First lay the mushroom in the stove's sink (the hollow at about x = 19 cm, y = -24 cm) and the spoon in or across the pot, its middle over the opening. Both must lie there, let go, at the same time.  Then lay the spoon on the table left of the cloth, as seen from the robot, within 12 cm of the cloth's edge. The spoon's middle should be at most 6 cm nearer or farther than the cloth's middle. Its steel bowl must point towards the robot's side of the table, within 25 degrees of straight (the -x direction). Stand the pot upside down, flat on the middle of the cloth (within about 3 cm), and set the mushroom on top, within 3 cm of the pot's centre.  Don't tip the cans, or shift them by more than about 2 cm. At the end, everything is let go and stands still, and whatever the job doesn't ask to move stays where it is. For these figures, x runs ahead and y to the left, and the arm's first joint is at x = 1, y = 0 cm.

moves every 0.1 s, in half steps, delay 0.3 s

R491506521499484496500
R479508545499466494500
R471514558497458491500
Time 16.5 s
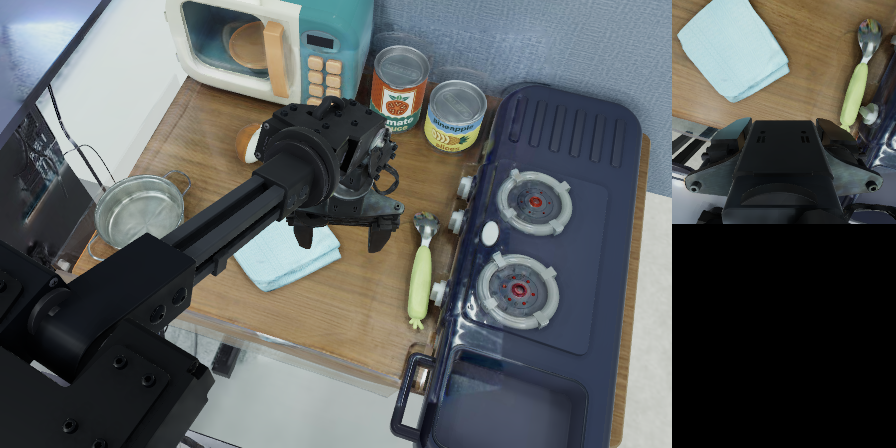C560 R502630323494600504400494502052

R468514562497456491500
R468514562497456493500
R471514560497456493500
R471514558495456493500
R469514558493458493500
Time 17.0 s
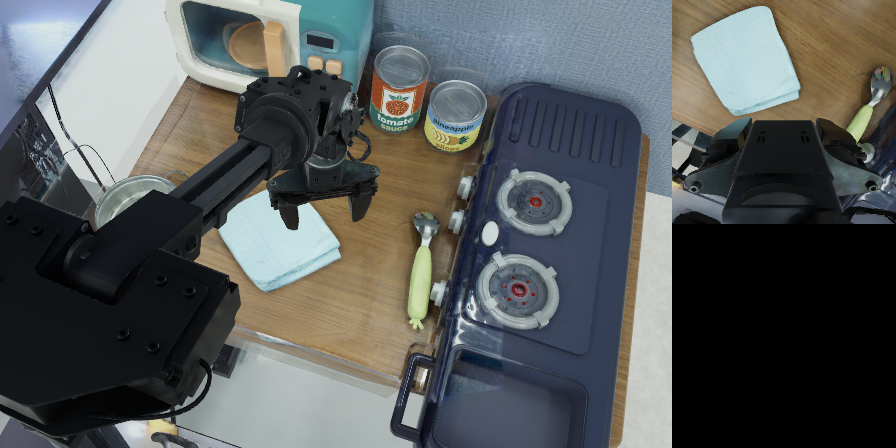C560 R498632331498600501402498481052

R467514558493458493500
R465516555491456495500
R467516556491456495500
R469516554491460495500
R476510535494474497500
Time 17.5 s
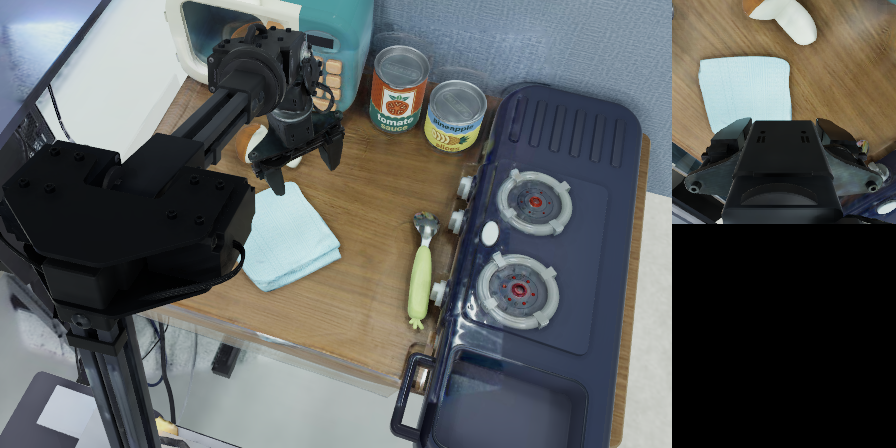C560 R492636347505600499416504445052

R480510527494478497500
R481508530494474497500
R481508531494476497500
R482508524494480499500
R485508518494482499500
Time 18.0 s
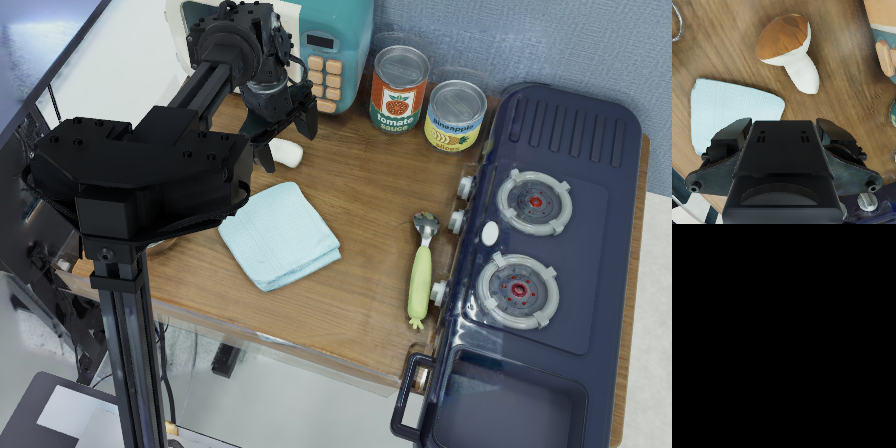C560 R487640357510599497433504426052

R490506513494486497500
R490506513496486497500
R488506512496486499500
R488506512496486499500
R490508511494486499500
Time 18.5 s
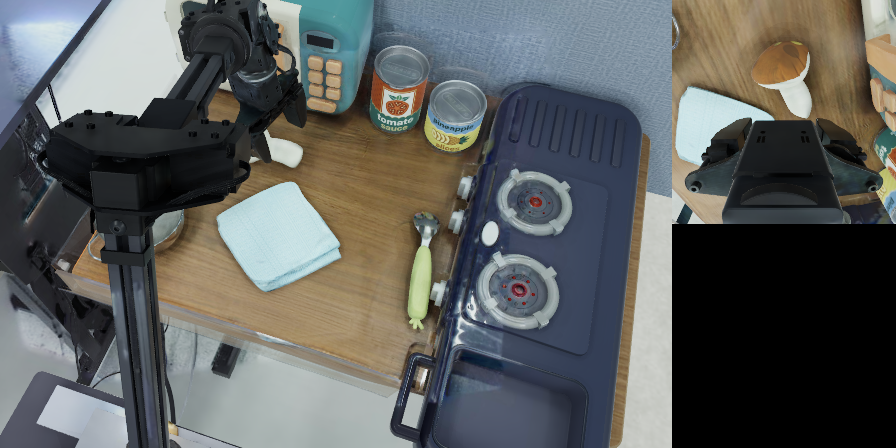C560 R485642361512599495443503418052

R491504507496490499500
R493500503
R495498503
R495496503
R495496503
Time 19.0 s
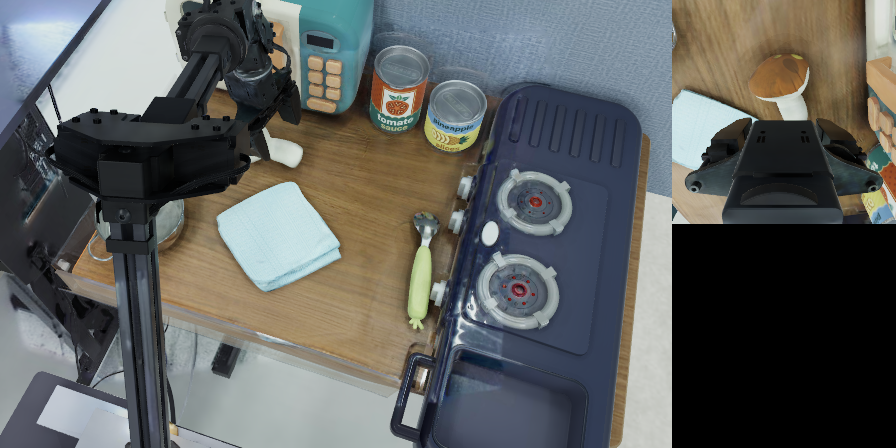C560 R483644363513599494449501414052

R496498499
hold
hold
hold
hold
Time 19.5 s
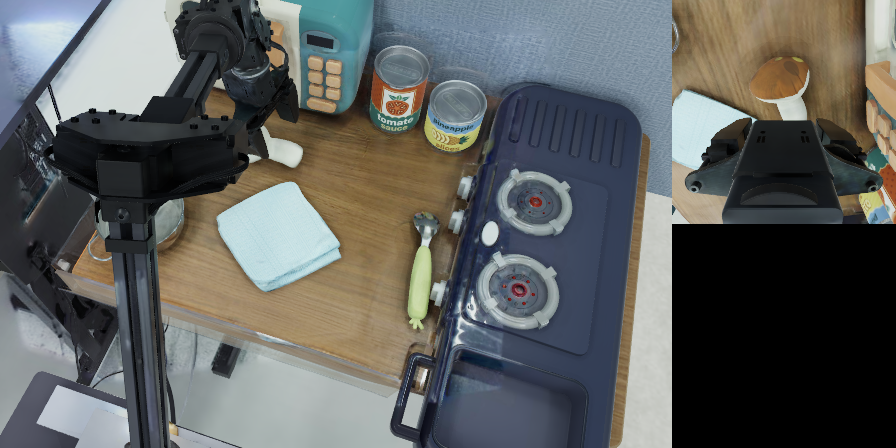C560 R483644364513599494451501413052

R499514506500484500500
R502530512500468500500
R500540510498466500500
R501538506500472500500
R501528504502480500500
R501522504502490500500
R502522500
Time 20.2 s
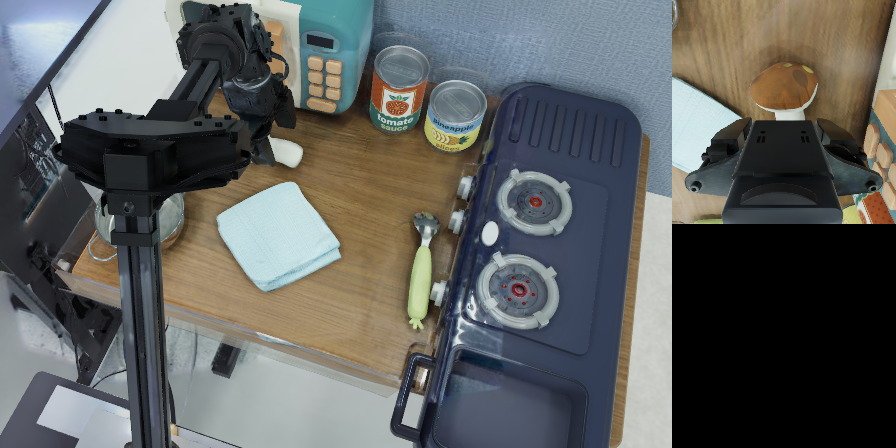C560 R483649365514599494470499405052

R502520500
R502518500
R502518500
R502518498
R502516500
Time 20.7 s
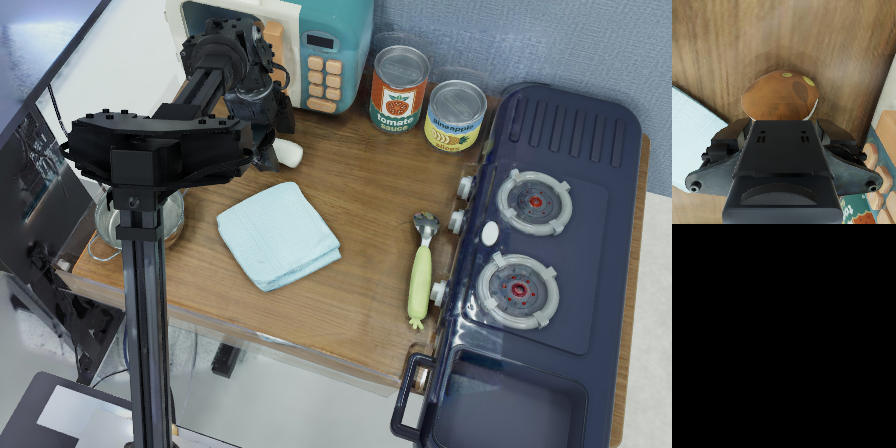C560 R483653366515599496477500403052

R502510500
R502506500
R502502502
R502504502
hold
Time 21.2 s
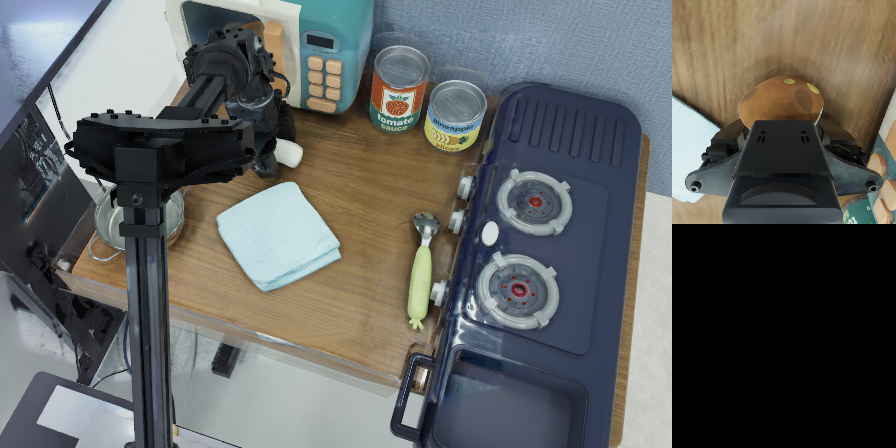C560 R483656366515599496477499403052

hold
hold
hold
hold
R502500500500500500460
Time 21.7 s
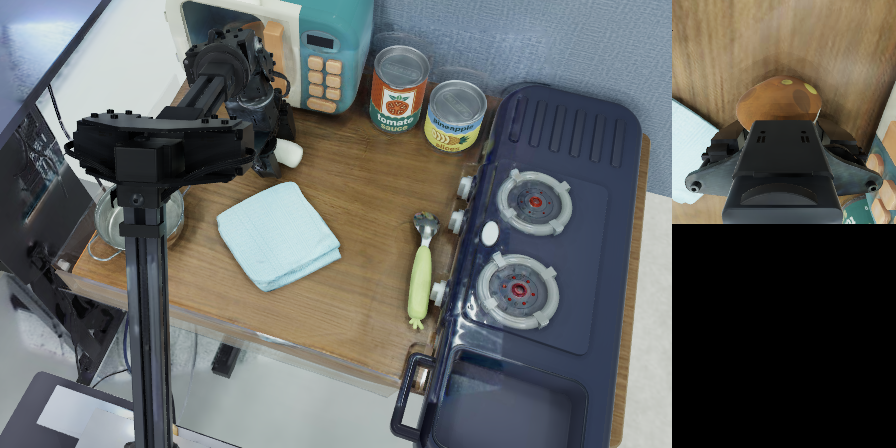C560 R483656366515599497477500403052

R502500498500500500460
R500502498500500500462
R500502498500500500480
R500500500500500500484
R500500500500500500484
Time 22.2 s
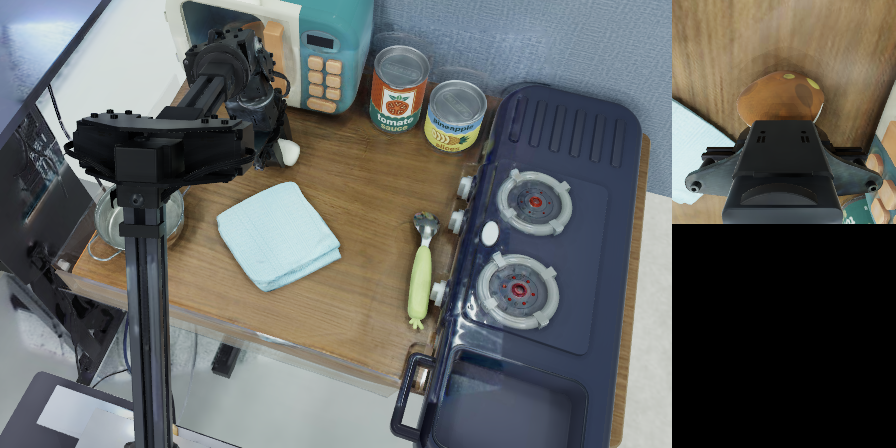C560 R483656366515599497478501403019

R500502498498500500484
R510476485498502500490
R520450473498506500490
R533450458500508500490
R542454452502510498490
R553460445502512498490
R535472469504508499490
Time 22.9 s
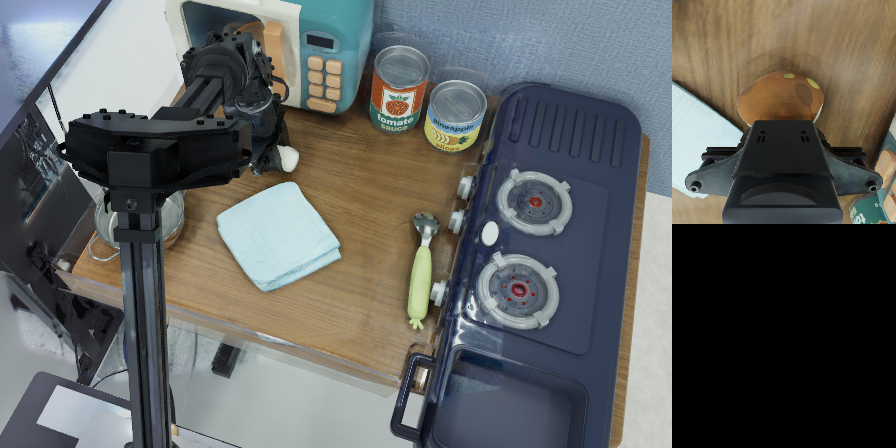C560 R483655363515599495478499403017

R533474471504506499490
R541476458504508499490
R551474445504510499490
R539478468504508499490
R535478469504508499490
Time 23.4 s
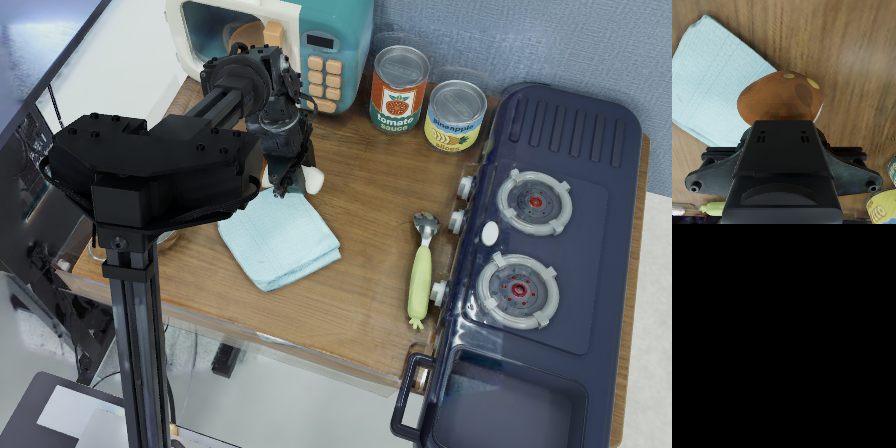C560 R491649351515599493471497404017

R541480456502508498490
R551476445502510498490
R537480467504508499490
R535480467505508497490
R541480454503506496490
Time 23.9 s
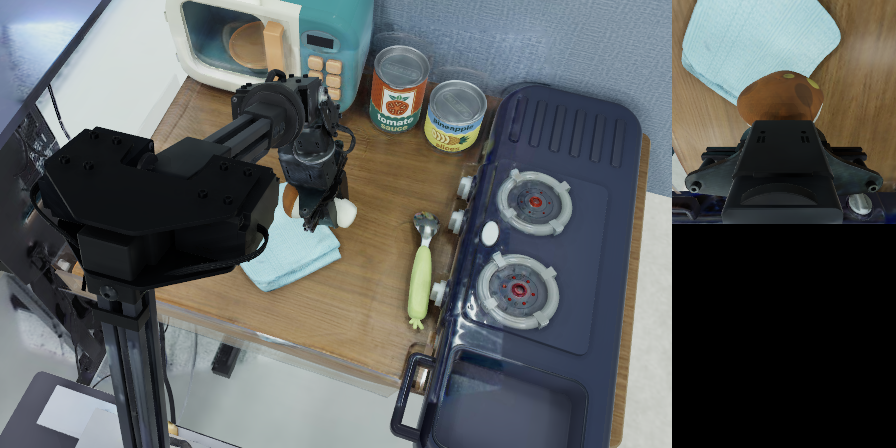C560 R501646338515599491465497406017

R549478443502510498490
R538480465504510499490
R535482467505508497490
R541480456503508496490
R549478443503510496490
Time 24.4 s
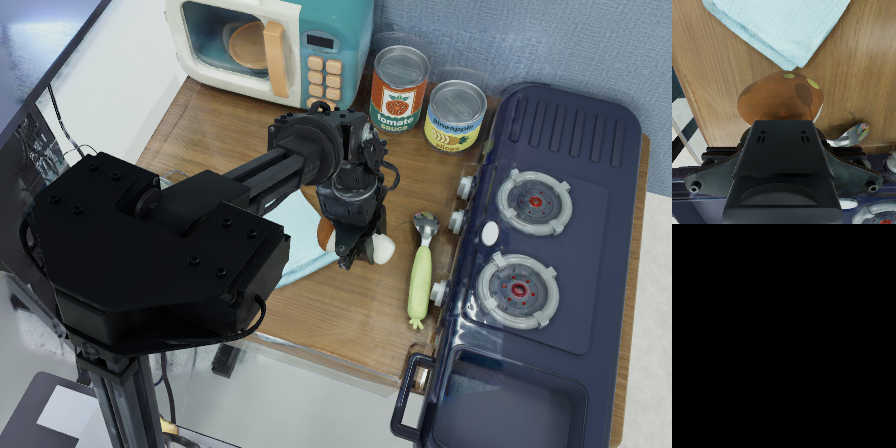C560 R510644327515598490459497409017

R538482463505508497490
R536482463502508498490
R541480454503508496490
R551478441503512496490
R536482461503510496490
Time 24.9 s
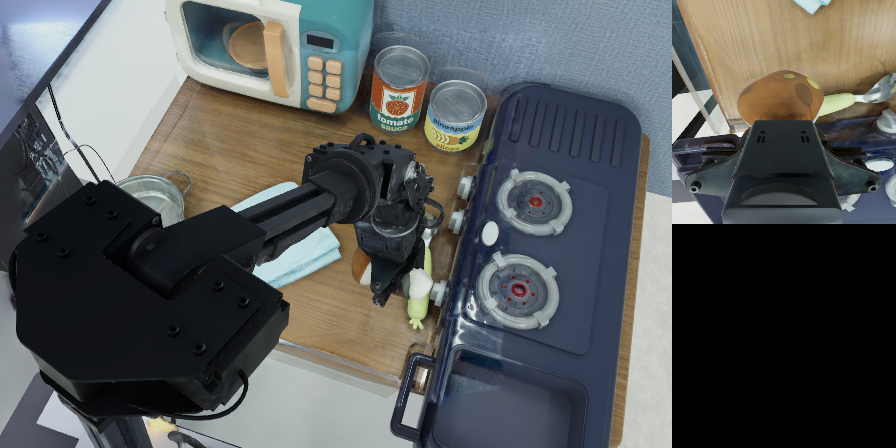C560 R518642317515598490454498411017

R534484461503510496490
R542484452503508496490
R551480441503512496490
R537484459503510496490
R534490461503508496490
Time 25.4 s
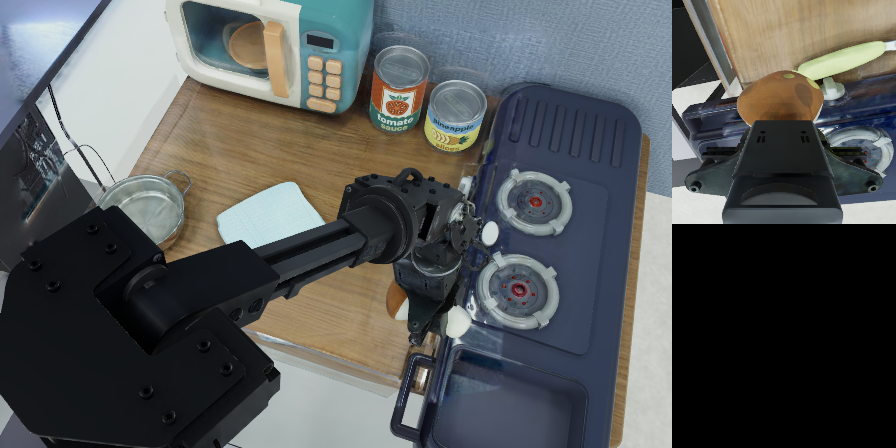C560 R527640305515598489450498413017

R542496452501508496490
R550498439501512496490
R535498459501508496490
R525514471501508496490
R521530479500508498490
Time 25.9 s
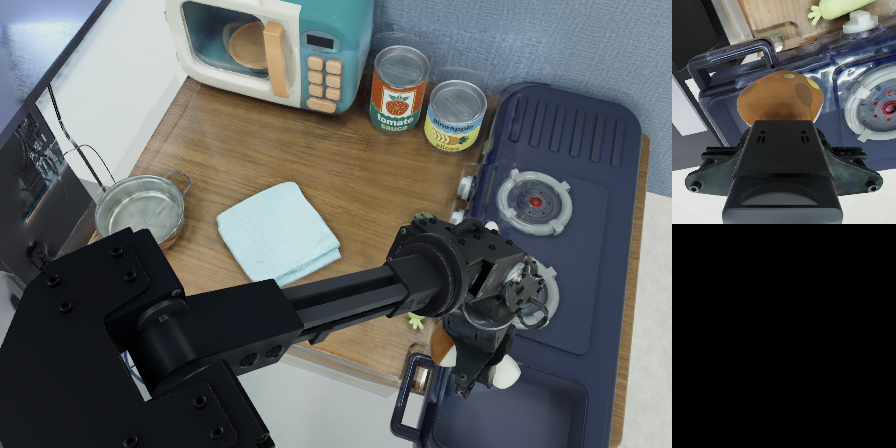C560 R537639293516598488445499417017

R520534477500508500490
R515530478500506500490
R513520484
R510516489
R505514495500504498490
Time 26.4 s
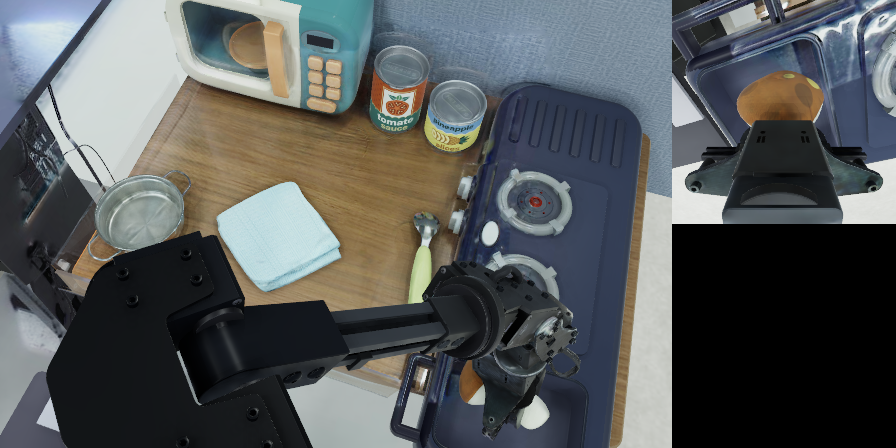C560 R542644287517598488441500419017

R503512496
R504512499
R504512499
R504512499
R504508499
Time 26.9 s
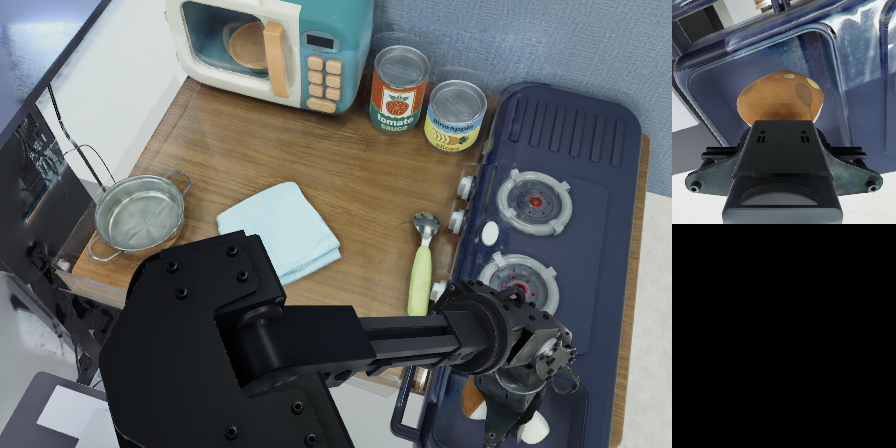C560 R543649285517598487440500420017

R504502499
hold
R504498499
R504496499
R504496499
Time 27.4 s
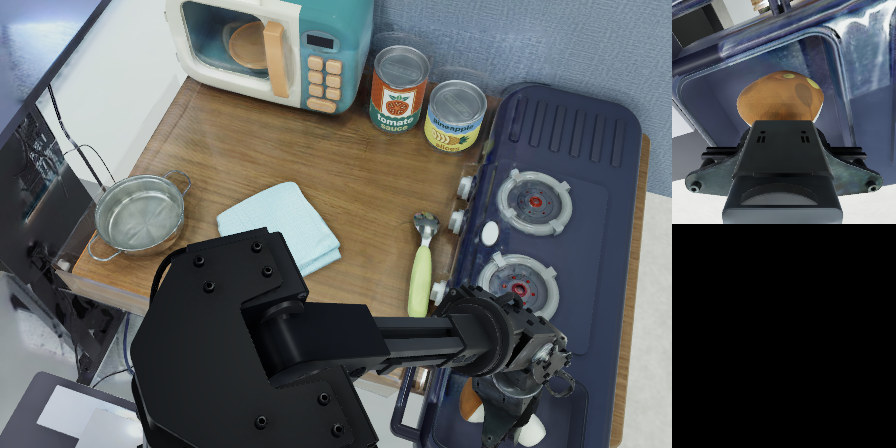C560 R543651285517598487440500420017

R504498499
R504498499
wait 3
R500498500500500500524
R500500500500502500524
R500500500500500500519
hold
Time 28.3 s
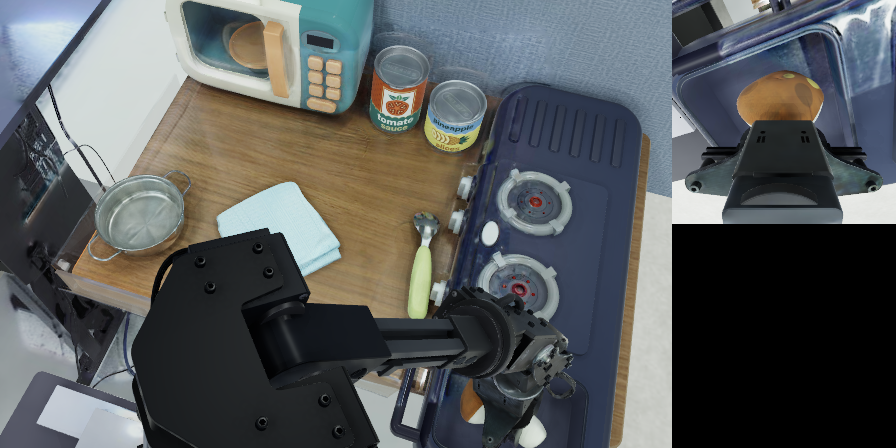C560 R543652285517598487439500421017

hold
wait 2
R498468502500502500500
R497436504502504500500
R470422522506516499500
R445420540510526498500
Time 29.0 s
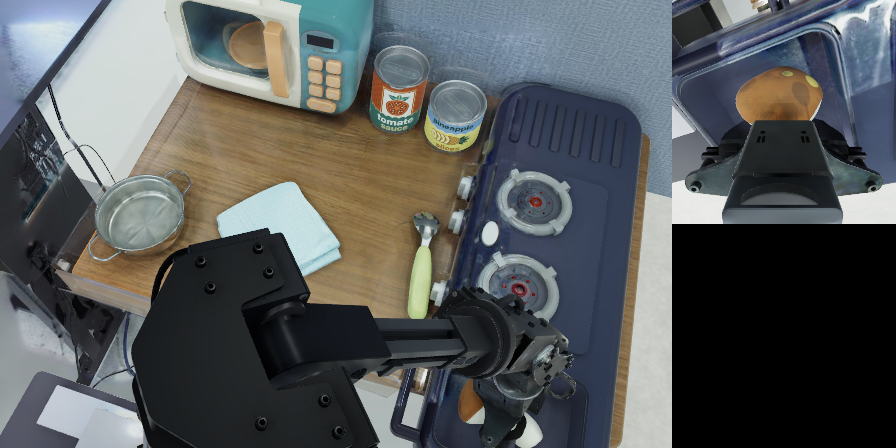C560 R543651285517598486439500421040

R434450549510524500500
R433478553508516499500
R430492548506514503500
R453494531504506503500
R453498531504508503500
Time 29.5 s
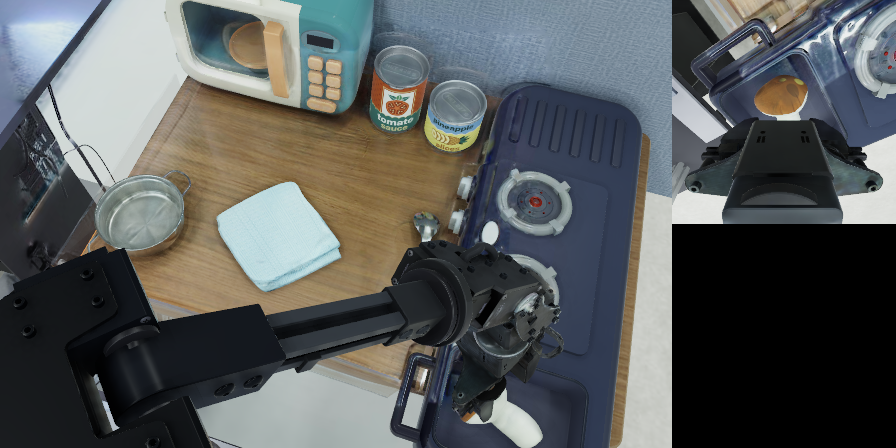C560 R537636289517598489426505433040

R440504535505518505500
R429504544505514505500
R453502529502506502500
R451502529502506502500
R438504535503516505500
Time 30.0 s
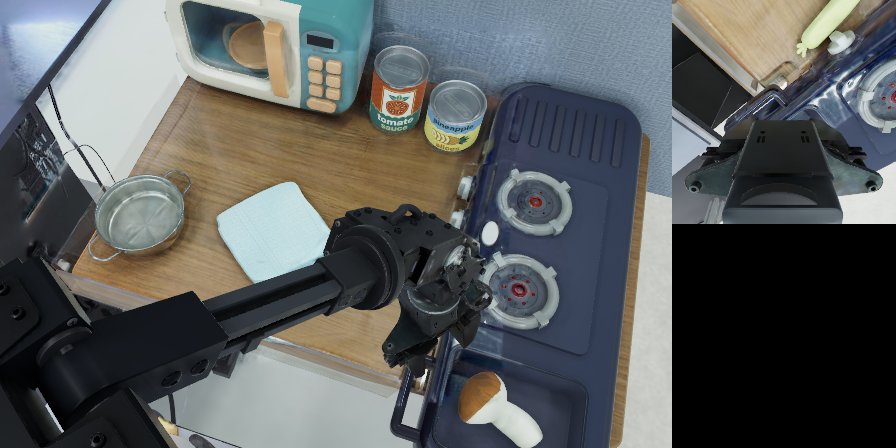C560 R523636299513599491415507447040

R427504543505514505500
R451502527504506503500
R452502525502506502500
R440504533503516505500
R427504543503514505500
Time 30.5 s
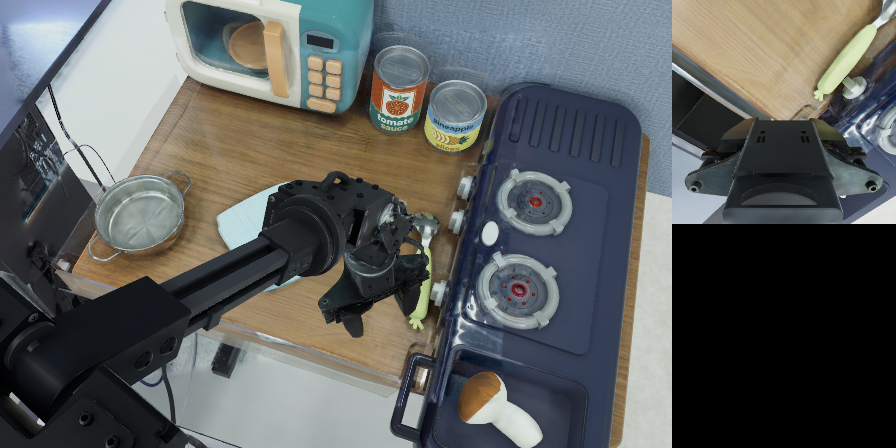C560 R511637307511599493409508459040

R451504527501506504500
R450504525501506504500
R440506533501516504500
R427508539501514504500
R451504527499506504500
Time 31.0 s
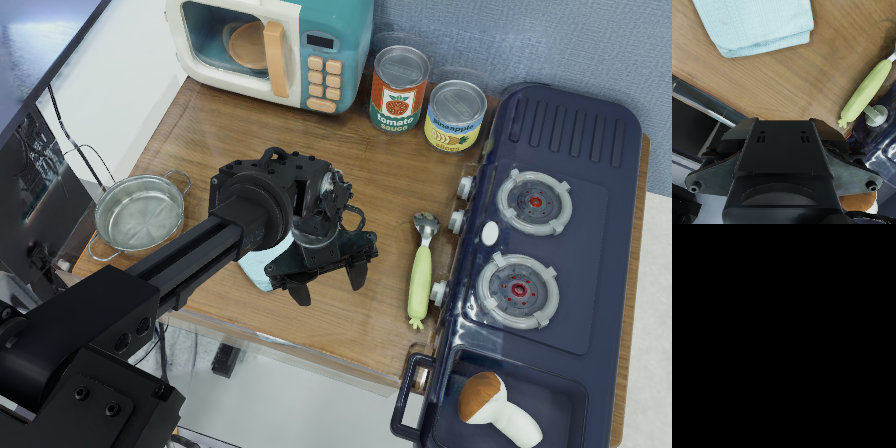C560 R499638314509600497405508471040

R451504527501506504500
R440506533501518504500
R427508539501516504500
R450506525499506504500
R450506523499506504500
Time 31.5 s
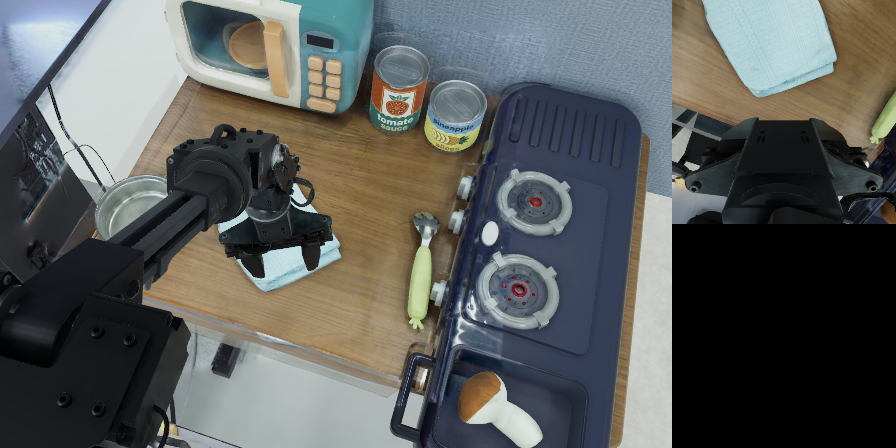C560 R487639322507600498401506487040

R440506533501516504500
R427508539501516504500
R450506523499508504500
R455506519499506504500
R454506523499510504500
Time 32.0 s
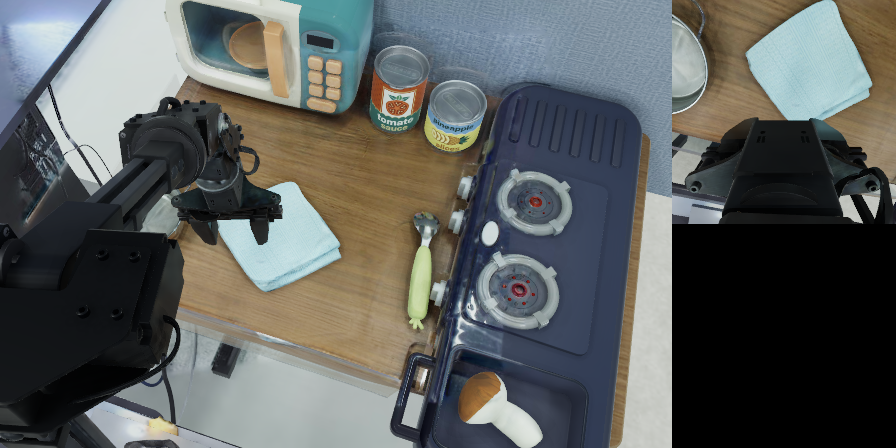C560 R475640330504600500400504502040

R452510521499508504500
R457508516500506502500
R464506513500506502500
R474504508
R479506505498502502500
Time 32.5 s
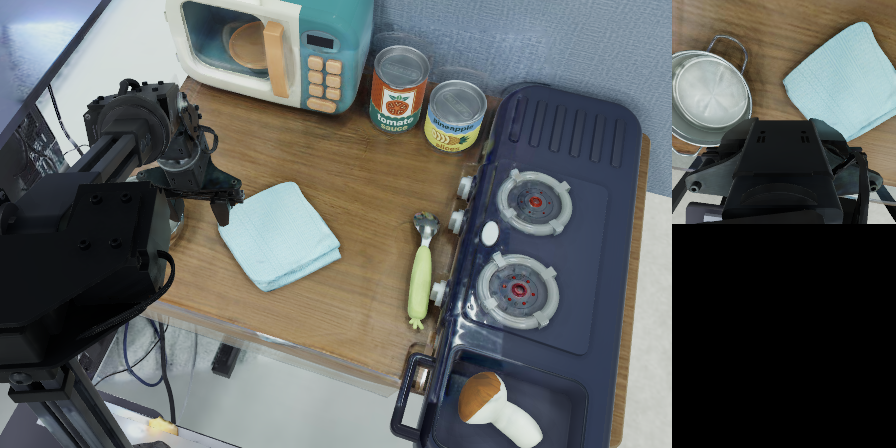C560 R465641336502600502401502511040

R479508505498504502500
R477508505
R479510505499502504500
R479508507499504504500
R479508505500504502500
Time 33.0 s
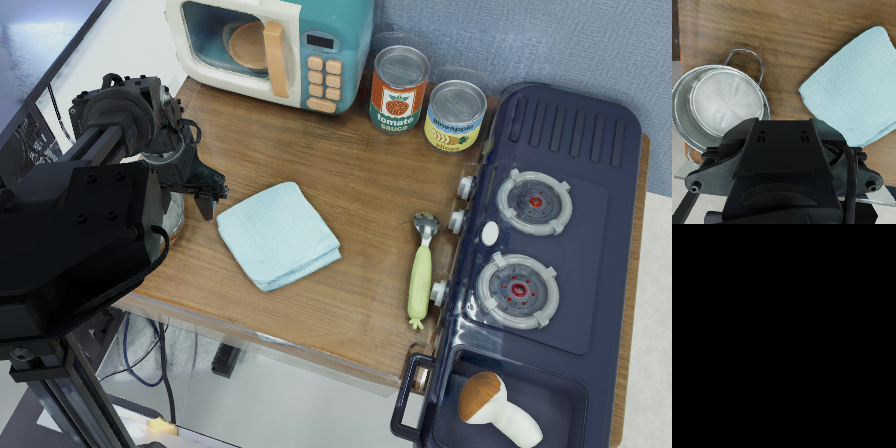C560 R462642339502600502401502516040

R483506504
R486504502
R490502500
R490502502
R490502502
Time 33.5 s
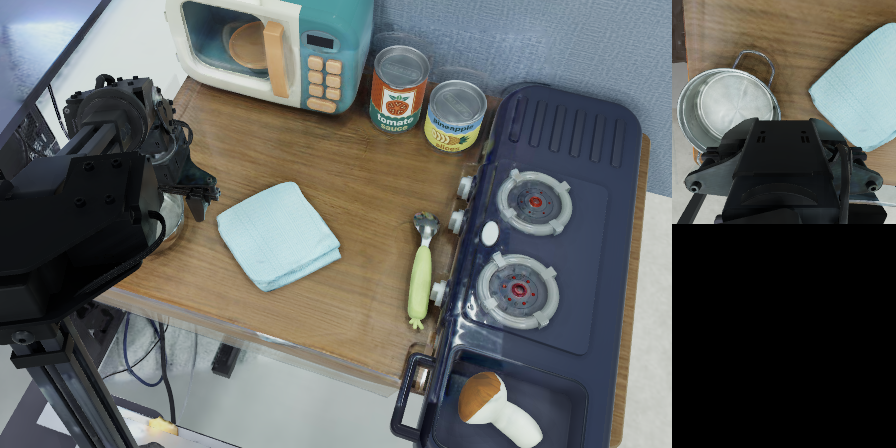C560 R459644339501600501402501518040

R490500500
R494500501
R496500501
hold
hold
hold
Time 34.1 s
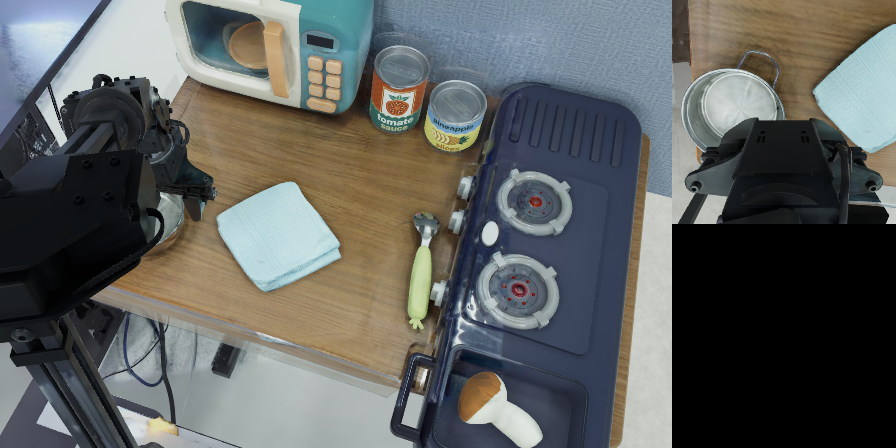C560 R458644339501600501402500518040

R500516500500498500493
R500528498498496500493
R503532494
R503526496
R503516496
R505514495498496500500
R503516494
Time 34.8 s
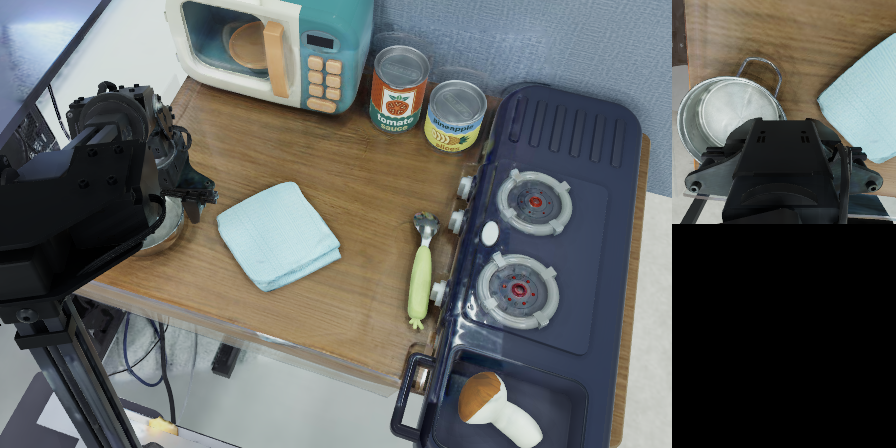C560 R458648341500600502402500518034

R503518492
R505518493
R505518493
R503514492
R503508494
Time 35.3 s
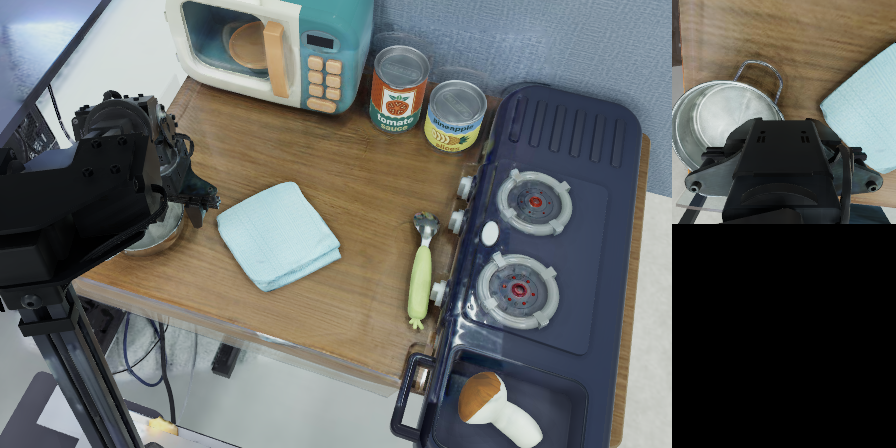C560 R458651341500600502401500517034

R505504495
R505504495
R503502496
R505502497
R505502497
R503502496
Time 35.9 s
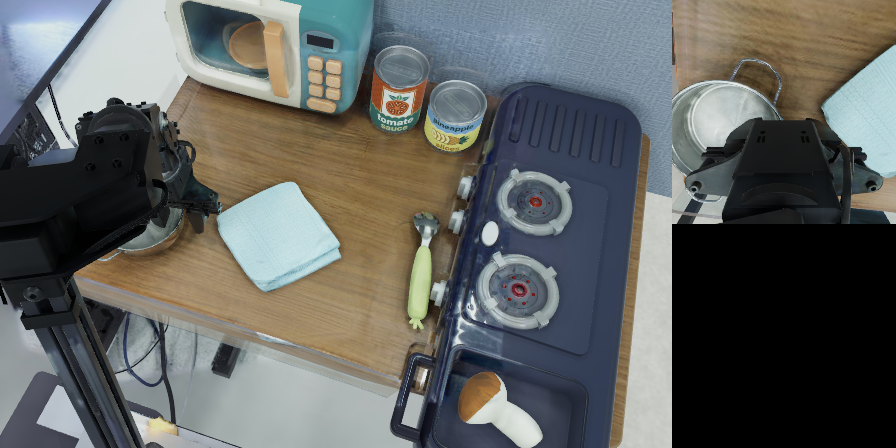C560 R458653340500600502401500516034

hold
hold
hold
R500500500498500500467
R500500500500500500467
R500500500500500500481
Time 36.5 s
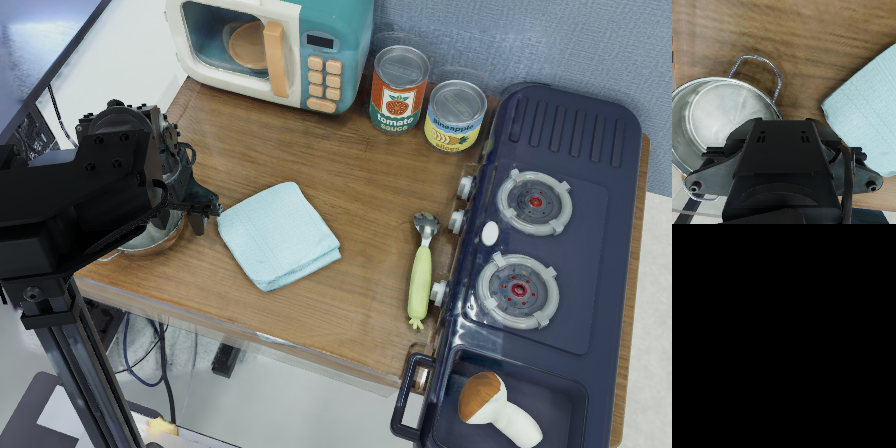C560 R458653340500600501401500516034

R500500500500500500492
R500500500500500500492
R502500500500500500492
R517476496498506500492
R531450495500514500492
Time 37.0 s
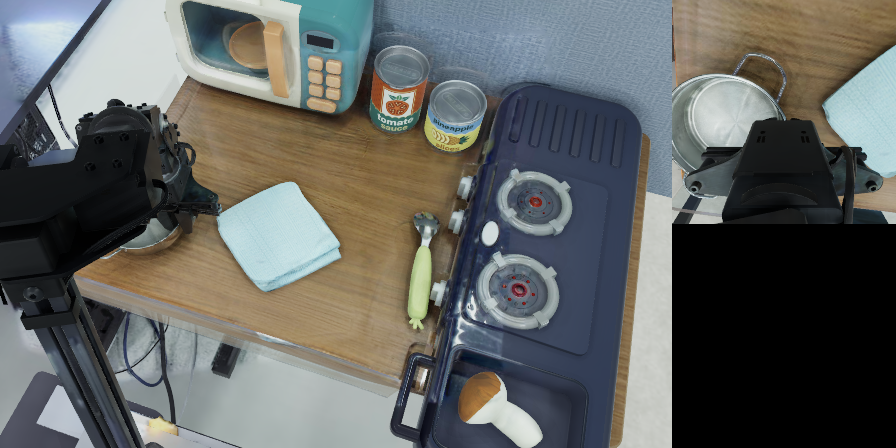C560 R458653340500600501401500515009

R550456487500520500492
R571468487502524500493
R577476484500526500493
R548480491502516500493
R550486491502516498493
R563488487500520498493
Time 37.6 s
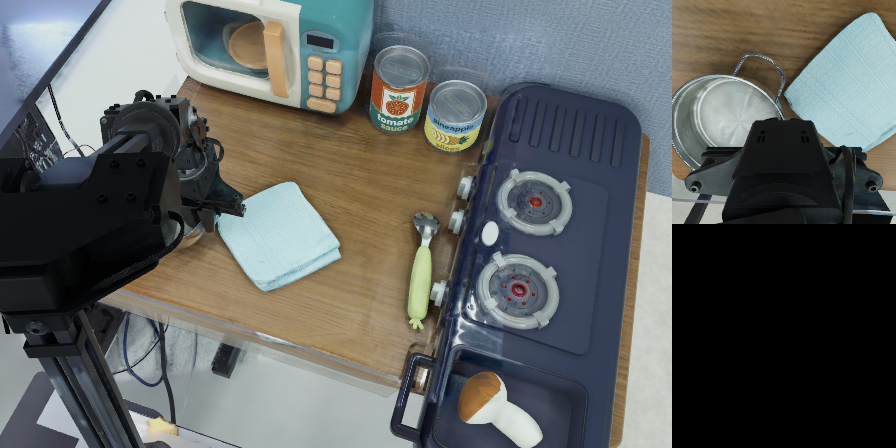C560 R467648337500600500404500527008

R577488484500524500493
R554488490502516500493
R544494491502514500493
R546500491502514500493
R548502491502514498493
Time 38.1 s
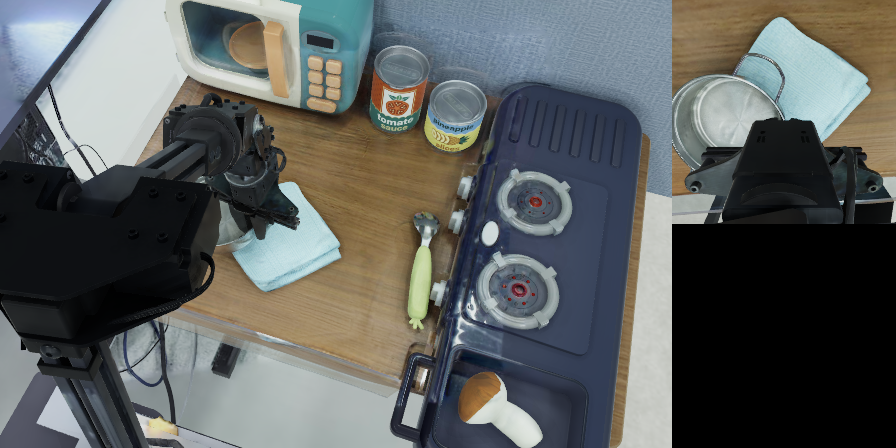C560 R480646335500600500409500541008

R542500490500512498493
R531500495500510500493
R520498499
R514504500
R510512500
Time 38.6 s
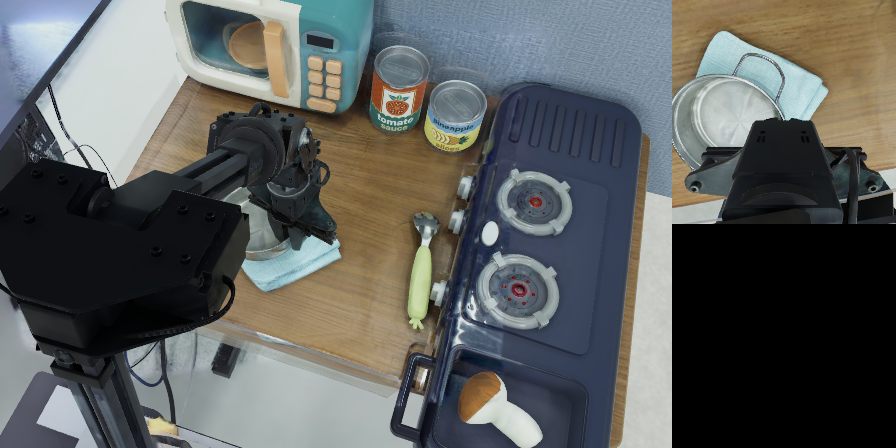C560 R491647332500600499414501552008

R510512500
R510510500502502498493
R508512499
R508512499
R508508499
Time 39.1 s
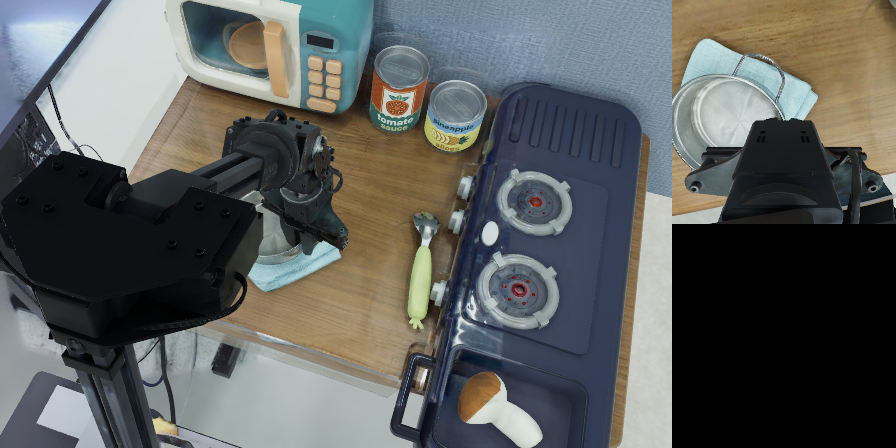C560 R493649332501600500415501553008

R506506499
R505506497
R505506497
R505504497
R505504497
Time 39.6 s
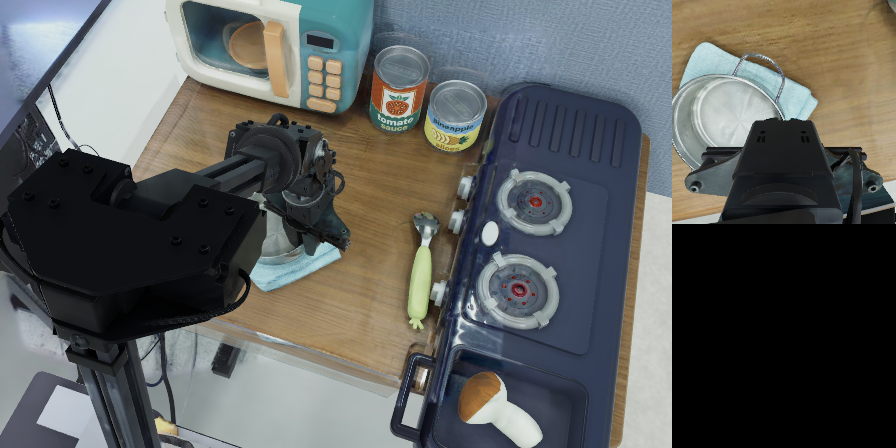C560 R494650332501600501415500552008

R505504497
R505504497
R505502497
R502502498
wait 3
R500502500500502500526
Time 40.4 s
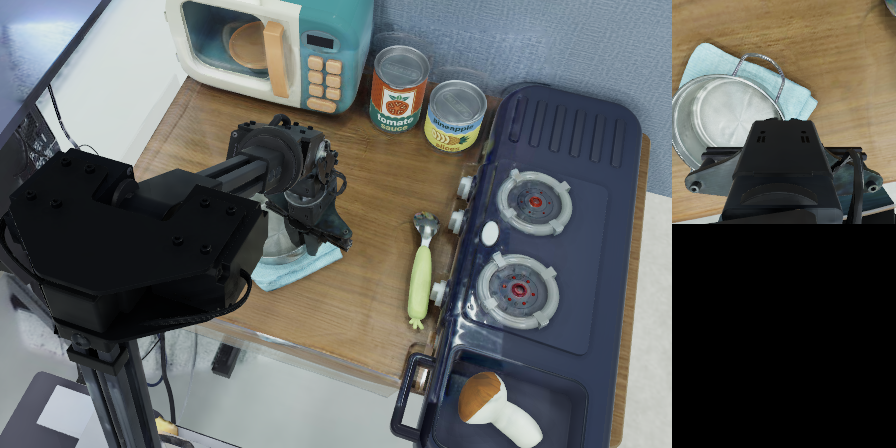C560 R494650332501600502415500552008

R500500500500502500526
R498498500500500500519
R497490508
R497492506
R497494506
R497496504
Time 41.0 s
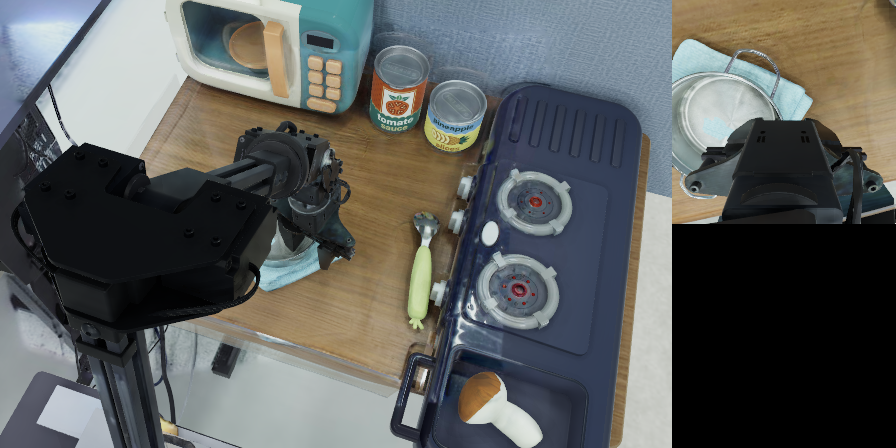C560 R495652331501600499416501554032

R510474502
R524450502500496498500
R547456499501484494500
R571470501502476488500
R551486498497486491500
R551494498497484491500
R561498497496476489500
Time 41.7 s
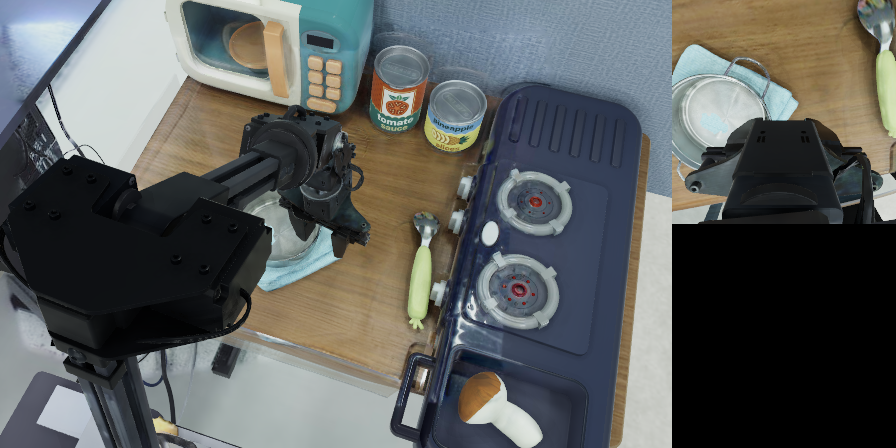C560 R498646331503600500412502548033

R551500498497484491500
R543504496497488493500
R541504498495484493500
R541504498495488493500
R535504497497490495500
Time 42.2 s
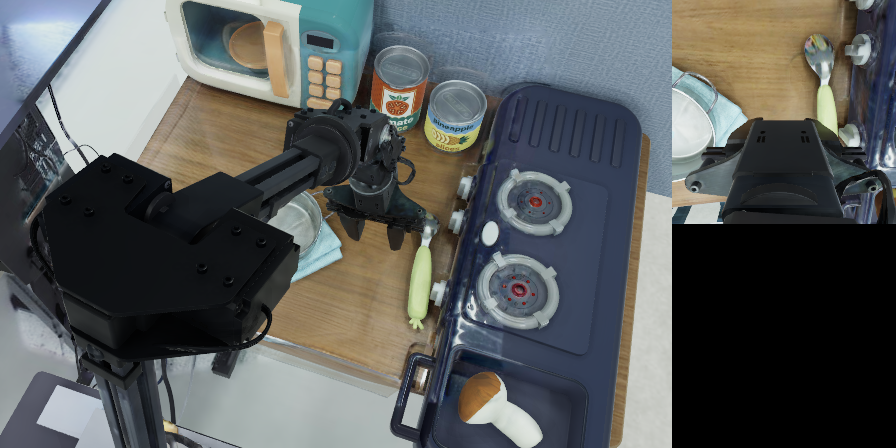C560 R513643331513599500406512531033

R524504500499492496500
R520506499499494496500
R518508499498494498500
R518510499498494498500
R518510501499492496500
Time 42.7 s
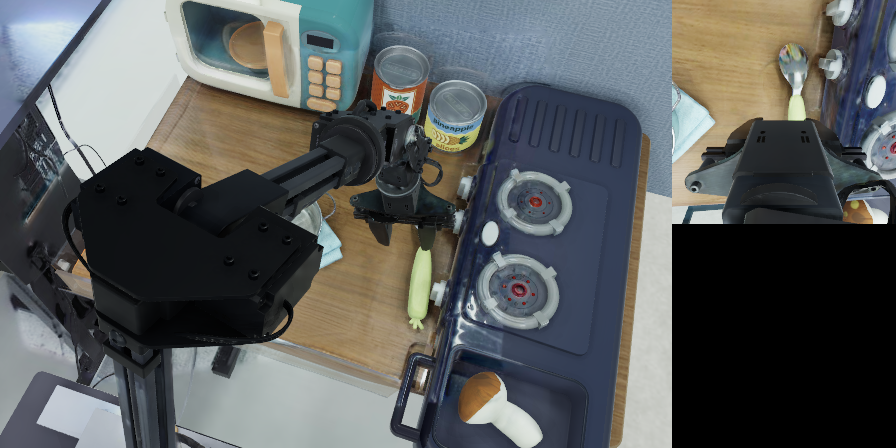C560 R520644331518598498404518520033

R516510500499492496500
R514508500
R510506500
R506502499
R504502501
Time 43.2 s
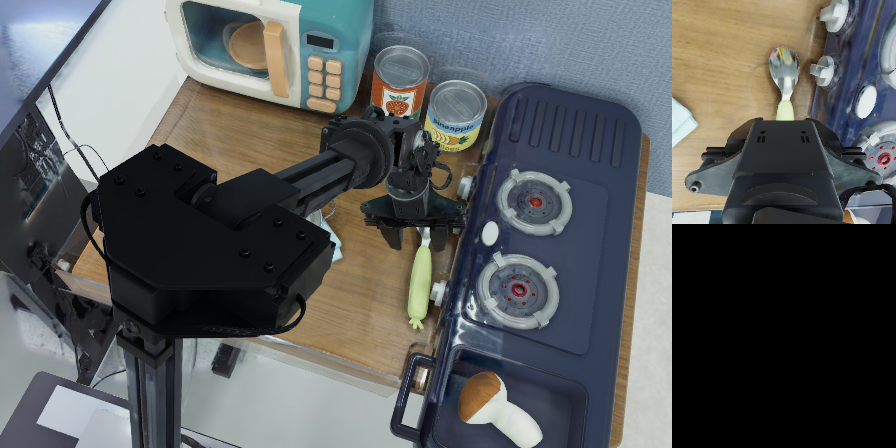C560 R523645331521598498403521515033

R504502503
R504502501
hold
hold
hold
hold
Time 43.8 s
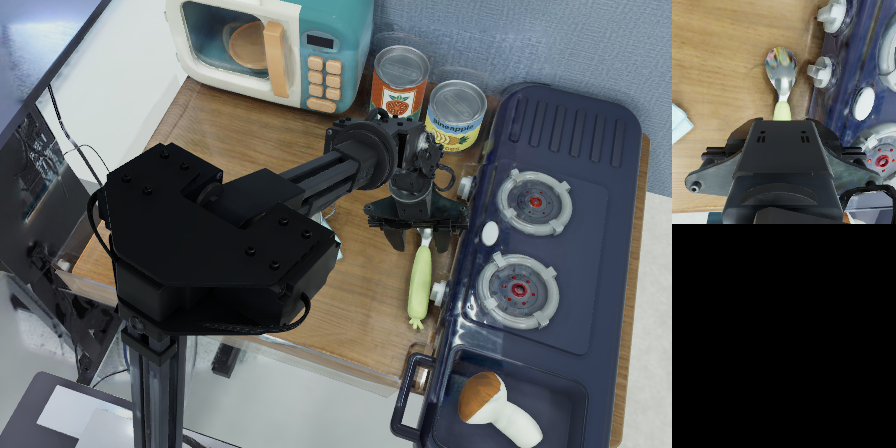C560 R524646331521598498403521514033

hold
R500516498
R501528496498500502500
R499534492
R499530494
R499516494
R499512496
R497516495498502502500
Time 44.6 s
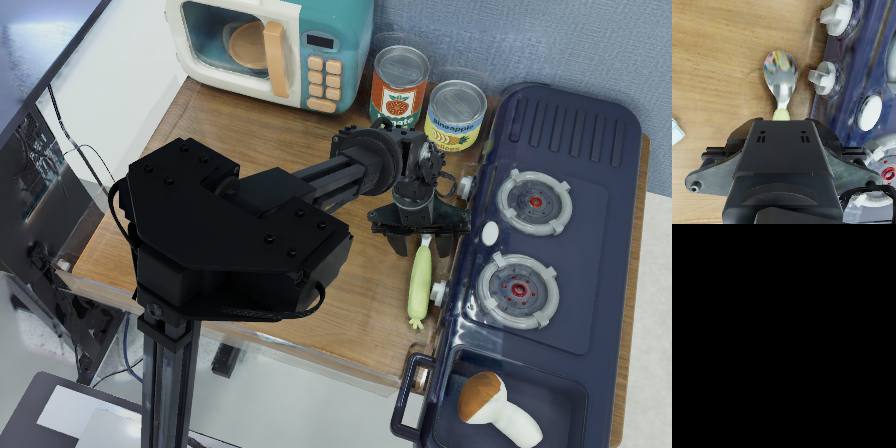C560 R525650331522598499403522513033

R497520493
R497520493
R497518493
R497514491
R497508493
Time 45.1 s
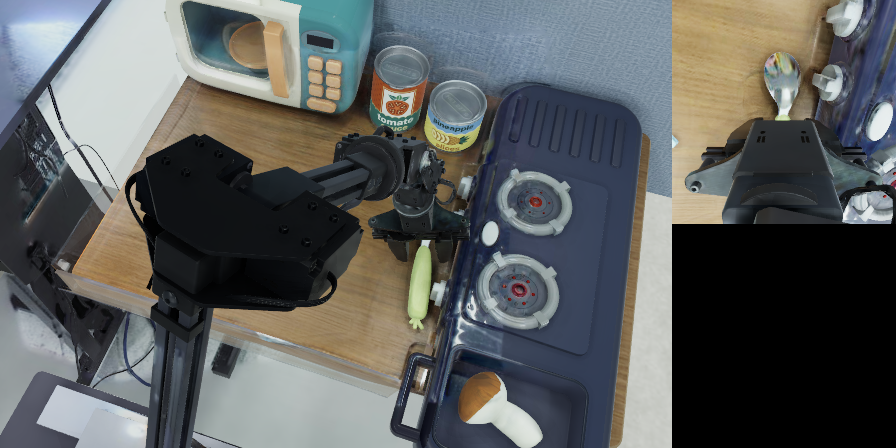C560 R526653331522598499403522513033

R497504495
R497504495
R499504496
R496504497
R497502495
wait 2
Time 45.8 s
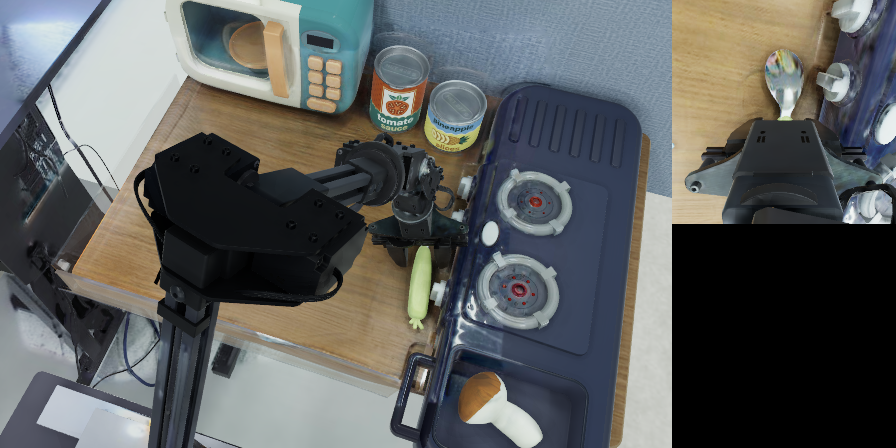C560 R525655331521598498403521513033

hold
hold
R500500500500502502468
R500500500500502502468
R500500500500500500482
R500500500500500500482
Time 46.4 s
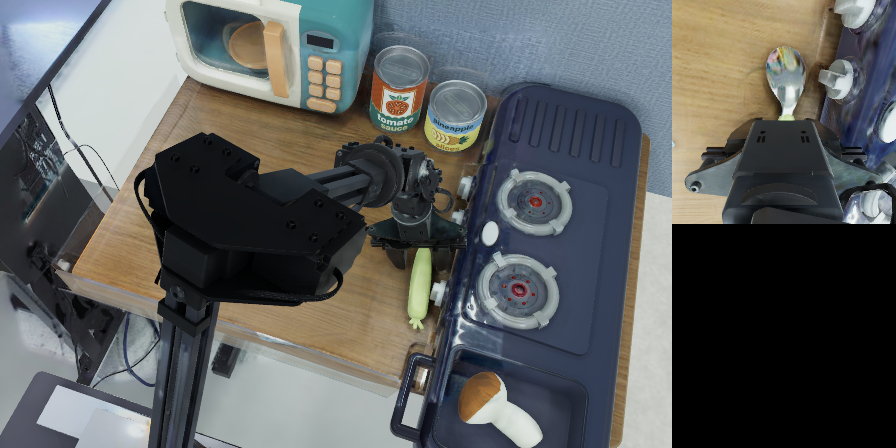C560 R525656330521598498403521513033

R500500500500502500482
R487478504500494502490
R474456510500484502490
R466444511500472502490
R464438513502466500490
R445454516502462500490
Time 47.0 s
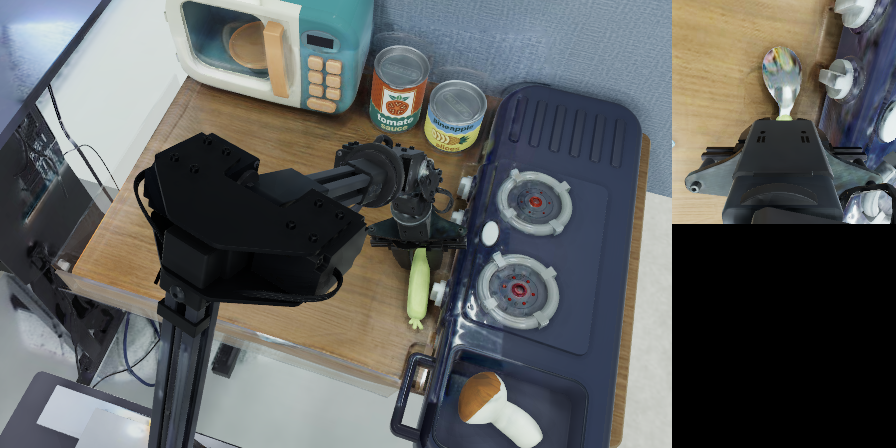C560 R525655330521598497403521512019

R430468520502460502490
R424478519500460502490
R424482519500460500490
R423484516502458500490
R422486518502458500490
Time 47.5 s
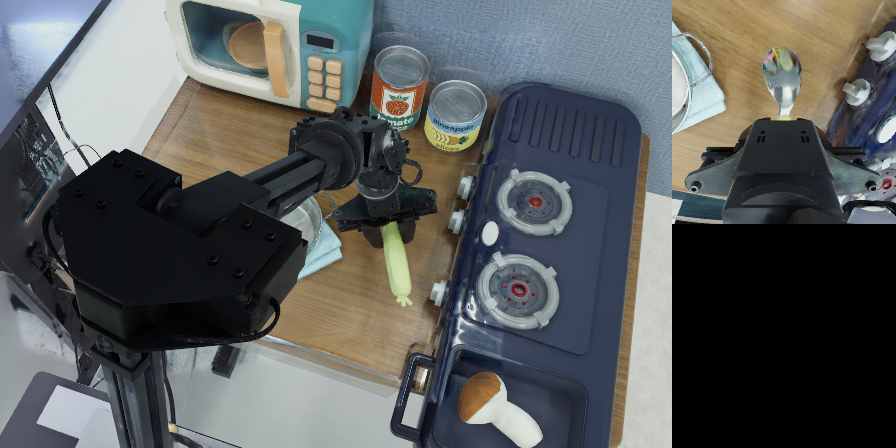C560 R514645333519598503403520484019

R424486519502460500490
R427490517502462500490
R450492513502474498490
R458498510502478498490
R460502512502476498490
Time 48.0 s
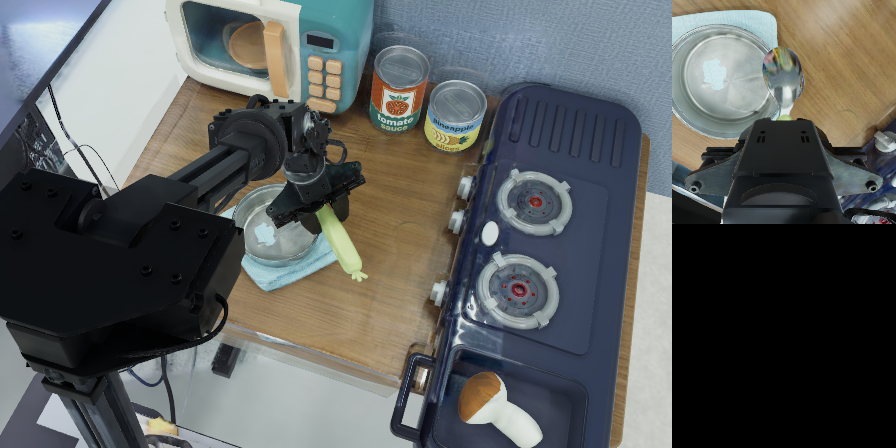C560 R497642336517598508413519454019

R458504510502476498490
R464502509502480498490
R477502505500486500490
R485506506502492500490
R489510504502494500490
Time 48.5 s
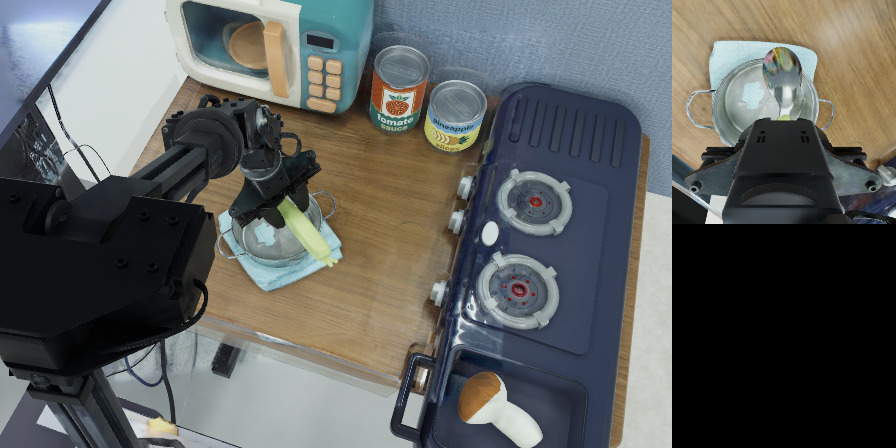C560 R488643338516598512421520441019

R490512502500494500490
R490514500500494498490
R488518500
R488514502500494500490
R492508501
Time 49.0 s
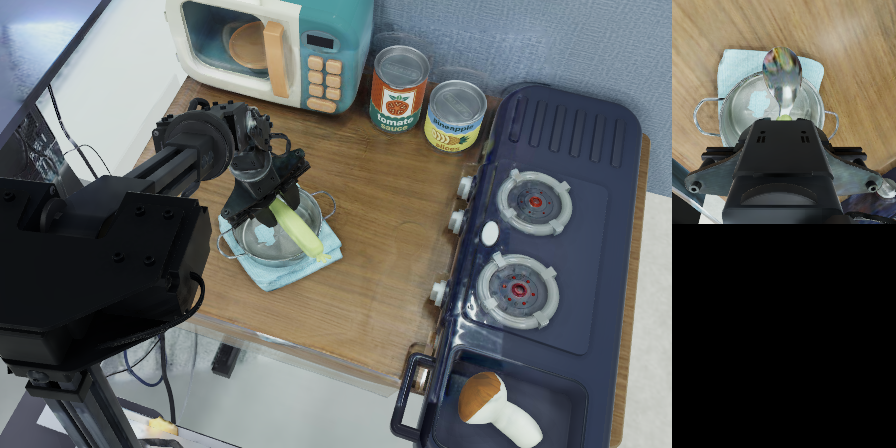C560 R486644339515598514425521437019

R494502501
R494502501
R493502503
R494502501
R496500501
hold
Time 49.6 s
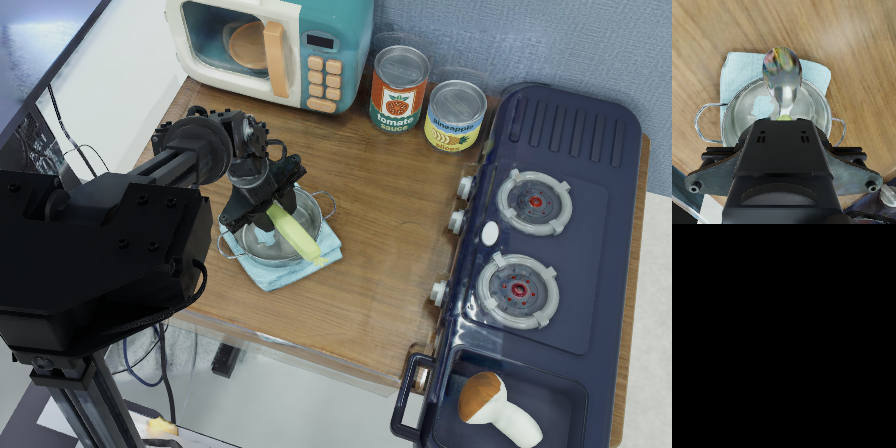C560 R485646339515598514426521436019

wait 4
R500500500500500500522
R500500500500500500522
R500500500500500500517
hold
hold
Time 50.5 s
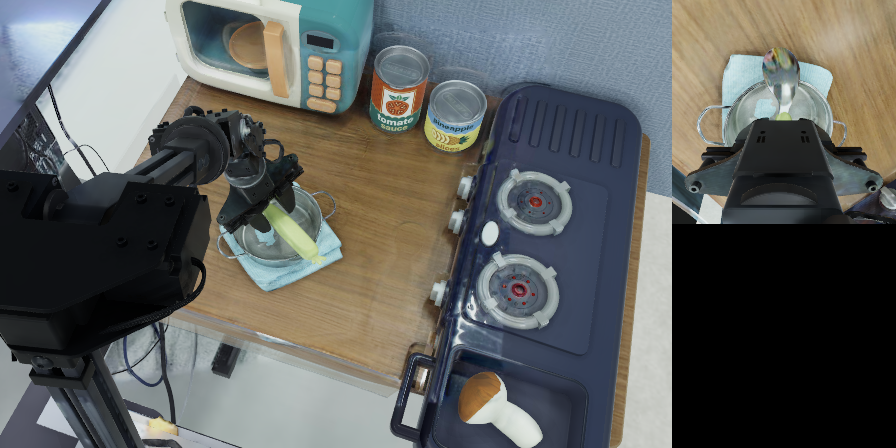C560 R484646339515598515427521435030

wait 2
R502482498495500505500
R505466497490500511500
R511462494485504518500
R515462496486504522500
R523474493492506513500
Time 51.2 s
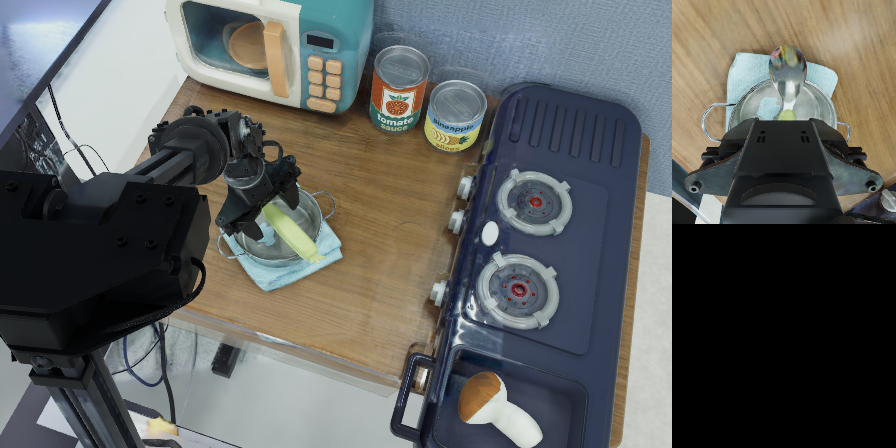C560 R484646339514598513428519433040

R521482493497506506500
R515486492
R515486492499502504500
R516486490
R511490494
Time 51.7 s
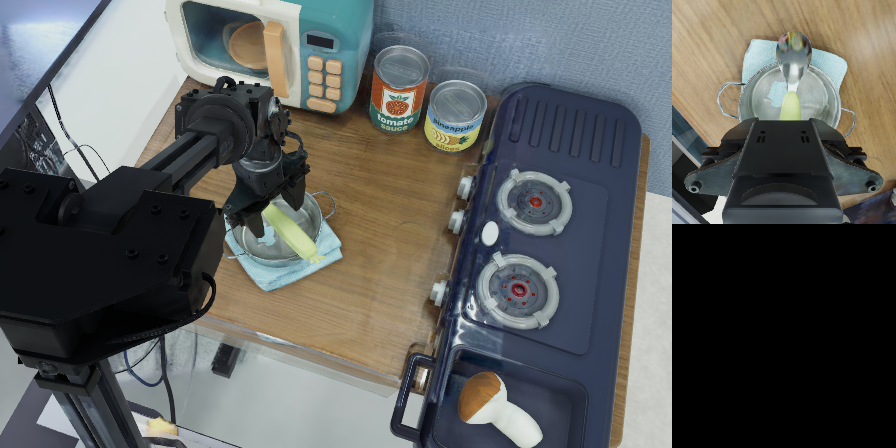C560 R485641336502600501427502432040

R507492497
R504492501
R504494499
R504494499
R504494499
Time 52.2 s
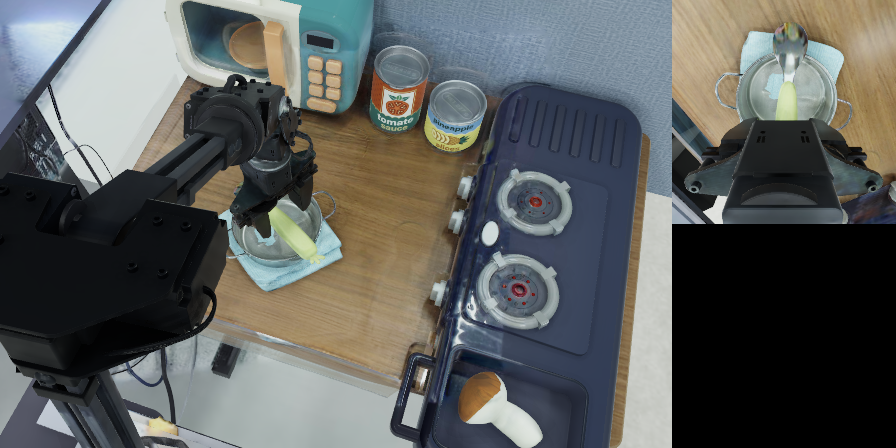C560 R487640335501600501427501432040

R502494498
hold
hold
hold
hold
R500516502500504500500
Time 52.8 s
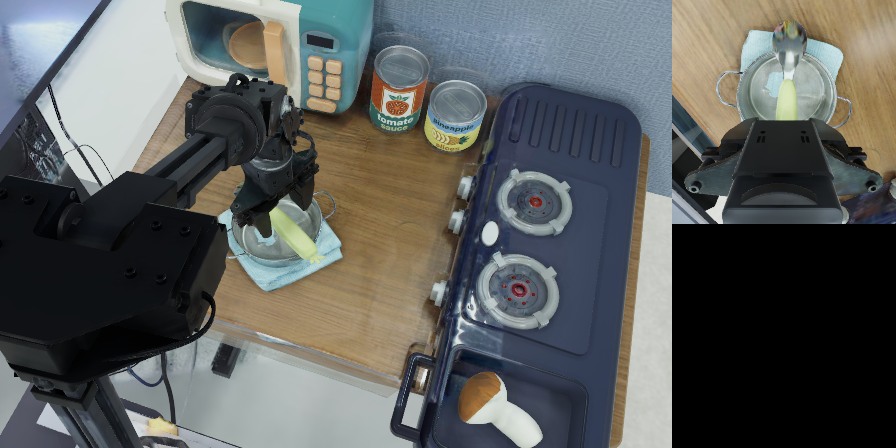C560 R487640335500600501426500432040

R497530504
R495534503498504502500
R495532503
R498522502
R496516501
R496520501
R494522499
R494524497498502500500
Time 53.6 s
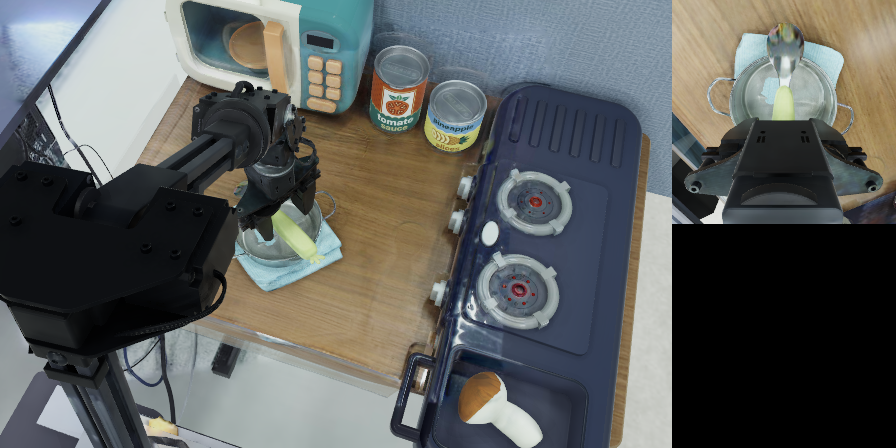C560 R487643336500600501426500433040

R496522499
R496518501
R496514499
R496508499
R496506499
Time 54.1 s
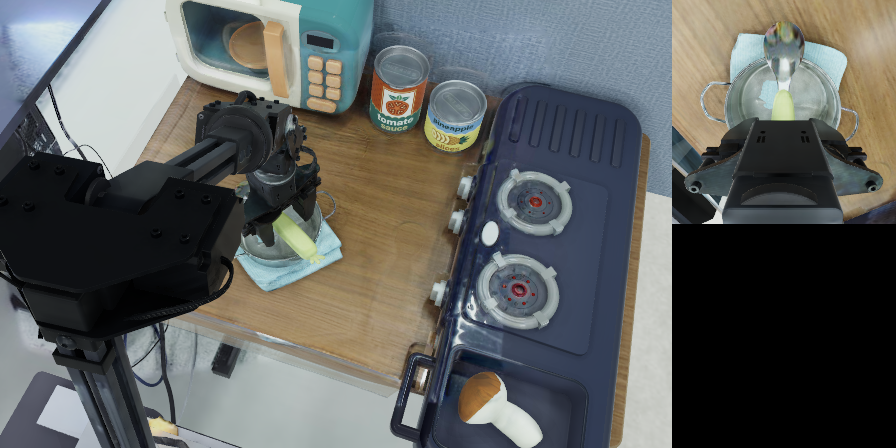C560 R487647336500600501425500434040

R496506501
R496508499
R498506500
hold
hold
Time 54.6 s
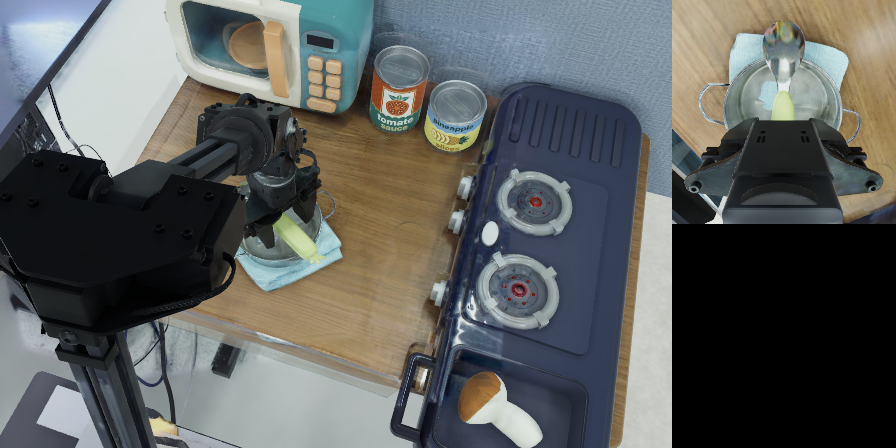C560 R487648336500600501424500435040

hold
hold
R500500500500500500461
R502500498500502500461
R500500500500500500475
R500500500500500500480
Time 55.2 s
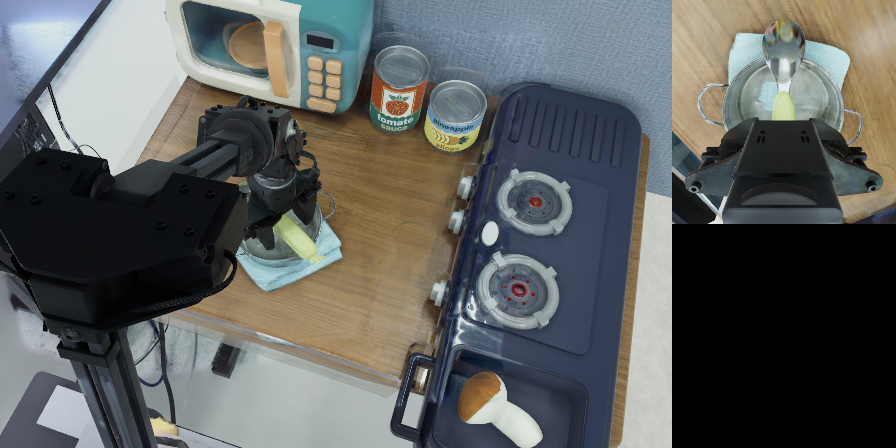C560 R487648336500600500424500435033

R500500500500500500480
R500500500500500500480
R496482501500488500490
R491466503500476500490
R484466510502466500490
R476472514502462500490
R471480516502460500490
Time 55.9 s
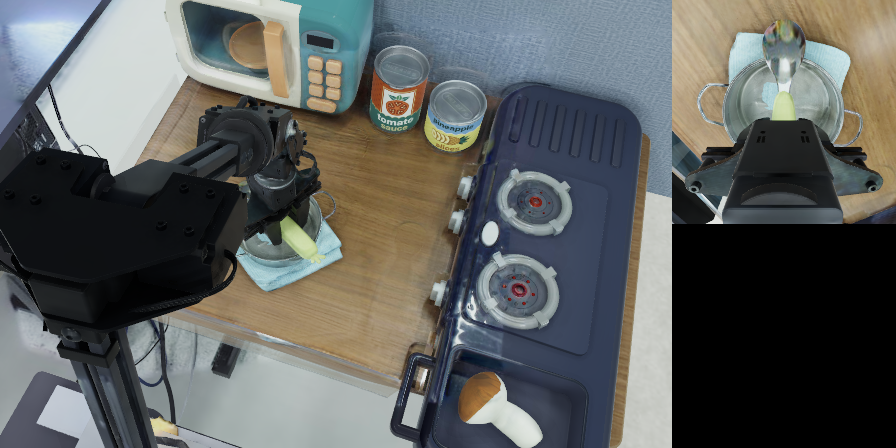C560 R487648335499600500426499433021

R471484516502458500490
R472488514502460500490
R469488516502460500490
R468492513500460500490
R468492513500460500490
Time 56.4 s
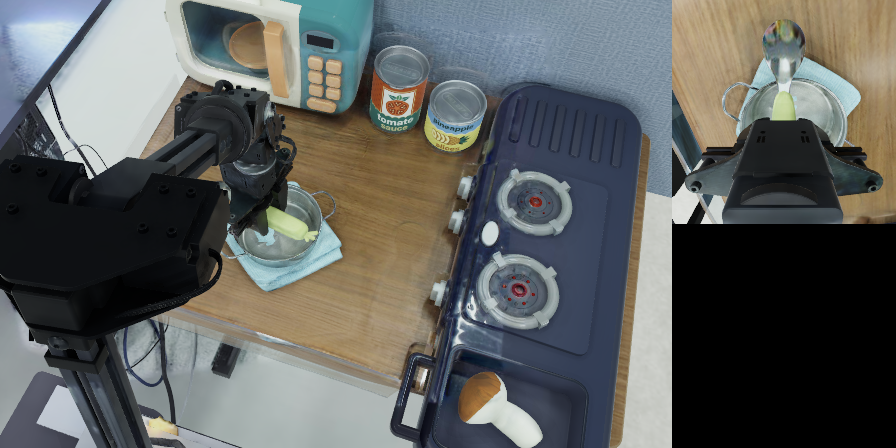C560 R482645337499600499453499412021

R470494514500460500490
R470496514500460500490
R470498514498460500490
R470498512498460502490
R468498511500458502490
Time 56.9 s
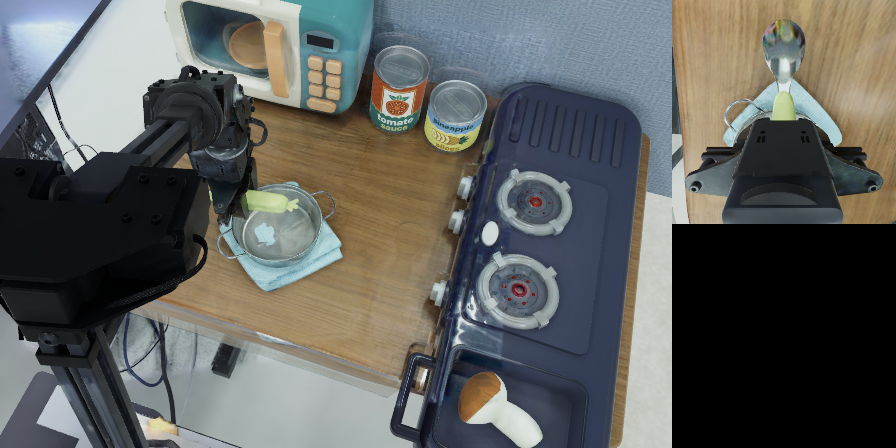C560 R475643341499600501486501401021

R468500511500460500490
R468500513500460500490
R470500514498460500490
R470500514498460500490
R468502511500460500490
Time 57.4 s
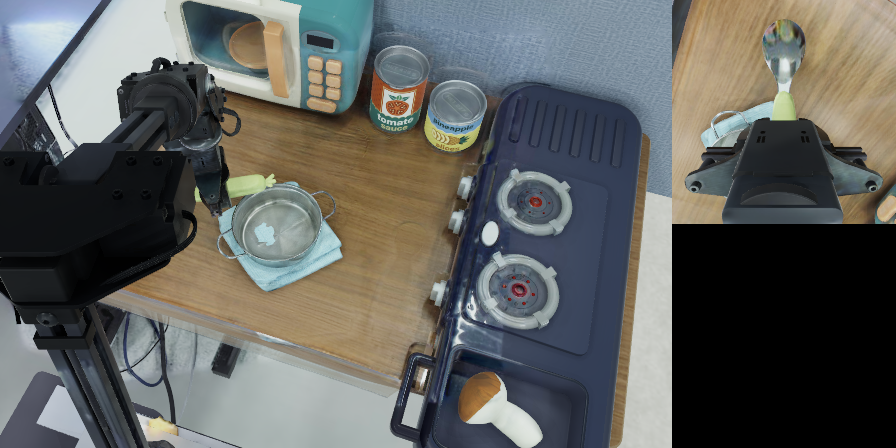C560 R468644344499600501521501402021

R468502511500460500490
R470504512500458500490
R472506512500460500490
R470506512500460500490
R472508512500460500490
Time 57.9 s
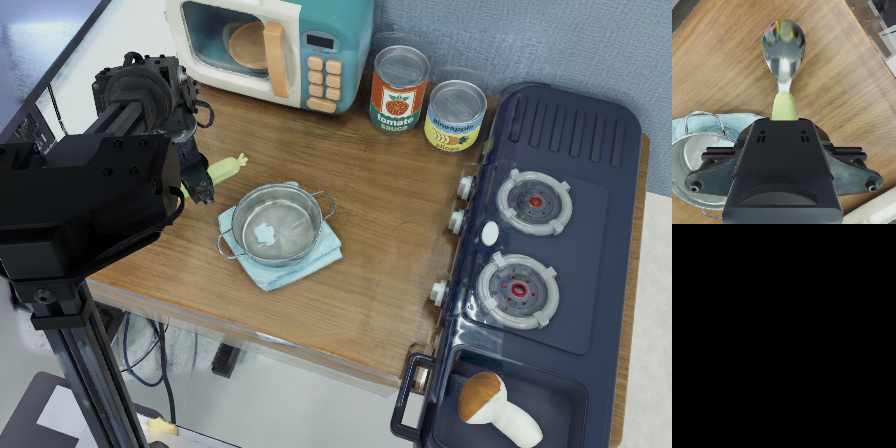C560 R462645347499600500554501416021

R472510512500460500490
R474514510500460500490
R474516510500460500490
R481520507500460500490
R485522508502462502490
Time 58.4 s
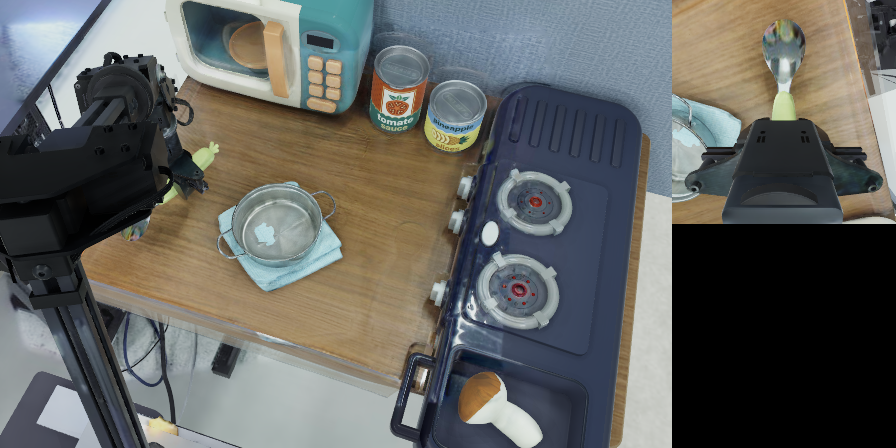C560 R456648349499600499580500440021

R489512506502478502490
R491510505500490500490
R493510505502492500490
R493512505502494500490
R494512501500494500490
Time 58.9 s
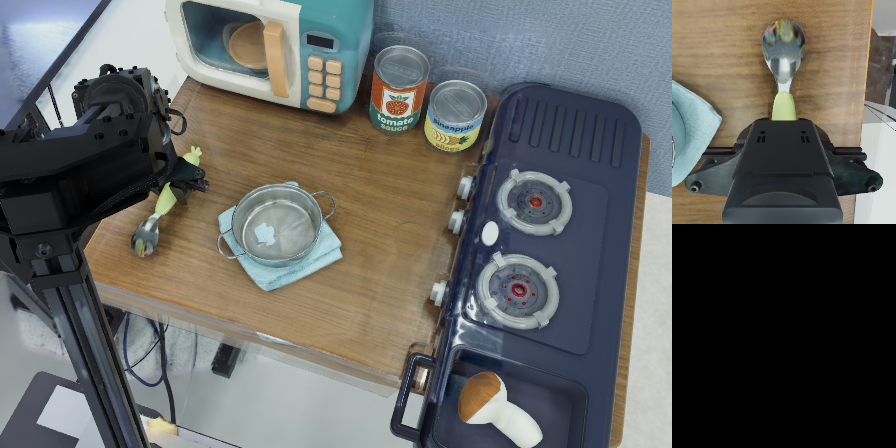C560 R454653349500600498593499464021

R494512501500494500490
R495512503502494500490
R496510501
R496504501
R496500501
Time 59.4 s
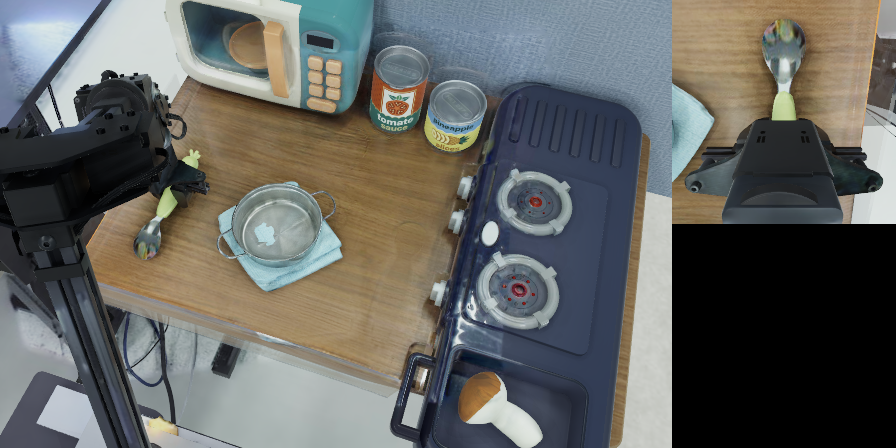C560 R453656350500600498594500467021

R495500503
R496500501
R496502501
hold
hold
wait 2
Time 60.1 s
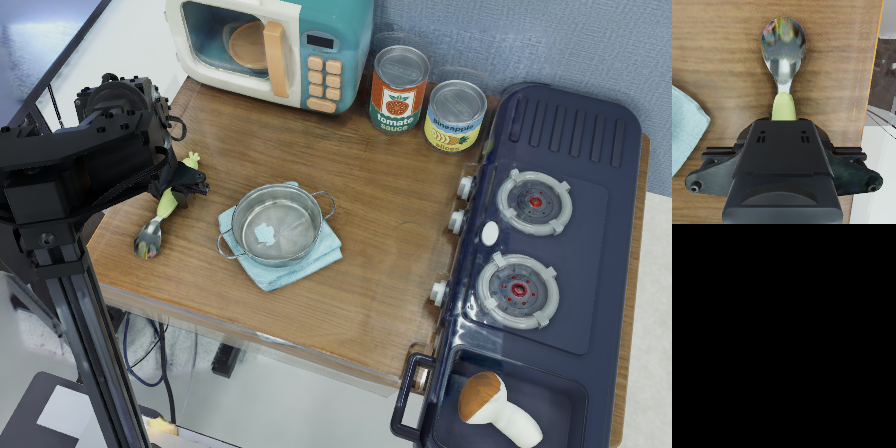C560 R453656350500600499595500468021

R498500500500500500518
R498500500500500500518
R498500500500500500515
hold
hold
hold
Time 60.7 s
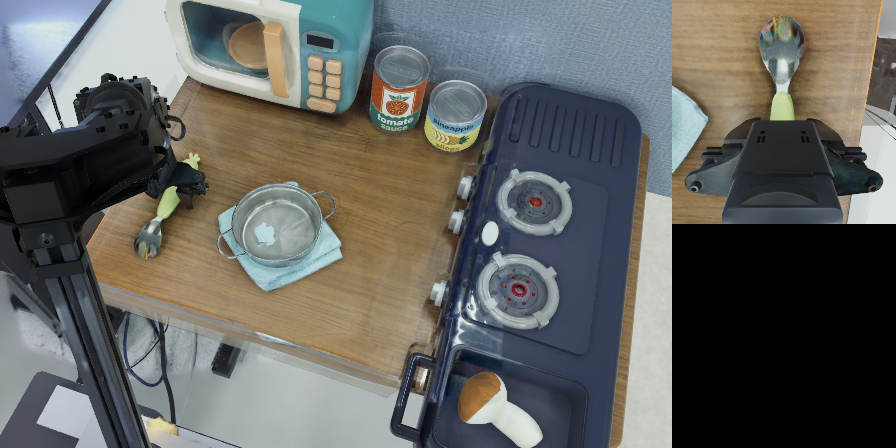C560 R453656351500600499595500469037

hold
R504472501500502502500
R508446499498504502500
R516448500497520506500
R521456505498534510500
R528468502494538511500
R536474501492540511500
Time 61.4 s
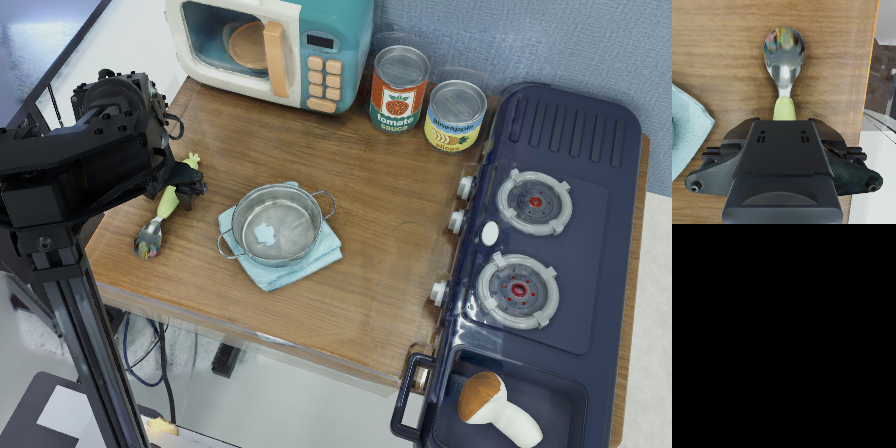C560 R453653349499600497595500468038

R540474504493540509500
R540476502493538509500
R538478504493540509500
R538480502491540509500
R540482502491538509500
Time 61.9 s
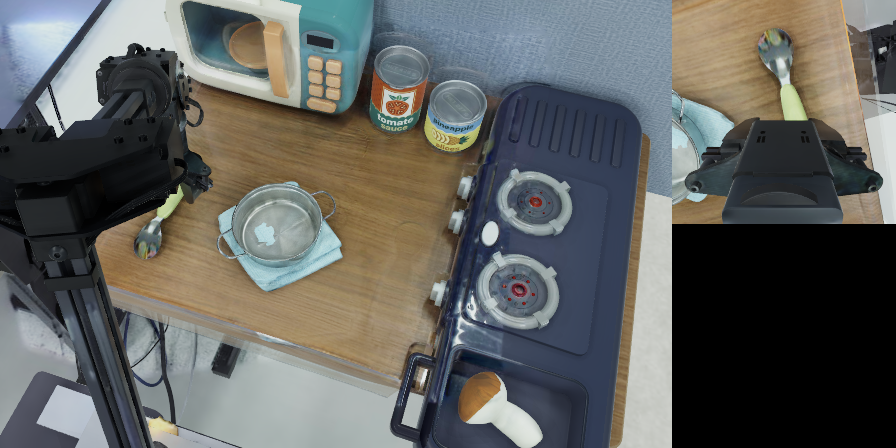C560 R457648349489599492581504441038

R540484500489538508500
R540486500487538508500
R540488500487540506500
R540490500485538506500
R541492498483538507500
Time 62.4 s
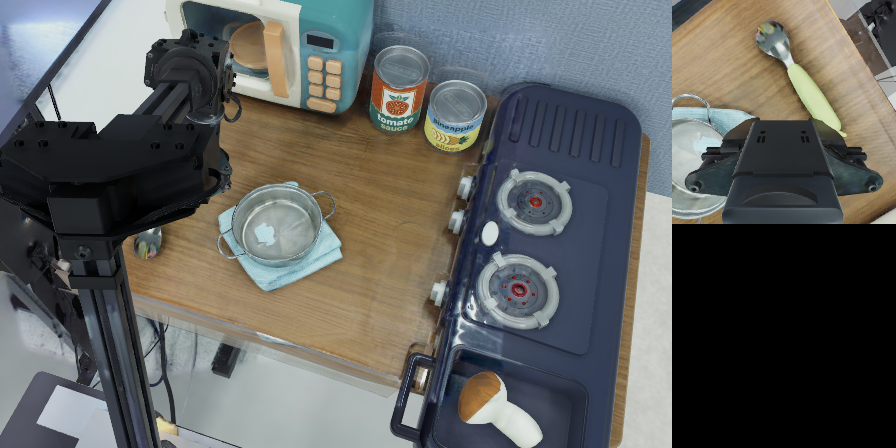C560 R464645349478597488558503418038

R541494498483538507500
R541494498483536505500
R541494498483536505500
R539494498483536505500
R541494498481536505500
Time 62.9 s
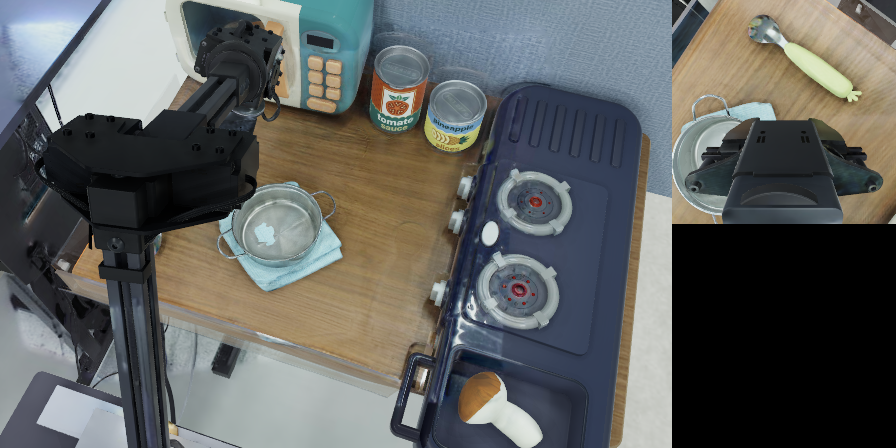C560 R470643350470594483532494406038

R541494498479536505500
R539496498479536505500
R541494496479536505500
R539494496479534503500
R541494498479534503500
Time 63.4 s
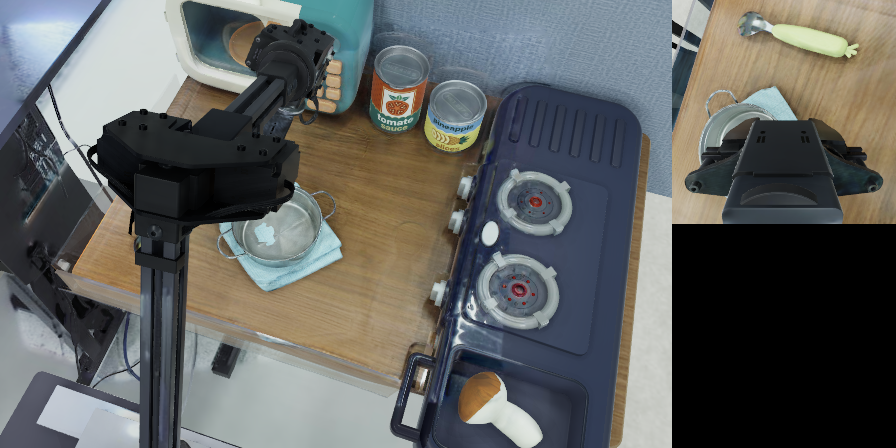C560 R478643349461589479504478402038

R539496496477532505500
R539496496475532504500
R539496496475532502500
R539496496475532502500
R539496496475532502500
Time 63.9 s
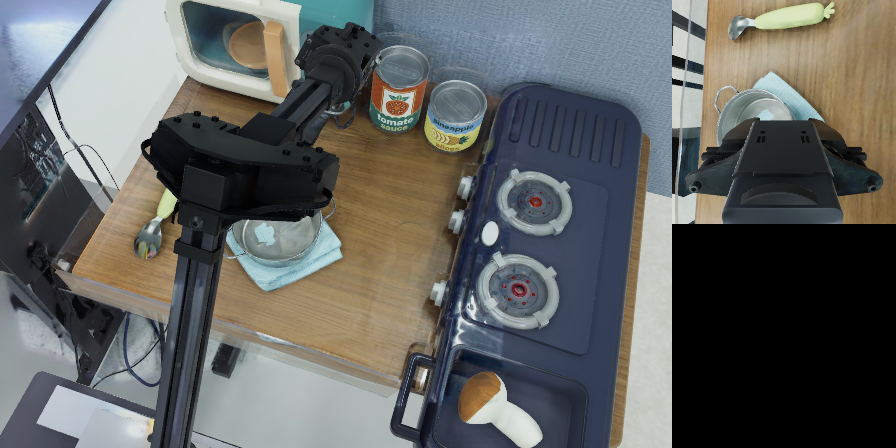C560 R485642349452584474477460411038

R541496496475530502500
R541496494473530502500
R539496496475530502500
R529496496486518502500
R525496496486514500500
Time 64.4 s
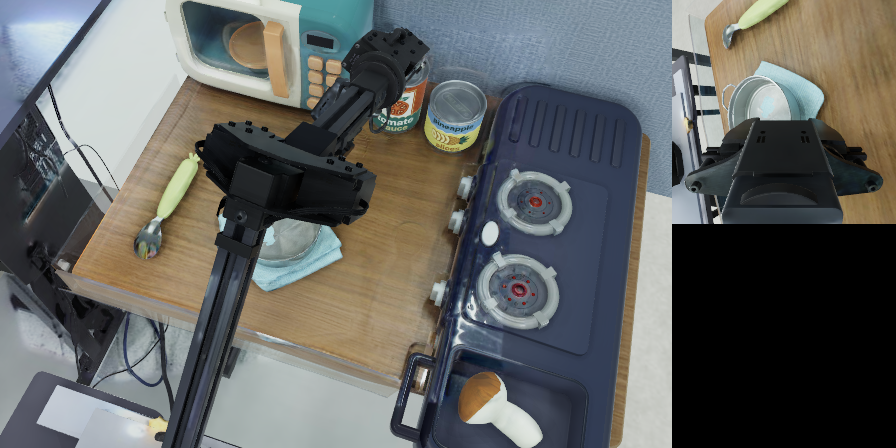C560 R494642349443576470455440434038

R525494496484516500500
R525496496486516502500
R521496493490514502500
R519500493488514500500
R519500493484516500500
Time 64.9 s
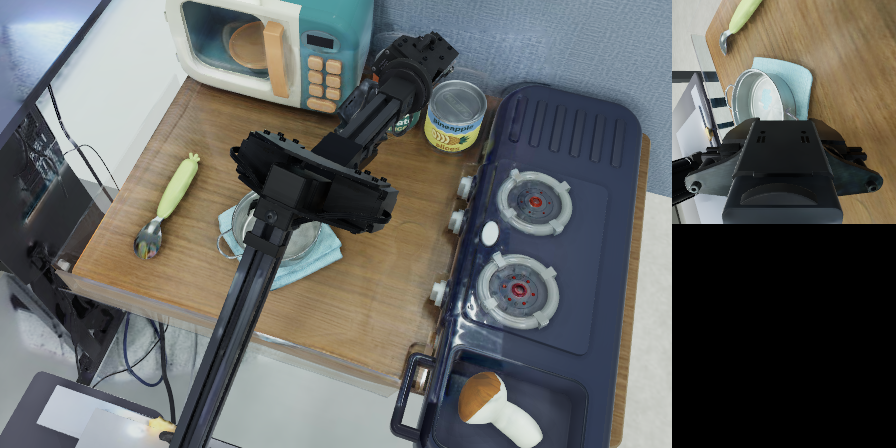C560 R498642349438571467446431452038

R521500493482516501500
R519500493486514502500
R513498494494508501500
R511496496
R509494497
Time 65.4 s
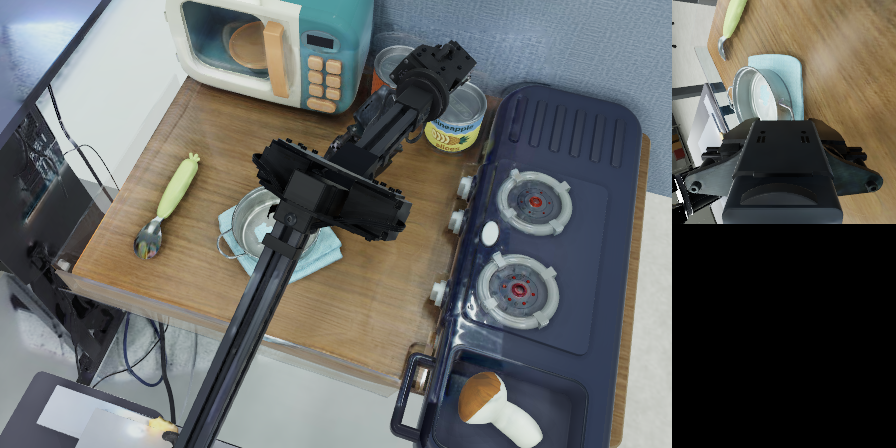C560 R501643348435567466441426466038

R509494495
R507494495
R509492495
R507494497
R504496499
hold
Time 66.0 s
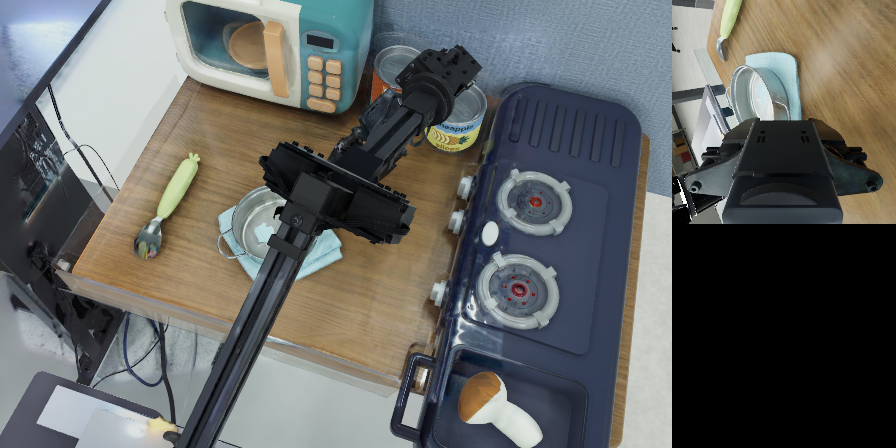C560 R502644348433566466441425470038

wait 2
R490508497502498500500
R483518493
R481520493
R483516495504496499500
R488508498504496499500
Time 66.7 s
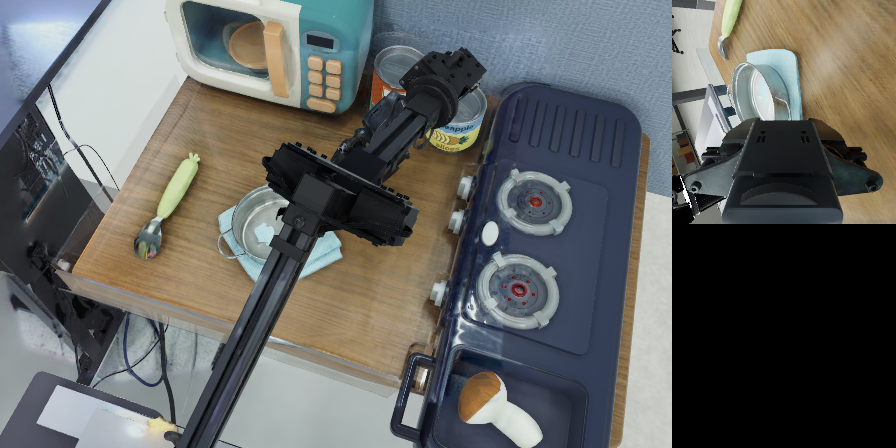C560 R502644347432565466441424472038

R490506498
R490510498
R488512498
R486512500503496496500
R486512500503496496500
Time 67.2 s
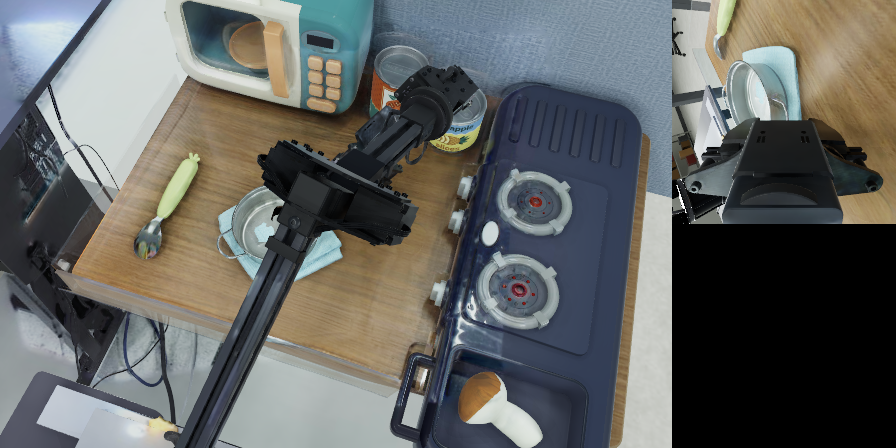C560 R501647345432565467441424472038

R488506502
R491504503
R493502503
R493502503
R496502501
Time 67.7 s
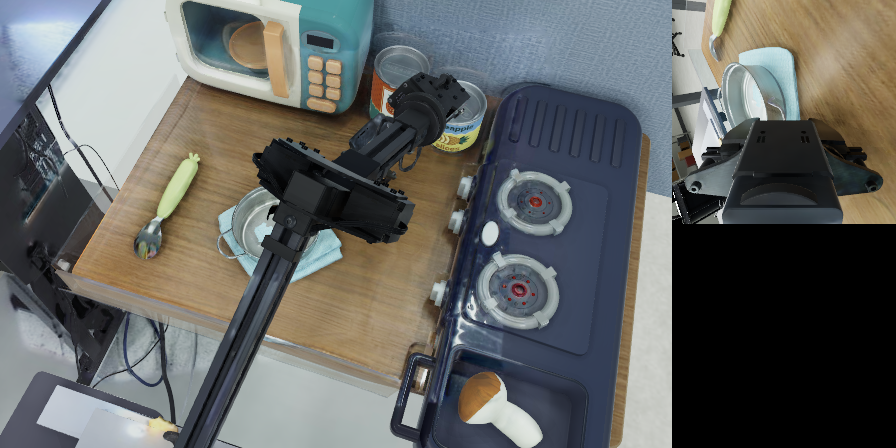C560 R499649344432565467441424472038

R493502503
R494502501
hold
hold
hold
hold
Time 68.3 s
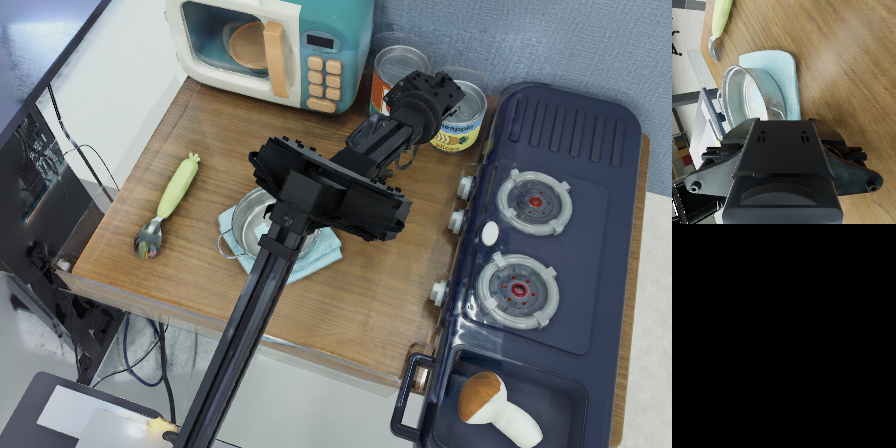C560 R498649345432566467441425471038

hold
R500500500500500500462
R500500500500500500462
R500500500500500500477
hold
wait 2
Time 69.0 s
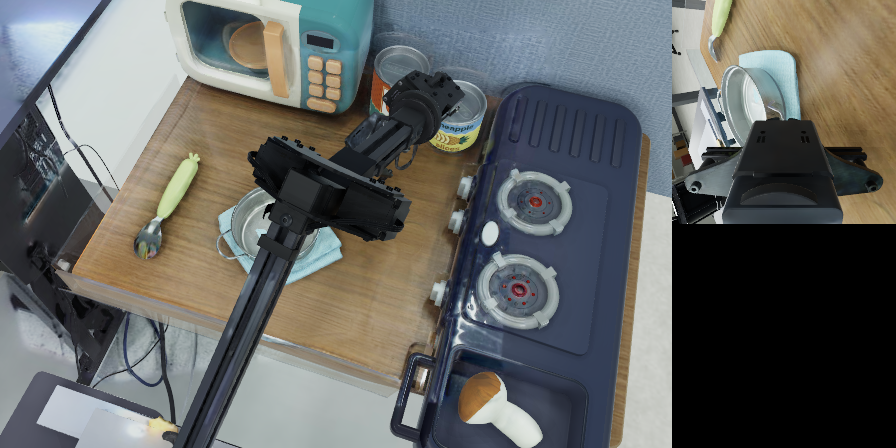C560 R498649345433566467441425470005

R502480500503500492496
R502462500506500485496
R501452504514500474496
R499454504517500468496
R498456502516502464496
R498458502515502466496
R496458501515500466496
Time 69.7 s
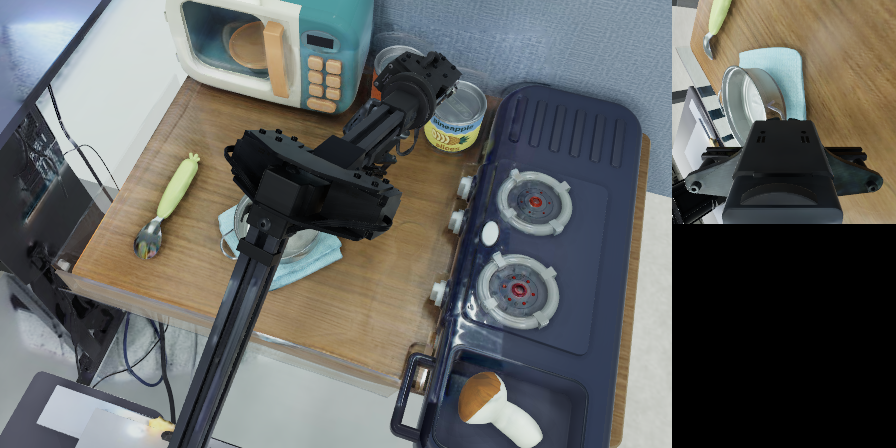C560 R499645345440574470434433466005

R498456502515500466496
R496456501517502466496
R494458501517502466496
R492458501517500466496
R492458501517500466496
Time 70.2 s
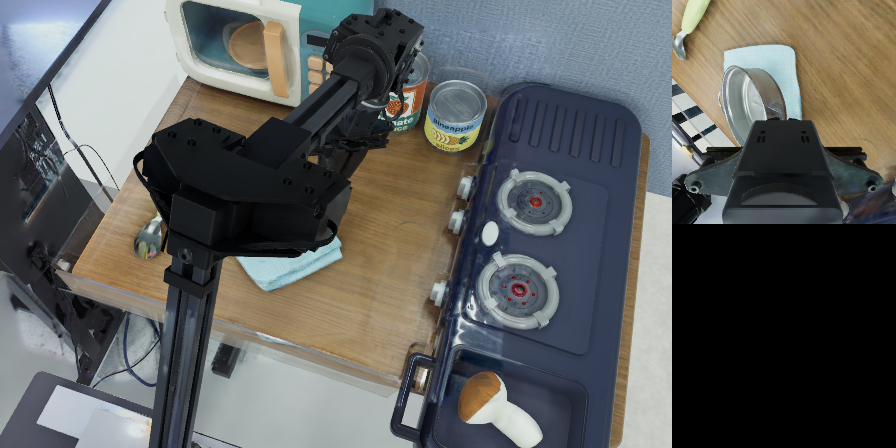C560 R500634345470594483415466459005

R490458498517500466496
R488458498517500466496
R486458498517502466496
R480460497519500467496
R477462494519498467496
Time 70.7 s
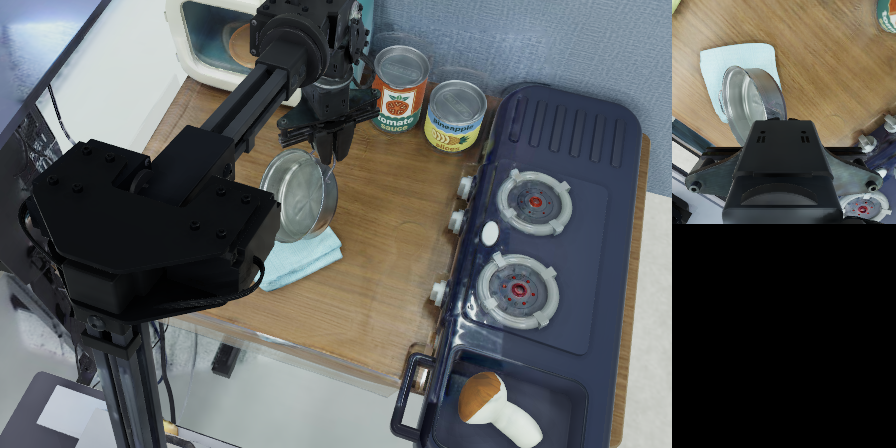C560 R499626345498600495410496457005

R475466492517500466496
R471472492517500466496
R467476491517498466496
R463482488517498468496
R461486488519498469496
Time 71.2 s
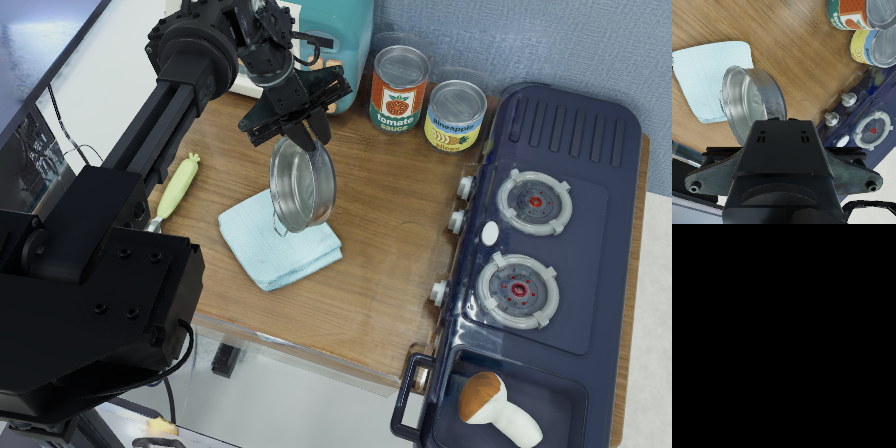C560 R496618343530595509413531461005

R462496486517496466496
R461502488517496466496
R469516491515496468496
R477524492515498468496
R489534494513500466496
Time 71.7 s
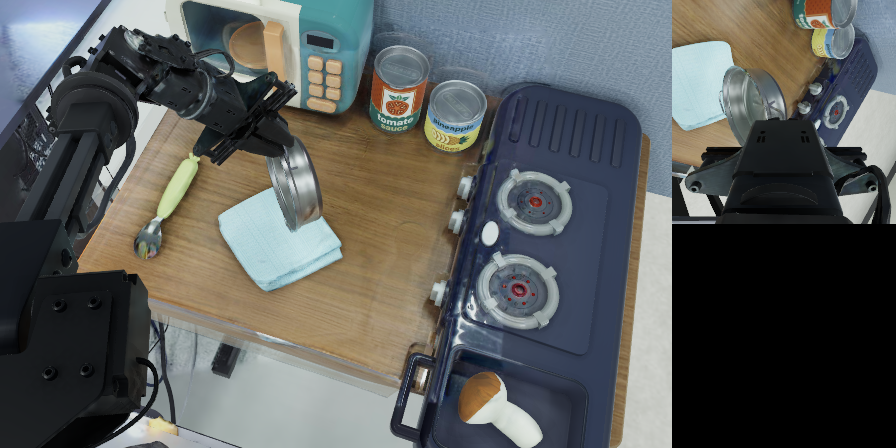C560 R488615339561576523430565470005

R492540497513500466496
R496542497512500463496
R498540498512500463496
R495544495509500465496
R493548495509502467496
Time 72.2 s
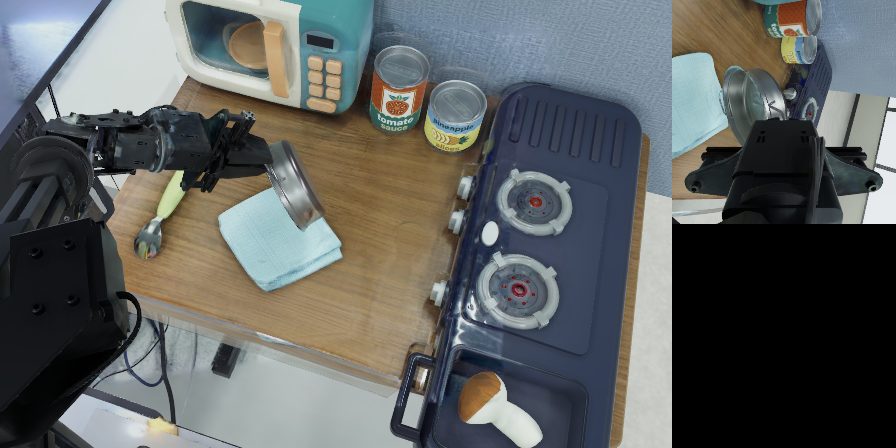C560 R485619339577554534449584482005

R481542491505502481496
R470536485497500495496
R466536485
R468538485497500504496
R470540485495500503497
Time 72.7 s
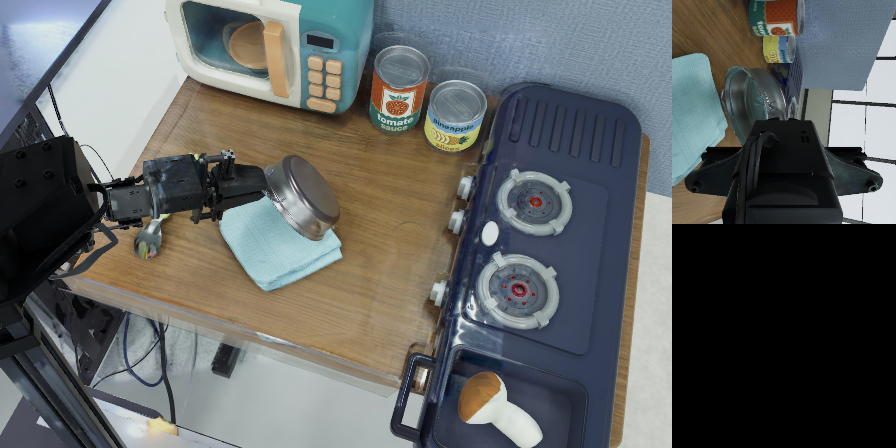C560 R482629338588528538474596491005

R474542486495502503497
R477542488
R483538489497502504498
R487532492
R490520497
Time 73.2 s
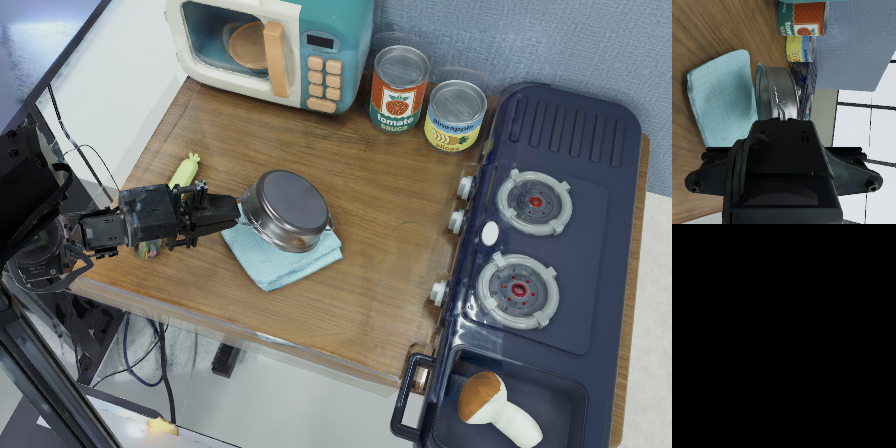C560 R475637334588530538472595489003

R492518497497502504498
R492520497
R492520497
R490522497
R490522497499502506499
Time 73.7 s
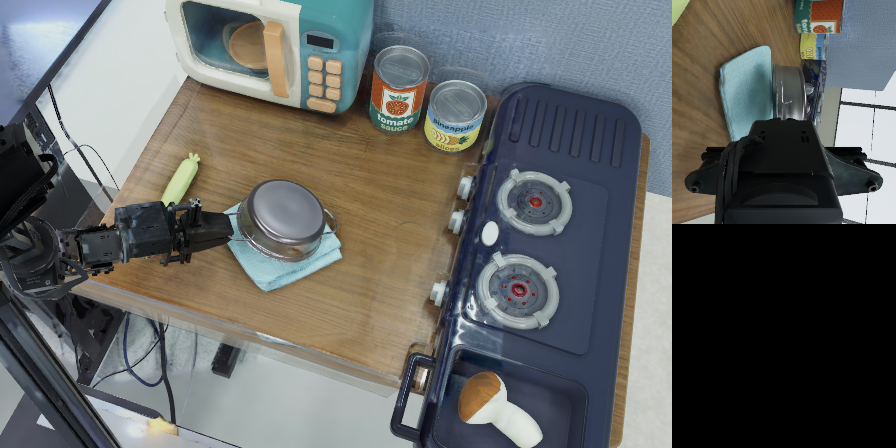C560 R473642333587532537471595487002

R490522497499502506499
R492518497
R494516497
R496514497
R496512497
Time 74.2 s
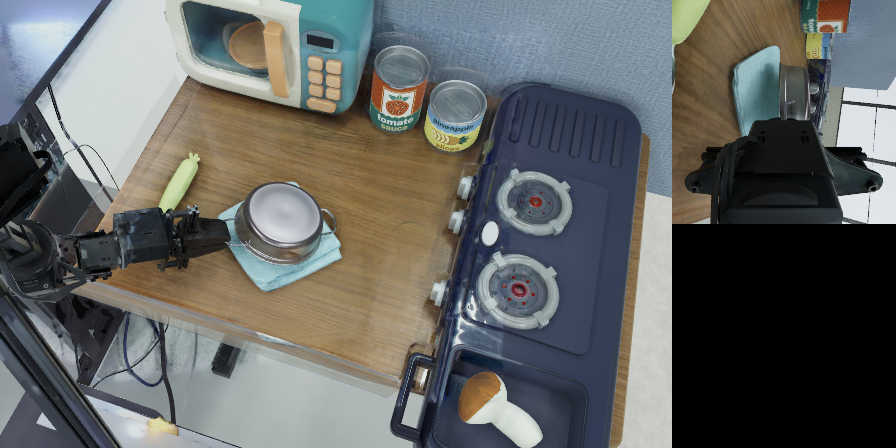C560 R472644333587532537470595487002

R494512499
R496512497
R496510499
R496506499
R498504500
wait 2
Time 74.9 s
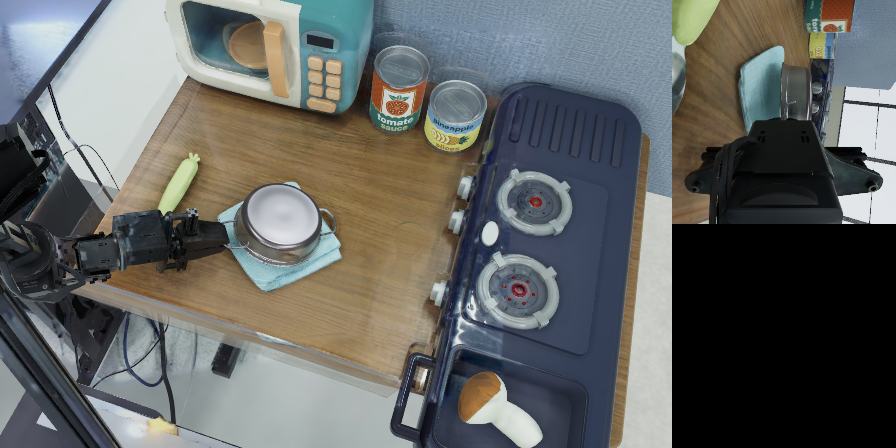C560 R472646332587533536469594487002

hold
R500500500500500500540
R500502500500500500540
R504492501503500494539
R504490503503500496520
R502494502502500498507
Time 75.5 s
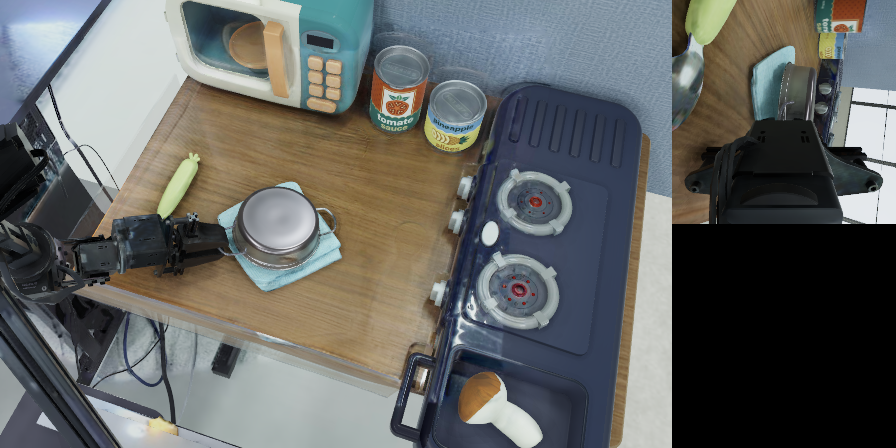C560 R471648332586537536466593486023

R502494500
R502496500
R502496500
R481484491498500500500
R458472481496500501500
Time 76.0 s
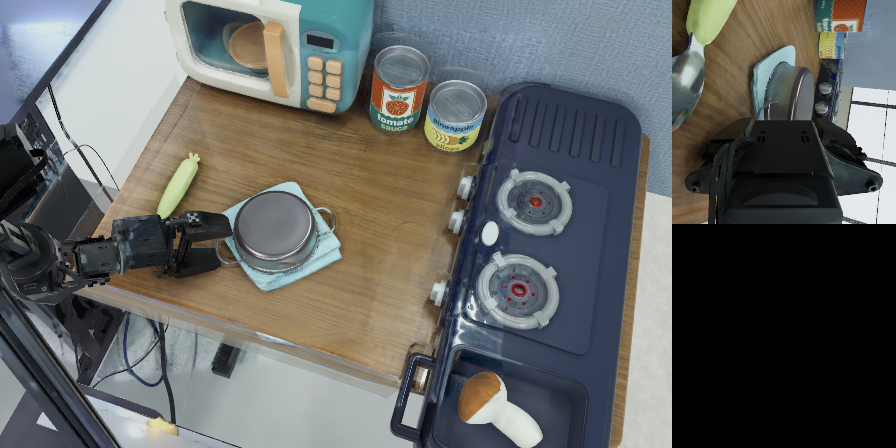C560 R471648332586536536467593486051

R488468476488496510500
R530466474483494520500
R542472474485498518500
R555484470485502516500
R562494467481500519500
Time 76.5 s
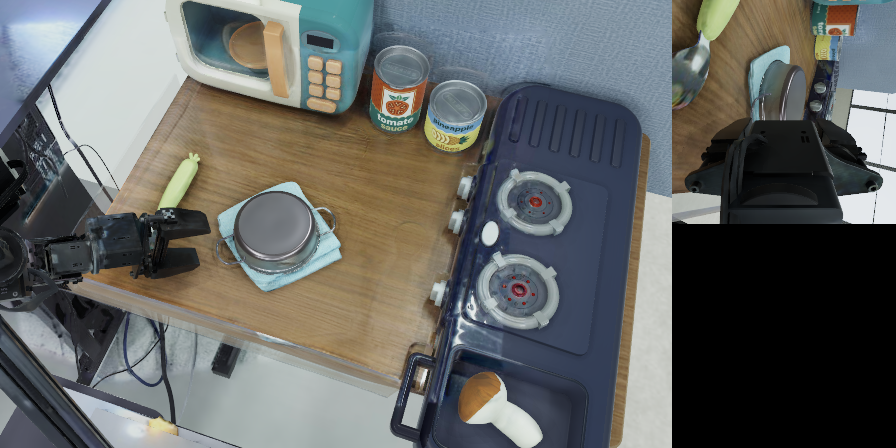C560 R466644330585537537466593483051

R562492467483500518500
R561492469485500518500
R564496465481498519500
R562496467485500516500
R562496465487502516500
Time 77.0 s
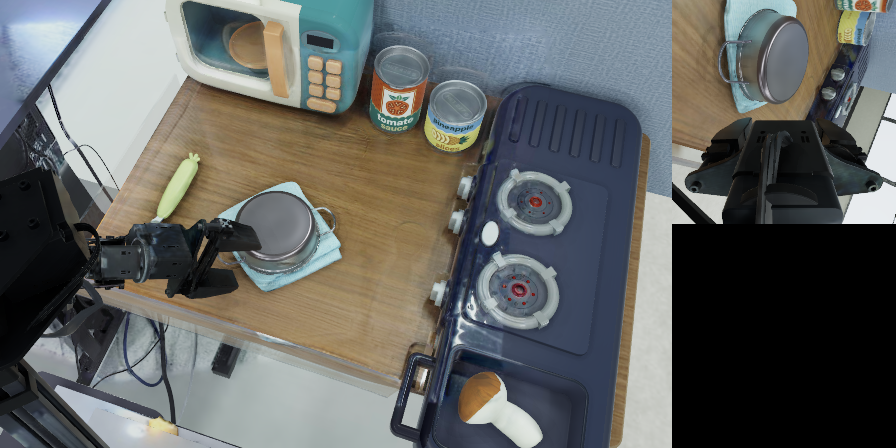C560 R480640322576557531453581465051

R564498463483498520500
R560496465485500518500
R562496465487502516500
R564498463487500520500
R556496466489502517500
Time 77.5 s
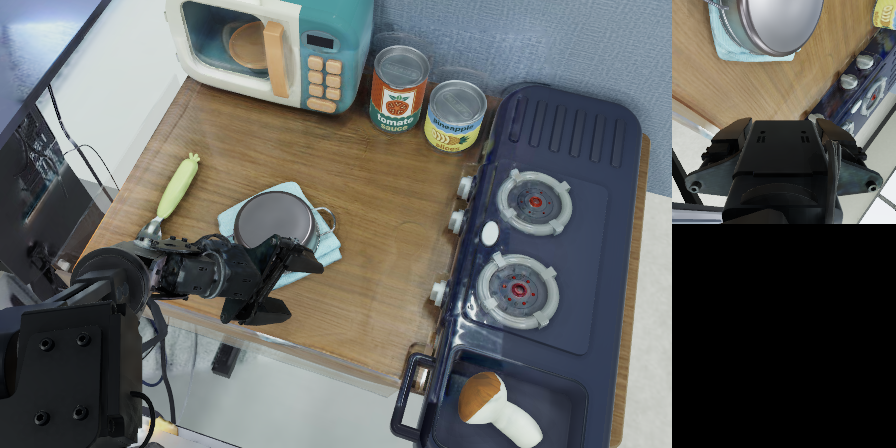C560 R494639314566572524446567449051

R558496464492504515500
R562498463487500518500
R569494460487502518500
R568492464489500517500
R570492464491500517500
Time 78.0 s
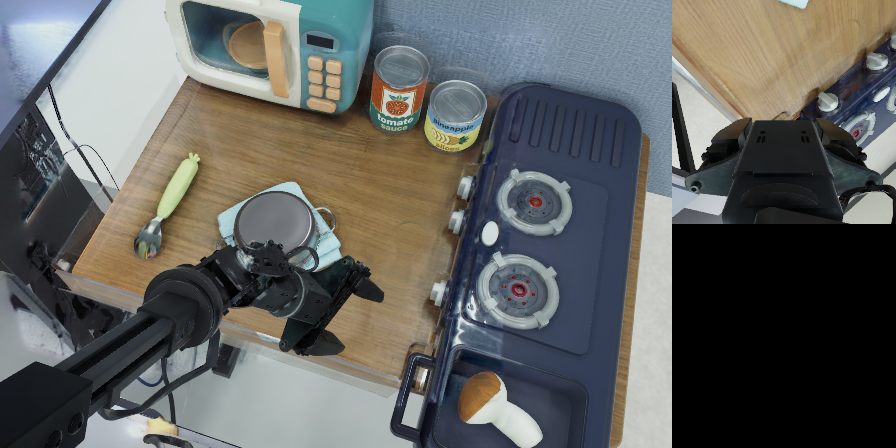C560 R507640305552584514440548436052

R572494463489500519500
R551498471492504513500
R547502469492504513500
R556502462485496518500
R558500462487500518500
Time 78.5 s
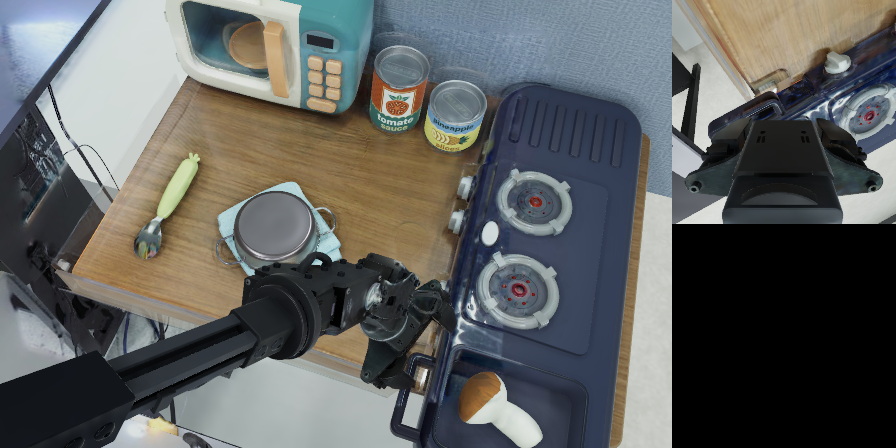C560 R523638298538592507438531428052

R550504465489500517500
R543504468490500515500
R538504474492500513500
R532504479494500511500
R525504482497500510500
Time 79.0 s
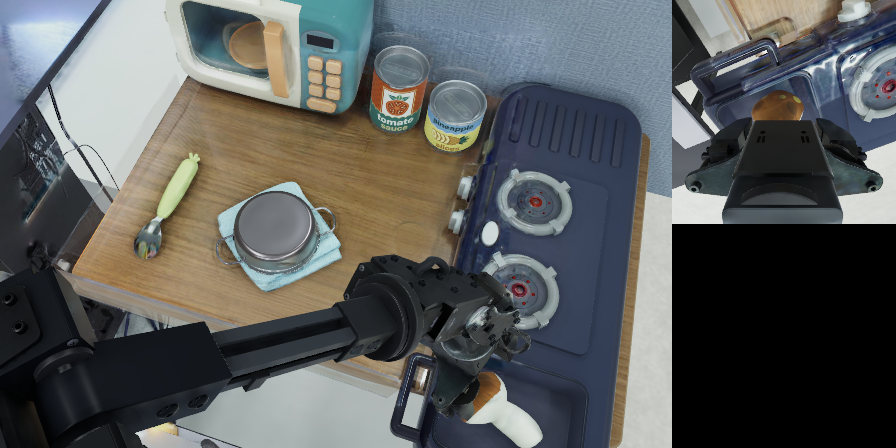C560 R534637292527596499439516422052

R514504488
R512506490497502504500
R512508490497500506500
R514508488497498506500
R514508488497500506500
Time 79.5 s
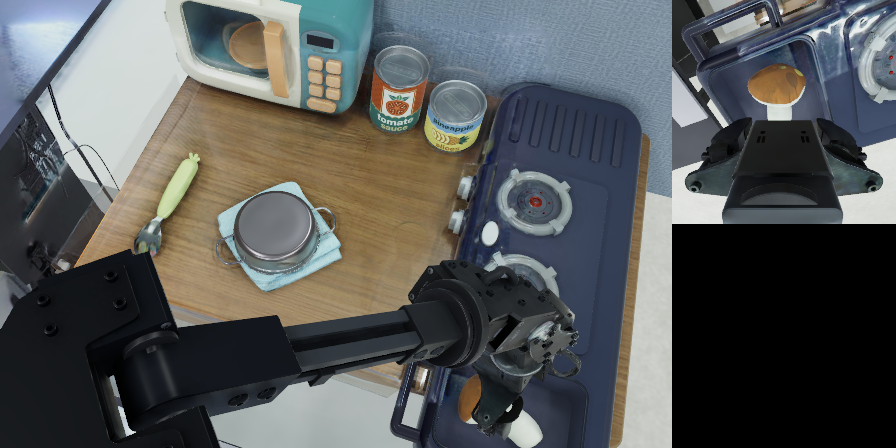C560 R541638288519598494439507421052

R512508488497500506500
R512508490497500506500
R507506491
R503504494
R501502494
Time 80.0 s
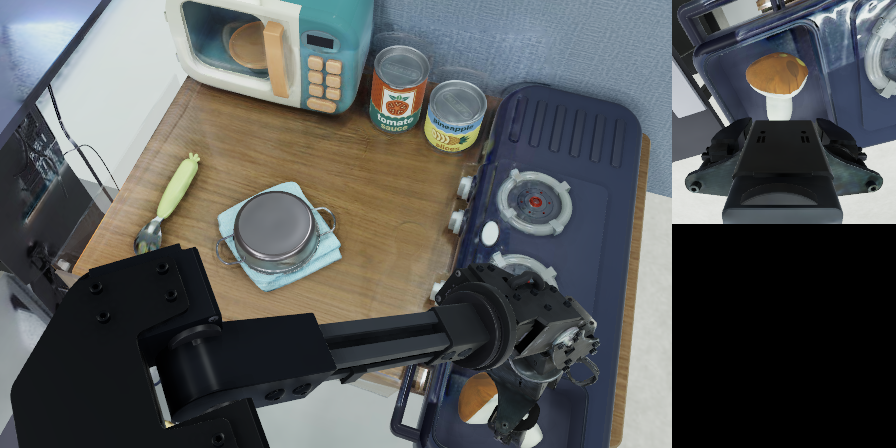C560 R543639286516598491441502419052

R501502496
R501502496
R501502496
hold
hold
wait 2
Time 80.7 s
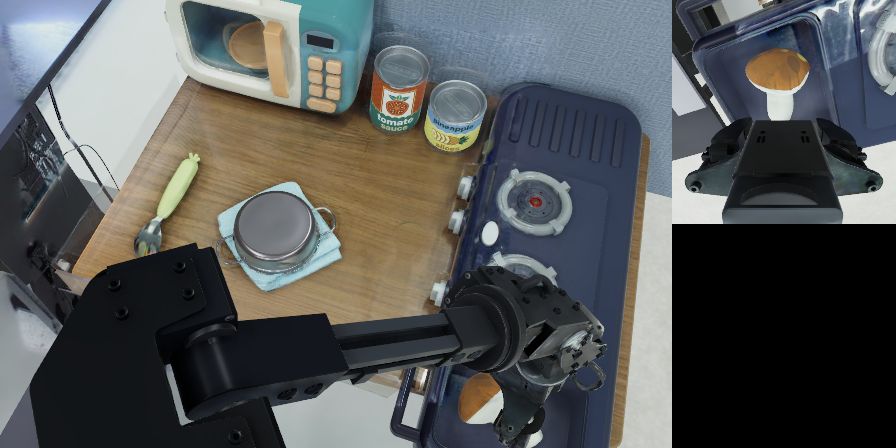C560 R544640285515598491441501419052

R500522498500500502489
R501538496500500502489
R499542494500502500493
R501534496
R498520498
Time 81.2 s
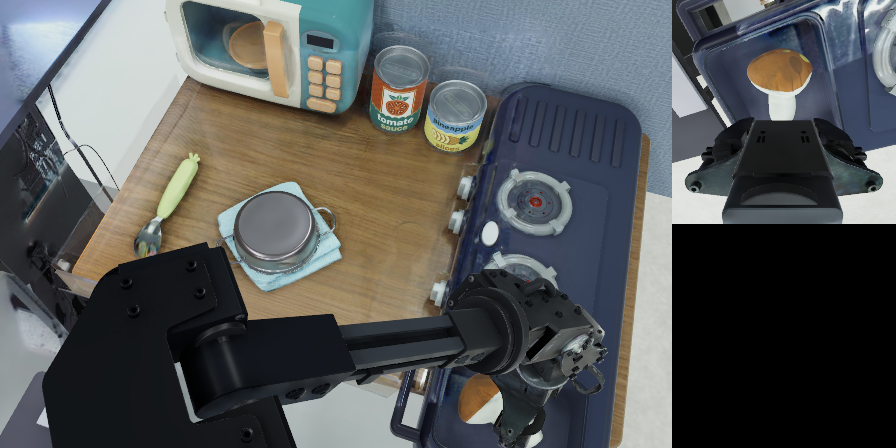C560 R544642285513599490440500420045

R498518498
R500518498
R498520498
R501518496
R500518498
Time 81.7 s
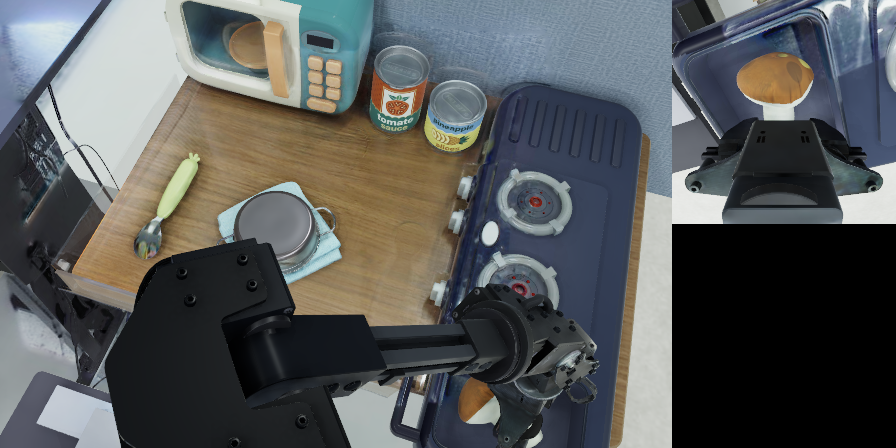C560 R545647285514599492440501420041

R499518496
R499514496
R500508498
hold
hold
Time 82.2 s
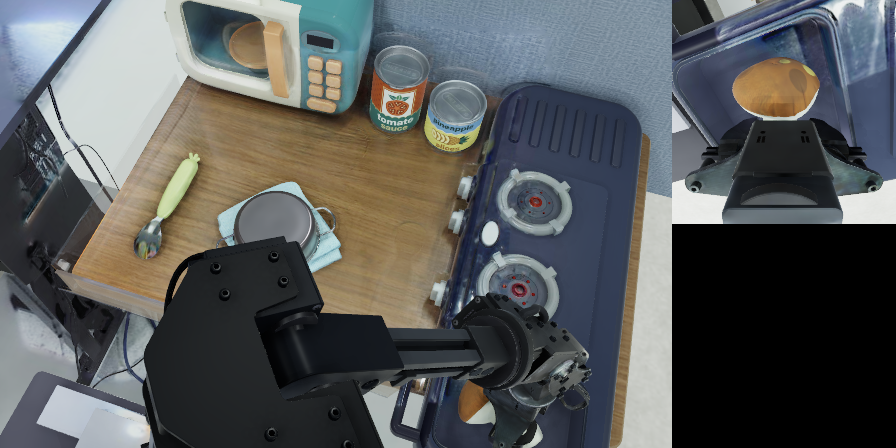C560 R545651285513599492440501420041

hold
hold
hold
R498502498
R500500500
R498502500
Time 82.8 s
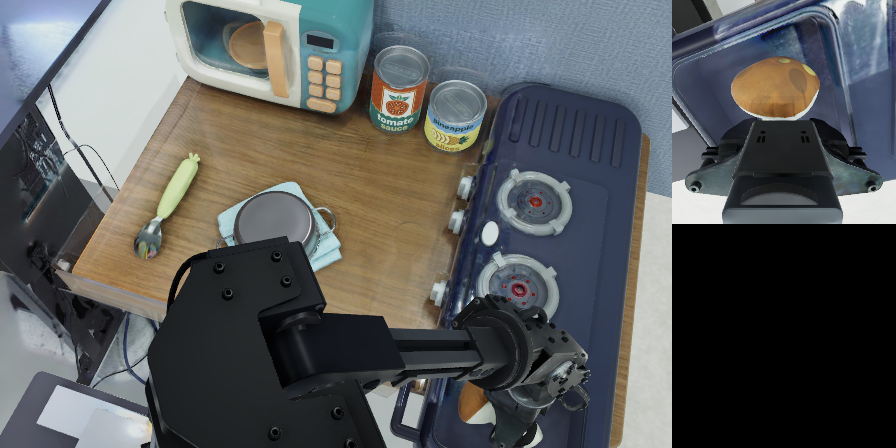C560 R545652285514599492440502420041

R498502500500500502460
R500500500500500502460
R500500500500500502475
R500500500500500500484
R500502500500500500484
R500500500500500502484
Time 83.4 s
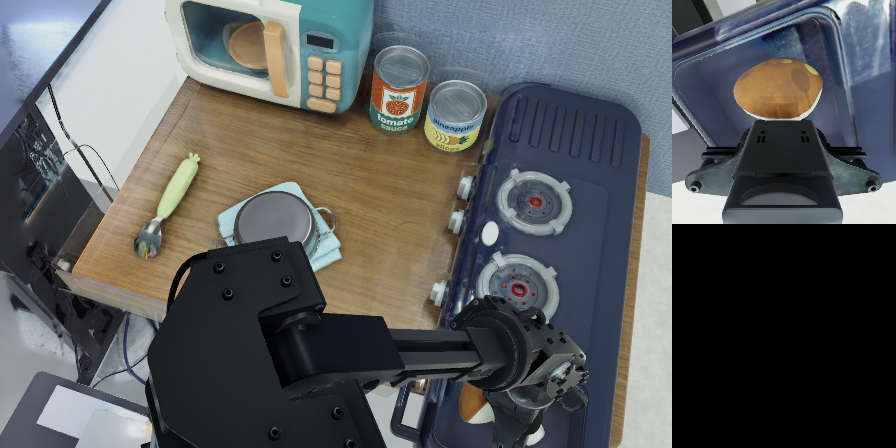C560 R545652285514599491440502420017

R495470503
R491442507
R476440527
R465446545503498492490
R456456552503496494490
R449468555501494496490
R445478556
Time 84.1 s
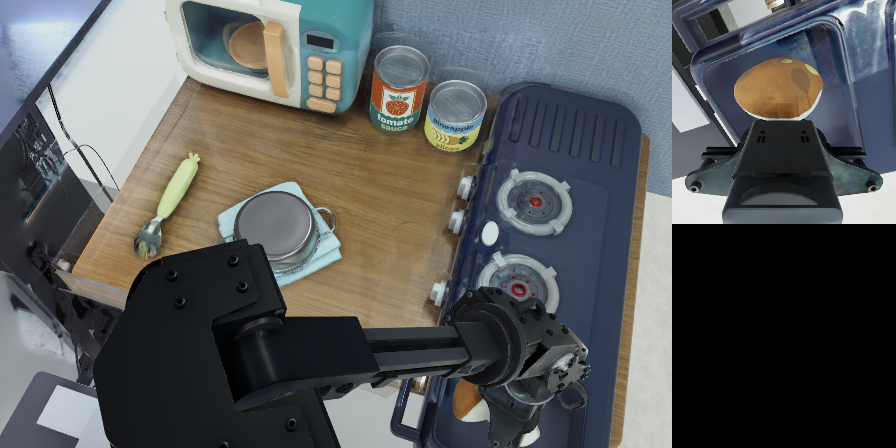C560 R542646285511599489438498422017

R443482556502494498490
R443484554503494496490
R441486554
R441488556502494498490
R441488554502494498490
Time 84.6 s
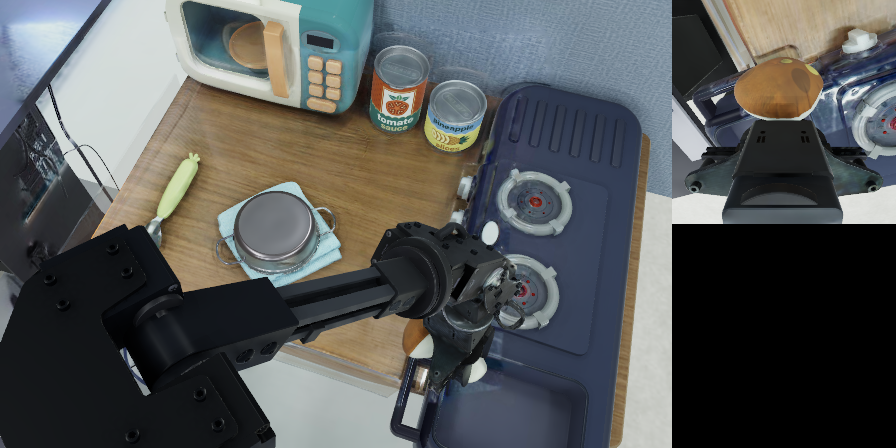C560 R530642297512599490438500422017

R439490553
R441488554500494498490
R441488554502492498490
R437492553502494498490
R441490556
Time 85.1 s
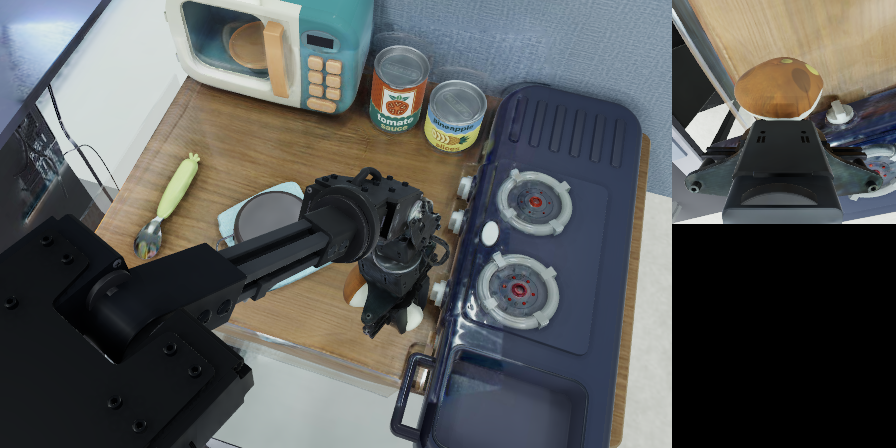C560 R516641309512599490437500422017

R441494554500494500490
R439496555502494500490
R439496553
R444502546
R452504539
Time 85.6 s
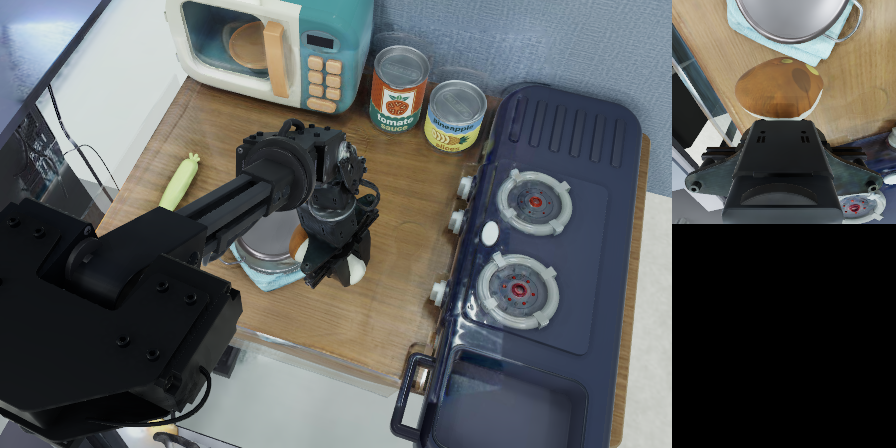C560 R503640321513599490438500421017

R459504530
R466502525
R472500522
R480498513
R487502508
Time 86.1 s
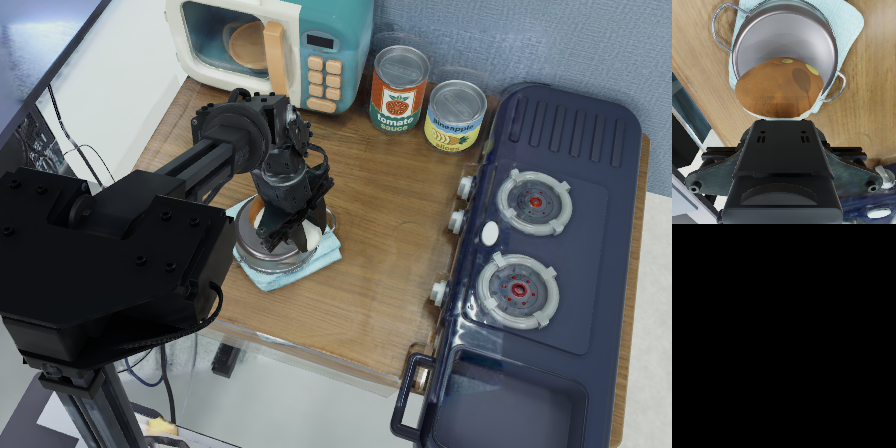C560 R493642330514599491440501420017

R489504506
R489506508
R489508508
R489508508
R489506508
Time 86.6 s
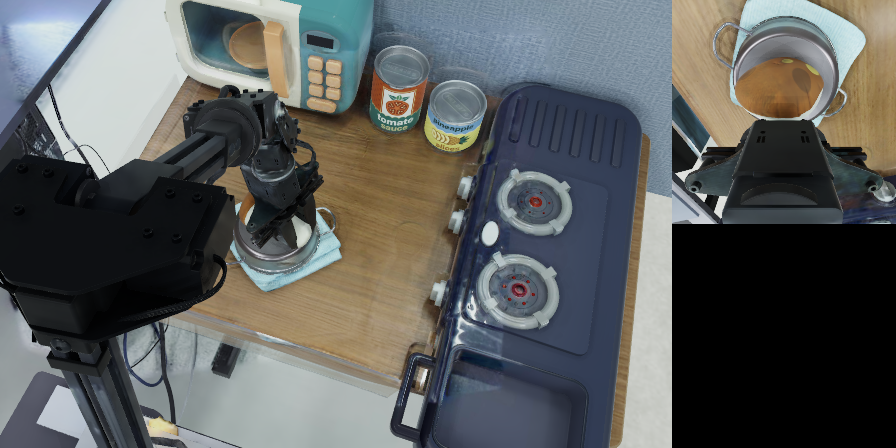C560 R491645332513598489440499420017

R489502508
R491498507
R493498505
R493498507
R491496507
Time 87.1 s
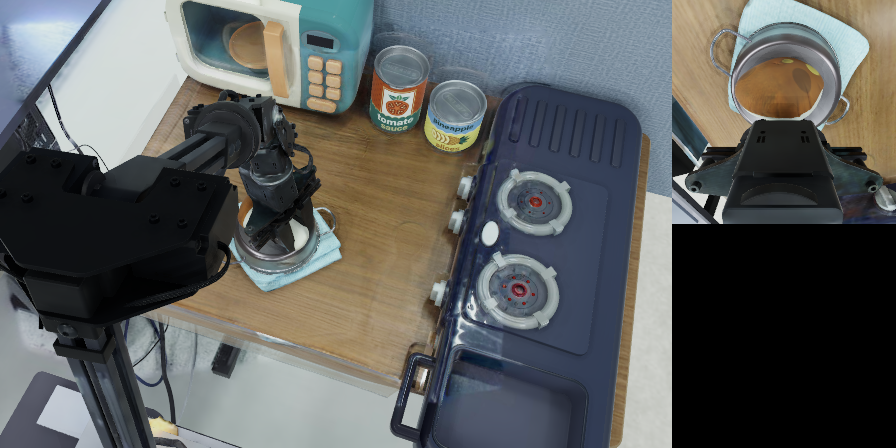C560 R490647333513598489439499420017

R493498505
R493498503
R495498503
R498498502
hold
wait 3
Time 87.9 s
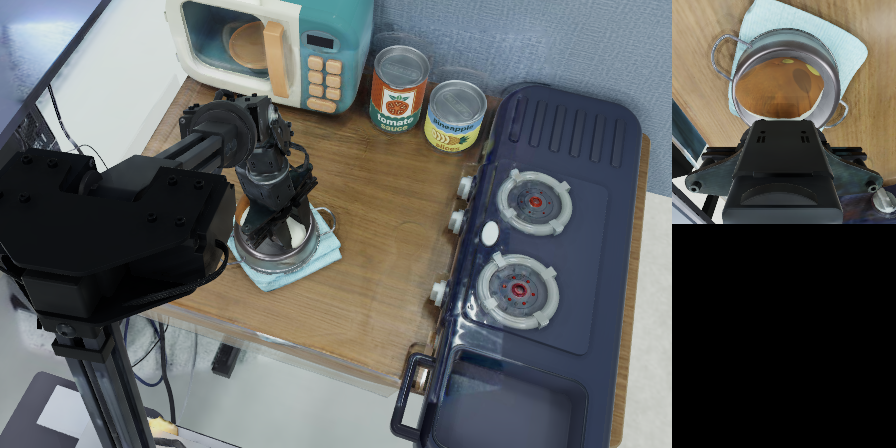C560 R489647333513599490440500420017

hold
R498498502500500500532
R500498502500500500532
R500500500500500500525
R502500498498500500506
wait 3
R500472502
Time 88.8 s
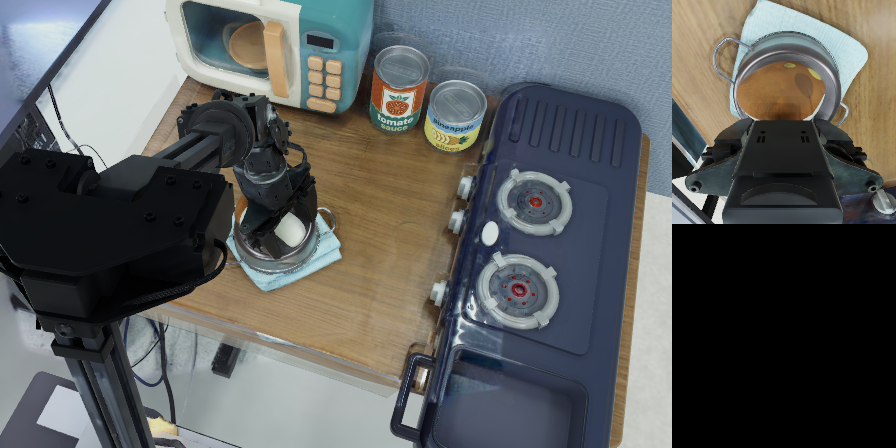C560 R489647333513599490440500420048

R499446504502500500500
R497430506
R495418507
R495430507504496499500
R495448505
R496472501
R498488500
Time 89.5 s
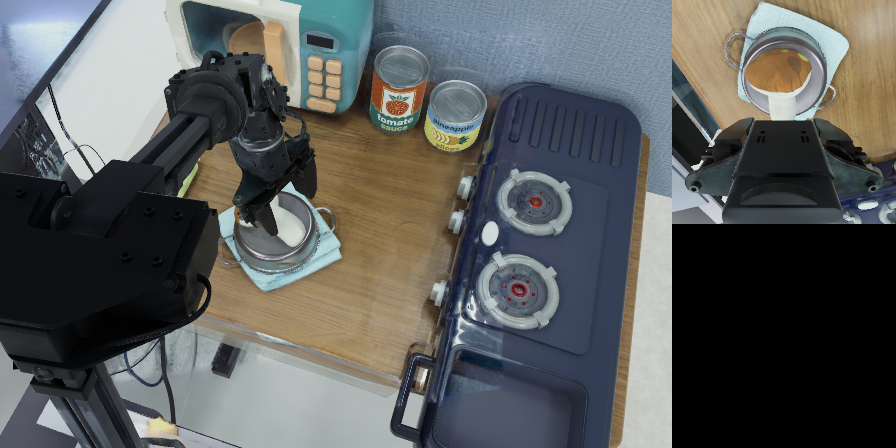C560 R488634334513599490439500421048

R498494498
R498494500
R498496498
R498496500
R498496500
hold
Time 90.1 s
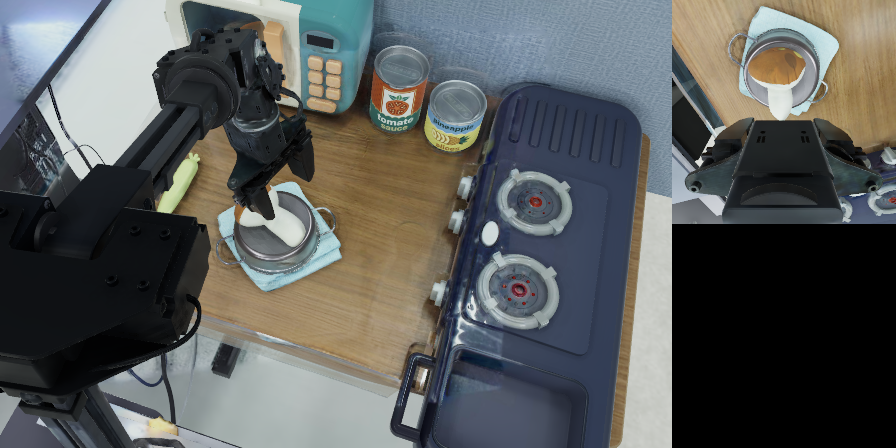C560 R488629335514599491440501420048

hold
hold
hold
hold
hold
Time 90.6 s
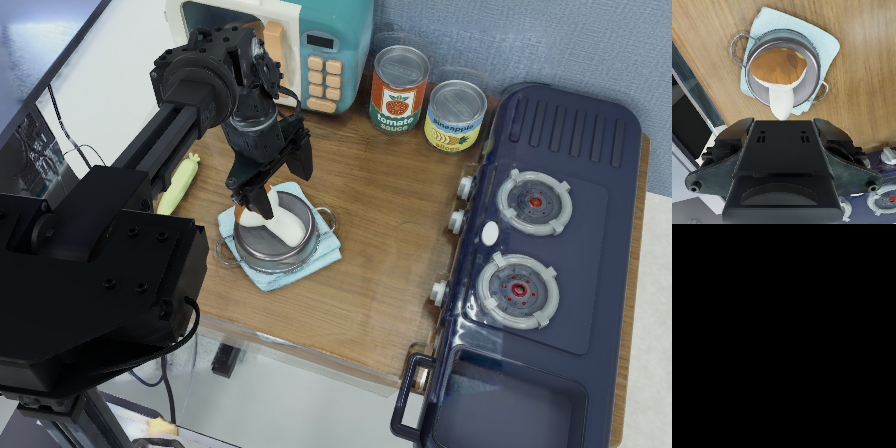C560 R488629335514599491440501420048

hold
hold
hold
hold
hold
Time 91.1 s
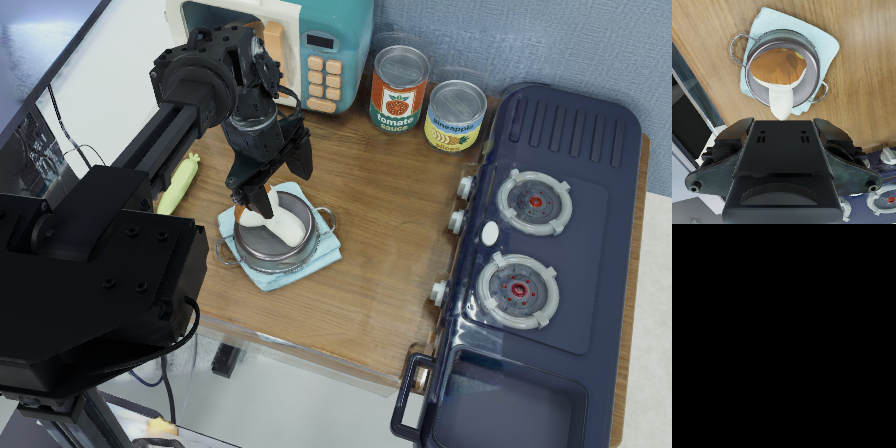C560 R488629335514599491440501420048

hold
hold
hold
hold
hold
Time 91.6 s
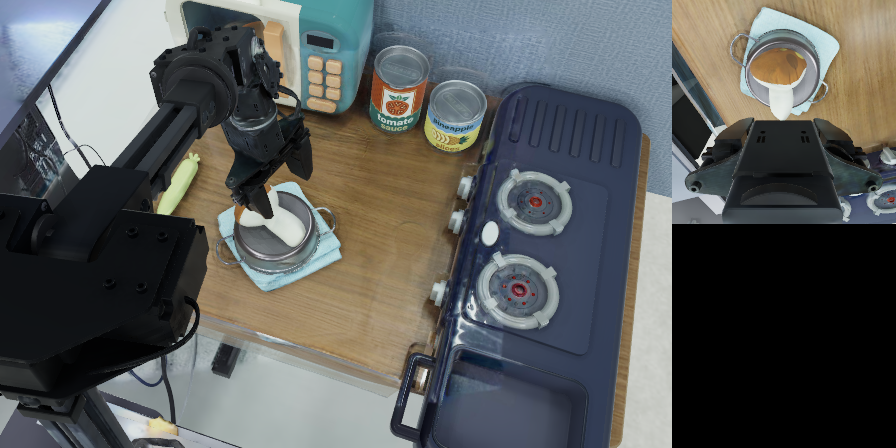C560 R488629335514599491440501420048

done
